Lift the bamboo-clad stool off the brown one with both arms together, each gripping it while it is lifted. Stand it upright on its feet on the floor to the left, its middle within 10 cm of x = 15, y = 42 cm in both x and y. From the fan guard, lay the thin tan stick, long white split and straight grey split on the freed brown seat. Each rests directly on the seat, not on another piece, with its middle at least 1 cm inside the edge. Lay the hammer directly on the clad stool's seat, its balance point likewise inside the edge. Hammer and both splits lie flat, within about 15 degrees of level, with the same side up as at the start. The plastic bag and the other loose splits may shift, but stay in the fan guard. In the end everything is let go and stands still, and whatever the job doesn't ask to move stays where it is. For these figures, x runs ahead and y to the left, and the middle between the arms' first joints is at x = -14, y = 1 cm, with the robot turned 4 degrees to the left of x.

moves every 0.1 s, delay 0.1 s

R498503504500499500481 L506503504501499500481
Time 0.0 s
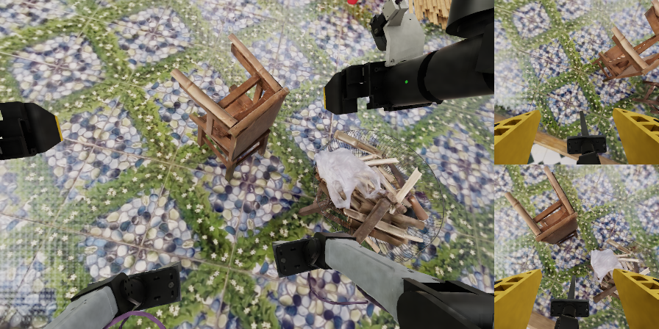C570 R555567311485584552598505521093 L421574286497588548599495515093

R496506509501498500481 L512506508501497501481
R492513520502495501490 L526514517503493502490
R488519530503492501500 L536516524505488503500
R481526543504488502500 L545519532509483505500
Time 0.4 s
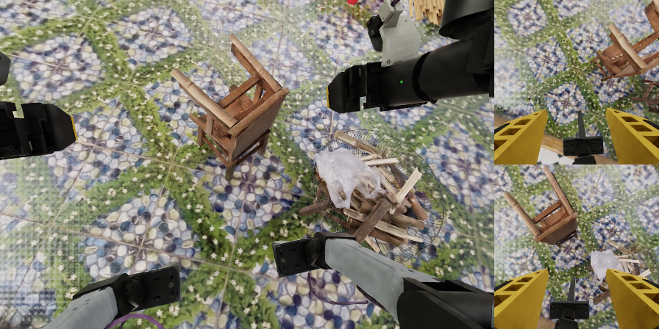C570 R555570314485584551598505521075 L428578289498589546599495514075

R475529552507485503500 L546519539512477506500
R471531559509482504500 L546520544514473506500
R469530562510481505500 L545522548515471505500
R468528564511481505500 L544526551514470505500
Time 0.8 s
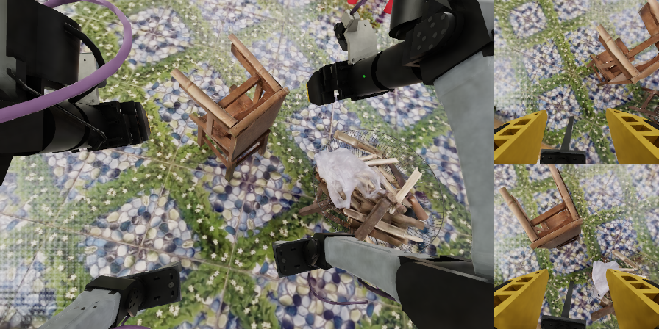C570 R550582327478584550595506532075 L449587299490586549597499522075

R468527564512480505500 L546527550514470506500
R467528562512480506500 L547524549515471506500
R467528561511480506500 L549517550517472505500
R466529560511480506500 L549513549519472505500
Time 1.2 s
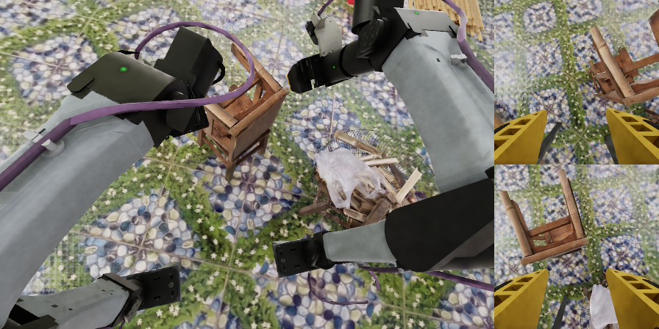C570 R544594346468581550589506546075 L468601313474583549591504542075

R466527560512480506500 L549515547518473505500
R469524554513482506500 L544525539514475506500
R473525547513484505500 L538534530510477508500
R478524533512487505500 L521540516506482509500
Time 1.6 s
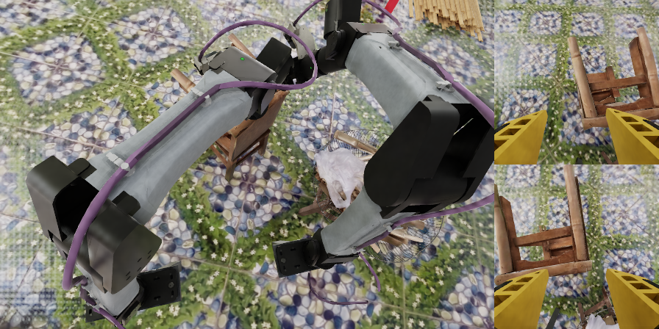C570 R537610361459578547581508558075 L490610331464575555580495560075

R482523524510489504500 L508542506504486509500
R485517515508492504500 L495533496501491509500
R488517508505493503500 L492523496502494508500
R489514503503494503500 L491513496501496507500
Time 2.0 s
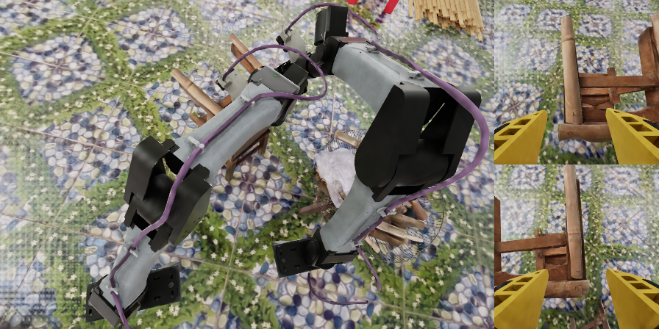C570 R535617367455574550577504564075 L496623335456573552572494569075

R490509502502495503500 L492509497501498507500
R490506501502495503500 L494504498501498507500
R490505501501496503500 L494504498501499507500
R490505499500496503500 L494504497500499507500
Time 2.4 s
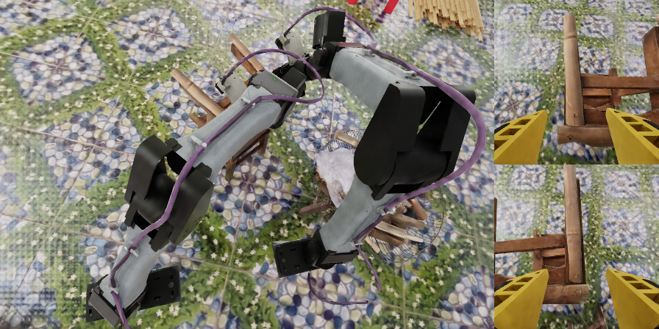C570 R535618368454573551577503564075 L495625334455572552571494570075

R491506499500496503500 L494504497500499507500
R492506498499496502500 L494505497499499507500
R494505498499497501500 L495505497498500506500
R496502499 L495503496498500504500
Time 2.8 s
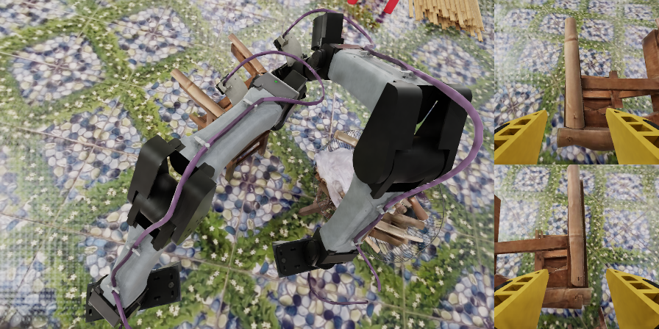C570 R533619368452572550575504566075 L495625335452570553571495571075

L496499497
L497497497
L498498497
L499498498
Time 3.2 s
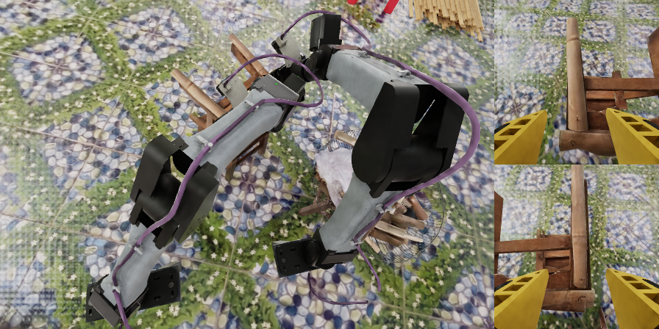C570 R532620368451572549574505567075 L494626334450569552571498571075

L500498499
L500497500
L501497500
L501497500
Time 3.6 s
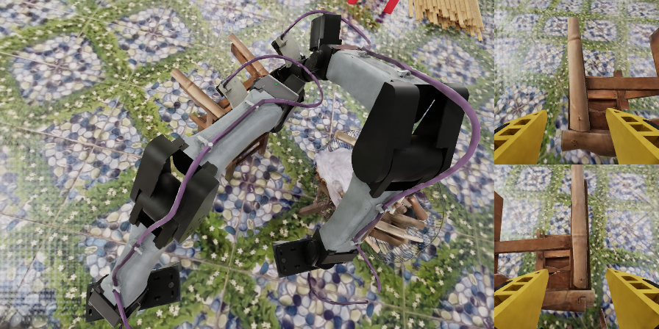C570 R532620368451572549574505567075 L493626334449569552571499571075

L501497500
L501497500
L501497500
L501497500
L501498500
R499501502 L498502502
R498502504 L496506504
R495511507 L493513508
R492519510 L493516514502500498500
R490524513 L492518518503501497500
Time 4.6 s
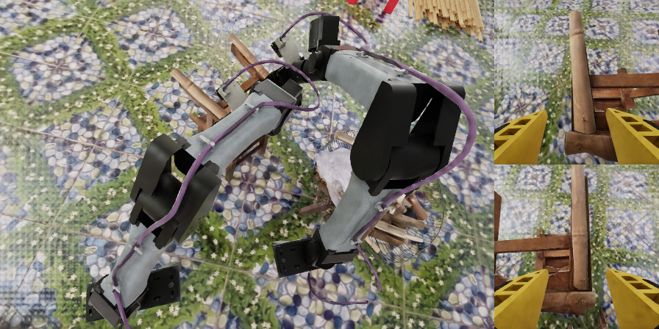C570 R532622368450573548573506568075 L492630332448569550571502570075

R489524517503502500500 L489520521504500496500
R492518518504502500500 L490520520503500497500
R494513518505503500500 L493515519504500496500
R499509513503504499500 L499510516504501496500
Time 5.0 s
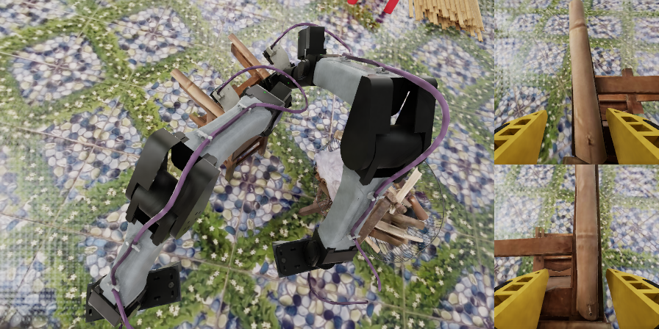C570 R527630371449572547572506569075 L488635335448569550571502571075

R502507509502504499500 L500509512502501497500
R504506506500504499460 L501506510502501497460
R504505505500504498460 L500506508501501498460
R504507503499503498460 L500506508501500497460
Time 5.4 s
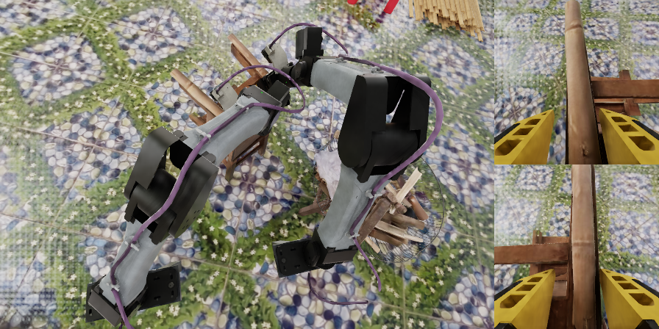C570 R527631373449571549573504568048 L489636337449569552571500570047

R501507500498502499460 L499506506500500498462
R501507500499502499460 L499506505500500498463
R501506500499502499460 L498506505500500499463
R501506500 L499506505
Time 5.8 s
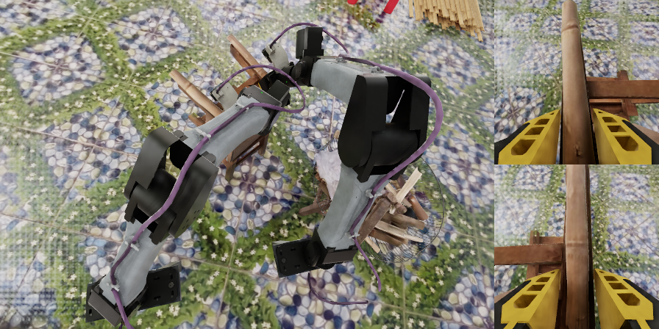C570 R527631373450571550573504568041 L489636337449569552571499570038

R501506500 L499506504
R501506500 L499506504
R501506499 L500505503
R501506499 L500505502
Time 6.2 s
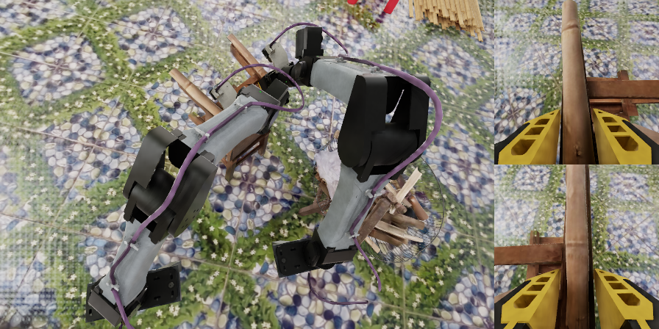C570 R527631374450571550574504567041 L488636338450569553572499569038

R501506499 L500505502
R501506499 L501505502
R501506499 L500505502
R501506499 L500505502
R501506499 L501505502
R501505498 L501505501
R501506498 L501505501
R501505498 L501505501
R501497498 L501496501
R501488498 L501487501
R501469498 L501469501
R501451499 L501450501
R498435493498501500490 L496434498500501498490
R495421488499502501490 L491419494502503499490
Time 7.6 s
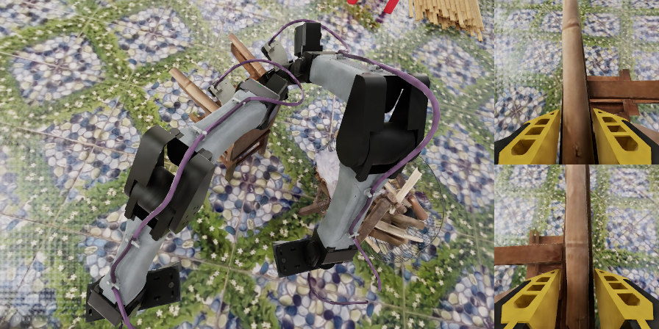C570 R528629374453574548575504566041 L488635338451572549572501569038

R481420472498507501490 L472418484501508499490
R467417455497512501490 L454413474499512498490
R456420439495517500490 L438416465497517497490
R454425433496520500490 L433421465497521496490
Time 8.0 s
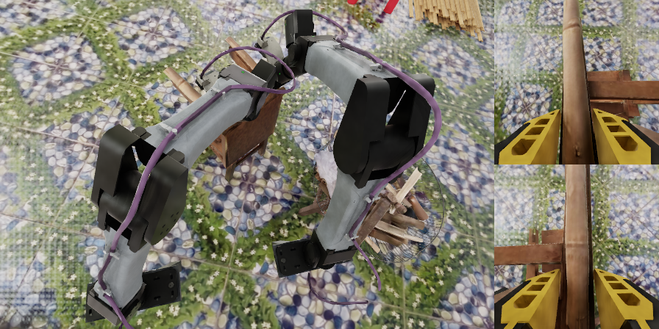C570 R522624366461583541580508560041 L480627333458580543576506564038

R459431435498523498490 L438433471499523495490
R465439438498525497490 L444443477499524493490
R469445439497526496490 L450450481499526492490
R471450437495527495490 L453454483499527491490
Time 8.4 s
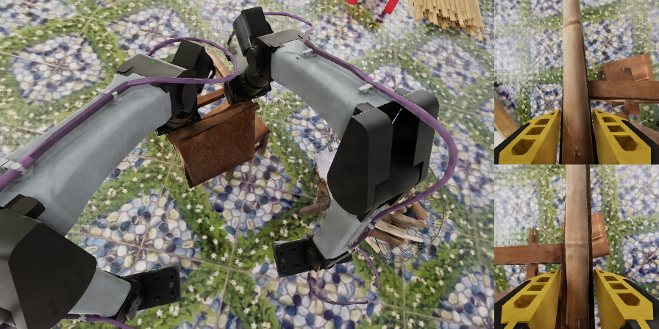C570 R503617345473590535589510543040 L456618319470589534587511549038

R471452436494527495490 L455458485499528491490
R469455436493528495490 L456459486499528491490
R468466437490528496490 L459468487497529493490
R467479436485528497490 L461478486494529494490
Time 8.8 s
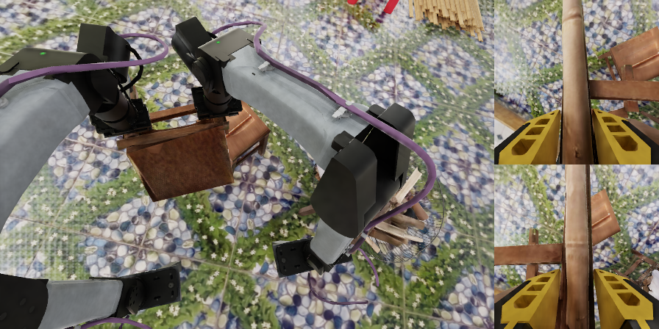C570 R488612327488594532598506521040 L436616312486595527596506528038

R469491437481529499490 L467488489491530495490
R473498439480530499490 L473495495489531496490
R476509445478530501490 L481506501487531496490
R478515449477529502490 L485513503486529497490
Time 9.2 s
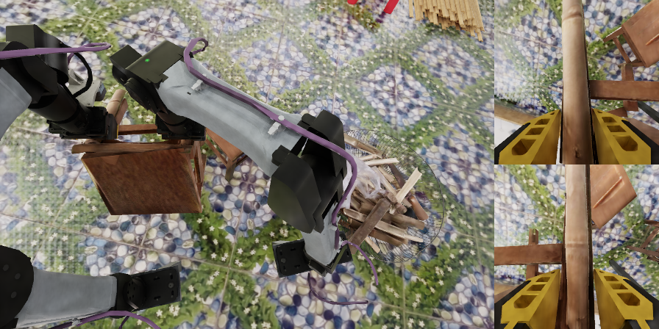C570 R472617311496598520600504497040 L419621308494599514600505504038

R478522453475527504490 L488519504485528498490
R476526455474526506490 L489522504484527500490
R474530457473525509490 L490525504483525503490
R470534458472525511490 L489527504482525505490
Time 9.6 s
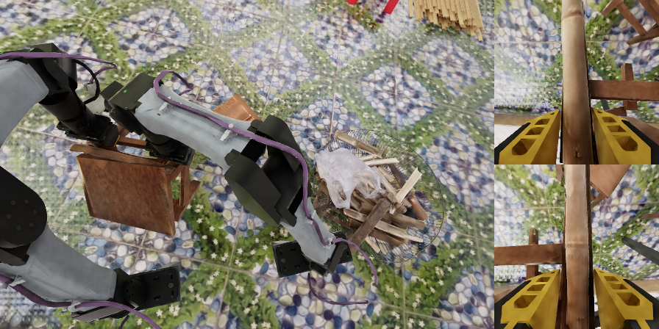C570 R465632300500600503596501471040 L412637310497600497598503478038

R469539460472525514490 L490531504481524507490
R469542461471525516490 L492535504480524509490
R470544462471524518490 L495538503480523510490
R469544463470523520490 L495539502480522512490
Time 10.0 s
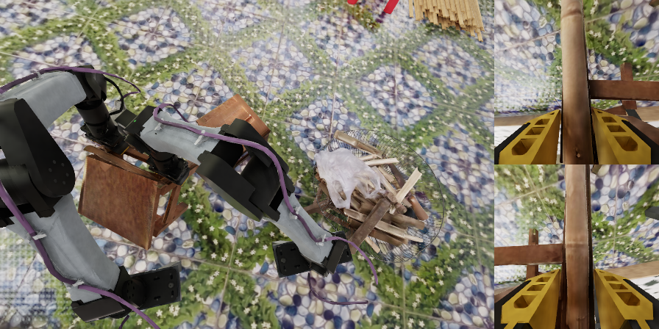C570 R458654292492599487587501450040 L409658312488597480590503456038

R466544465471522522490 L494539501479521514490
R463542466471522524490 L492538500479521515490
R464532471473518523490 L490529498481517514490
R466521474476515522490 L487518496483514513490
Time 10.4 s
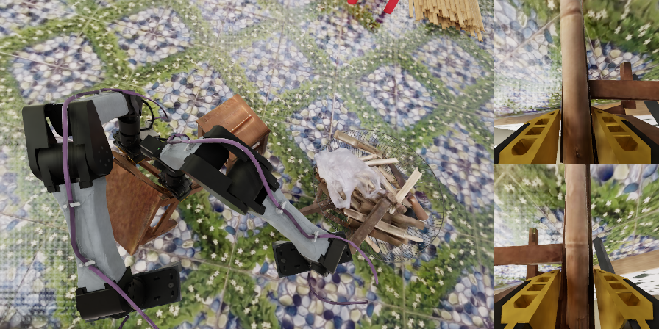C570 R454680284477594474574500433040 L410683313473591469578502438038

R468505479479510520490 L485502495486509512490
R472495482481507518490 L485494494487507511490
R480496483483504515490 L489498491488504508490
R485499484485503513490 L492502490489503507490
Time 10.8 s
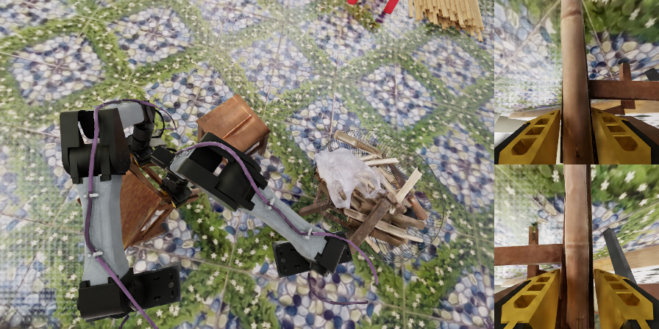C570 R449691281462587469566502425041 L408693314462586466572504430038

R489503486486501511490 L494506489490502506490
R493506488488500509490 L496509489490501505490
R495509489489499508490 L497512490491501505490
R498511491491498506490 L498515491491501504490
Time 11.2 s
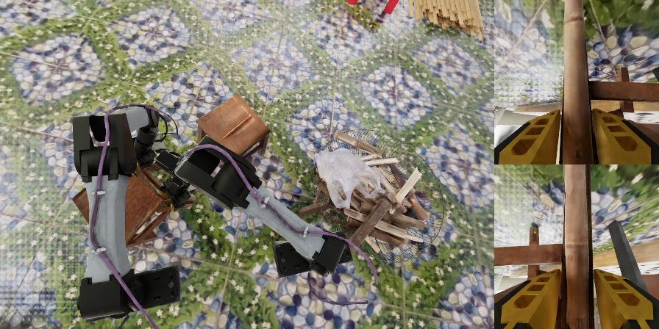C570 R446697278454581464563501423041 L406698313457582463571505430038

R500513492492497505490 L499516491491501503490
R502514493493497504490 L500517491491502502490
R503514493494497504490 L501517491492502501490
R504513493494497504490 L502516491492502501490
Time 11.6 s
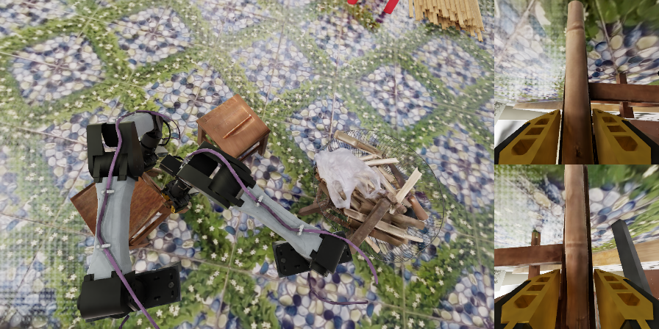C570 R445705277450577460562500422041 L405706312453579460571506430038

R504505495496496503490 L502508493493502500490
R505501495497496501490 L503504493493502499490
R507501493497496500490 L504505491494502498490
R507500493497496500490 L505505490494502498490
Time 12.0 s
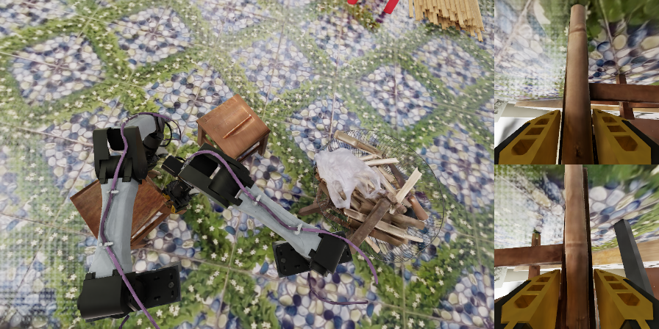C570 R444707277448575459562500422040 L405707313452577459571507430038

R508500492497496500490 L505505490494502498490
R508500492497496500490 L505505490494502498490
R507500493497496500490 L505505490494502498490
R507500493497496500490 L505505490494501498490
R507500493497496500490 L505504490494502498490
R507500493497497500490 L505504490494502498490
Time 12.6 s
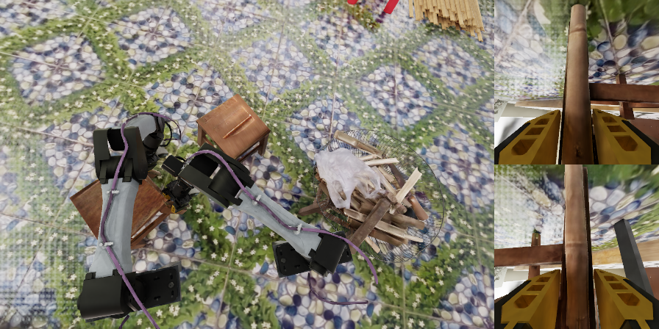C570 R444707278448575459562501422040 L405707313451577459571507430038

R507500492497497499490 L505505490494502498490
R507500492498497499490 L505505490494502498490
R507500492498497499490 L505504490494502498490
R506500493498498499490 L504505490494502498490
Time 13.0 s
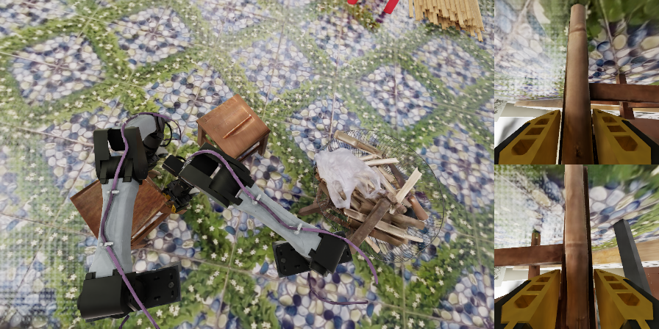C570 R444707278448574458563501422040 L405707312452577458571507430038

R505500493498498499490 L504505491494502498490
R505500493 L504505491495503498490
R505500493 L504505491495503498490
R504500493 L504505492495503498490
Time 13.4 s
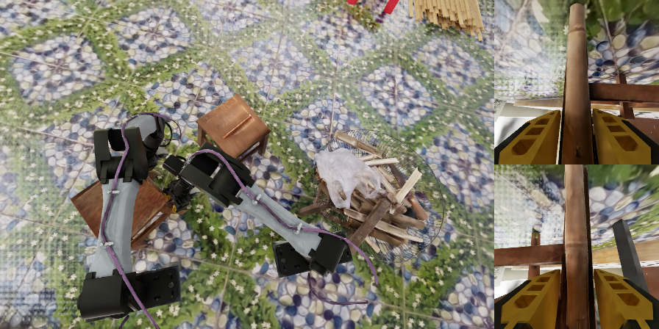C570 R444707277448574458564501423040 L405707312452577458572507431038

R504500494 L504505492495503498490
R504500494 L504505492495503498490
R504500494498499499533 L504504492495503498536
R504500494498499499533 L503505492495503498536
R503500494498500498528 L504504492495502498530
R493496505500504499500 L504497492495501499500
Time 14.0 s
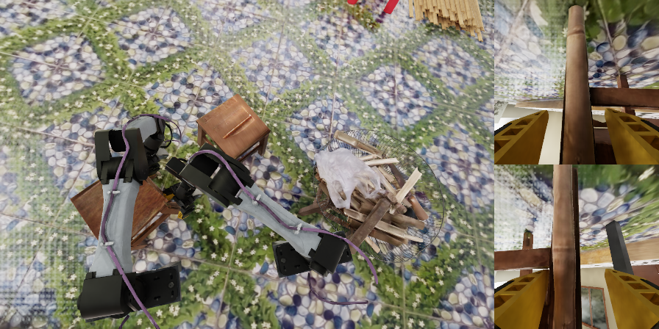C570 R448709274451573453568498426072 L405710311452577458570505429072

R488494509501506500500 L504492496497500500500
R487495511502506500500 L503491497
R488495511502506500500 L503491497
R491487514502505500500 L506484500
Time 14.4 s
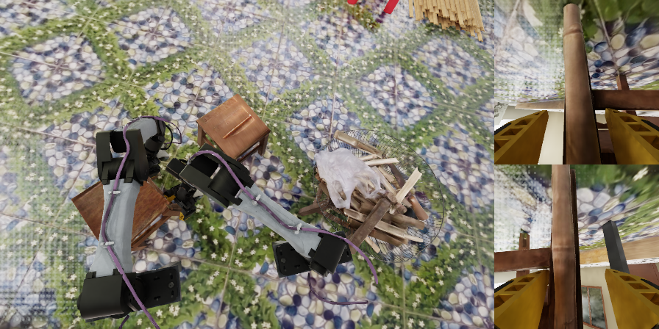C570 R449709273452573452568497427072 L405711311452577457570504429072

R495480517503505501500 L509477503
R504462526504504501500 L515458511
R512442534504503501500 L521439520501499500500
R516419543509501504500 L519414524509494499500
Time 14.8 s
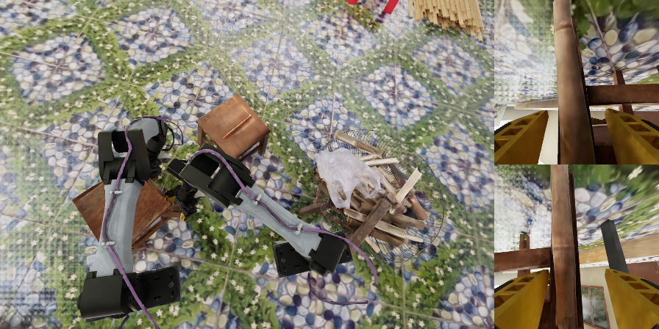C570 R451707272453574451567494426072 L408708308453575453570499429072

R517405552515498509500 L515395527519489497500
R519400552520494511500 L508387522526484495500
R521403548524491512500 L503391519531481495500
R536415545525492509500 L501403513534478494500
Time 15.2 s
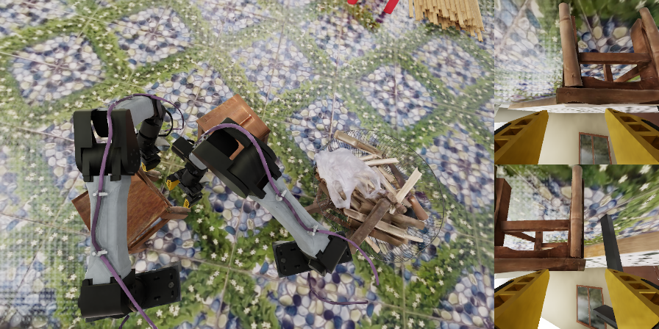C570 R457682284449575458568506427072 L414679310460580457575502434072

R550425543526493506500 L500412507535477493500
R565439545527496503500 L503415502535477492500
R572448548528498501500 L505413501536478491500
R578458548528499500482 L506412498537479491500
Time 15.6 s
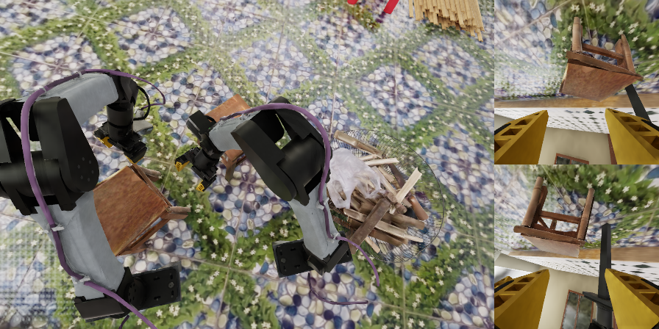C570 R472661295446579472570525433072 L415652306473592471587510452072

R580464547528500499482 L506411495537479491500
R583469545528501498490 L506412491536479491500
R584472542527501496500 L506413488535479490500
R586474538527501495500 L507414482532480489500
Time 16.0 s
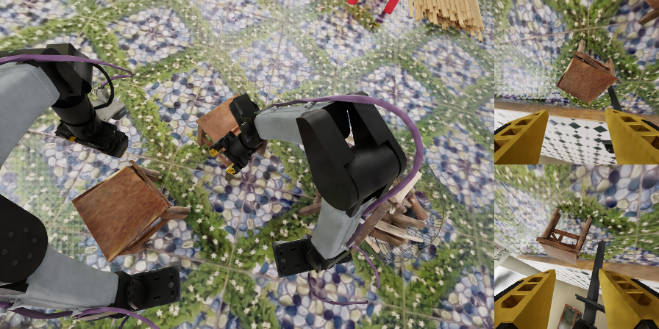C570 R497652307446584492567538437054 L417625301484599497595515474072

R587474535526501493500 L509414477531481488500
R590475527525501491500 L510414474530481488500
R591475522524501489500 L510413474530482488500
R592476514522501487500 L509418479528483489500
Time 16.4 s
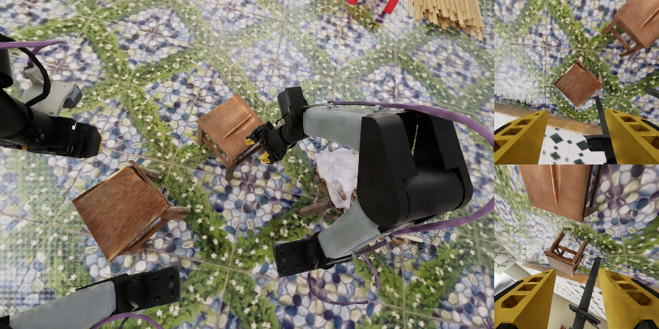C570 R524646315450586512565546440054 L418600292492598521600509496072

R593476509520502485500 L508421485528485491500
R593477502518502483500 L507437491523489493500
R594477497516502481500 L506450495519491494500
R594479489514502479500 L504465501515494496500
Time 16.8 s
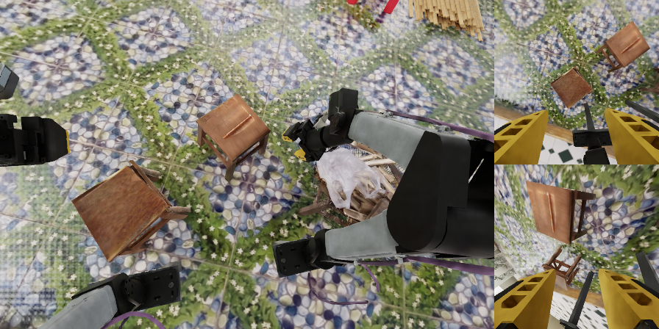C570 R552641317461588529566548442054 L420582285496593537599500511072

R594480484513502478500 L502473505513496498500
R592483477511502477500 L500476508513498500500
R591485473509502476500 L499476509513498502500
R588490465507503475500 L498476510513498502500
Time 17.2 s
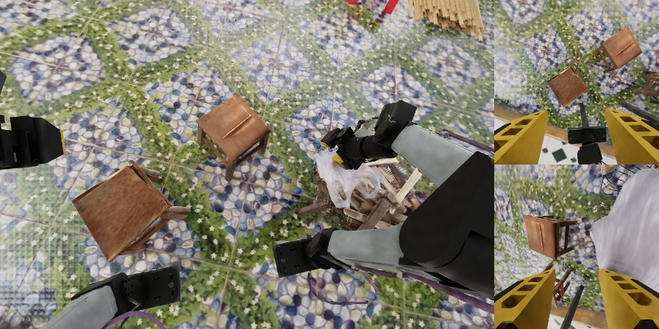C570 R581637311479589540568543441054 L422580283499593537599495514072

R586493459505503475500 L498476510513498503500
R580500450503503474500 L498477510512499503500
R576503446501502473500 L497483510510499503500
R569508441499502472500 L496490510507500502500
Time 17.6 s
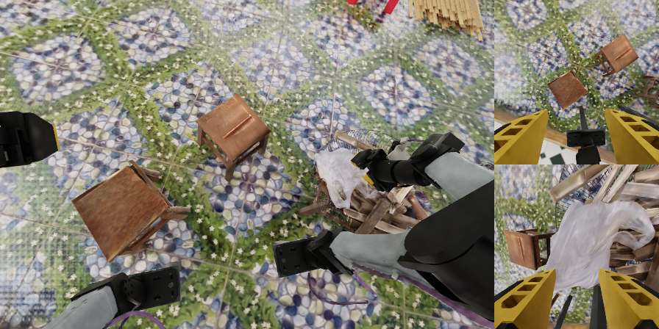C570 R603639295495591540568533434054 L422575284498590543599495515072

R567510438498502471500 L497497508504500501500
R562516442497502471500 L497500505
R560520447496501472500 L498501503
R550529465497499476500 L499502501
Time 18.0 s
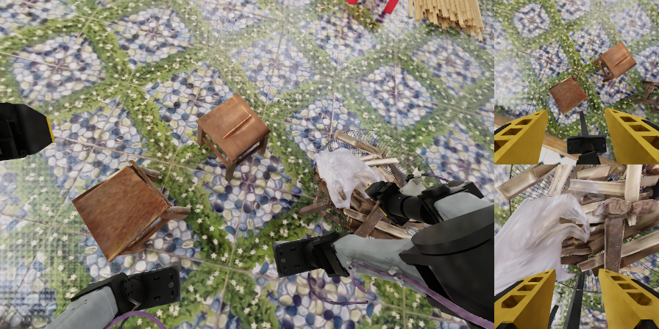C570 R616647274511593536567520428054 L421573286497587548599496515072

R542537478498498480500 L500503500
R533531490499498483500 L500503499
R532521496500499483500 L500503499
R533504499501500483500 L500503499
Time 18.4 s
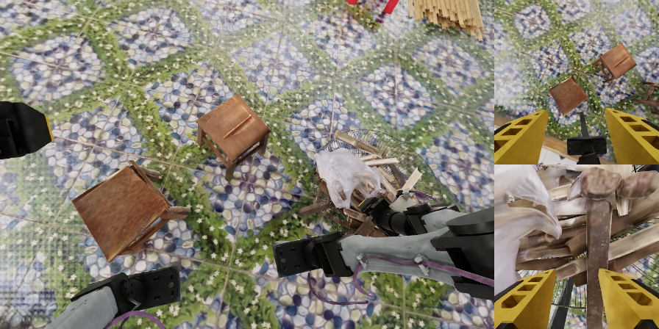C570 R619661267516593533569514429054 L421573286497587549599496515072

R531495498501501484500 L500503499
R525492497500501487500 L500503499
R520493495500501490500 L500503499
R518493495499501491500 L500503499
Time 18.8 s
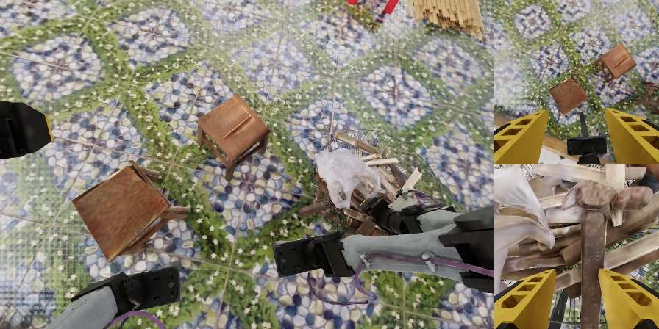C570 R623663268521591535571510430054 L421573286497587549599496515072

R517494494499502492500 L501503499
R515494495499502493500 L501502499
R511495497500501495500
R506496499500500496500
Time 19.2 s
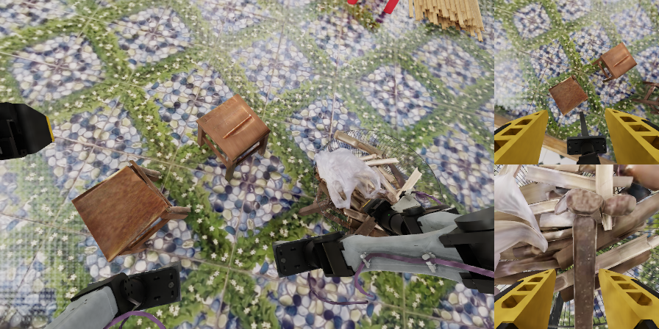C570 R626662266526590534570506429054 L421573286497587548599495515072

R504497500
R502497500
R502497501
R502497501
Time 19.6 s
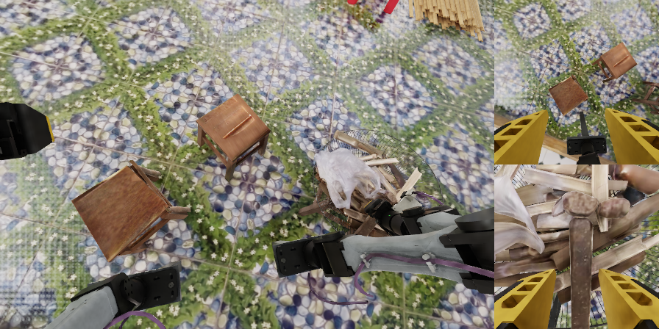C570 R627662266528590534571504429054 L421573286497587548599495515072

R501497501
R501497501
R501498501
hold
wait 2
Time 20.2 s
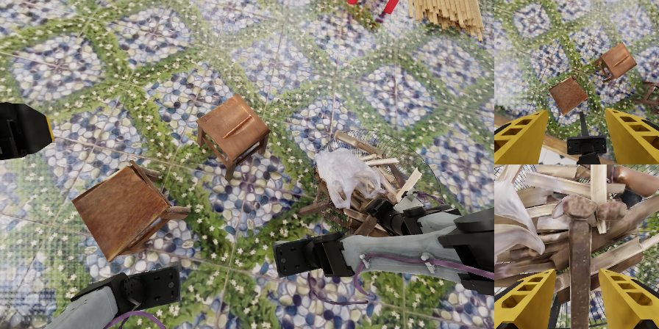C570 R627661266529590534571504429054 L421573286497587548599495515072

R505505503
R510509507500501501500
R512515507
R512520507
R510520506
R508520505
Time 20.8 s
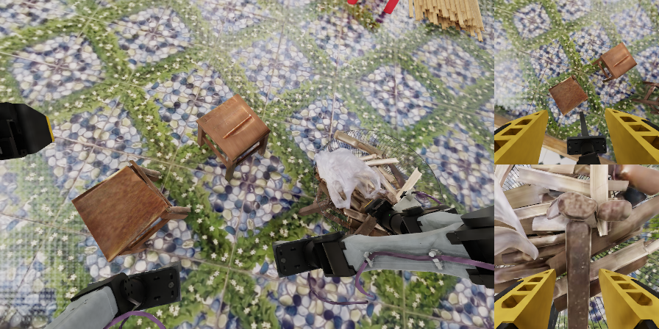C570 R629665267528590533570504429054 L421573286497587548599495515072

R508513506
R508508506
R508504505501502499460
R506505505501502500460
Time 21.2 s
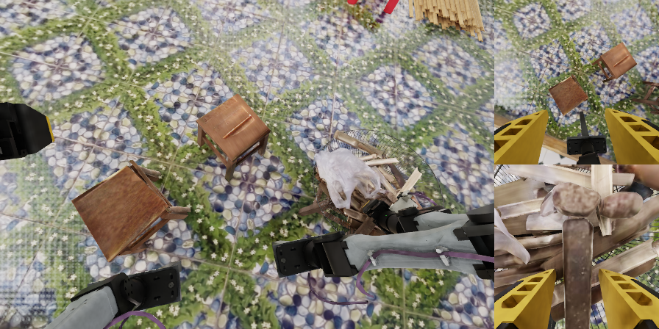C570 R629668267529590533570504429045 L421573286497588548599495515072

R505505505500501500465
R504505505500501501466
R504505504500501500466
R504500504
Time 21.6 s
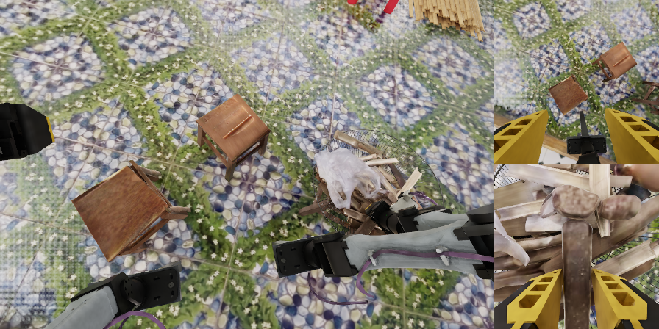C570 R630668267529590533570504429035 L421574286497588548599495515072

R504495504
R507487501
R509479497
R509462496
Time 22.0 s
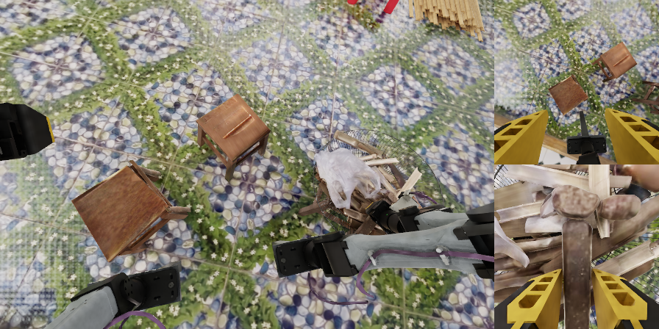C570 R630667267528590533570504428035 L421574286497588548599495515072

R510447496
R510435497
R507433497
R500446497
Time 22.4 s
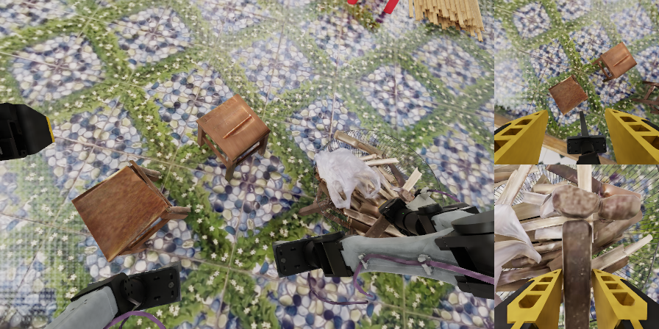C570 R634653267531589533569503427035 L421574286497588548599495515072

R494459495500498504490
R492477495500498505490
R493486496500498504490
R497488499
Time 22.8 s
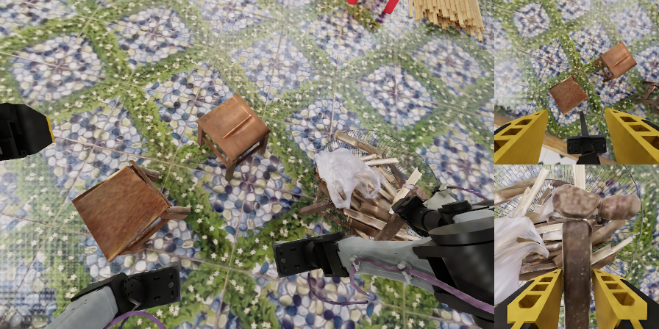C570 R633644266529590532568504427035 L421574286497588548599495515072

R501486501502498499490
R505485502503498497490
R506484502503498497490
R506485503503499497490
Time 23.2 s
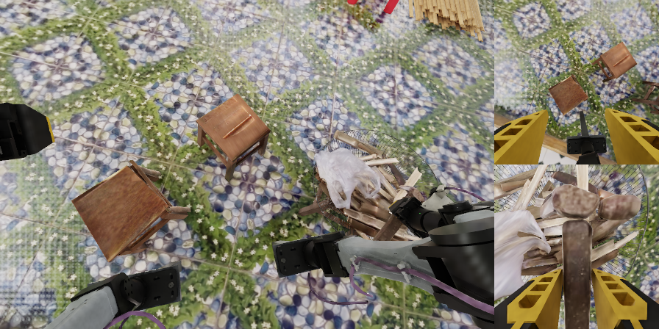C570 R632644265527591531569505427035 L421574286497588548599495515072

R504489504503499497490
R501495504
R498500502
R498501501
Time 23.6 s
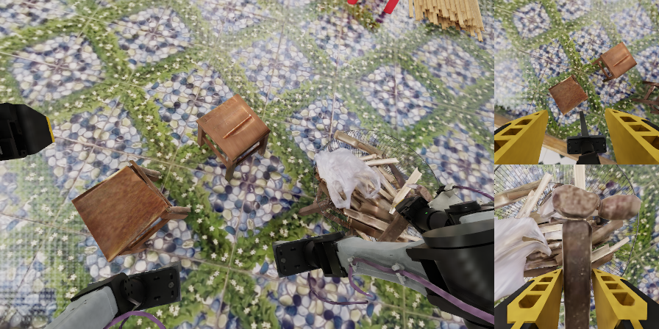C570 R634640265530590533569504428035 L421574286497588548599495515072

R498502500
R499502500
R499502500
R499502500
R499502500
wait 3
R495499507499498501490
R492497515499495501490
R483492533499489501490
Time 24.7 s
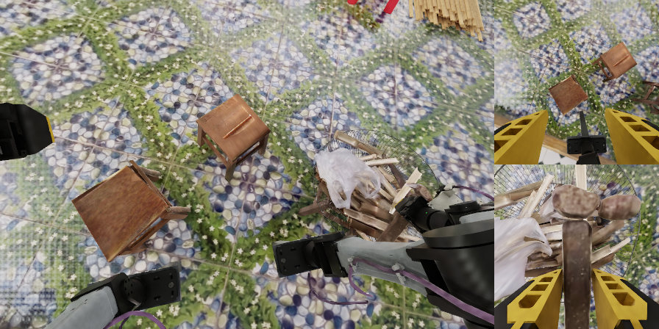C570 R633640266529589534570504429035 L421574286497588548599495515072

R476487549499484500490
R467481563498480500490
R464476568498479499490
R459476567498478498490
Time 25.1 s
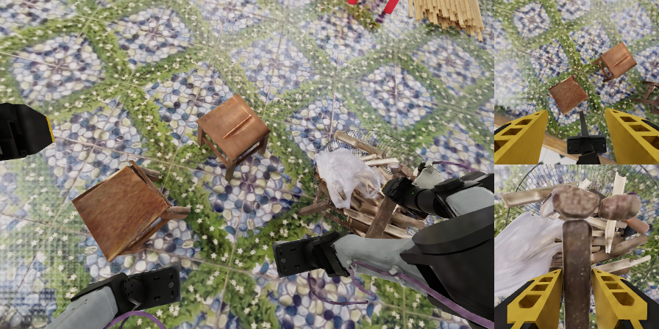C570 R624638284519590539584506446035 L421574286497588548599495515072

R455478563497478497490
R448483555496479498490
R444486551496479498490
R439490544496479497490
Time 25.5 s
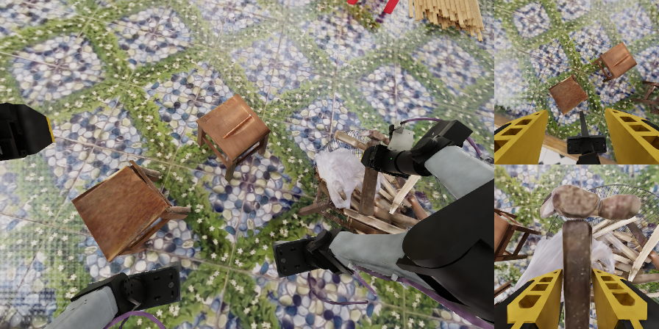C570 R606632307507590544597505475035 L421574286497588548599495515072

R435495539496479497490
R431500532496479497490
R429503527496480496490
R428508521496481496490
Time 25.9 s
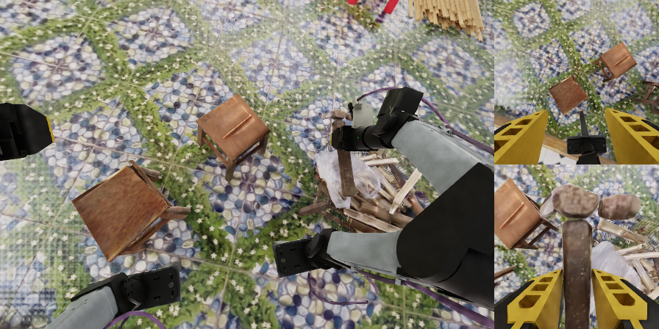C570 R581630322494590544600504505035 L421574286497588548599495515072

R426511518496482496490
R426512515497483495490
R426512515499484495490
R426511513502484495490
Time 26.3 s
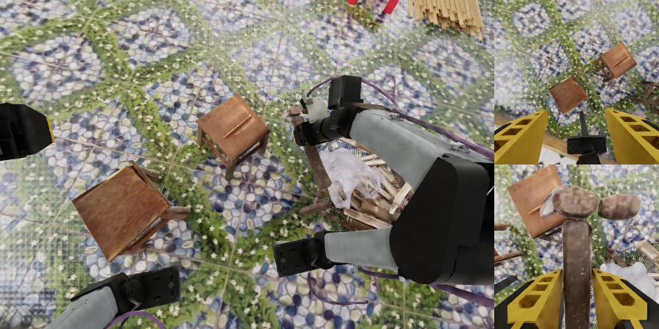C570 R553633326483592536595505532035 L421574286497588548599495515072

R425512512503485495490
R424513509504485496490
R423514507504485496490
R423515502505486496490
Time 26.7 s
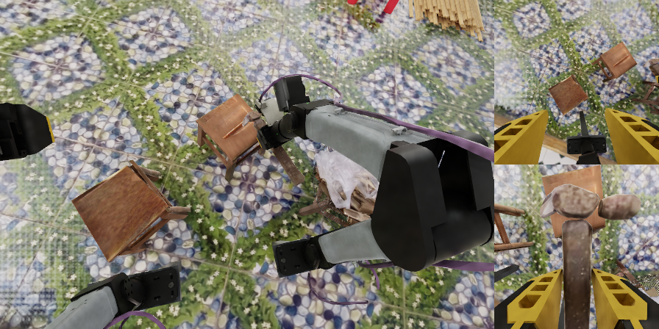C570 R525638325476592530584504554035 L421574286497588548599495515072

R422516499505487496490
R422517495505487497490
R422518493505487497490
R423519489506488497490
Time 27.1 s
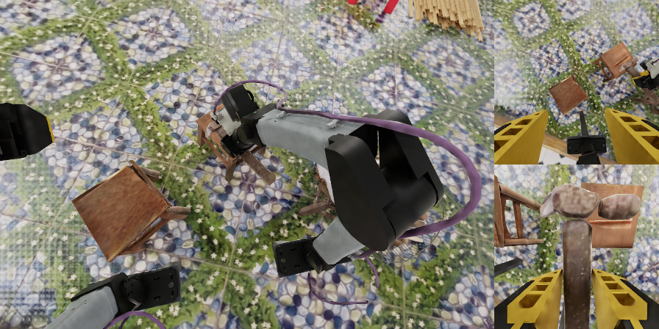C570 R498643320471592525570503572035 L421574286497588548599495515072

R423520486506488497490
R423521481506488498490
R424521478506489498490
R426522474506489498490
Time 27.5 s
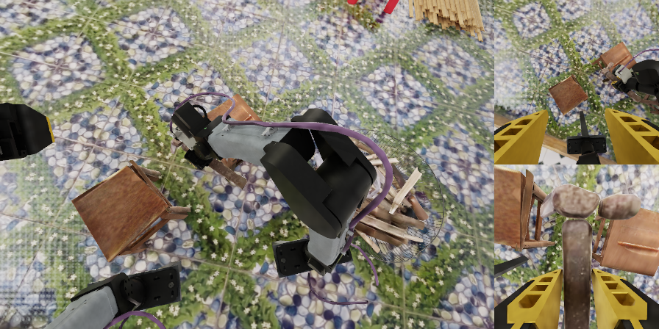C570 R471649312467592520554502584035 L421574286497588548599495515072

R427522471506489498490
R430523465505490498490
R434524461505491497490
R439525455505492496490
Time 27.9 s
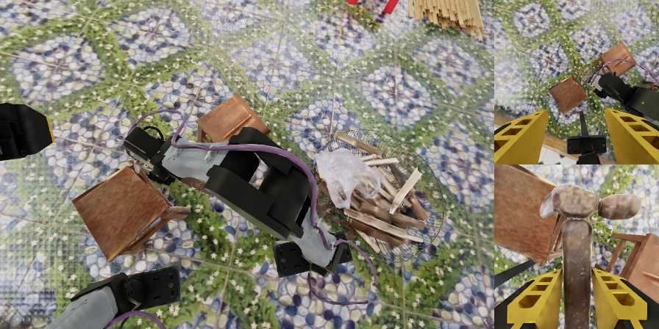C570 R445654299462591516539500592035 L421574286497588548599495515072

R443527451505492495490
R447528450505492494490
R448530450505493494490
R457536460505495494490
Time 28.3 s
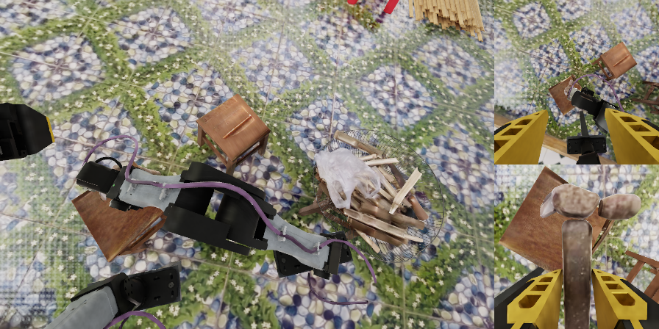C570 R422659282458590511524499597035 L421574286497588548599495515072

R466542469505497494490
R485548487505500493490
R498552500505503493490
R507545507505504493490
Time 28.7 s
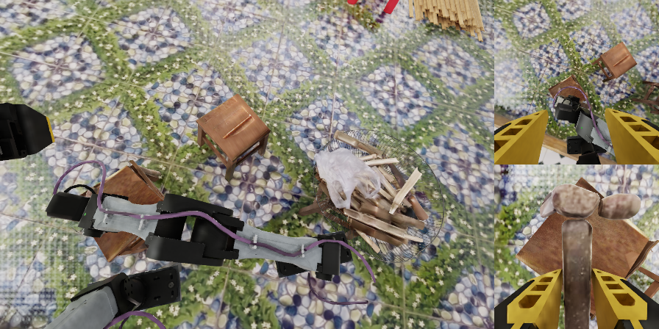C570 R407668269457590508515499599035 L421574286497588548599495515072

R507537510505505495490
R504528510505504497490
R500523510505504499490
R498517510505504500490
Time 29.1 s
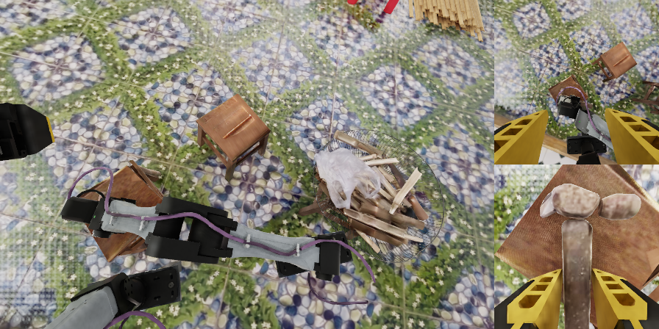C570 R409678269462592507515498599035 L421574286497588548599495515072

R498514510505504500490
R498511510505504500490
R498510511505504500490
R499510510505504500490
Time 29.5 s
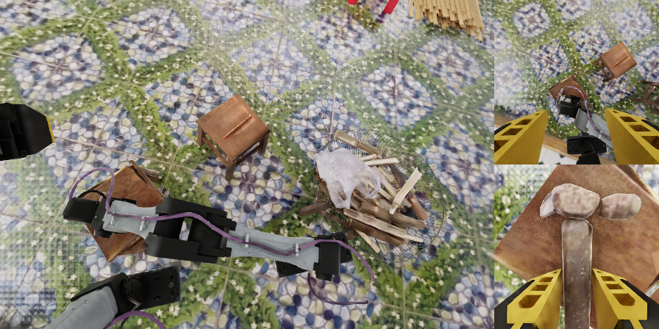C570 R409680269462592507515498599035 L421574286497588548599495515072

R500512510505504500490
R502512509505504499490
R501508507504503499490
R500502505503502500490
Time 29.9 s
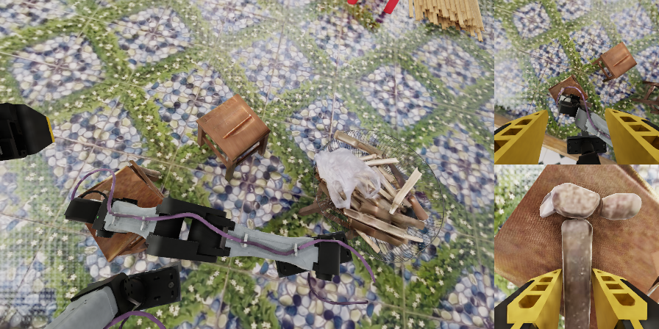C570 R409682270462592511518495598035 L421574286497588548599495515072

R502502502
R502502500
R502502499
R502502498
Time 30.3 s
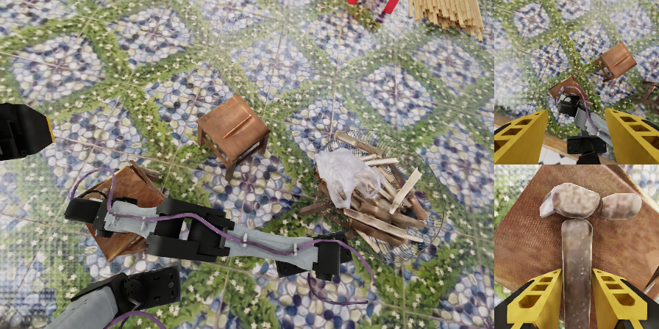C570 R408682271462592514519493598035 L421574286497588548599495515072

R502502498
R502502498
R502502498
R502502499
R502502498
R502502498
R503502498499499499523
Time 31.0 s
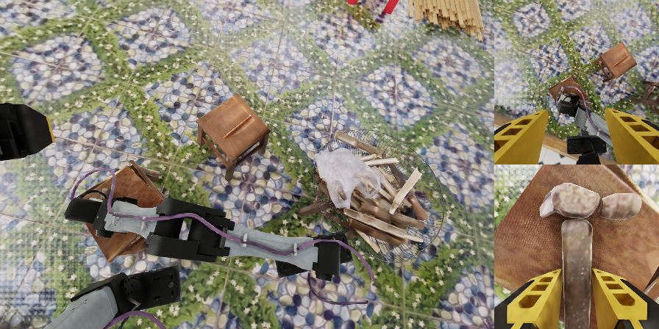C570 R408682272462591514519493598035 L421574286497588548599495515072

R503502499499499499523
R503502499499499499521
R502501498
hold
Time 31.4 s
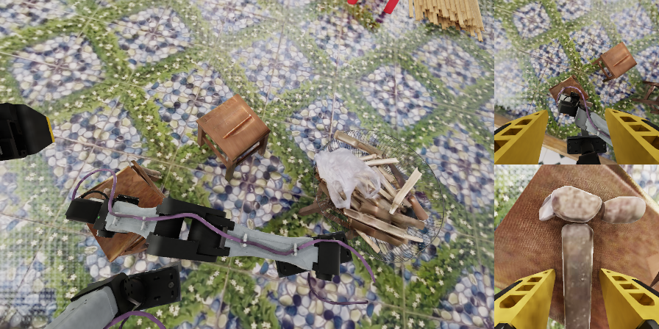C570 R409682271462591514519493598056 L421574286497588548599495515072

hold
R502491498
R504482498
R509461499499501499500
R510435501
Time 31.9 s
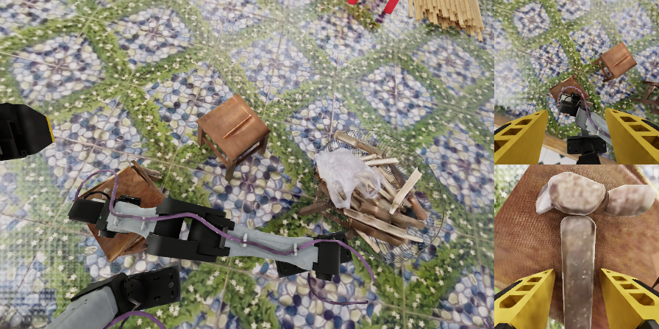C570 R411684271464592514519493598057 L421574286497588548599495515072

R522423519499508503500
R534424536499514505500
R549444554499521504486
R554465565499525504486
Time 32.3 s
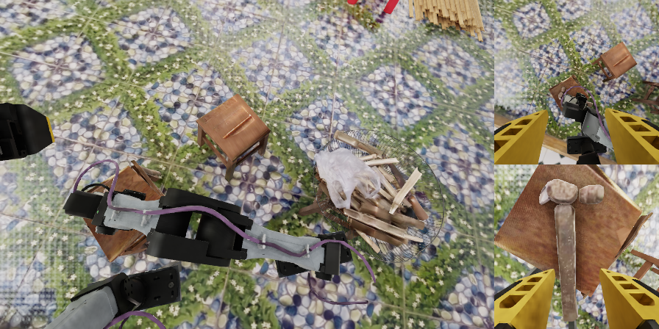C570 R422667275467593515525493597054 L421574286497588548599495515072

R558479564499526504492
R559481559499526504500
R558476554500527506500
R555470553502527507500
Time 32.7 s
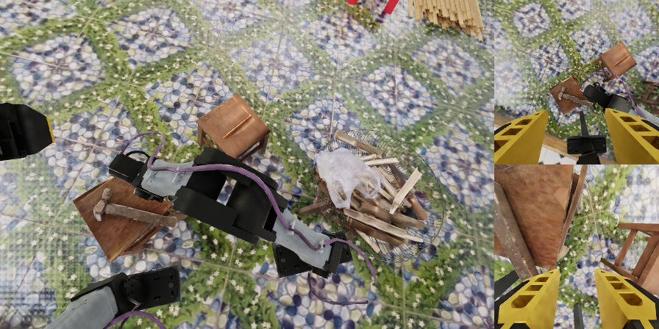C570 R446665294475595519550495587043 L421574286497588548599495515072

R558469550502528508500
R562471548503529507500
R567475544502530505500
R570477542502530504500
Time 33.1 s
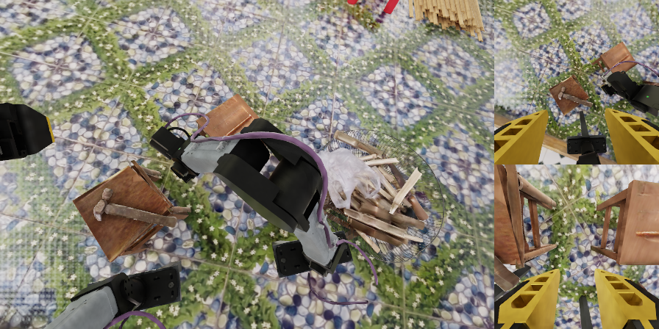C570 R470660308480595525573498569043 L421574286497588548599495515072

R572477539503530504500
R575478537503531503500
R576478534503531503500
R577479533503531502500
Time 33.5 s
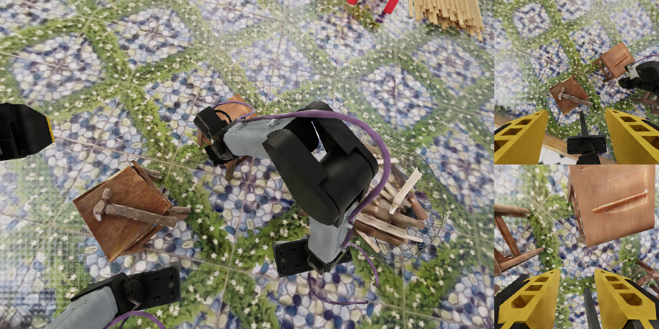C570 R497656319487595529591500542043 L421574286497588548599495515072

R580480530503531502500
R581481527503531501500
R583482523502531501500
R583483521501530500500
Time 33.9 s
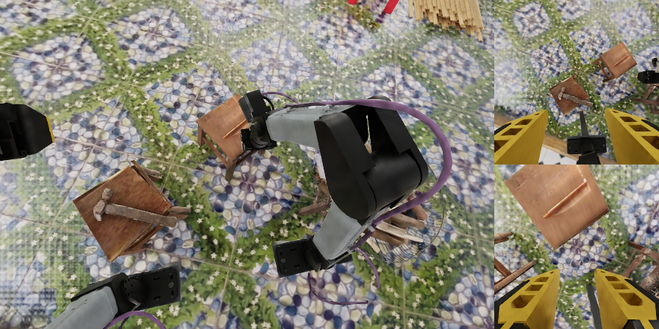C570 R524653327495595532600501510043 L421574286497588548599495515072

R585484517500530500500
R585484513499531500500
R584483511499531500500
R583480514500531501500
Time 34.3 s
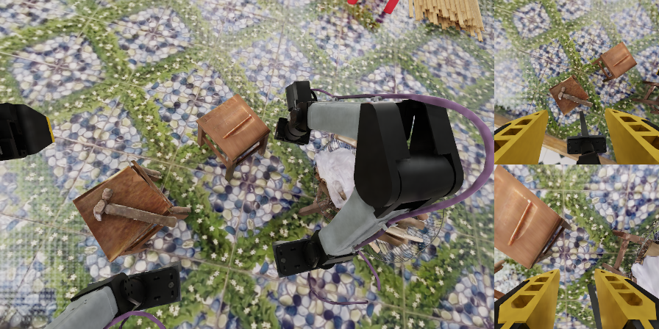C570 R553651332506595532597502476043 L421574286497588548599495515072

R583479515501531501500
R584482512500531501500
R584490504497531501500
R583498497494532502500
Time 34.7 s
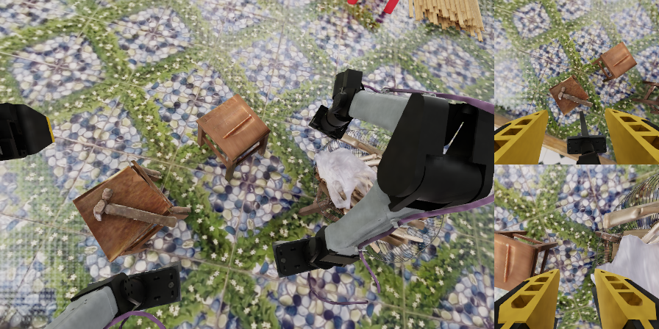C570 R582645337516593533583505445043 L421574286497588548599495515072

R583502490493532503500
R583501486494532503500
R582502479495532503500
R581504473495532503500
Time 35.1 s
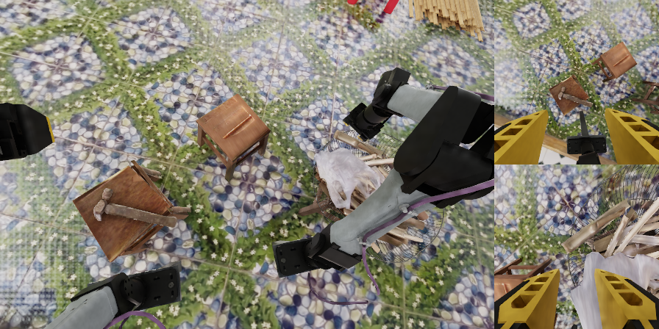C570 R611644335523594525560506420043 L421574286497588548599495515072

R578507465495531503500
R576510460495530503500
R568516459495528503500
R563522461495526503500
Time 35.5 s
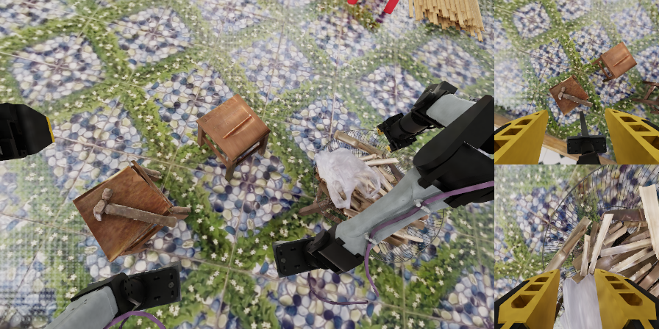C570 R638646324528595517531508405043 L421574286497588548599495515072

R542536472495519503500
R525546481495513502500
R509543490496507501500
R505535498498504500500
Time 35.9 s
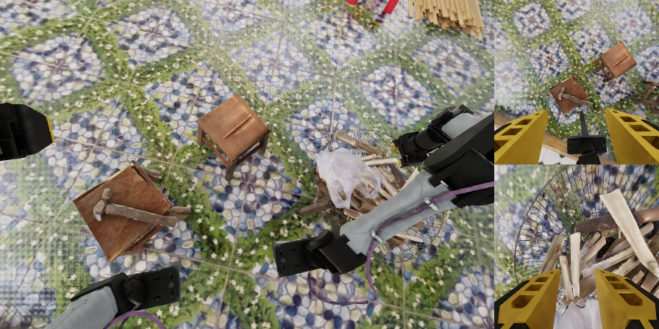C570 R651657314526596508512505401043 L421574286497588548599495515072

R506519500499503498500
R504511500499502498500
R502508499
R501508497497502499500
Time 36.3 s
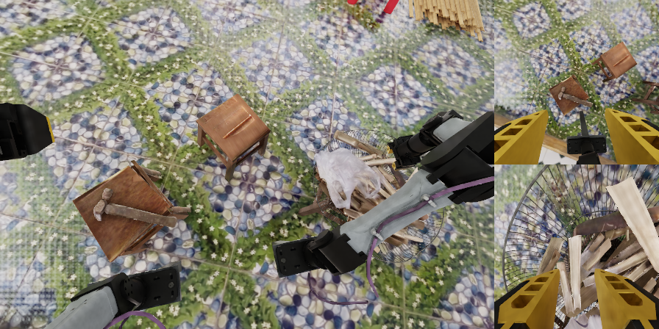C570 R652662315527596508511506401043 L421574286497588548599495515072

R500508496497502500500
R499508495497502500500
R499507495497501500500
R500504497
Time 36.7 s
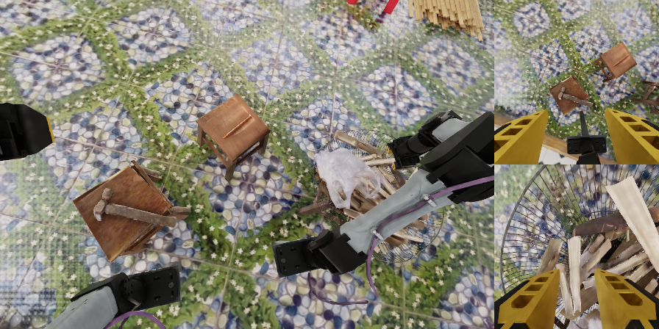C570 R652663314527596507510505401043 L421574286497588548599495515072

R500502498
hold
hold
hold
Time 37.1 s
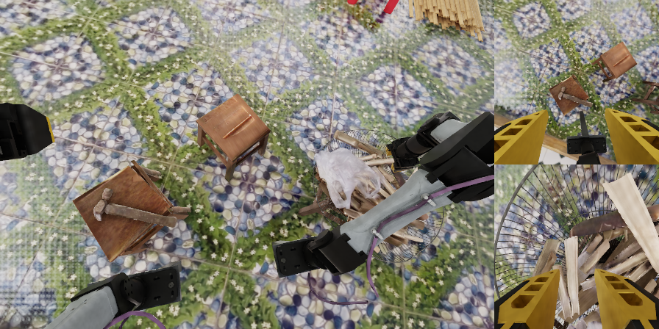C570 R652664314527596505509503400043 L421574286497588548599495515072

hold
R503505504
R506510508500499501500
R507514509
R506514508501498500500
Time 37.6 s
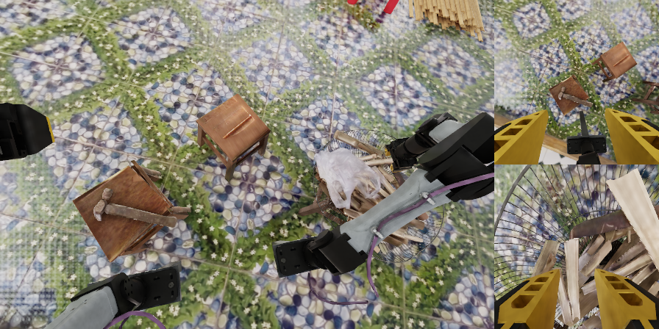C570 R653667314527596505509502400043 L421574286497588548599495515072

R504511506
R504511506
R505506507502498498500
R505501507502498498500
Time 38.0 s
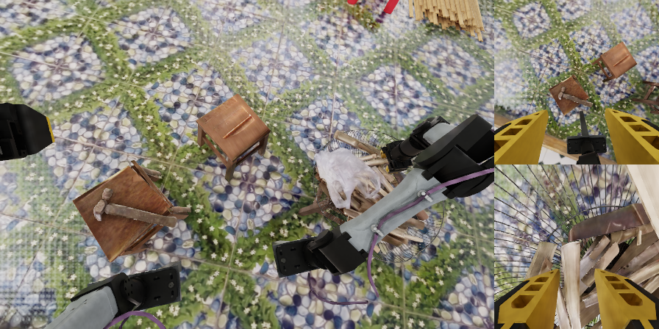C570 R652672314526597504509501400043 L421574286497588548599495515072

R505497507502499498495
R505496506502499498495
R505496506502498499492
R504496506502498499492
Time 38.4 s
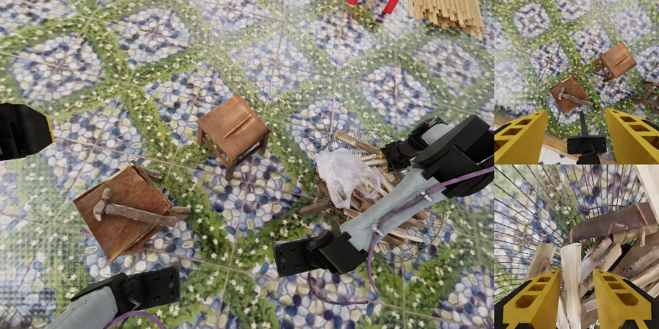C570 R653673314526597504509502400038 L421574286497588548599495515072

R504496506502499499492
R503497504502499499492
R502498503501499500492
R500499502501499500492
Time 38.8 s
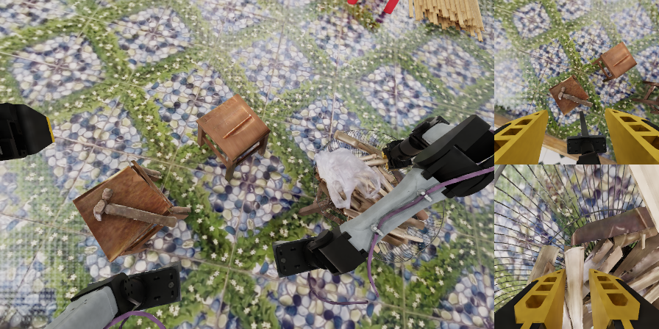C570 R654672315527596505509503400026 L421574286497588548599495515072

R500500501500499500492
R499501500500499501492
R498501500500499501492
R498500500500500501495
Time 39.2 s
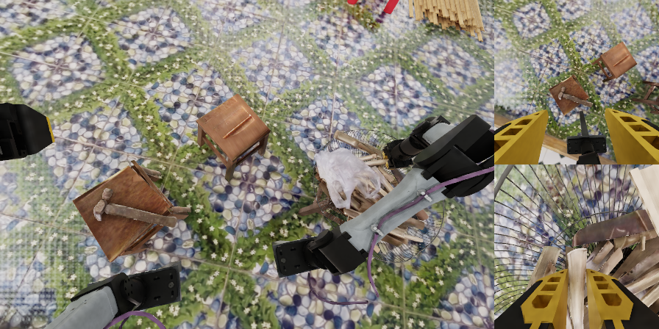C570 R654672316528596506510503401020 L421574286497588548599495515072

R498500500500500501495
R502497501500500501506
R505493501
R513490502
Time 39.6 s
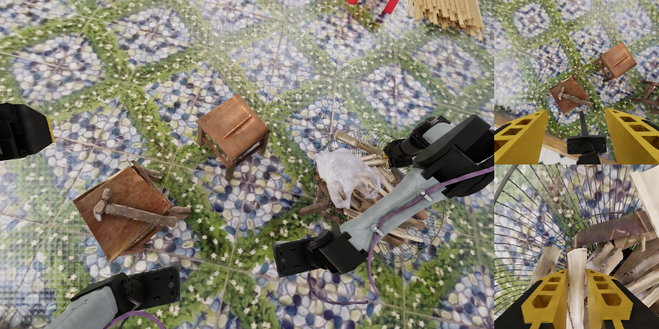C570 R655672316528596506511503401019 L421574286497588548599495515072

R518489500
R520488498
R521487492498501504500
R512476489497501505500
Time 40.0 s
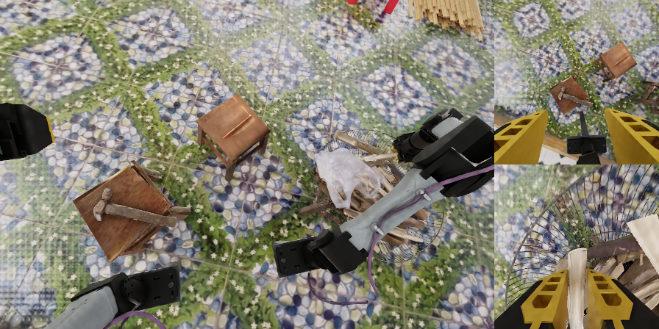C570 R663666321532594509512506401020 L421574286497588548599495515072

R504465488497500505500
R496465490497500505500
R494466491497500505500
R496470493499500503500
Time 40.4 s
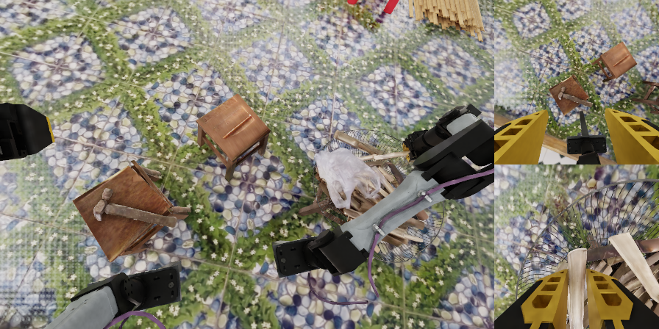C570 R666660319530595507511503401020 L421574286497588548599495515072

R498474495
R498479495
R499479496
R500478497
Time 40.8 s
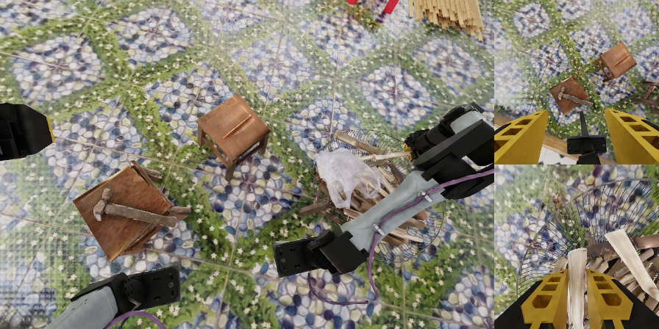C570 R665659319528596505512502401020 L421574286497588548599495515072

R500478497
R501479498
R502482499
R501490498
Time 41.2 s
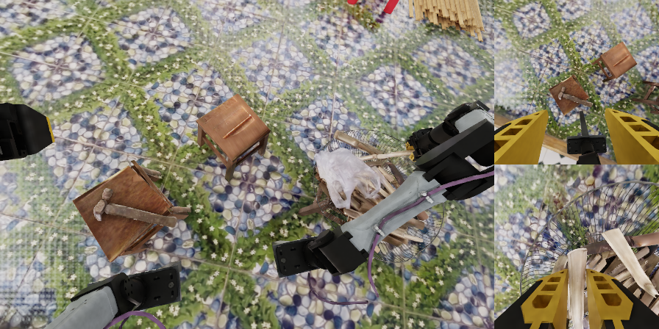C570 R665654318528596506512503401020 L421574286497588548599495515072

R499501498
R497507497
R497508498
R497508498
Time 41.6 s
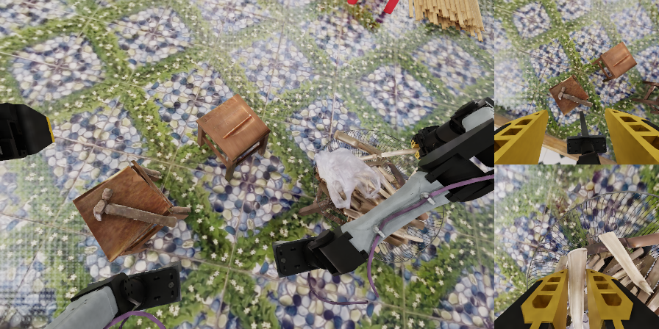C570 R666651318529595507511504401020 L421574286497588548599495515072

R498508498
R498507499
R500505500
R500504500
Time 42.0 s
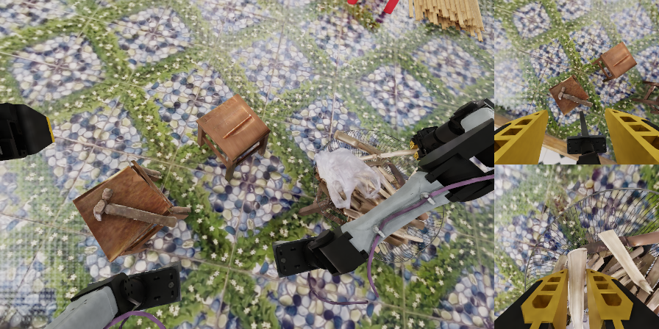C570 R665652318528596507511504401020 L421574286497588548599495515072

R500504500
R500504500
R492504504499497501500
R484503507499494501500
R463501516499487501500
R446494526500480500500
R432479543503473498500
R430467556507469495500
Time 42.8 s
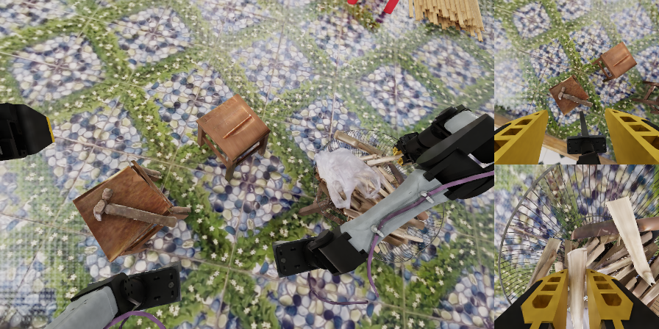C570 R652660316519598501522497403020 L421574286497588548599495515072

R429466556508468495500
R427473550507468496500
R425482541506468497500
R422487537505468498500
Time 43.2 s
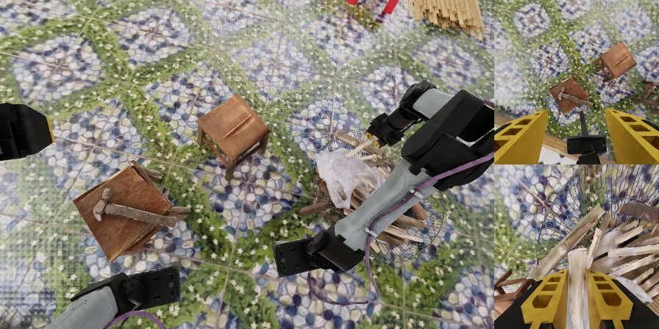C570 R627654332517598509554499416020 L421574286497588548599495515072

R419489534505467499500
R419490534506467499500
R417492530506467499500
R416495527506468499500
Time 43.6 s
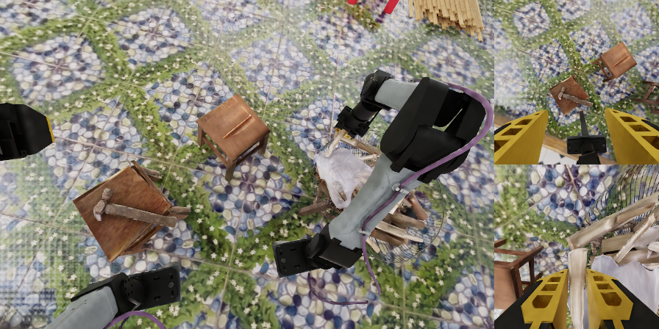C570 R600656340511599513579499439020 L421574286497588548599495515072

R415498523506468500500
R415500521506468501500
R414502519506468501500
R413504518506468501500
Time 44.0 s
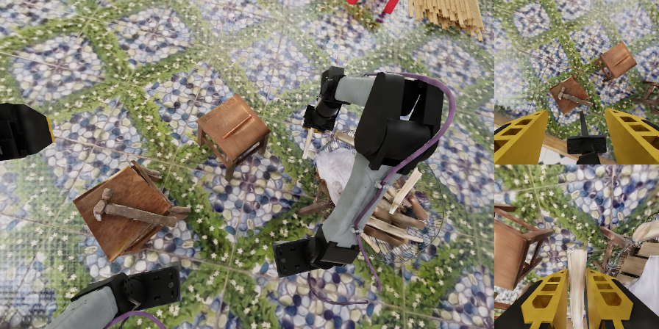C570 R572659345505599515595500470020 L421574286497588548599495515072

R411508516505468502500
R411514513502468502500
R411520513501468502500
R411521515501468502500
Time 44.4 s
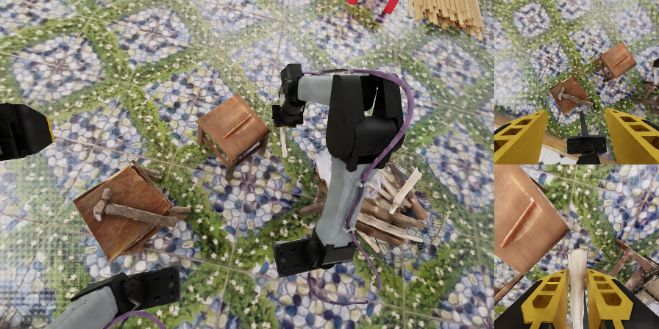C570 R544661349498598518600501504020 L421574286497588548599495515072

R409519513501468502500
R408517512500468502500
R410518508499468501500
R412520503497468501500
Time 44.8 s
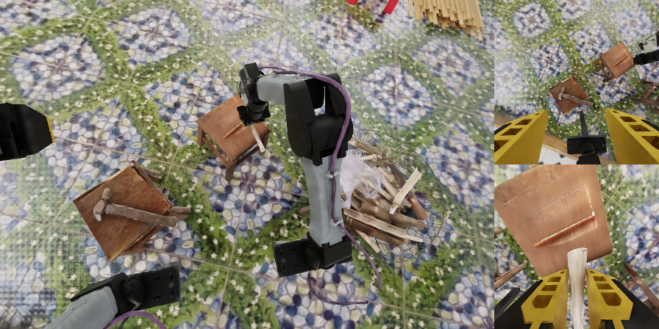C570 R514667356490598519593502537020 L421574286497588548599495515072

R427530497496472500500
R441538493495476499500
R468544490494485498500
R487546490495492498500
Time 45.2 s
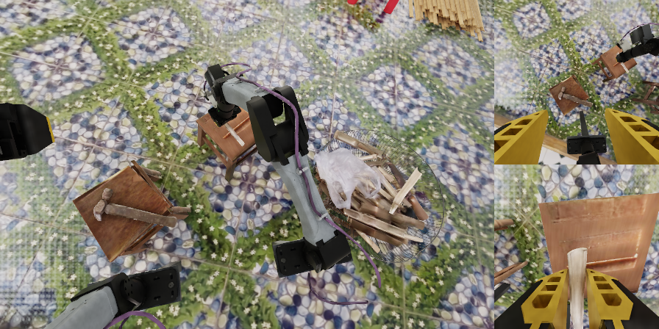C570 R489675360484597516579502561020 L421574286497588548599495515072

R497538490496496499500
R497528495498498500500
R493522500
R492521502
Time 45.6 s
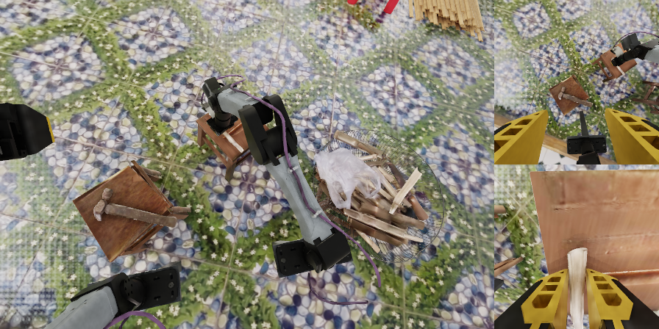C570 R489687356487599510576503565020 L421574286497588548599495515072

R492516503
R492510503501499502500
R491505504502499503500
R491505504502499503500
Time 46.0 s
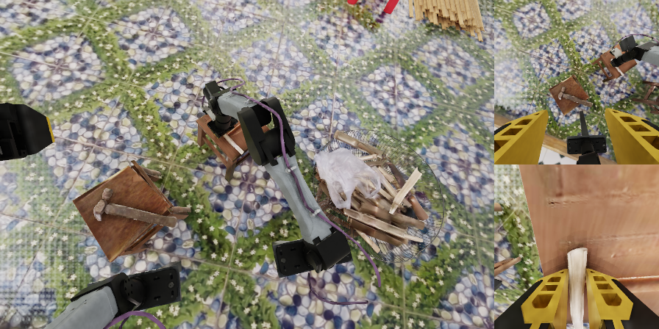C570 R489690355488599509576503565020 L421574286497588548599495515072

R492505503
R492505502
R493505502
R495505501
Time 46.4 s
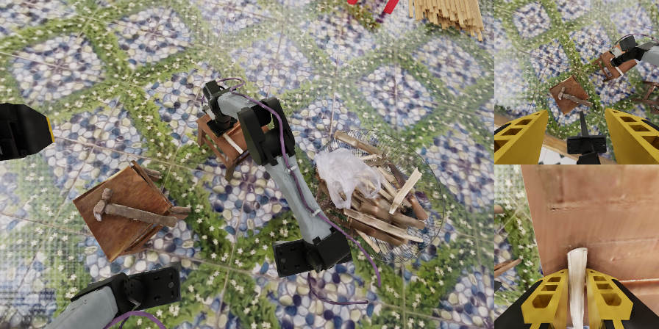C570 R488690356486598511576504565020 L421574286497588548599495515072

R498505500
R500505498
R500505498
R500505498
R500505498
R500504498
R500504498
R500504498
R500504498
R500504498
R500504498499500500523
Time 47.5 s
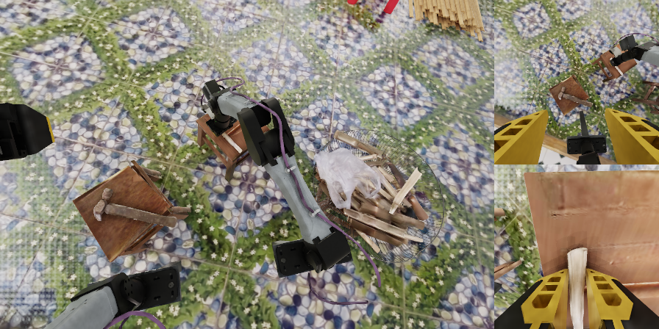C570 R487690357485598511576504565020 L421574286497588548599495515072

R500504498499500500523
R502504498500500499514
R506504497
R506505497
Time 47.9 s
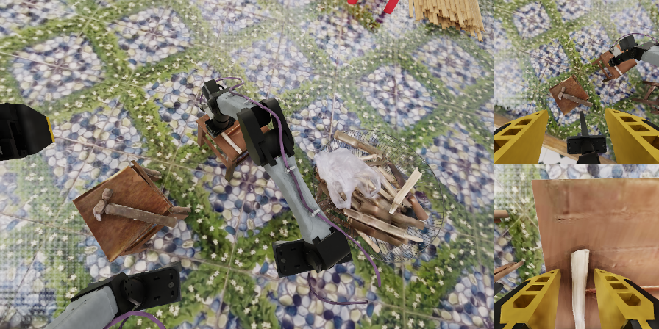C570 R486690357483598512575505565041 L421574286497588548599495515072

R506505497
R506496497
R506487497
R509466497499502497500
R513444496499504497500
R534432496498516498500
R552420498499527499500
R566418507502538500495
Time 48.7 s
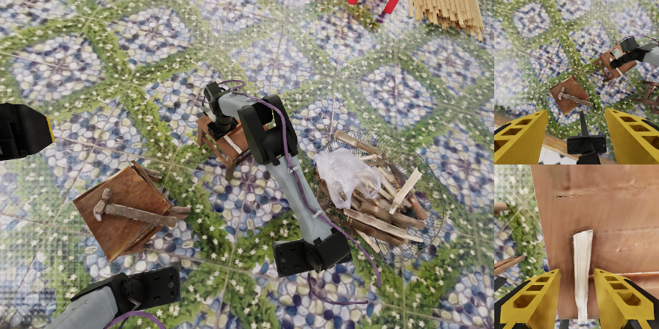C570 R491688351486599506578507562041 L421574286497588548599495515072

R572423517506544501495
R572434517507545501500
R571443512507545500500
R570446509506545499500
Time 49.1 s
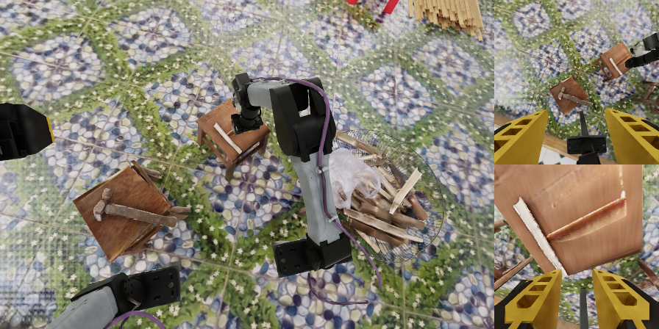C570 R515676350489599507596508527037 L421574286497588548599495515072

R571445510507545499500
R573444511507546498500
R575443510507546497500
R576444507506545497500
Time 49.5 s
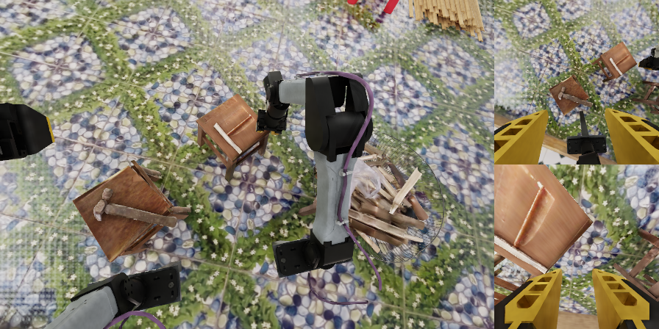C570 R538670347493599509598508484037 L421574286497588548599495515072

R577446502505545496500
R577448497503545496500
R577449492501545496500
R576450487500545496500
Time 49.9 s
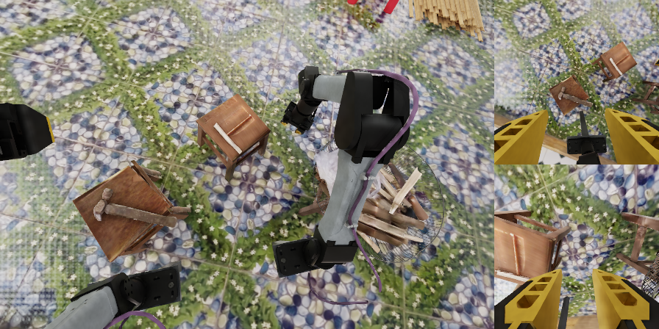C570 R561664347498599513583509444037 L421574286497588548599495515072

R576450484499545496500
R574450482499544495500
R573449482500544495500
R572448481501544494500
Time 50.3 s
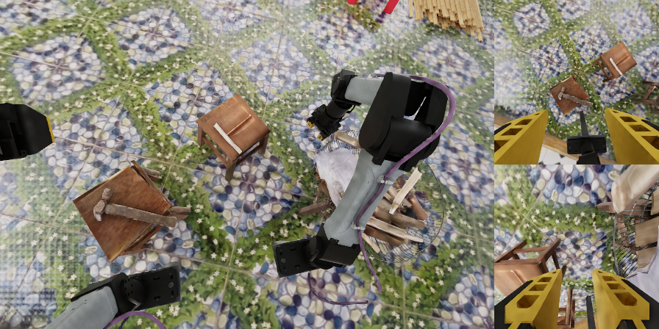C570 R583662341502600508551506414037 L421574286497588548599495515072

R571448479501544493500
R569450474500545493500
R568452470500545493500
R566455464500545493500
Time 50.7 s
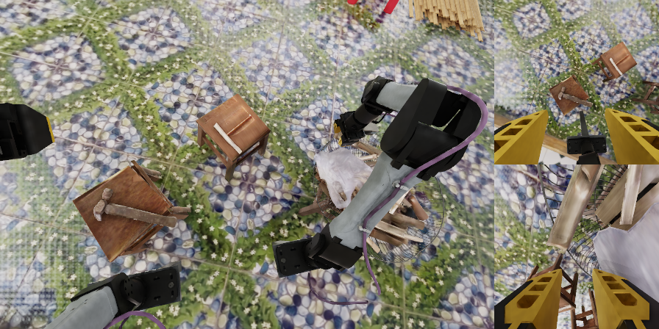C570 R603660332505600504511504401037 L421574286497588548599495515072

R564458460499545493500
R562460456499545493500
R560462454498544493500
R559464452498544493500
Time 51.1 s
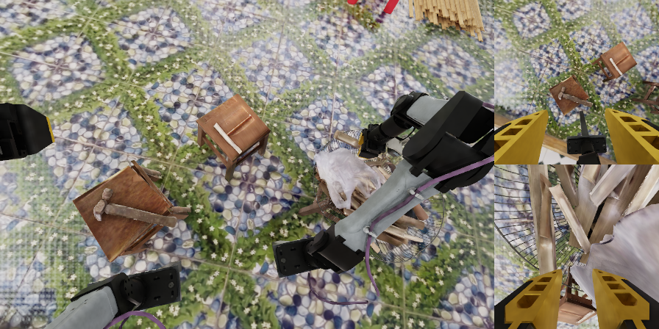C570 R620659319506600500468502405037 L421574286497588548599495515072

R558466450497544493500
R555475451497543493500
R552484452496541494500
R537504462495531496500
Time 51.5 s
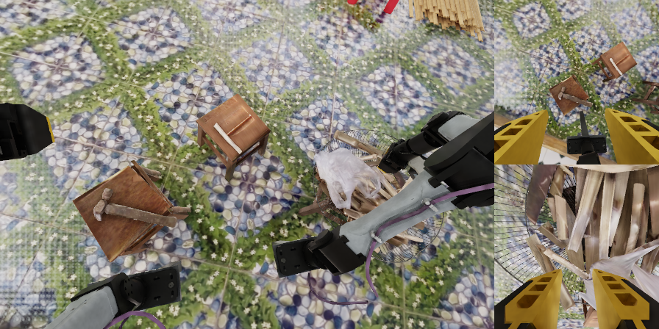C570 R636658305508600497432503427037 L421574286497588548599495515072

R525521472495523497500
R513521483495514497500
R509513491496508495500
R509497494497505494500
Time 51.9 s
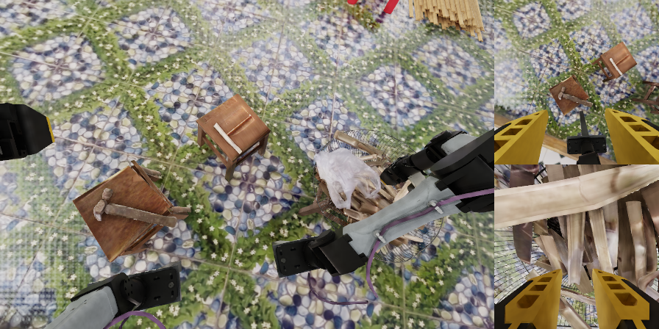C570 R642669298505600493418500442037 L421574286497588548599495515072

R508488494497504495500
R506485492496504496500
R503485490496504497500
R503485491495504497500
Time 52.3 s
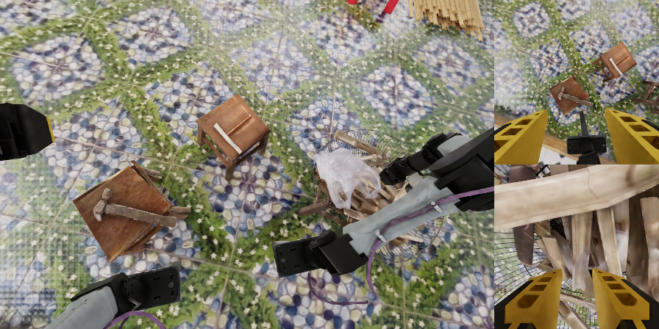C570 R643671299507600495418503443037 L421574286497588548599495515072

R502485490495503497500
R501485491496503498500
R500486492497502499500
R499486495
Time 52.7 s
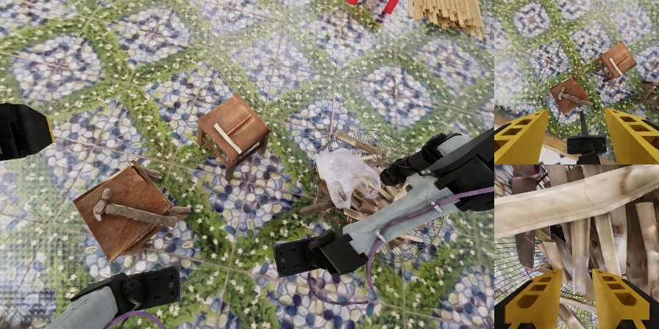C570 R644671297509599491417503445037 L421574286497588548599495515072

R501486498
R502487501
R502491502
R501496501
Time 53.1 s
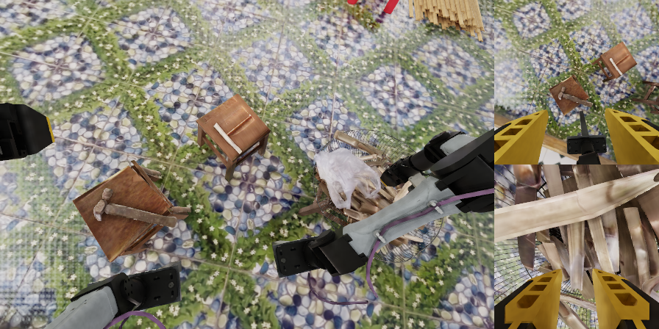C570 R643668296509599490416502446037 L421574286497588548599495515072

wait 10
R498506503
R496510506
R496514507
R496518507
R496523506
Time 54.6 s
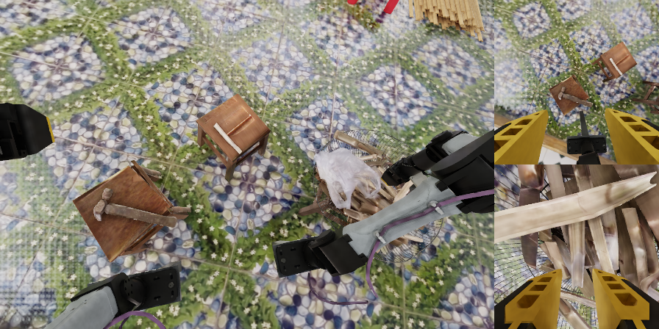C570 R644667297510599490416503446037 L421574286497588548599495515072

R496527506
R494531505
R493534504
R493529503
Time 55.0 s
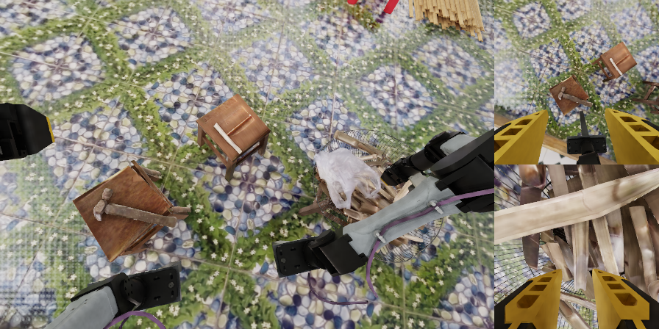C570 R644669297511599491416504446037 L421574286497588548599495515072

R493524504
R493520504499499501495
R493519504499499501495
R493519503499499501492
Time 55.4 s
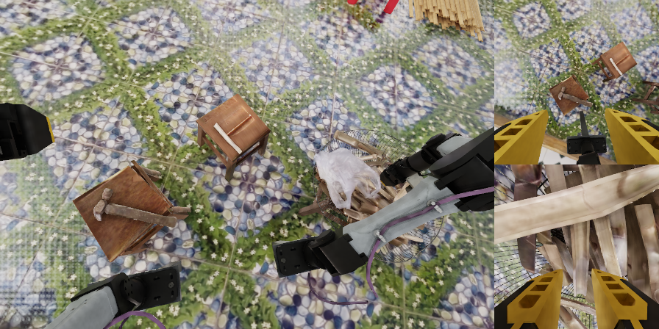C570 R644671297511599491416504446034 L421574286497588548599495515072

R493519503499499501492
R494517501499499501492
R496511501499500501492
R498509501500500501492
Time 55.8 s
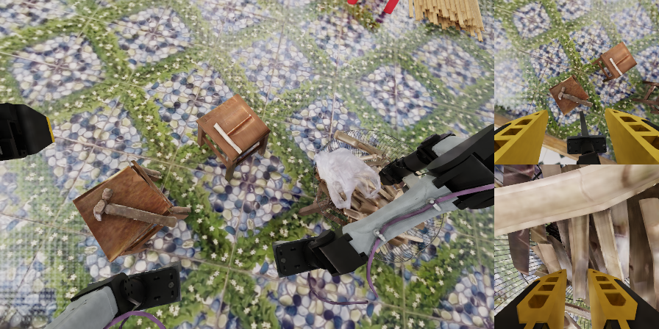C570 R643673298510599490416503446023 L421574286497588548599495515072

R499509501500500500492
R499509502500500500492
R499509502501500500492
R499509501501500501492
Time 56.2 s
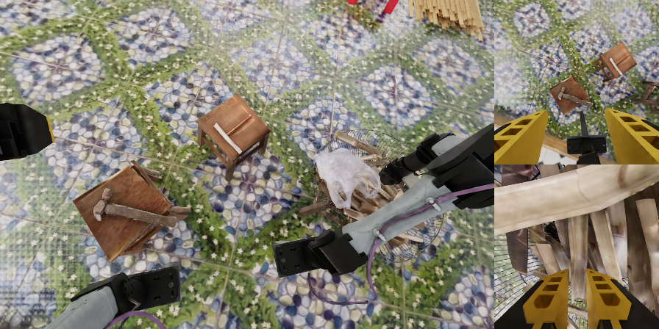C570 R643673297510599489416502445017 L421574286497588548599495515072

R499509501501500501493
R499509501501500501495
R498510501501500501506
R498507502504500503500
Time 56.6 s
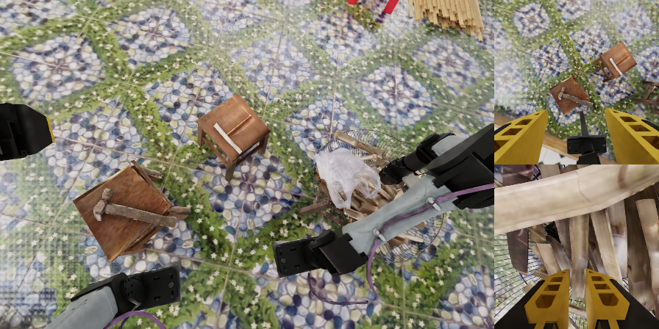C570 R643673297510599489416502445016 L421574286497588548599495515072

R498504502506500505500
R498500503510500507500
R497495504514500509500
R494493512515500509500
R491491518513500508500
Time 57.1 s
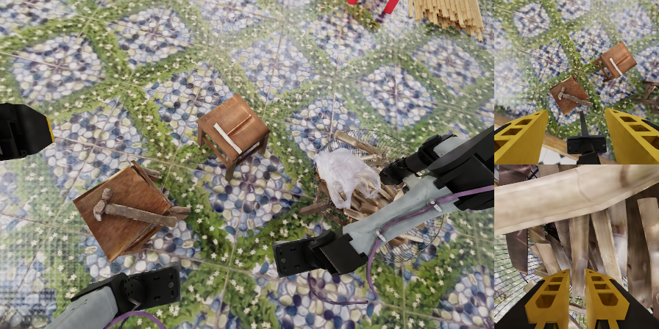C570 R643673297507599493416502446015 L421574286497588548599495515072

R487489524511499506500
R485487529510499506500
R485478532508499504500
R488469532506499502506
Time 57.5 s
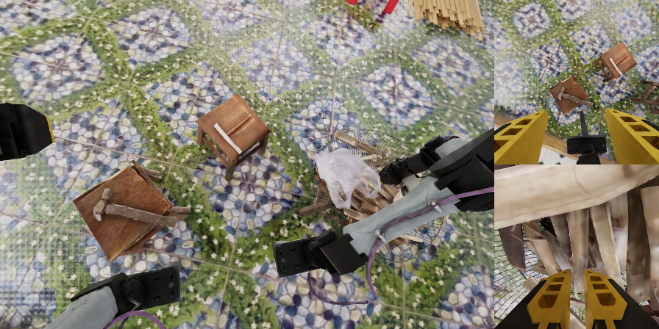C570 R640673300503600497416501446013 L421574286497588548599495515072

R496452524502500499500
R505436516499501497506
R508434510499502496500
R500500500500500500506
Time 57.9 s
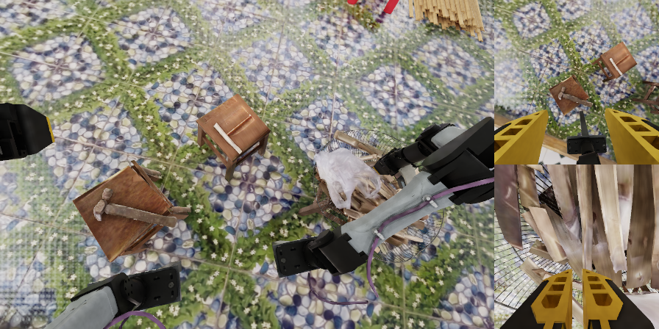C570 R637668307501600497417500445008 L421574286497588548599495515072

R500500500
R499505498500500501506
R501497500
R503492502501500499506
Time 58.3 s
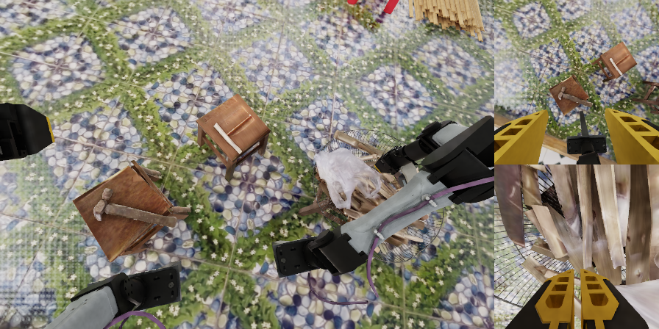C570 R637668307501600497416499445003 L421574286497588548599495515072

R503492502
R503492502501500499506
R503492502
R503492502501500499506
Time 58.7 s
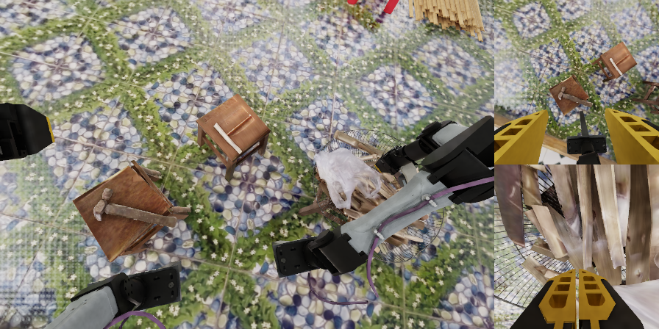C570 R637668307501600497416499445000 L421574286497588548599495515072

R502493500498499501525
R500495499495498504525
R496497497490495508515
R490505492484493512500
R483510485482492514500
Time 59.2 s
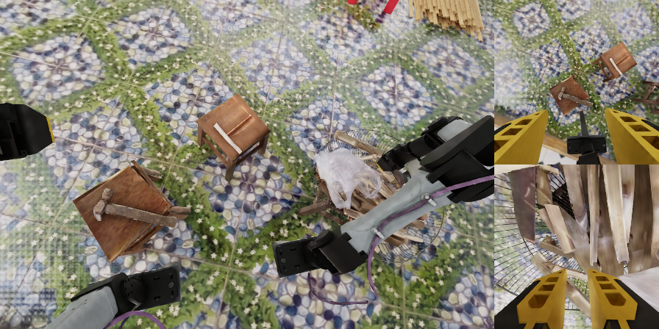C570 R639666309501600496417498445024 L421574286497588548599495515072

R479510481482492514500
R481504481486494511500
R487500484490495507500
R491499487493496505500
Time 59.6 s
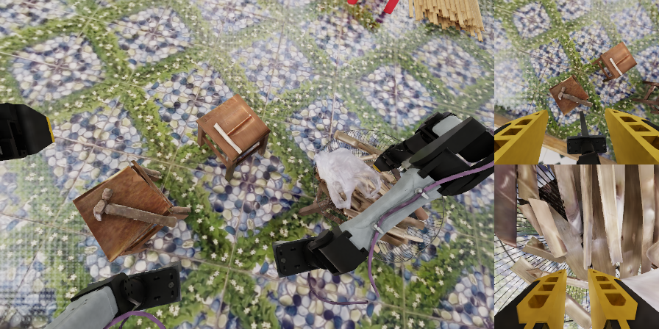C570 R637668308492598484420484442024 L421574286497588548599495515072

R493500490494496504500
R494500491495497503500
R495500492496497503500
R496501494496497503500
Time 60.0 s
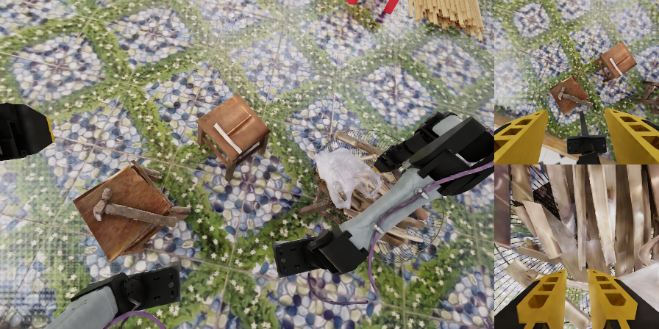C570 R636668307490598482421481442024 L421574286497588548599495515072

R497502496497498502500
R498502497
R498501498
hold
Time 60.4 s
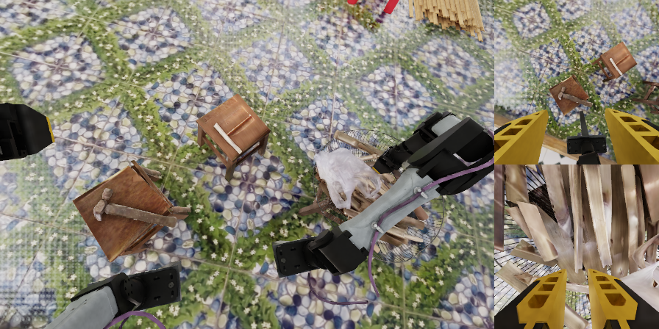C570 R635668306489597479423478441024 L421574286497588548599495515072

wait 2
R498506499
R496512498
R495517497
R495521497
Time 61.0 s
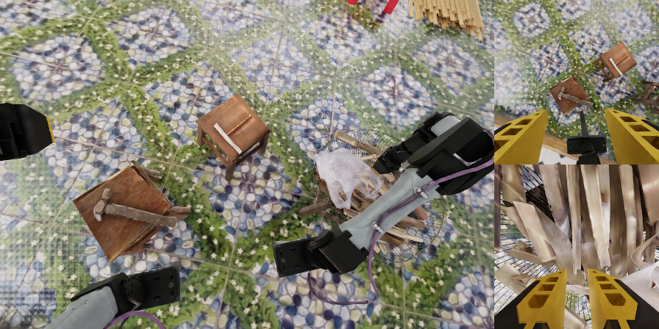C570 R634669305488597478423477441024 L421574286497588548599495515072

R499521499
R500521500502501498500
R501520501503501498500
R501520500502501498500
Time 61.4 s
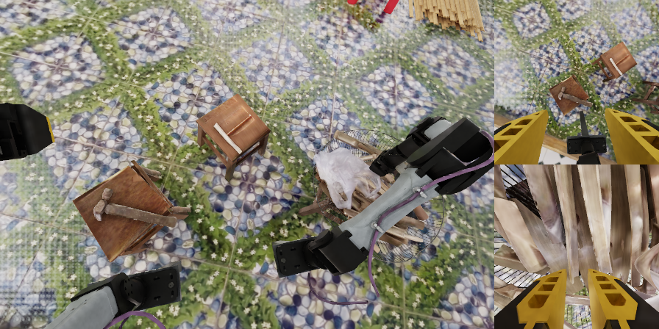C570 R633673304487596477423475441024 L421574286497588548599495515072

R501516500
R501515500
R501515500
R501515500
R501515500
R501515501
R501515500
R501515500
R501515501
R501515500
R501515500
R501515500
R501515500
R500507500
R499499500
hold
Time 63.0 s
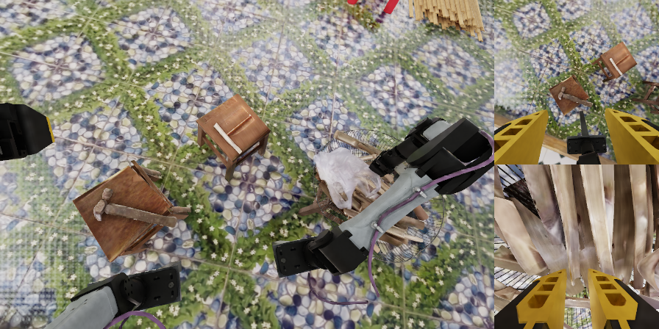C570 R633674304487597477423476441025 L421574286497588548599495515072

hold
R498500501502500499496
R497501503
R497501504
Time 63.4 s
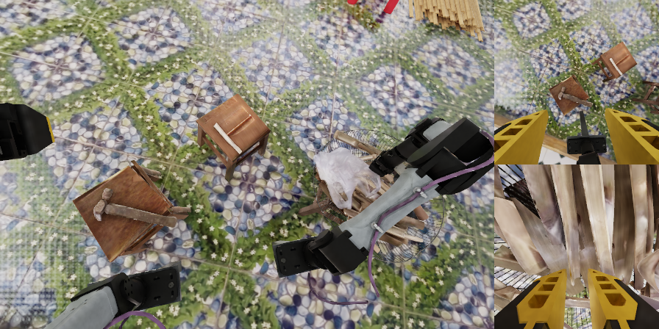C570 R633674304488597478423477440023 L421574286497588548599495515072

R496501505
R496501505
R496501505
R495504505
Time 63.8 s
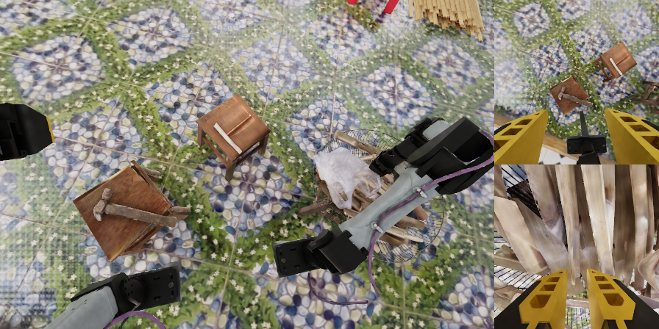C570 R633673304489597477423477440022 L421574286497588548599495515072

R495506505
R494509504
R494511503
R493514503
R493517502
R493517502
R493517502
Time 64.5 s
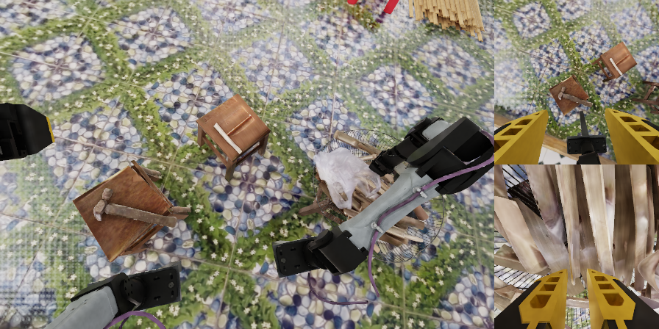C570 R633673304489597477423478440022 L421574286497588548599495515072

R493516502
R493517502
R493516502
R493516502
R493517502
R493517502
R493516502
R493517502
R493516502
R493517502
R493517502
R496509501
R499501500
R499499500
R499497501
R501497500503502503500
R502497500504503506500
R503497499505504510500
R504497499507505513500
R505497497508506515500
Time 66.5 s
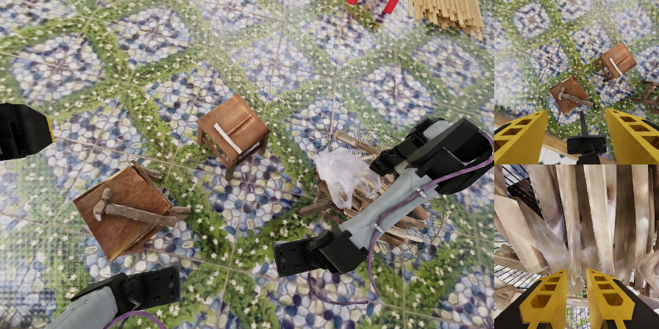C570 R633674304486597478424476440021 L421574286497588548599495515072

R505496497508506515500
R502496498506505512500
R498495500505504509500
R496495501504503506500
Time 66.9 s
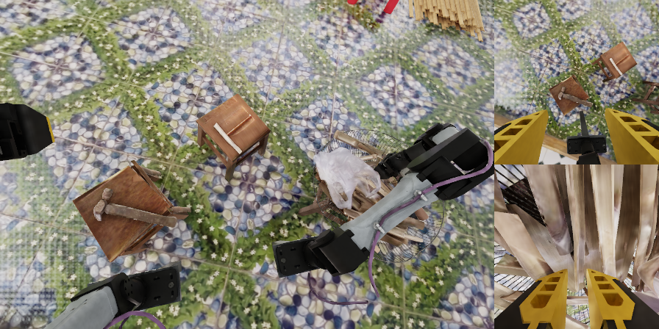C570 R636674303477596483424471441021 L421574286497588548599495515072

R495495502503502505500
R495495502503503505500
R495495502503503505500
R496495501503503504500
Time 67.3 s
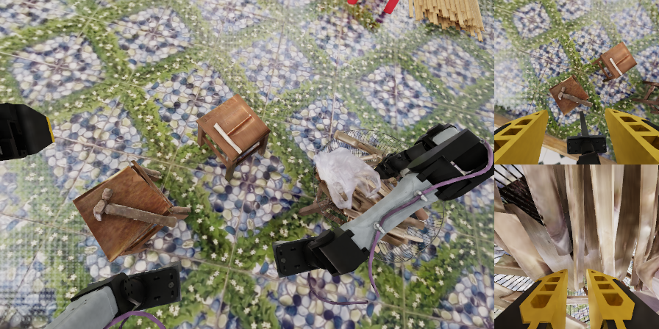C570 R635674303475595484425470441021 L421574286497588548599495515072

R500496501502502502500
R502497500
R503497500
R502498501
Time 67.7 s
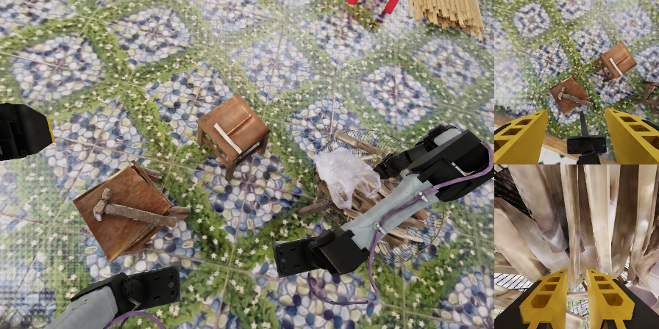C570 R634674303471595486425469442021 L421574286497588548599495515072

R502498501
R502498501
R502498501
R502498501
R502498501
R502498501
R502498501
R502499501
R502499500
R502499500
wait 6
R501501501
R501503501
R500506501
R499509500
R498512500
R496516500
R496515499
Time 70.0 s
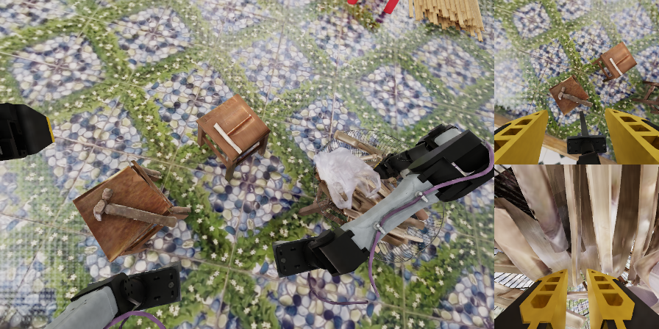C570 R635674303472595487424470442021 L421574286497588548599495515072

R494514498
R494513497
R494513497
R494513497
R493513497
R494512497
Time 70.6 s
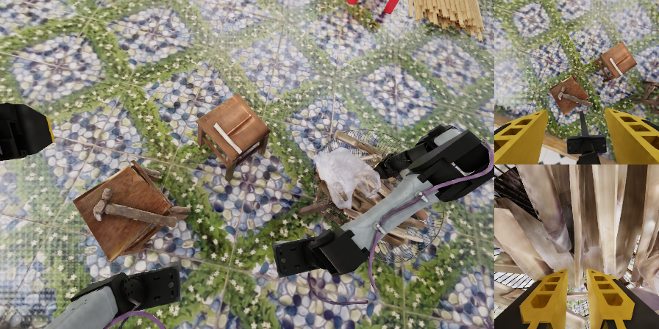C570 R635674303472595488424471442021 L421574286497588548599495515072

R494512497
R494512497
R494512497
R494512497
R494512497
R494512497
R496508498499500502494
R497505499499500502494
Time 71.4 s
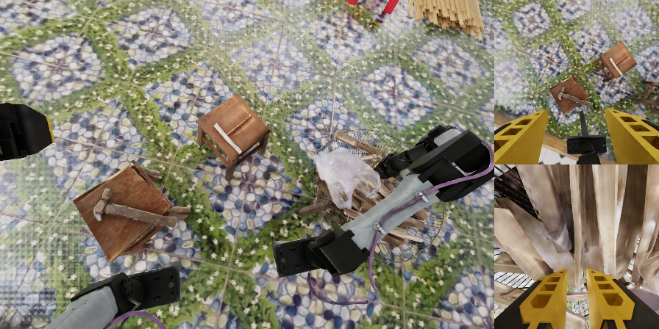C570 R635674303472595488424471442020 L421574286497588548599495515072

R498505500499500501495
R499506501
R499506501
R499506501
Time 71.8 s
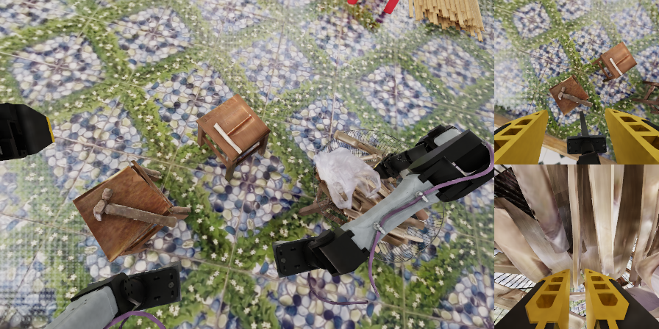C570 R635674303472595487424470442015 L421574286497588548599495515072

R499506501
R499506501
R499506501
R500506500500500501495
R500506500500500501495
R499506499500500501493
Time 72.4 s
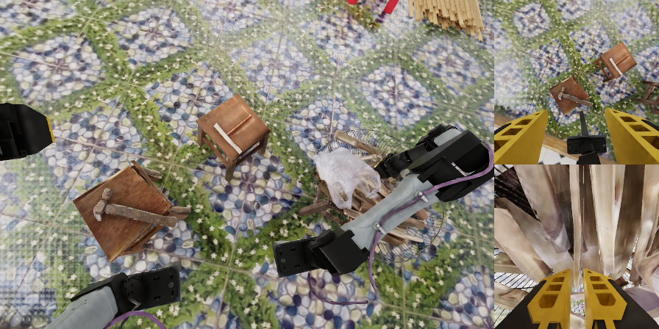C570 R635674303472595487424470442012 L421574286497588548599495515072

R497505499500500501494
R497505499499500501494
R497505498499500501495
R498505498499500501495
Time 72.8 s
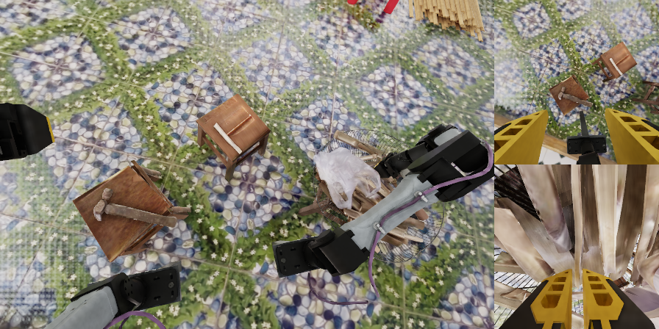C570 R635674303472595487424470442009 L421574286497588548599495515072

R498505498500500501504
R498505498
R498505498
R497505499
R497505499
R497505499
R498505498
R498505498
R497505499
R497505499
R497505499
R497505498
R497505498
R499501500
R501498501
R500496502
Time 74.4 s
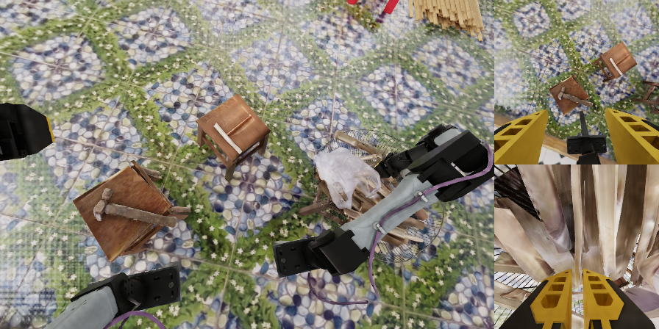C570 R635674303472595487424470442009 L421574286497588548599495515072

R499495502
R497494505
R496493507
R493492510
R491491513
R488491516
R487490518
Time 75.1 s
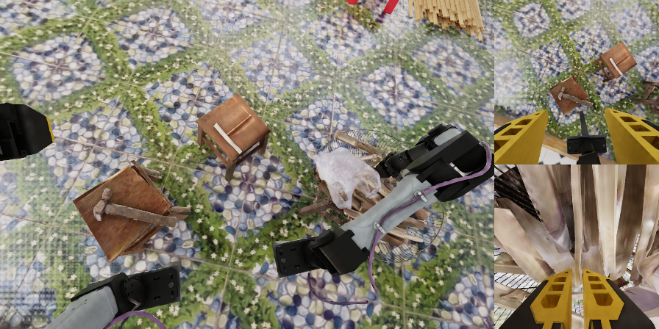C570 R635674303472595487424469442009 L421574286497588548599495515072

R486489518
R487489516
R490485512
R491482511
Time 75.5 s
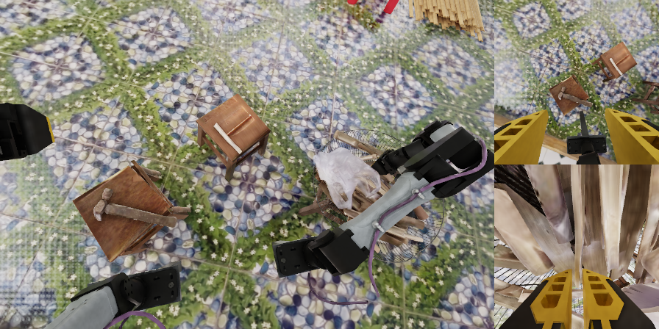C570 R634674306473595485425470442009 L421574286497588548599495515072

R491473510
R492464510
R492453510
R492441510
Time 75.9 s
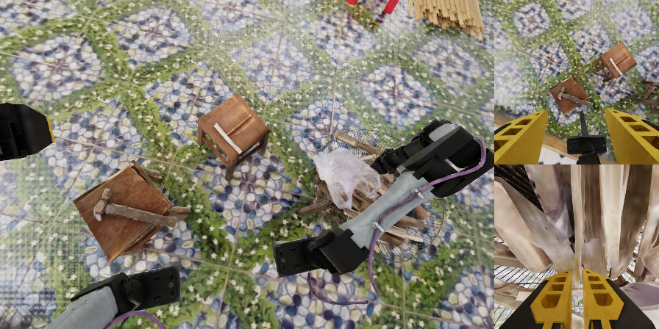C570 R633674307472595486425469441009 L421574286497588548599495515072

R495435508
R495430507
R494434506
R493439504
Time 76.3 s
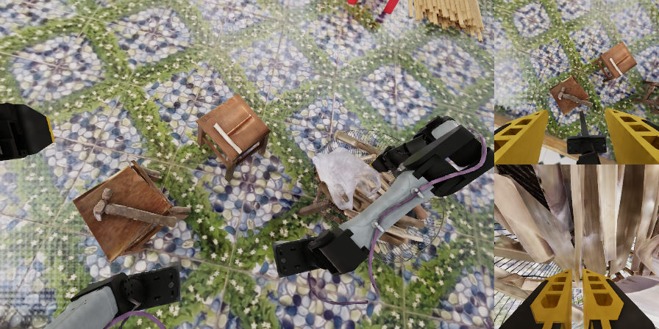C570 R633670308472595486425469441009 L421574286497588548599495515072

R495448505
R497455507502502499500
R499456508503502498500
R500457509503502497500
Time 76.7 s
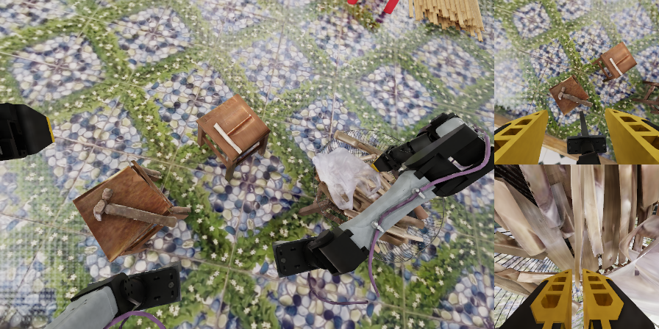C570 R631666307469594484426466442009 L421574286497588548599495515072

R501459509503502497500
R503466508503501497500
R502478504502501498500
R501491500
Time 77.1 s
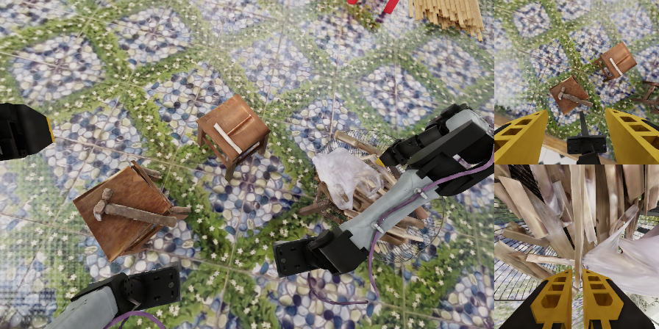C570 R631657309471595486425469442009 L421574286497588548599495515072

R499500498
R499504498
R500504499
R500504499
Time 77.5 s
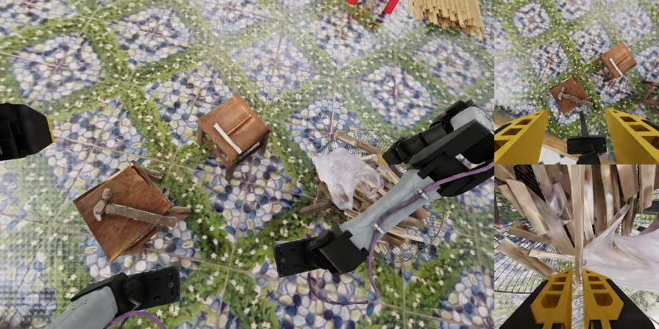C570 R631655309471595487424469443009 L421574286497588548599495515072

R500504499
R500504499
R500504499
R500504499
R500504499
R500503499
R497502503500496500500
R493501507501492499500
R484498518501482498500
R477495527502473496500
R470491535503464495500
R470488538503459493500
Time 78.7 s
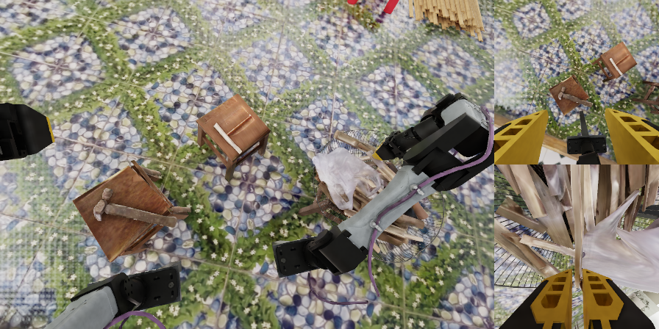C570 R625655315473595484434470432009 L421574286497588548599495515072

R472486536503457491500
R473486532503456491500
R472489526501456491500
R472488525501455490500
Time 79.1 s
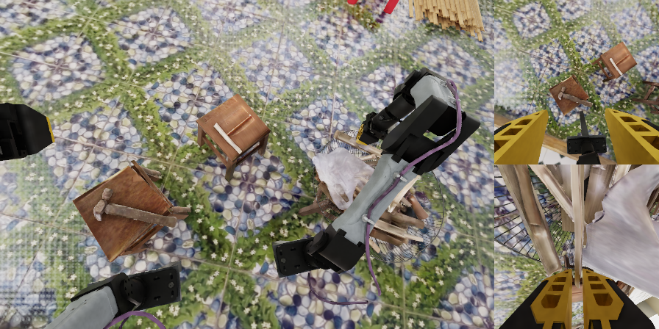C570 R613654328484597479466475409009 L421574286497588548599495515072

R471489525502455489500
R470489525503455489500
R469491524504455489500
R470492525505455488500
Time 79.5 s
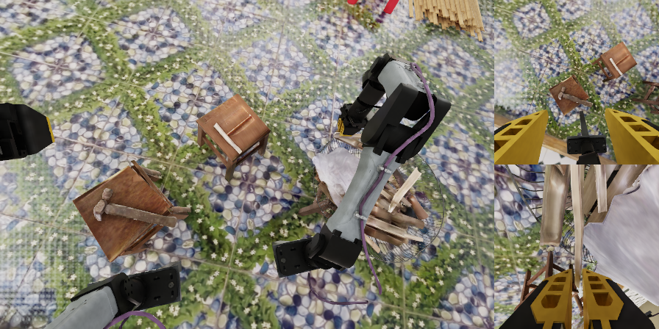C570 R598654335498597474506474404009 L421574286497588548599495515072

R468496524505455488500
R467498524505455488500
R464501523505455487500
R462502522505455487500
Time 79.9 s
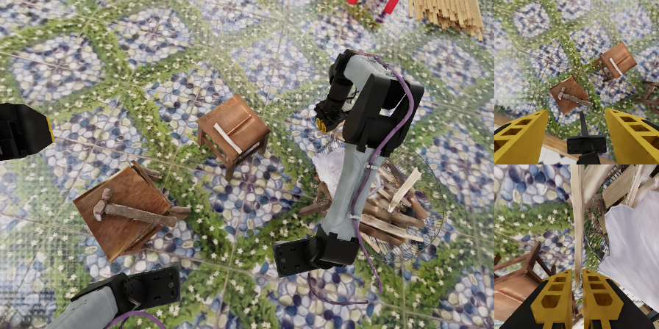C570 R583655340513596476546472415009 L421574286497588548599495515072

R461502522506455487500
R460502523506455488500
R459502524507456488500
R458502526507456489500
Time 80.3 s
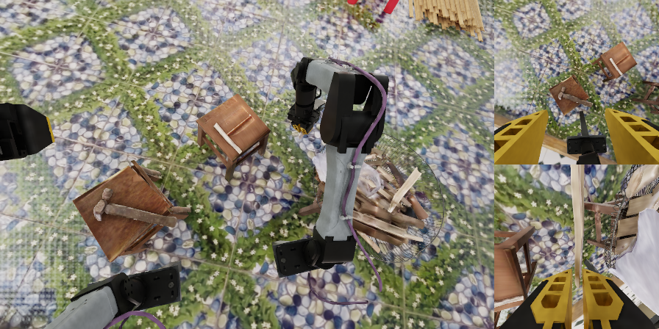C570 R565660342528594483576467444009 L421574286497588548599495515072

R456502526507456489500
R455501527507455489500
R453502526506455489500
R452504525506456489500
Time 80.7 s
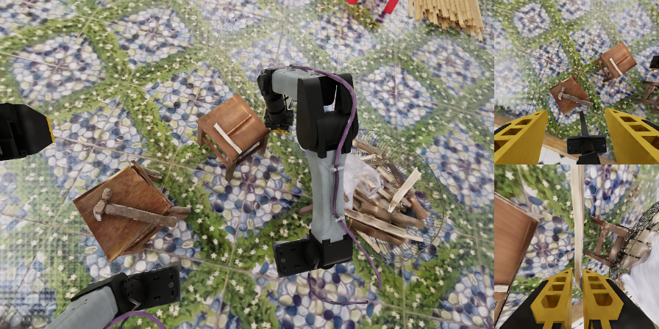C570 R547664345538593497591463481009 L421574286497588548599495515072

R451506524505456489500
R451511522504456489500
R451517520503456488500
R451523518502457488500
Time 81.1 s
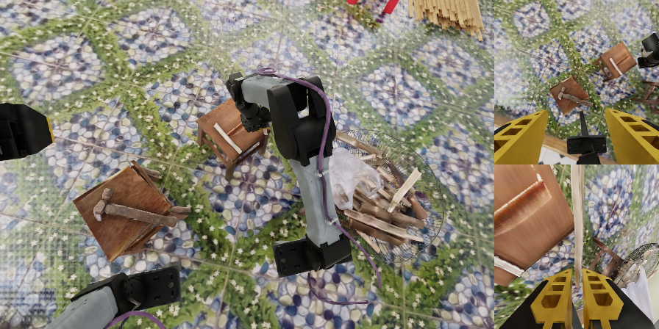C570 R527664349539591516588458521009 L421574286497588548599495515072

R459537516502462488500
R466545517503468490500
R481544519505479493500
R491540521507488495500
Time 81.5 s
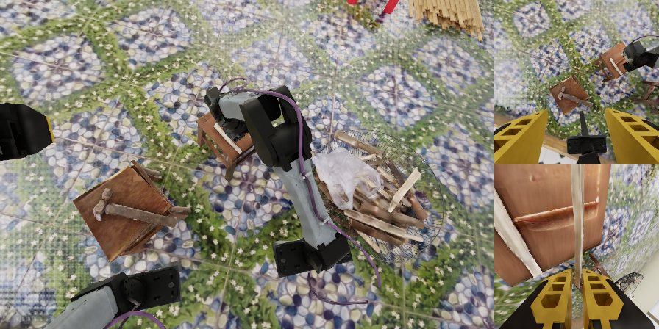C570 R513675348537589526572455553009 L421574286497588548599495515072

R495528523509493497500
R495521524510496498500
R495516523509497498500
R496516522509498498500
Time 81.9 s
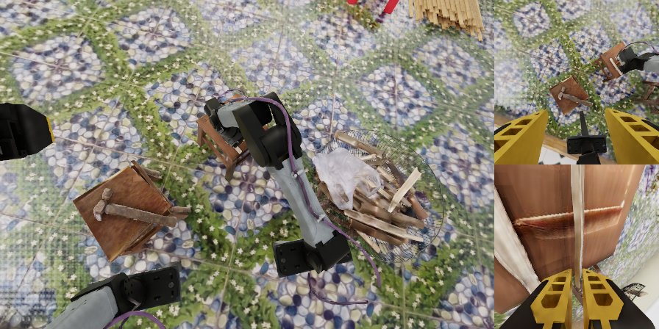C570 R512685348537589528568454557009 L421574286497588548599495515072

R498513518508498498500
R500509516507498498500
R500506515507498498500
R500506515507498498500
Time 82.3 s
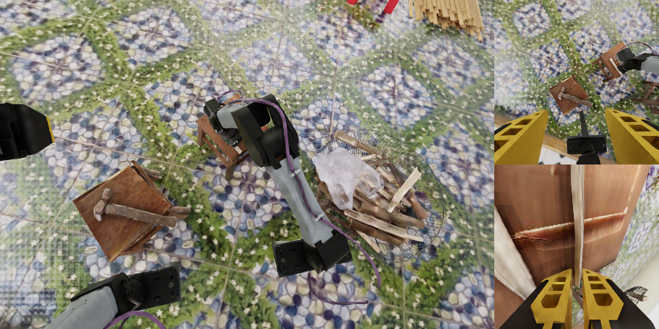C570 R511687350536589529568454557009 L421574286497588548599495515072

R500506514507498497500
R501506513506498497500
R501504512505499498500
R500504508504499499500
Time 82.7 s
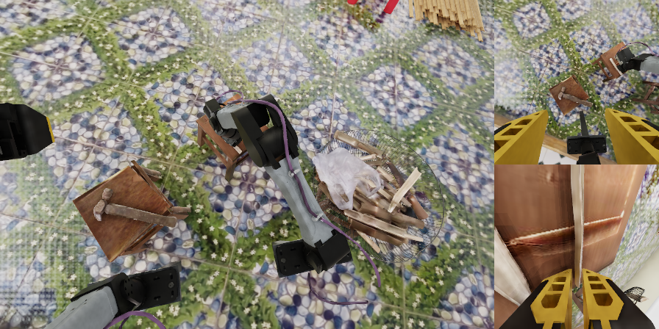C570 R511687351537587532566451556009 L421574286497588548599495515072

R500504504
R499504501
R500504500
R499504498
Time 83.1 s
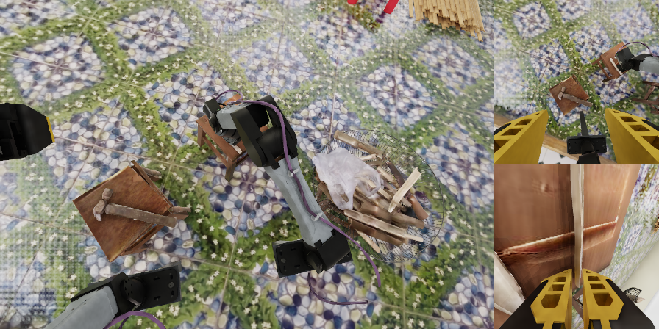C570 R511687353538585535565448556009 L421574286497588548599495515072

R499504498
R499504498
R500504498
R499503498
R499503498
R499503498
R500503498
R501502499499500501514
R503500501499500501512
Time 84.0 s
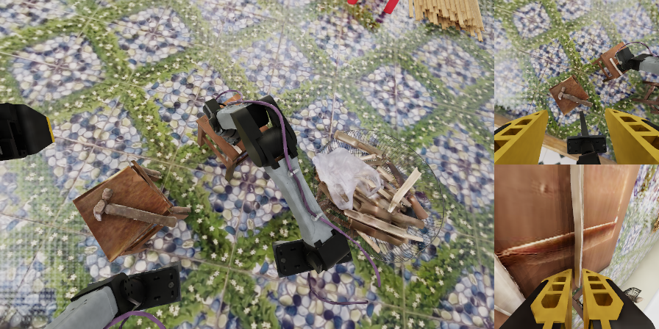C570 R511687353538585536565448555011 L421574286497588548599495515072

R502499500498500500508
R503498498
R500492496
R497485494
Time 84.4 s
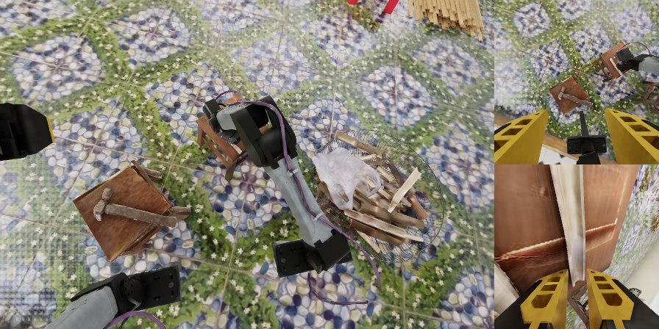C570 R511688354538585537565447555020 L421574286497588548599495515072

R494477491
R492468490497500502500
R495453490494500507500
R496437490491500511500
R513424494492509516500
R529415501494518519500
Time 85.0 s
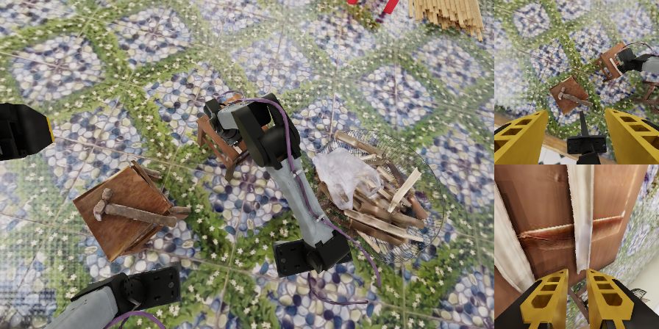C570 R510684350533589530568455558020 L421574286497588548599495515072

R551426501497529517512
R562442497498536514512
R563457488498538512507
R559462483498539511500
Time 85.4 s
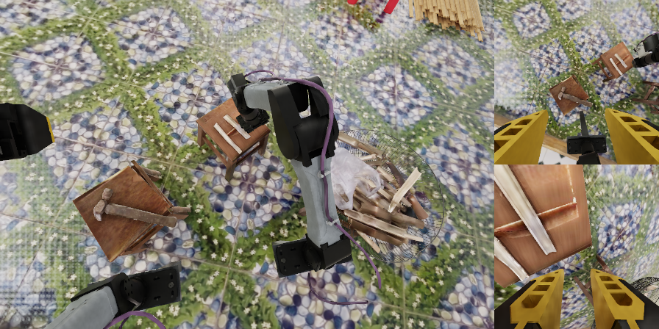C570 R527669353524595522588469537032 L421574286497588548599495515072

R556459485500540511500
R556453490503541511500
R556451492504541510500
R557452491503541510500
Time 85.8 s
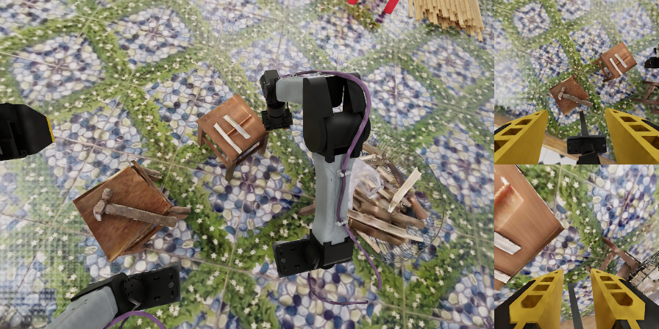C570 R547667349521597512598479500033 L421574286497588548599495515072

R556454489502541510500
R556456487501541510500
R555455487501541510500
R555452491502541510500
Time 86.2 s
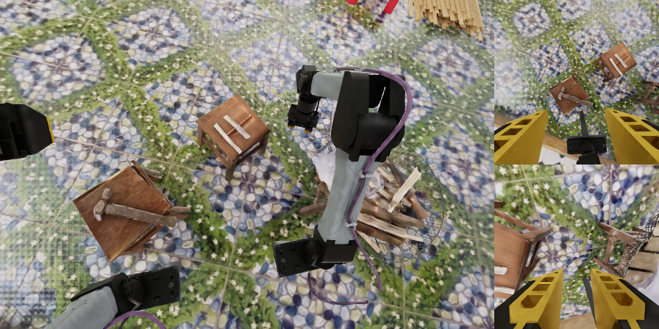C570 R568663346516599505591488459033 L421574286497588548599495515072

R554450495504541510500
R554450495504541510500
R553455491503541510500
R552459489502541510500
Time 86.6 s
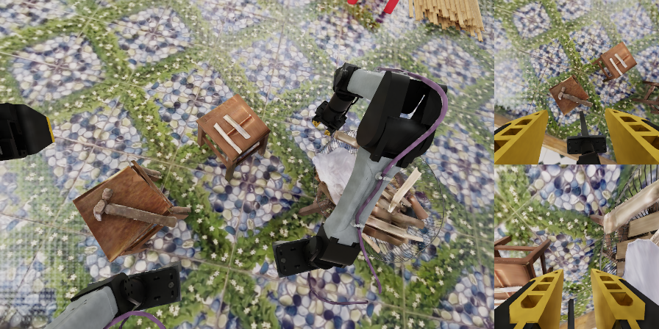C570 R589659344508600504566497425033 L421574286497588548599495515072

R550465486500540511500
R550472484499540512500
R548483480497540513500
R546491476496541514500
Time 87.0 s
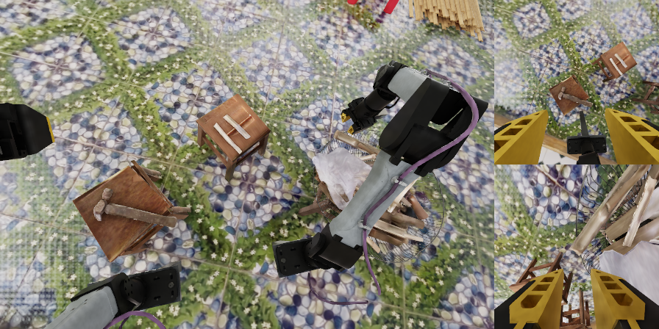C570 R609653342502600509531507405033 L421574286497588548599495515072

R544495474495541514500
R545495475496541514500
R542501477497539514500
R539507478497537513500
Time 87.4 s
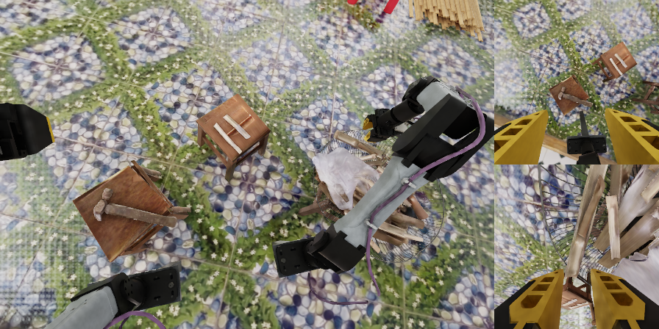C570 R627657336496599509490509401033 L421574286497588548599495515072

R523519481497528512500
R510527486497520510500
R498522492497511507500
R497514500499506504500
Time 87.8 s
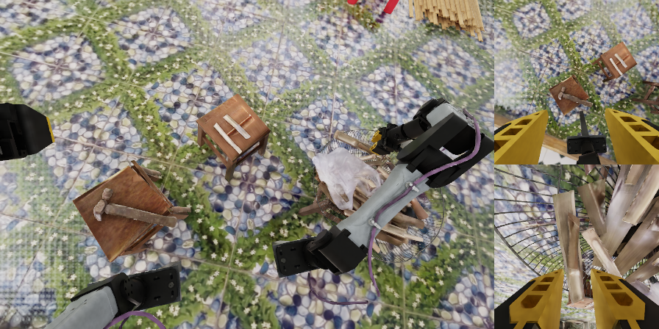C570 R637670328489599509462504407033 L421574286497588548599495515072

R499497504501504501500
R501486505502503500500
R501481504
R499481502
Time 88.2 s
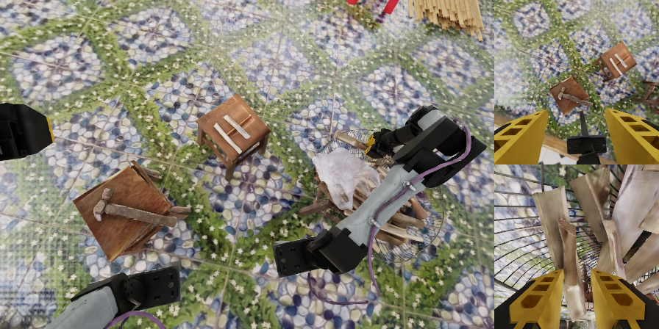C570 R637676329488599509460504409033 L421574286497588548599495515072

R498481501
R497481500
R497481500
R498482499
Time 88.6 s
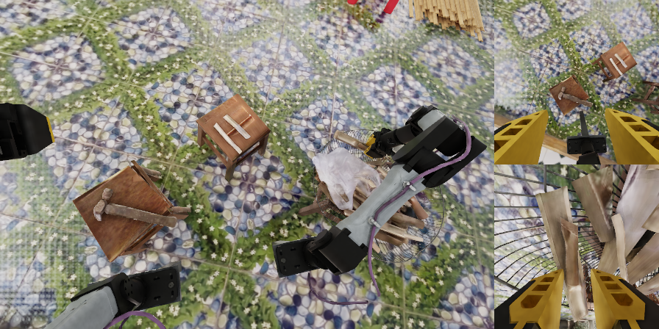C570 R637676329488599510459504409033 L421574286497588548599495515072

R499482500
R501483501
R502485503
R503490503
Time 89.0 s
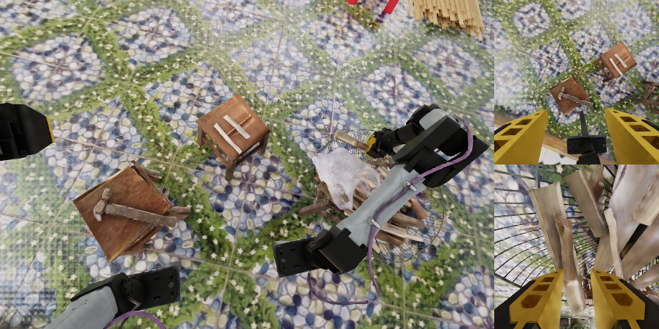C570 R635673328486599509458502409033 L421574286497588548599495515072

R502496502
hold
R500503500
R500503500
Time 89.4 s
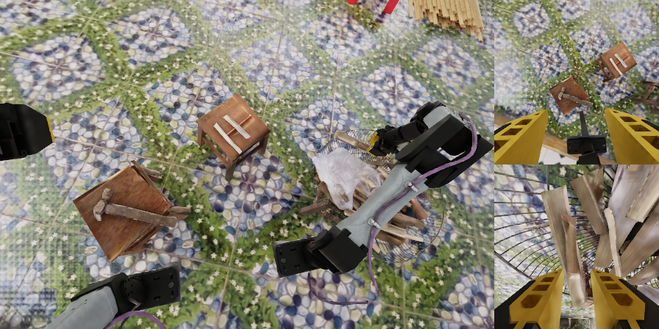C570 R636671329487599510458503409033 L421574286497588548599495515072

R500503500
R500503500
R500503500
R500503500
R500503500
R500503500
R500503500
R502504500503500499500
R503505499506501498500
R506507498513502496500
R510504500520503493500
R520499504526504489500
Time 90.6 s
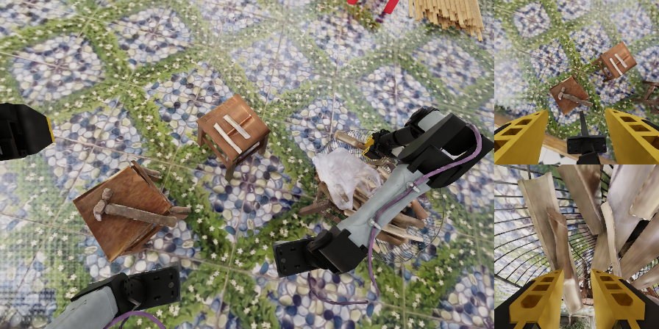C570 R633675326486598513457505410033 L421574286497588548599495515072

R529497509530505486500
R530498515527504487500
R525500518523502488500
R522503520516501489500
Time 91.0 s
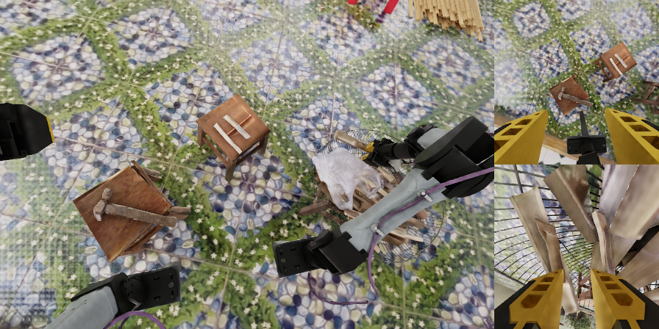C570 R634677323491594532452524415033 L421574286497588548599495515072

R519507519512500490500
R517511518509500492500
R510516514507500495500
R506518509504500497500
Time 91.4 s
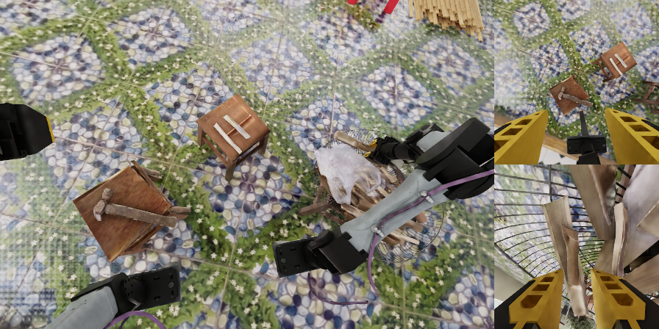C570 R638677327498591541454535418033 L421574286497588548599495515072

R504519505502500498500
R504518503
R504517502
R505517502
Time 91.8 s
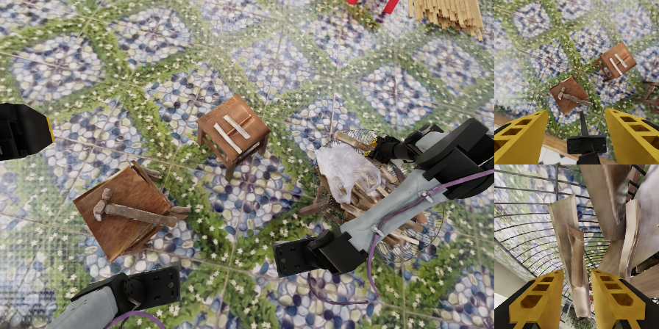C570 R638677329498590543454538419033 L421574286497588548599495515072

R505516502
R504514500
R503511498
R502511498
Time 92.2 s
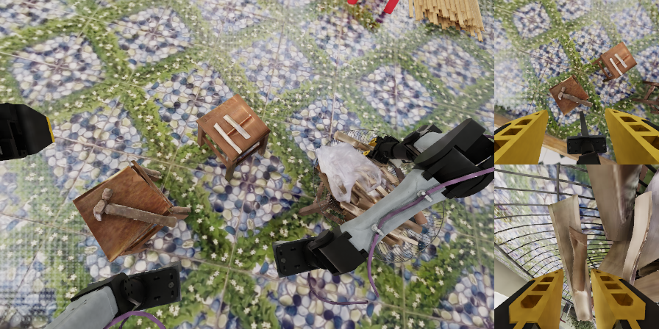C570 R639679330498590544454539420033 L421574286497588548599495515072

R502510498
R502510498
R502510498
R502510498
R502510498
R502510498
R502510498
R502510498
R501504499
R500498500
R500499499494500497494
R500499498489499496494
R500499497484498495495
R498498494481497495500
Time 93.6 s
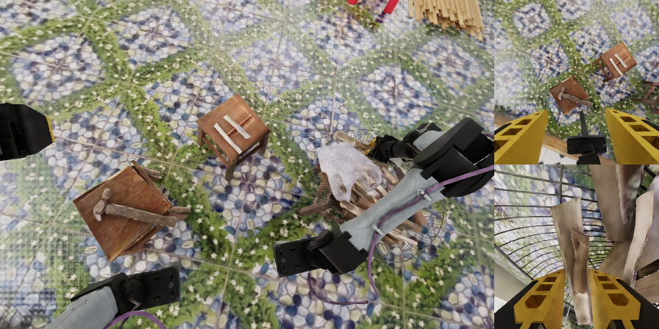C570 R640679331501591541456537418027 L421574286497588548599495515072

R496499489484498498500
R494500485487499500500
R493504484490500502500
R492507487492499502500
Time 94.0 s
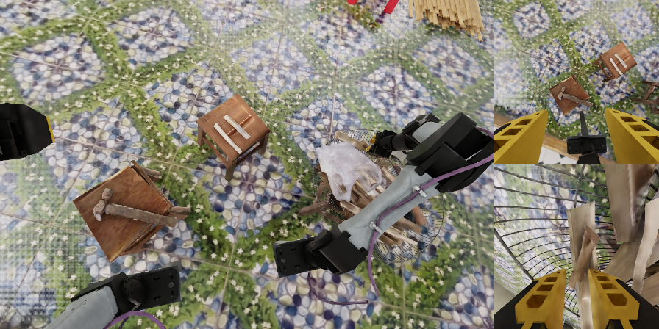C570 R641678332506594533459532415026 L421574286497588548599495515072

R493508490494499502500
R493509491494499503500
R492509491494499503500
R491508490494499503500
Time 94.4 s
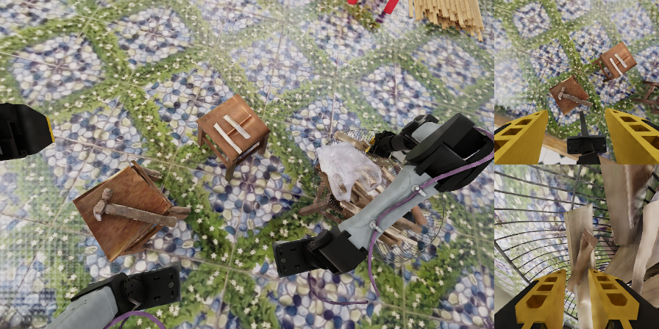C570 R642679332506595532459532415026 L421574286497588548599495515072

R490508488494499503500
R490508488493499503500
R490507488494499503500
R490508487494499503500
R490507488494499503500
R490507488494499503500
R490507488494499503500
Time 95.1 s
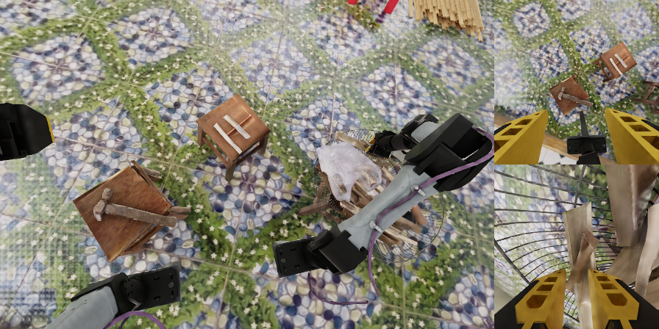C570 R642679333507595532459532414026 L421574286497588548599495515072

R490507488495500504500
R491506488495500504500
R491506488495501504500
R491506489495501504500
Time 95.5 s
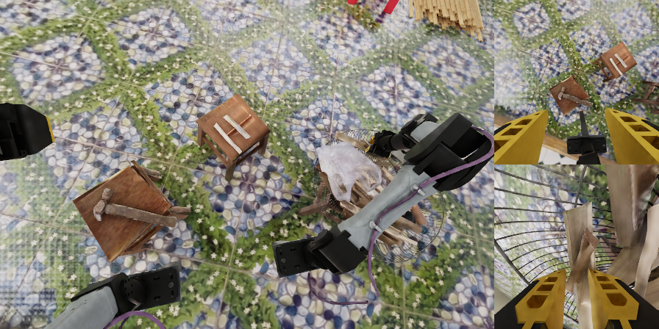C570 R642679333507595531460531414026 L421574286497588548599495515072

R491506489495501504500
R491506489495501504500
R491506489495501504500
R491506489496501504500
R491506489496501505500
R491506489496501505500
R491506489496501505500
R496504494498500502500
R500503500501500499500
R500503500
R500503499
R500503499501500500495
R500503499501500500495
R500503500501500500492
R501502501501500499492
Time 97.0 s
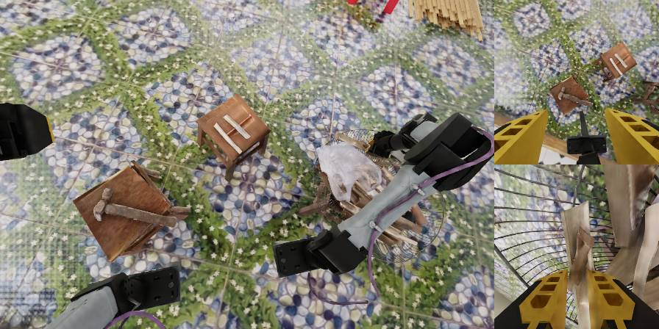C570 R642679332507595530461531413021 L421574286497588548599495515072

R501502501501500499492
R501502501501500499492
R501502501501500499495
R501502501502500499506
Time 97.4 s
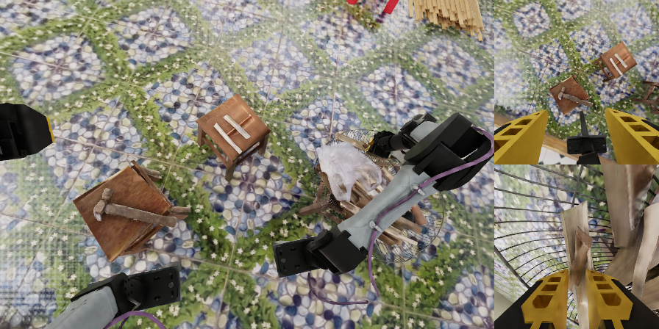C570 R642679332507595530461530413019 L421574286497588548599495515072

R501502501
R501502502
R501502502
R501502501
R501501502
R501502502
R501502502
R501501502
R501501502
R501501502
R501502502
R501501502
R501501502
R501498501
R501495500
R501491500
R501488499
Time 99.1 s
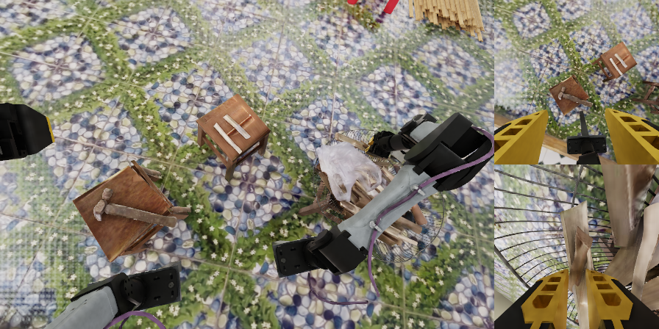C570 R641679332507595530461531413019 L421574286497588548599495515072

R501474499
R501461500
R502445501502500500506
R505429504503500499506
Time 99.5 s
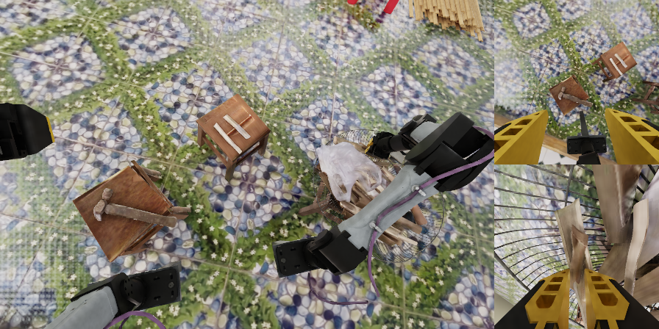C570 R639679330505596527460527412015 L421574286497588548599495515072

R500500500500500500500
R500500500500500500506
R504502503
R506494506503500498506
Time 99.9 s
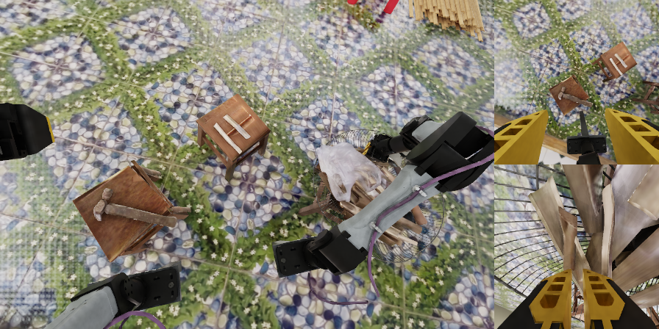C570 R636678326499598521459519411010 L421574286497588548599495515072

R507492506503500498500
R506492506503500498506
R507492506503500498500
R507492507504500498506
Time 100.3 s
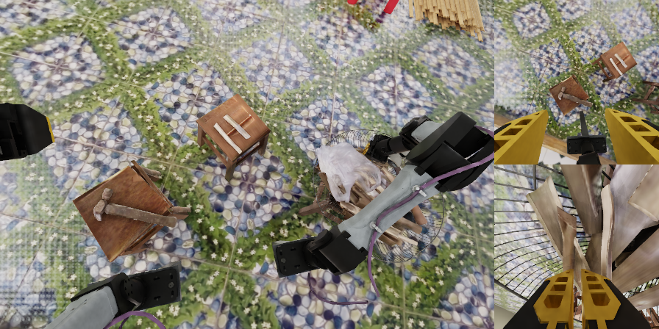C570 R636679325499598521459518411005 L421574286497588548599495515072

R507492507504500498500
R506492508504500498506
R506492508504500498500
R505492508504500498506
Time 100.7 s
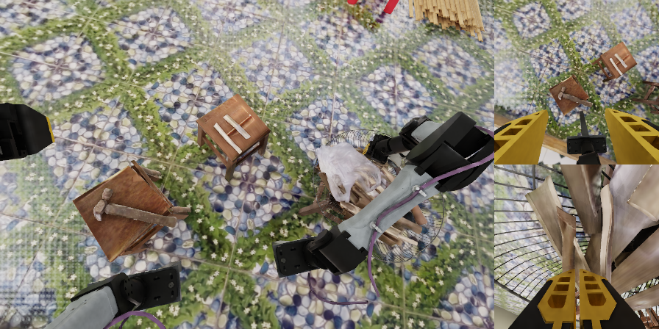C570 R635679325499598520459518411001 L421574286497588548599495515072

R505492508503500498500
R505492508503500498500
R506487508501500498500
R507481508499500498500
R507475510495500499500
R505473510491500501500
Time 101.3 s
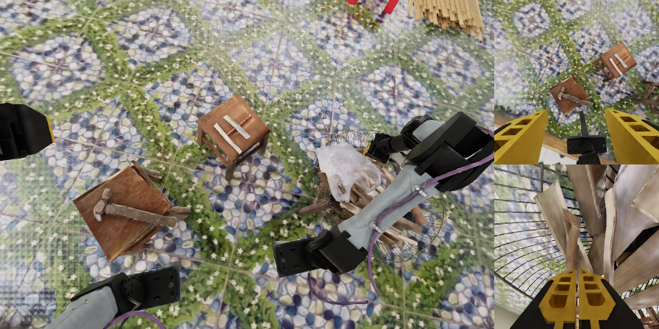C570 R637677327500598521459519411000 L421574286497588548599495515072

R500478508487500502533
R492491501484500505533
R484506490484500507519
R482513482485501507500
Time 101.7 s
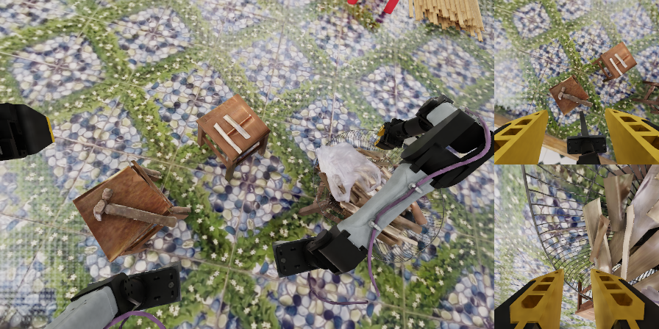C570 R642666335503598519462519410032 L421574286497588548599495515072

R485512481488502506500
R491509487491502503500
R494507491494502502500
R495507493495502502500
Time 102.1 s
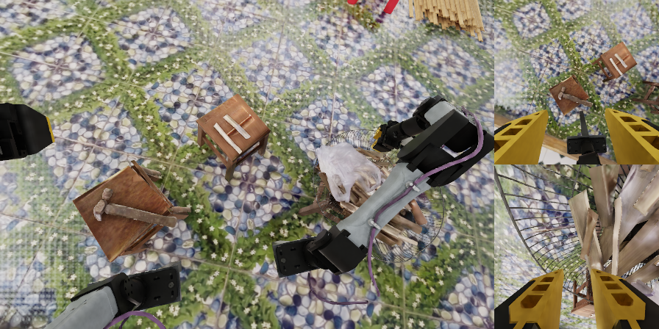C570 R639667332499599512462511408033 L421574286497588548599495515072

R495507495496502501500
R496505497497502501500
R498502499
hold
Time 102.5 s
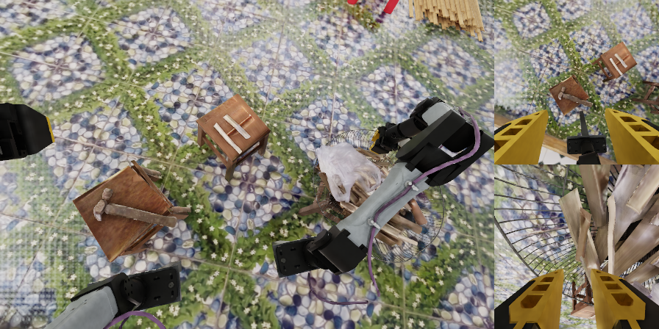C570 R638669330497600508460507409033 L421574286497588548599495515072

hold
hold
R500504501500501500495
R498508501499502499495
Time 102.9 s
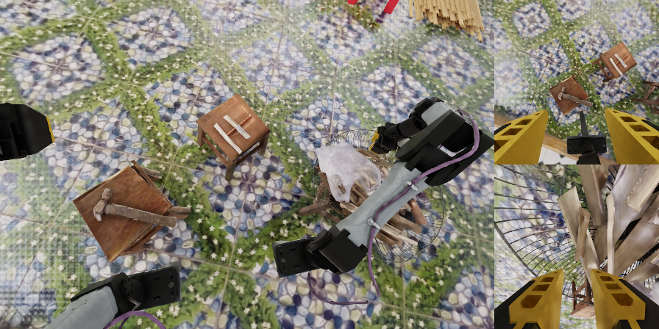C570 R638669330497600508459506409032 L421574286497588548599495515072

R497513501499503499495
R496516501499504499500
R496520501499504499500
R495522500498504499500
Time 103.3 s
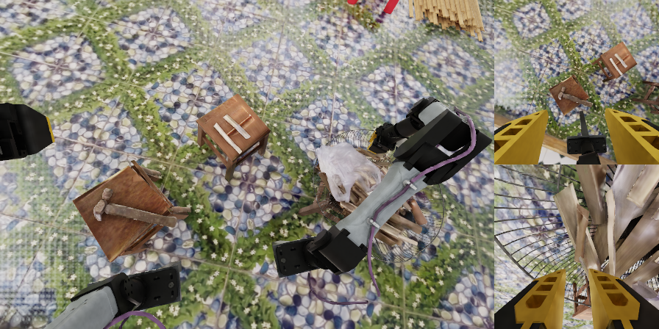C570 R637671331498600506457505410027 L421574286497588548599495515072

R495524499498504499500
R494524499498504499500
R496518499499503499500
R498512499
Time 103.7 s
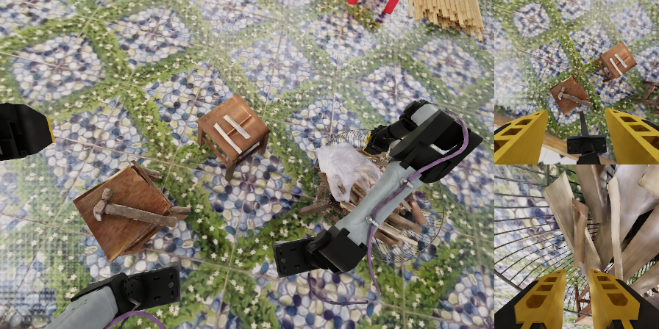C570 R635676331498600504453503412027 L421574286497588548599495515072

R500511499
R500513498
R499516498
R499517498
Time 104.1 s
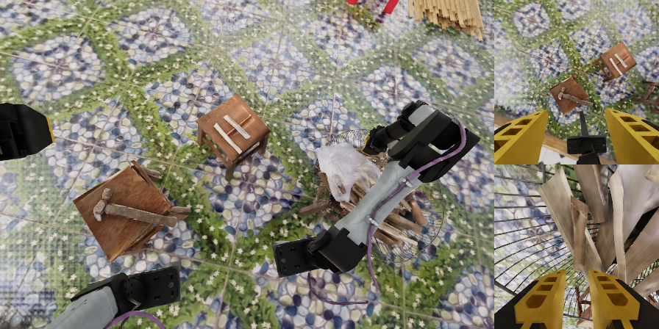C570 R635677331499600504452503412027 L421574286497588548599495515072

R499517498
R499516498
R500514498
R500513499
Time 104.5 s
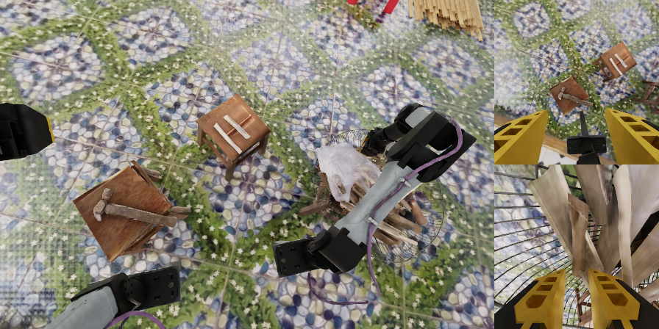C570 R635680331499600503452502412027 L421574286497588548599495515072

R500510499
R500508499
R500507499
R500506499
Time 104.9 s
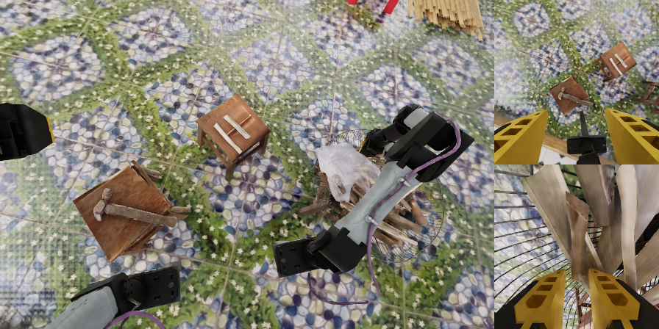C570 R635681331499600503452502412027 L421574286497588548599495515072

R500506499
R500505499
R500503499
R500502500
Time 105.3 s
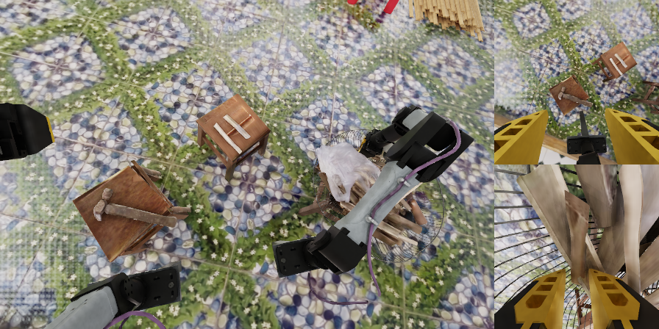C570 R635682331499600504452503412027 L421574286497588548599495515072

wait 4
R499501498
R499502498
R499502498500500500495
R499501498500500500495
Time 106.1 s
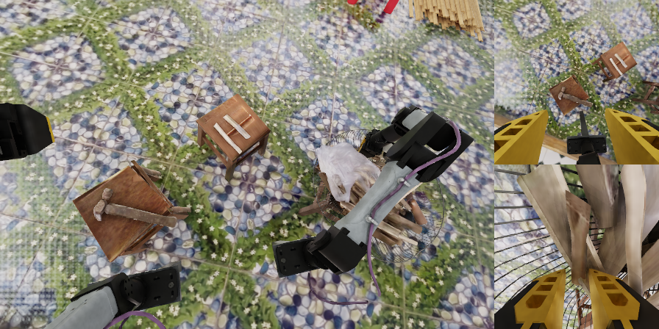C570 R635683330499600504452503412026 L421574286497588548599495515072

R499501499500500500492
R500501500501500500492
R500501500501500500492
R500501501501500500492
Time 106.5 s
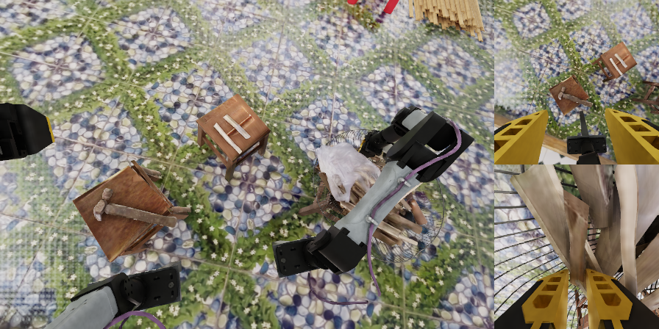C570 R634683330499600503452502412019 L421574286497588548599495515072

R500501501501500500495
R501501501501500500495
R501501501501500500506
R501501501
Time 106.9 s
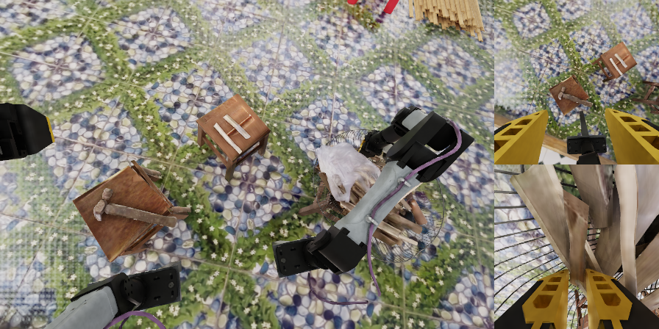C570 R634683330499600503452502412018 L421574286497588548599495515072

R501501501
R501501501
hold
R501501501
hold
hold
R501501501
R501501502
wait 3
R501500501
R501498501
R501496501
R501494501
R501492501
R501489501
R501486501
R501482501
R501474502
R501467503
R502455505
R503443507
R505430511
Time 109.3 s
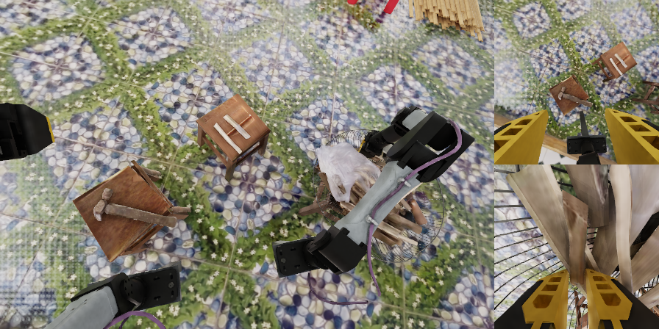C570 R634682329498600501452500412019 L421574286497588548599495515072

R507420513503500498500
R508420515504500498500
R508419515505500497500
R507427512504501497500
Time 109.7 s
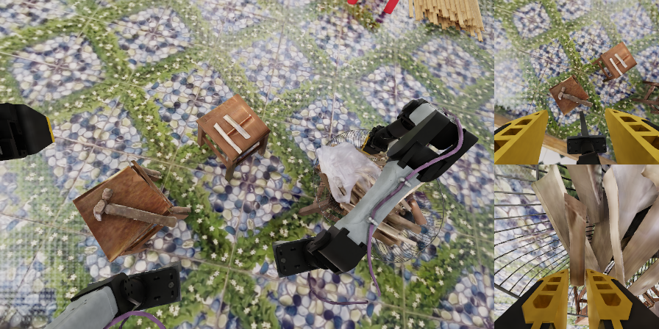C570 R635674331497600500453499412019 L421574286497588548599495515072

R503441507503501498500
R501458504
R499467502
R501467504503500499500
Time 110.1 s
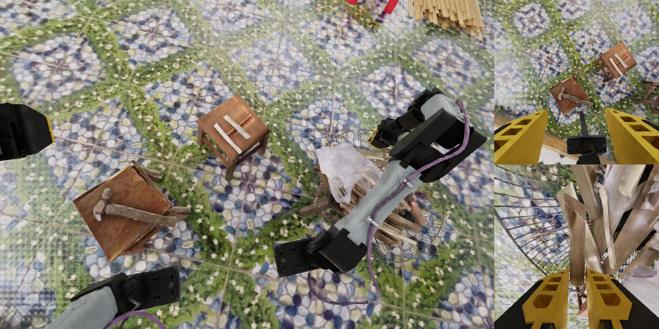C570 R636665332498600501452500412018 L421574286497588548599495515072

R502467505503500498500
R503469506504500498500
R504474507504500498500
R502485506503500498500
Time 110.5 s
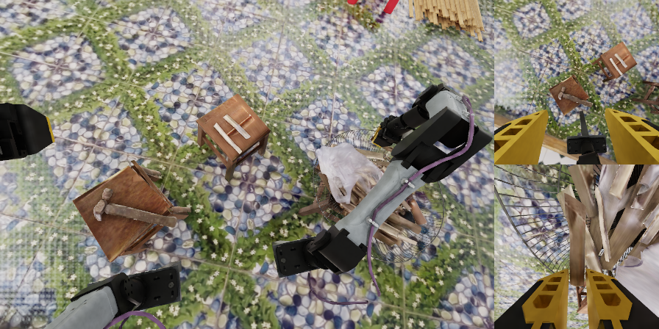C570 R636660332498600502452501412018 L421574286497588548599495515072

R500497502
R497506499
R497508498
R497508498
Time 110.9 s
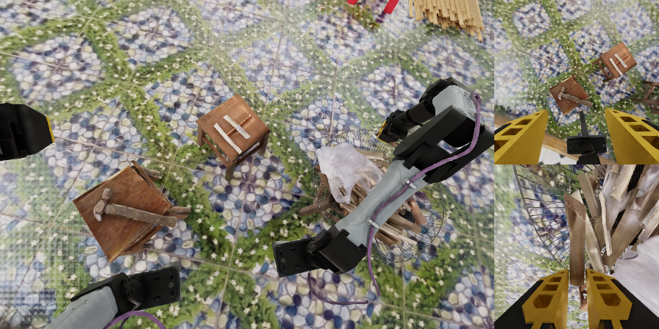C570 R637655334501600505452504412018 L421574286497588548599495515072

R497507498
R497507498
R498506499
R499504500
R501503501
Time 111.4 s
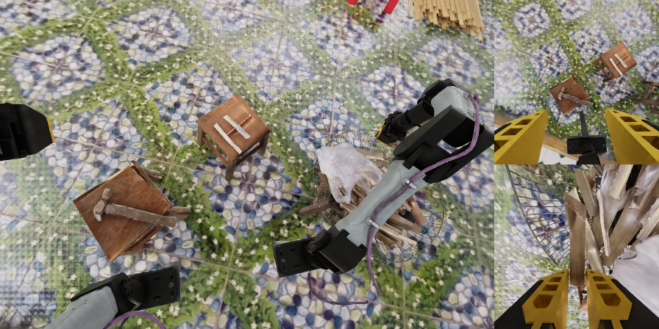C570 R636656333500600504452503412018 L421574286497588548599495515072

R501503501
R501502501
R501502502
R501502501
R501502501
R501502501
R500502500
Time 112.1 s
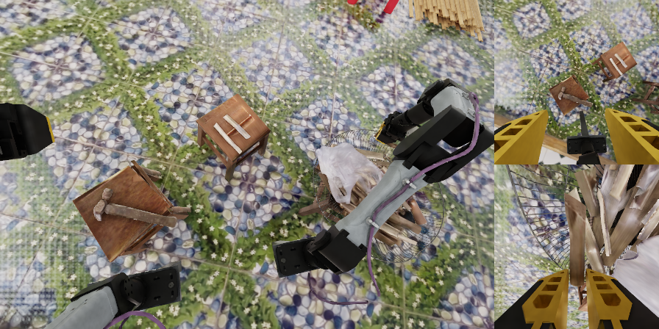C570 R636657333500600504452503412018 L421574286497588548599495515072

hold
R500502500
hold
R500502499
hold
R494501500499496501500
R489500502500492500500
R475498505500483500500
R464494508500474500500
R456482515503465498500
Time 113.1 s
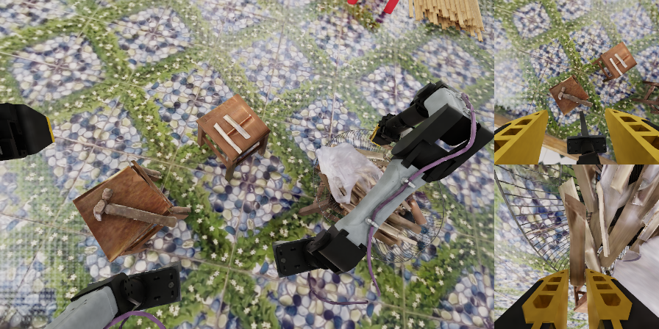C570 R631661332497600500458499409018 L421574286497588548599495515072

R455470521506460496500
R455468522508457495500
R456472521508456496500
R456480517506456496500
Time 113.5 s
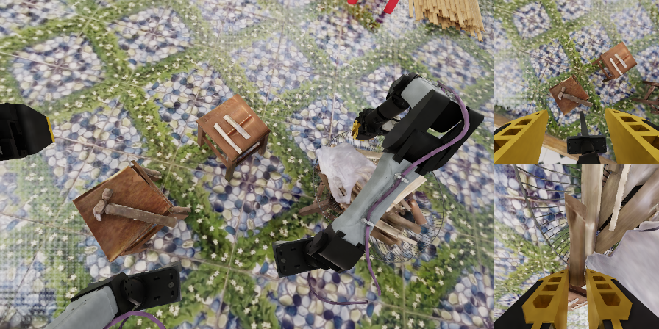C570 R614659337495600500495500400018 L421574286497588548599495515072

R456486515505456496500
R455488514505456496500
R455488515505455496500
R457488516506455496500
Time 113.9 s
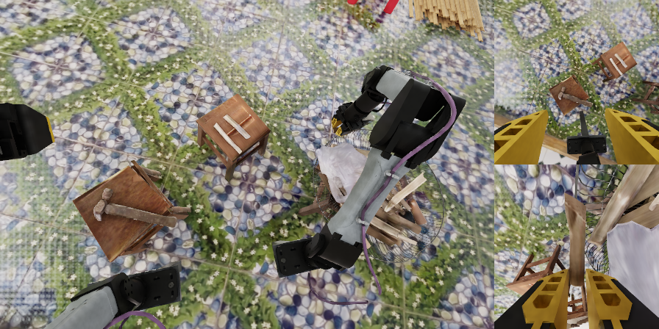C570 R597660342494600499537502407018 L421574286497588548599495515072

R458489516506455496500
R458492514505456496500
R457494514505456496500
R457497514505456497500
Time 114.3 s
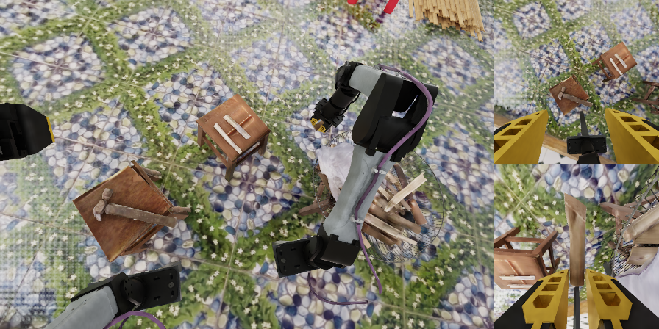C570 R580661347493600499572504431018 L421574286497588548599495515072

R456501513504455497500
R456505511503455497500
R456510511503455497500
R456515511502455497500
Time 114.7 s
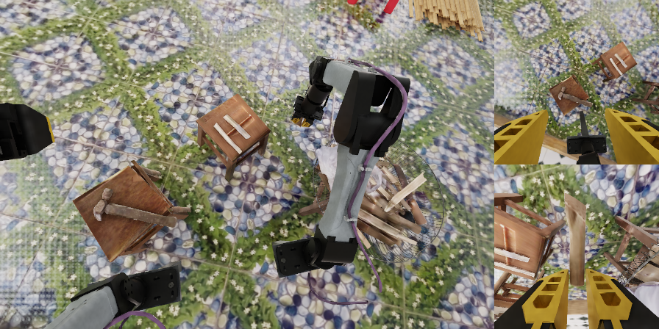C570 R563662352494600500595506468018 L421574286497588548599495515072

R456519513501456497500
R456519515501456498500
R455517515502456498500
R455517512501455498500
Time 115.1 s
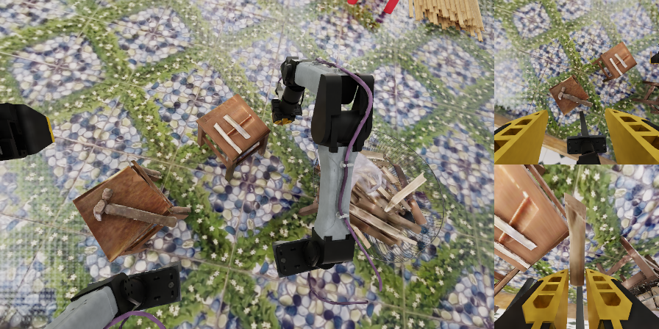C570 R545667357494600499599506511018 L421574286497588548599495515072

R455518509500455497500
R461527507499459497500
R468535502498464496500
R485540498497475496500
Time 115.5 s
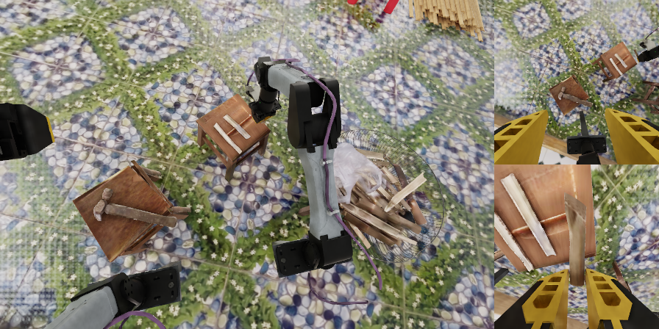C570 R527674362494600500586505550018 L421574286497588548599495515072

R499541497497485496500
R506533500498492497500
R506525505501495498500
R504519509503497499500
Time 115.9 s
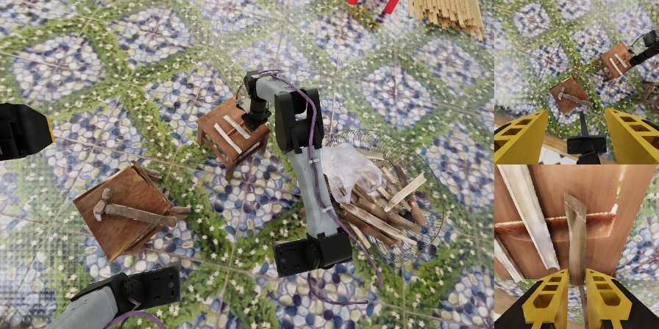C570 R523686359496600494578507562018 L421574286497588548599495515072

R504516510504497499500
R504513510503498499500
R505511507502498498500
R505509506502498498500
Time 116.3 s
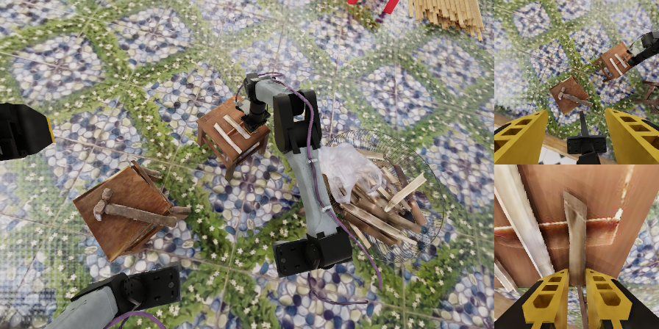C570 R522689360495600496577506563018 L421574286497588548599495515072

R506508503501498498500
R506508503
R506508503
R506507502
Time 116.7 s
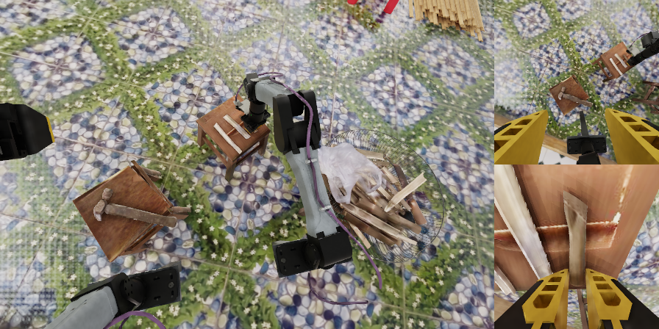C570 R522690361496600497577506564018 L421574286497588548599495515072

R505506501
R505504500
R505504500
R504503499
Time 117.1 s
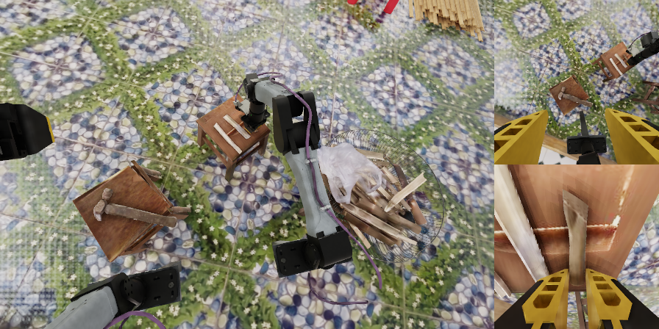C570 R522690361496600497576505565018 L421574286497588548599495515072

R504503499
R504503499
R504503499
R504503499
R504503499
R503503499
R503503499
R503503499
R503503498
R503503499
R503503498
R503503499
R502503498
R503503498
R502503498499501499517
R502503498499501499517
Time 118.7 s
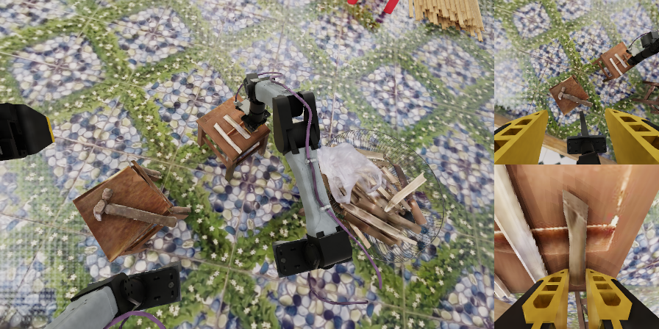C570 R523690362497600497576504565021 L421574286497588548599495515072

R502502498499500500511
R501502497
R500502497
R500502497
R500494497
R500485497
R503463496499501500500
R506442495499502500500
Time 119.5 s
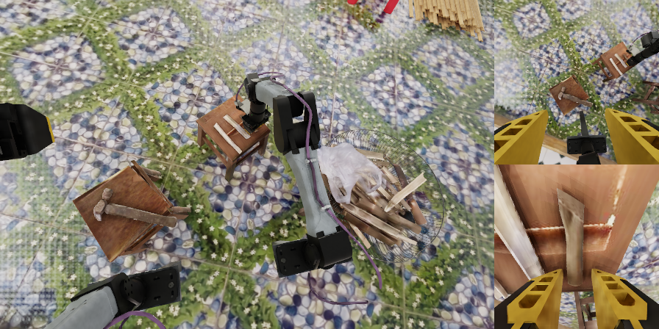C570 R524690362497600498576504565035 L421574286497588548599495515072

R527427492500508501500
R540412495504513503500
R553408500509518504500
R560413506513522504500
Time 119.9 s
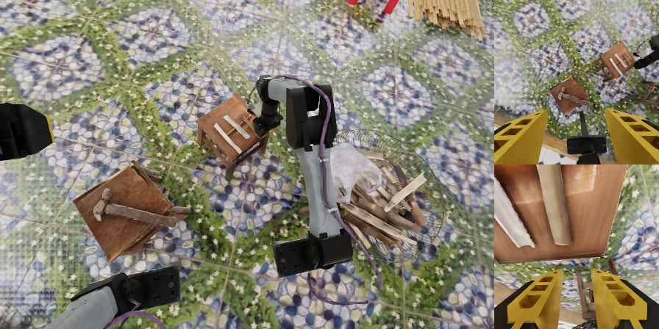C570 R538683353500599489582506557035 L421574286497588548599495515072

R562425507514523504500
R562435503513522504500
R561439499512522504495
R561438498513522503495
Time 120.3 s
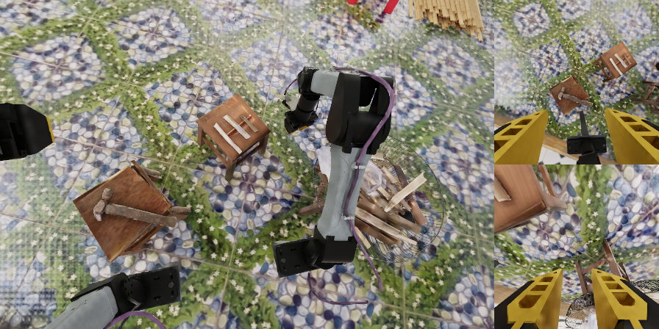C570 R565669349499600494594503534034 L421574286497588548599495515072

R561437498514522503492
R562437498514522502492
R563440495514522502492
R563444491513522502492
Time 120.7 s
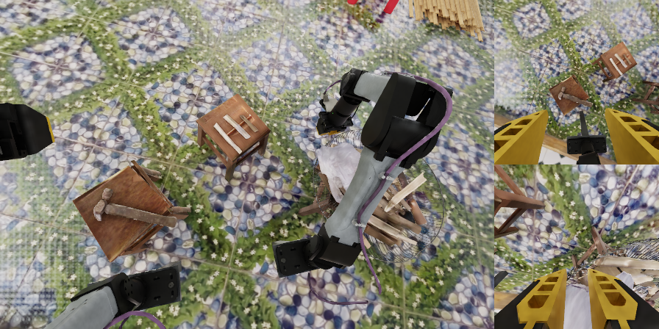C570 R592661343499600499600501508023 L421574286497588548599495515072

R562448486512522502492
R562449484512521501492
R561450484512521501493
R562449485513521500494
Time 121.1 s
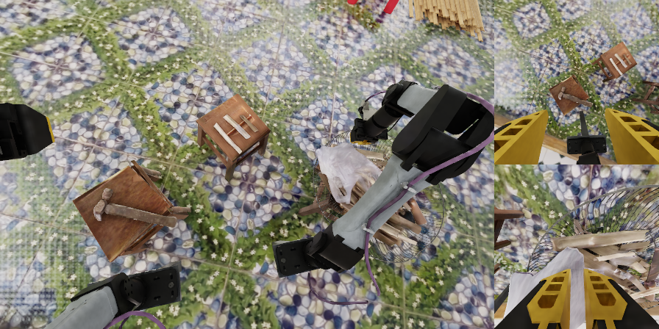C570 R618658331500600502598500481012 L421574286497588548599495515072

R564451486514522499495
R563457483514522499495
R560465479512521500500
R558474477511521501500
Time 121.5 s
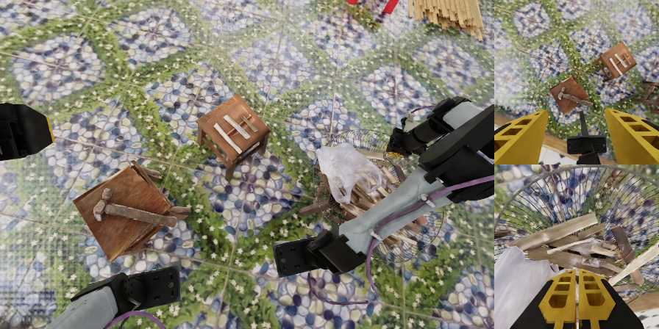C570 R645651318507599508589497455000 L421574286497588548599495515072

R555485474511520502500
R552491471510520502500
R548493470510519501500
R548493471511519500500
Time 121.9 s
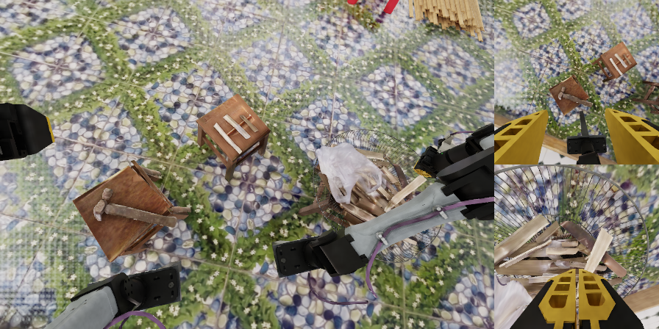C570 R667654301511599509575497434000 L421574286497588548599495515072

R539494480511515499500
R533496488511512499500
R520499502510507499500
R513501513510503498500
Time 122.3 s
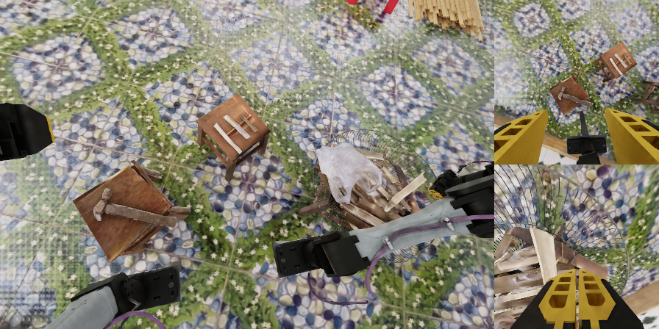C570 R681661284513599507561498421000 L421574286497588548599495515072

R507503522510501498500
R507504526511499497500
R507503528511499496500
R507501527511499496500
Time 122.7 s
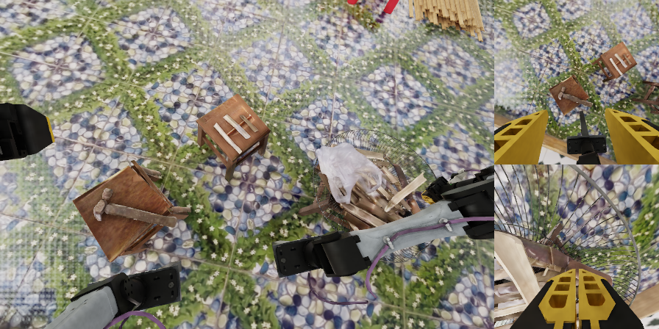C570 R682670282511599507559499419000 L421574286497588548599495515072

R506492526510499496500
R504486525510499497500
R502483524509499498500
R500482524509499498500
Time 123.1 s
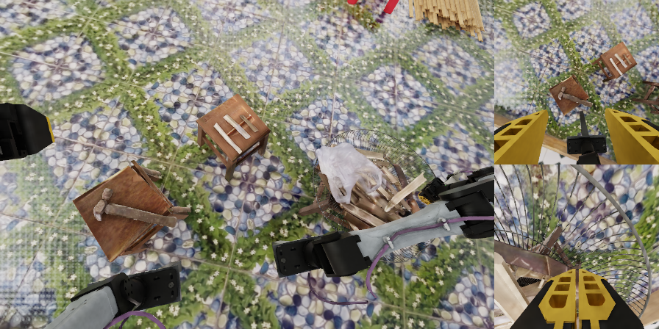C570 R683674282513599508559499419000 L421574286497588548599495515072

R500482523509498499500
R499482523509498499500
R500481521508498499500
R502481517506499498500
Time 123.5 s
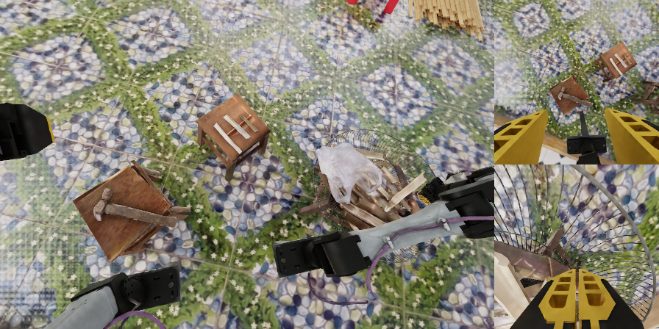C570 R683674283513599511558502419000 L421574286497588548599495515072

R502482514505499498500
R503482511503499497500
R504483508502499497500
R506485504501499497500
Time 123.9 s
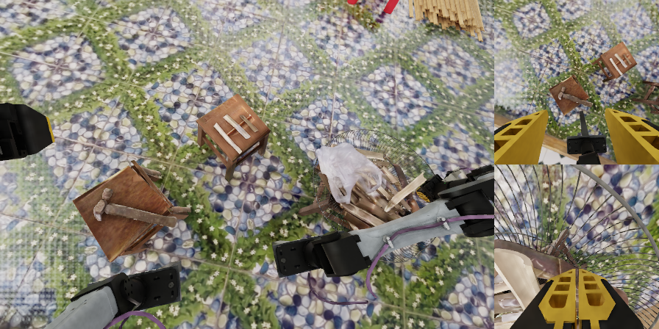C570 R682673287512598515559505419000 L421574286497588548599495515072

R505490501
R503497499
R502500498
R501500498
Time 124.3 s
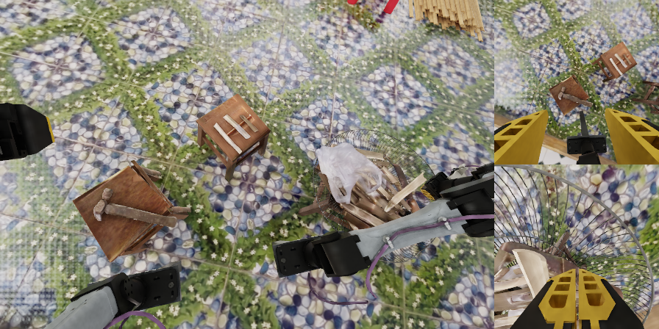C570 R683670288514598516559505420000 L421574286497588548599495515072

R501501498
R502500498
R501500498
R502500499
R502500499
R502501499
R500503498
R499504498
R499504499
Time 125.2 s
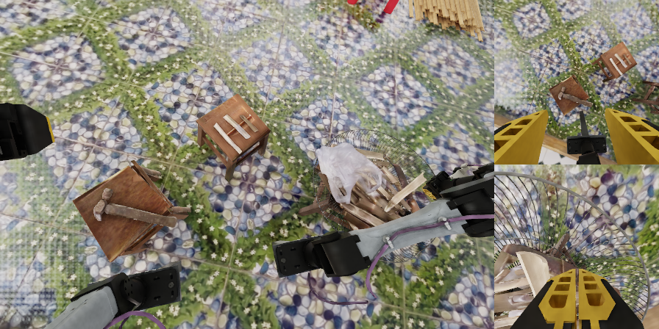C570 R684669288515597517559505420000 L421574286497588548599495515072

R496504501
R493505504
R491506506
R488507508
R487506510
R489504511
R491502511
R492501510
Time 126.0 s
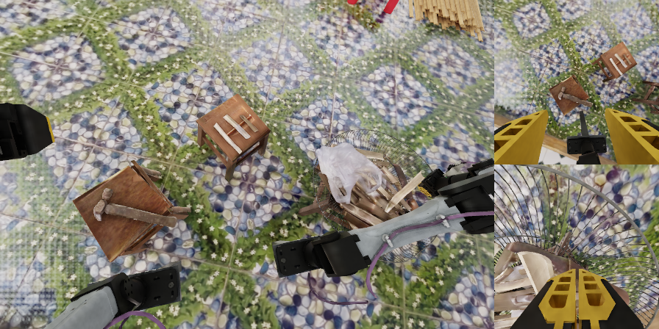C570 R681670291513598517561505421000 L421574286497588548599495515072

R492501509
R492501509
R492500510
R492500510
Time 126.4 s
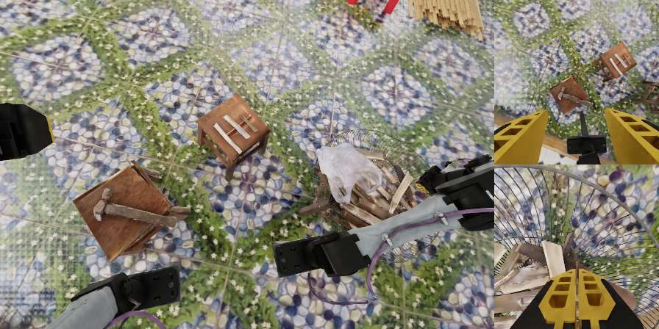C570 R680671294513598517561505421000 L421574286497588548599495515072

R493500507499503499500
R495500503499503499500
R497500500499503499500
R499498499499503499500
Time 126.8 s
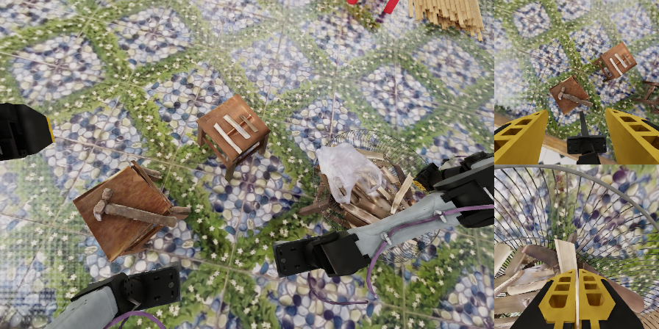C570 R678671296513598517561506421000 L421574286497588548599495515072

R499498499
R499498499
R499498500
R500496501
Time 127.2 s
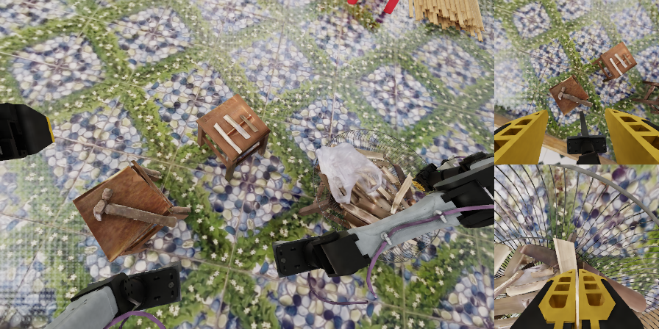C570 R678672296513598516560506420000 L421574286497588548599495515072

R501496502
R501497501
hold
hold
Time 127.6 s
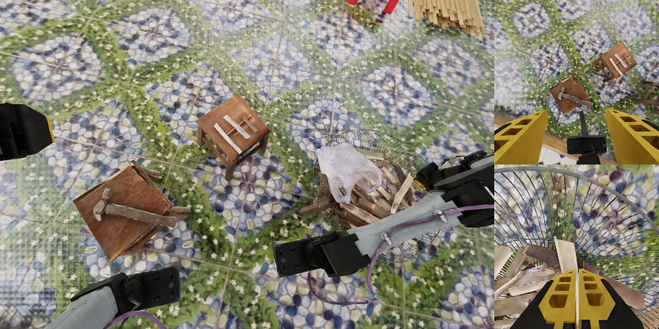C570 R678670296515598516559504419000 L421574286497588548599495515072

R499502499
R499502499
R499492499
R499483499
R495460501
R493438503501499500500
R475426512502497499540
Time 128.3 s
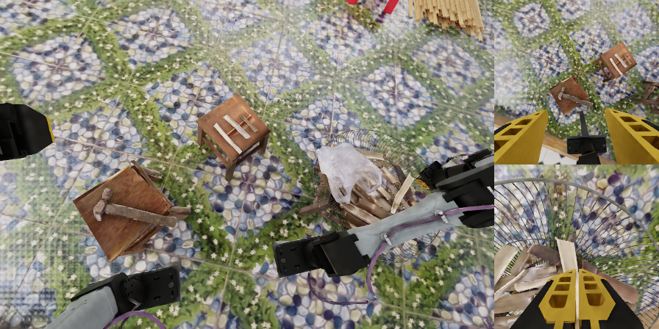C570 R679665296516597516559504419000 L421574286497588548599495515072

R457424520503494498540
R436437529503492499540
R428451535503491499535
R427461536504492498527
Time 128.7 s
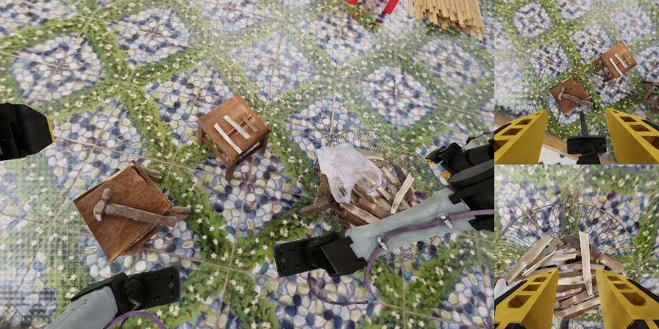C570 R666639304520596521565503424056 L421574286497588548599495515072

R431464534505493497510
R444465531505495496500
R456464529506496495500
R470474521504498496500
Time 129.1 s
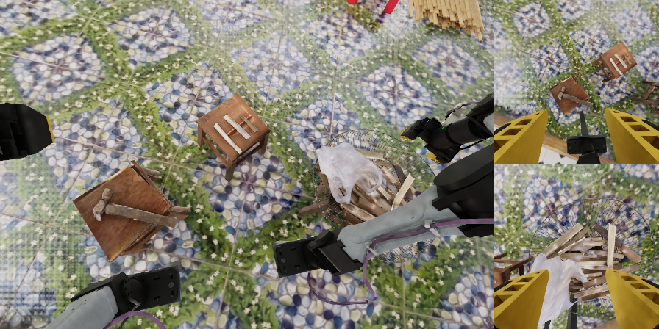C570 R642626316520594527573505432074 L421574286497588548599495515072

R478485513502499498500
R490496505
R496502500
R500504498
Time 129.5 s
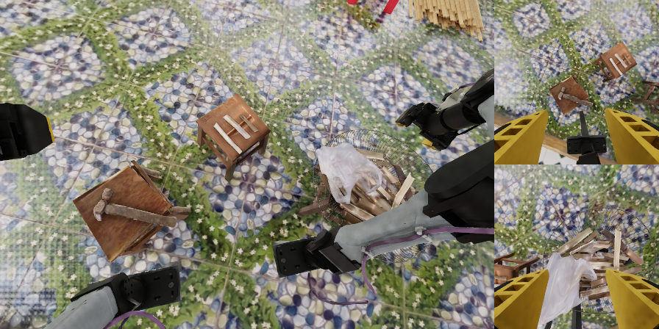C570 R635619321522592532575505434074 L421574286497588548599495515072

R500503498
R500503498
R500503498
R500503498
R500503499
R499503499
R500503499
R499503499
R499503499
R499503499
R500503499
R500502499
R500502499
R500502500
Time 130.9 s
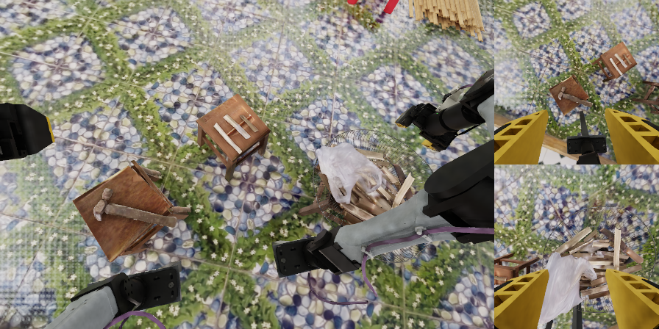C570 R635619321522593531574504433074 L421574286497588548599495515072

R500502500
R500502500
hold
R500502500
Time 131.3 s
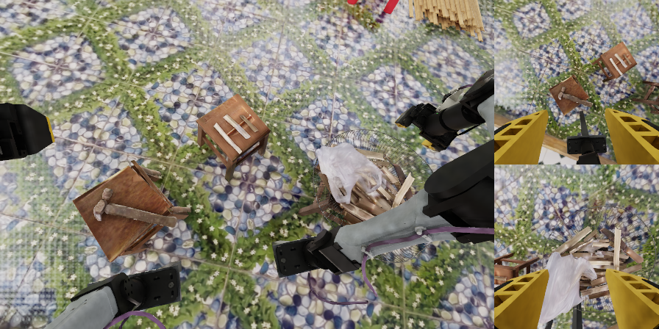C570 R635619321522593531574504433074 L421574286497588548599495515072

hold
hold
hold
hold
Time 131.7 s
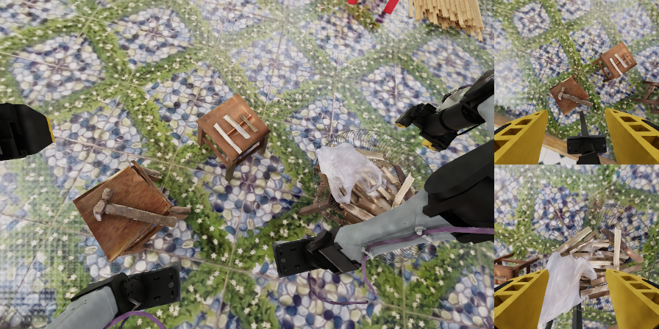C570 R635619321522593531574504433074 L421574286497588548599495515072

hold
hold
hold
hold
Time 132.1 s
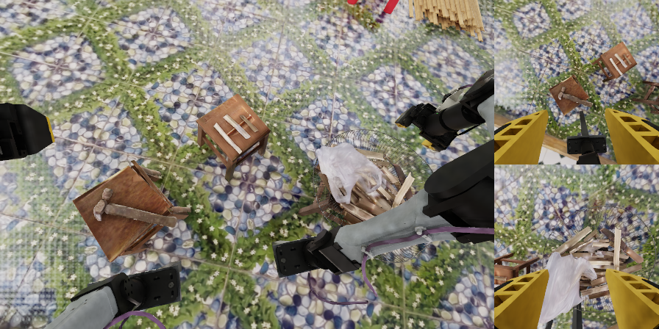C570 R635619321522593531574504433074 L421574286497588548599495515072

done
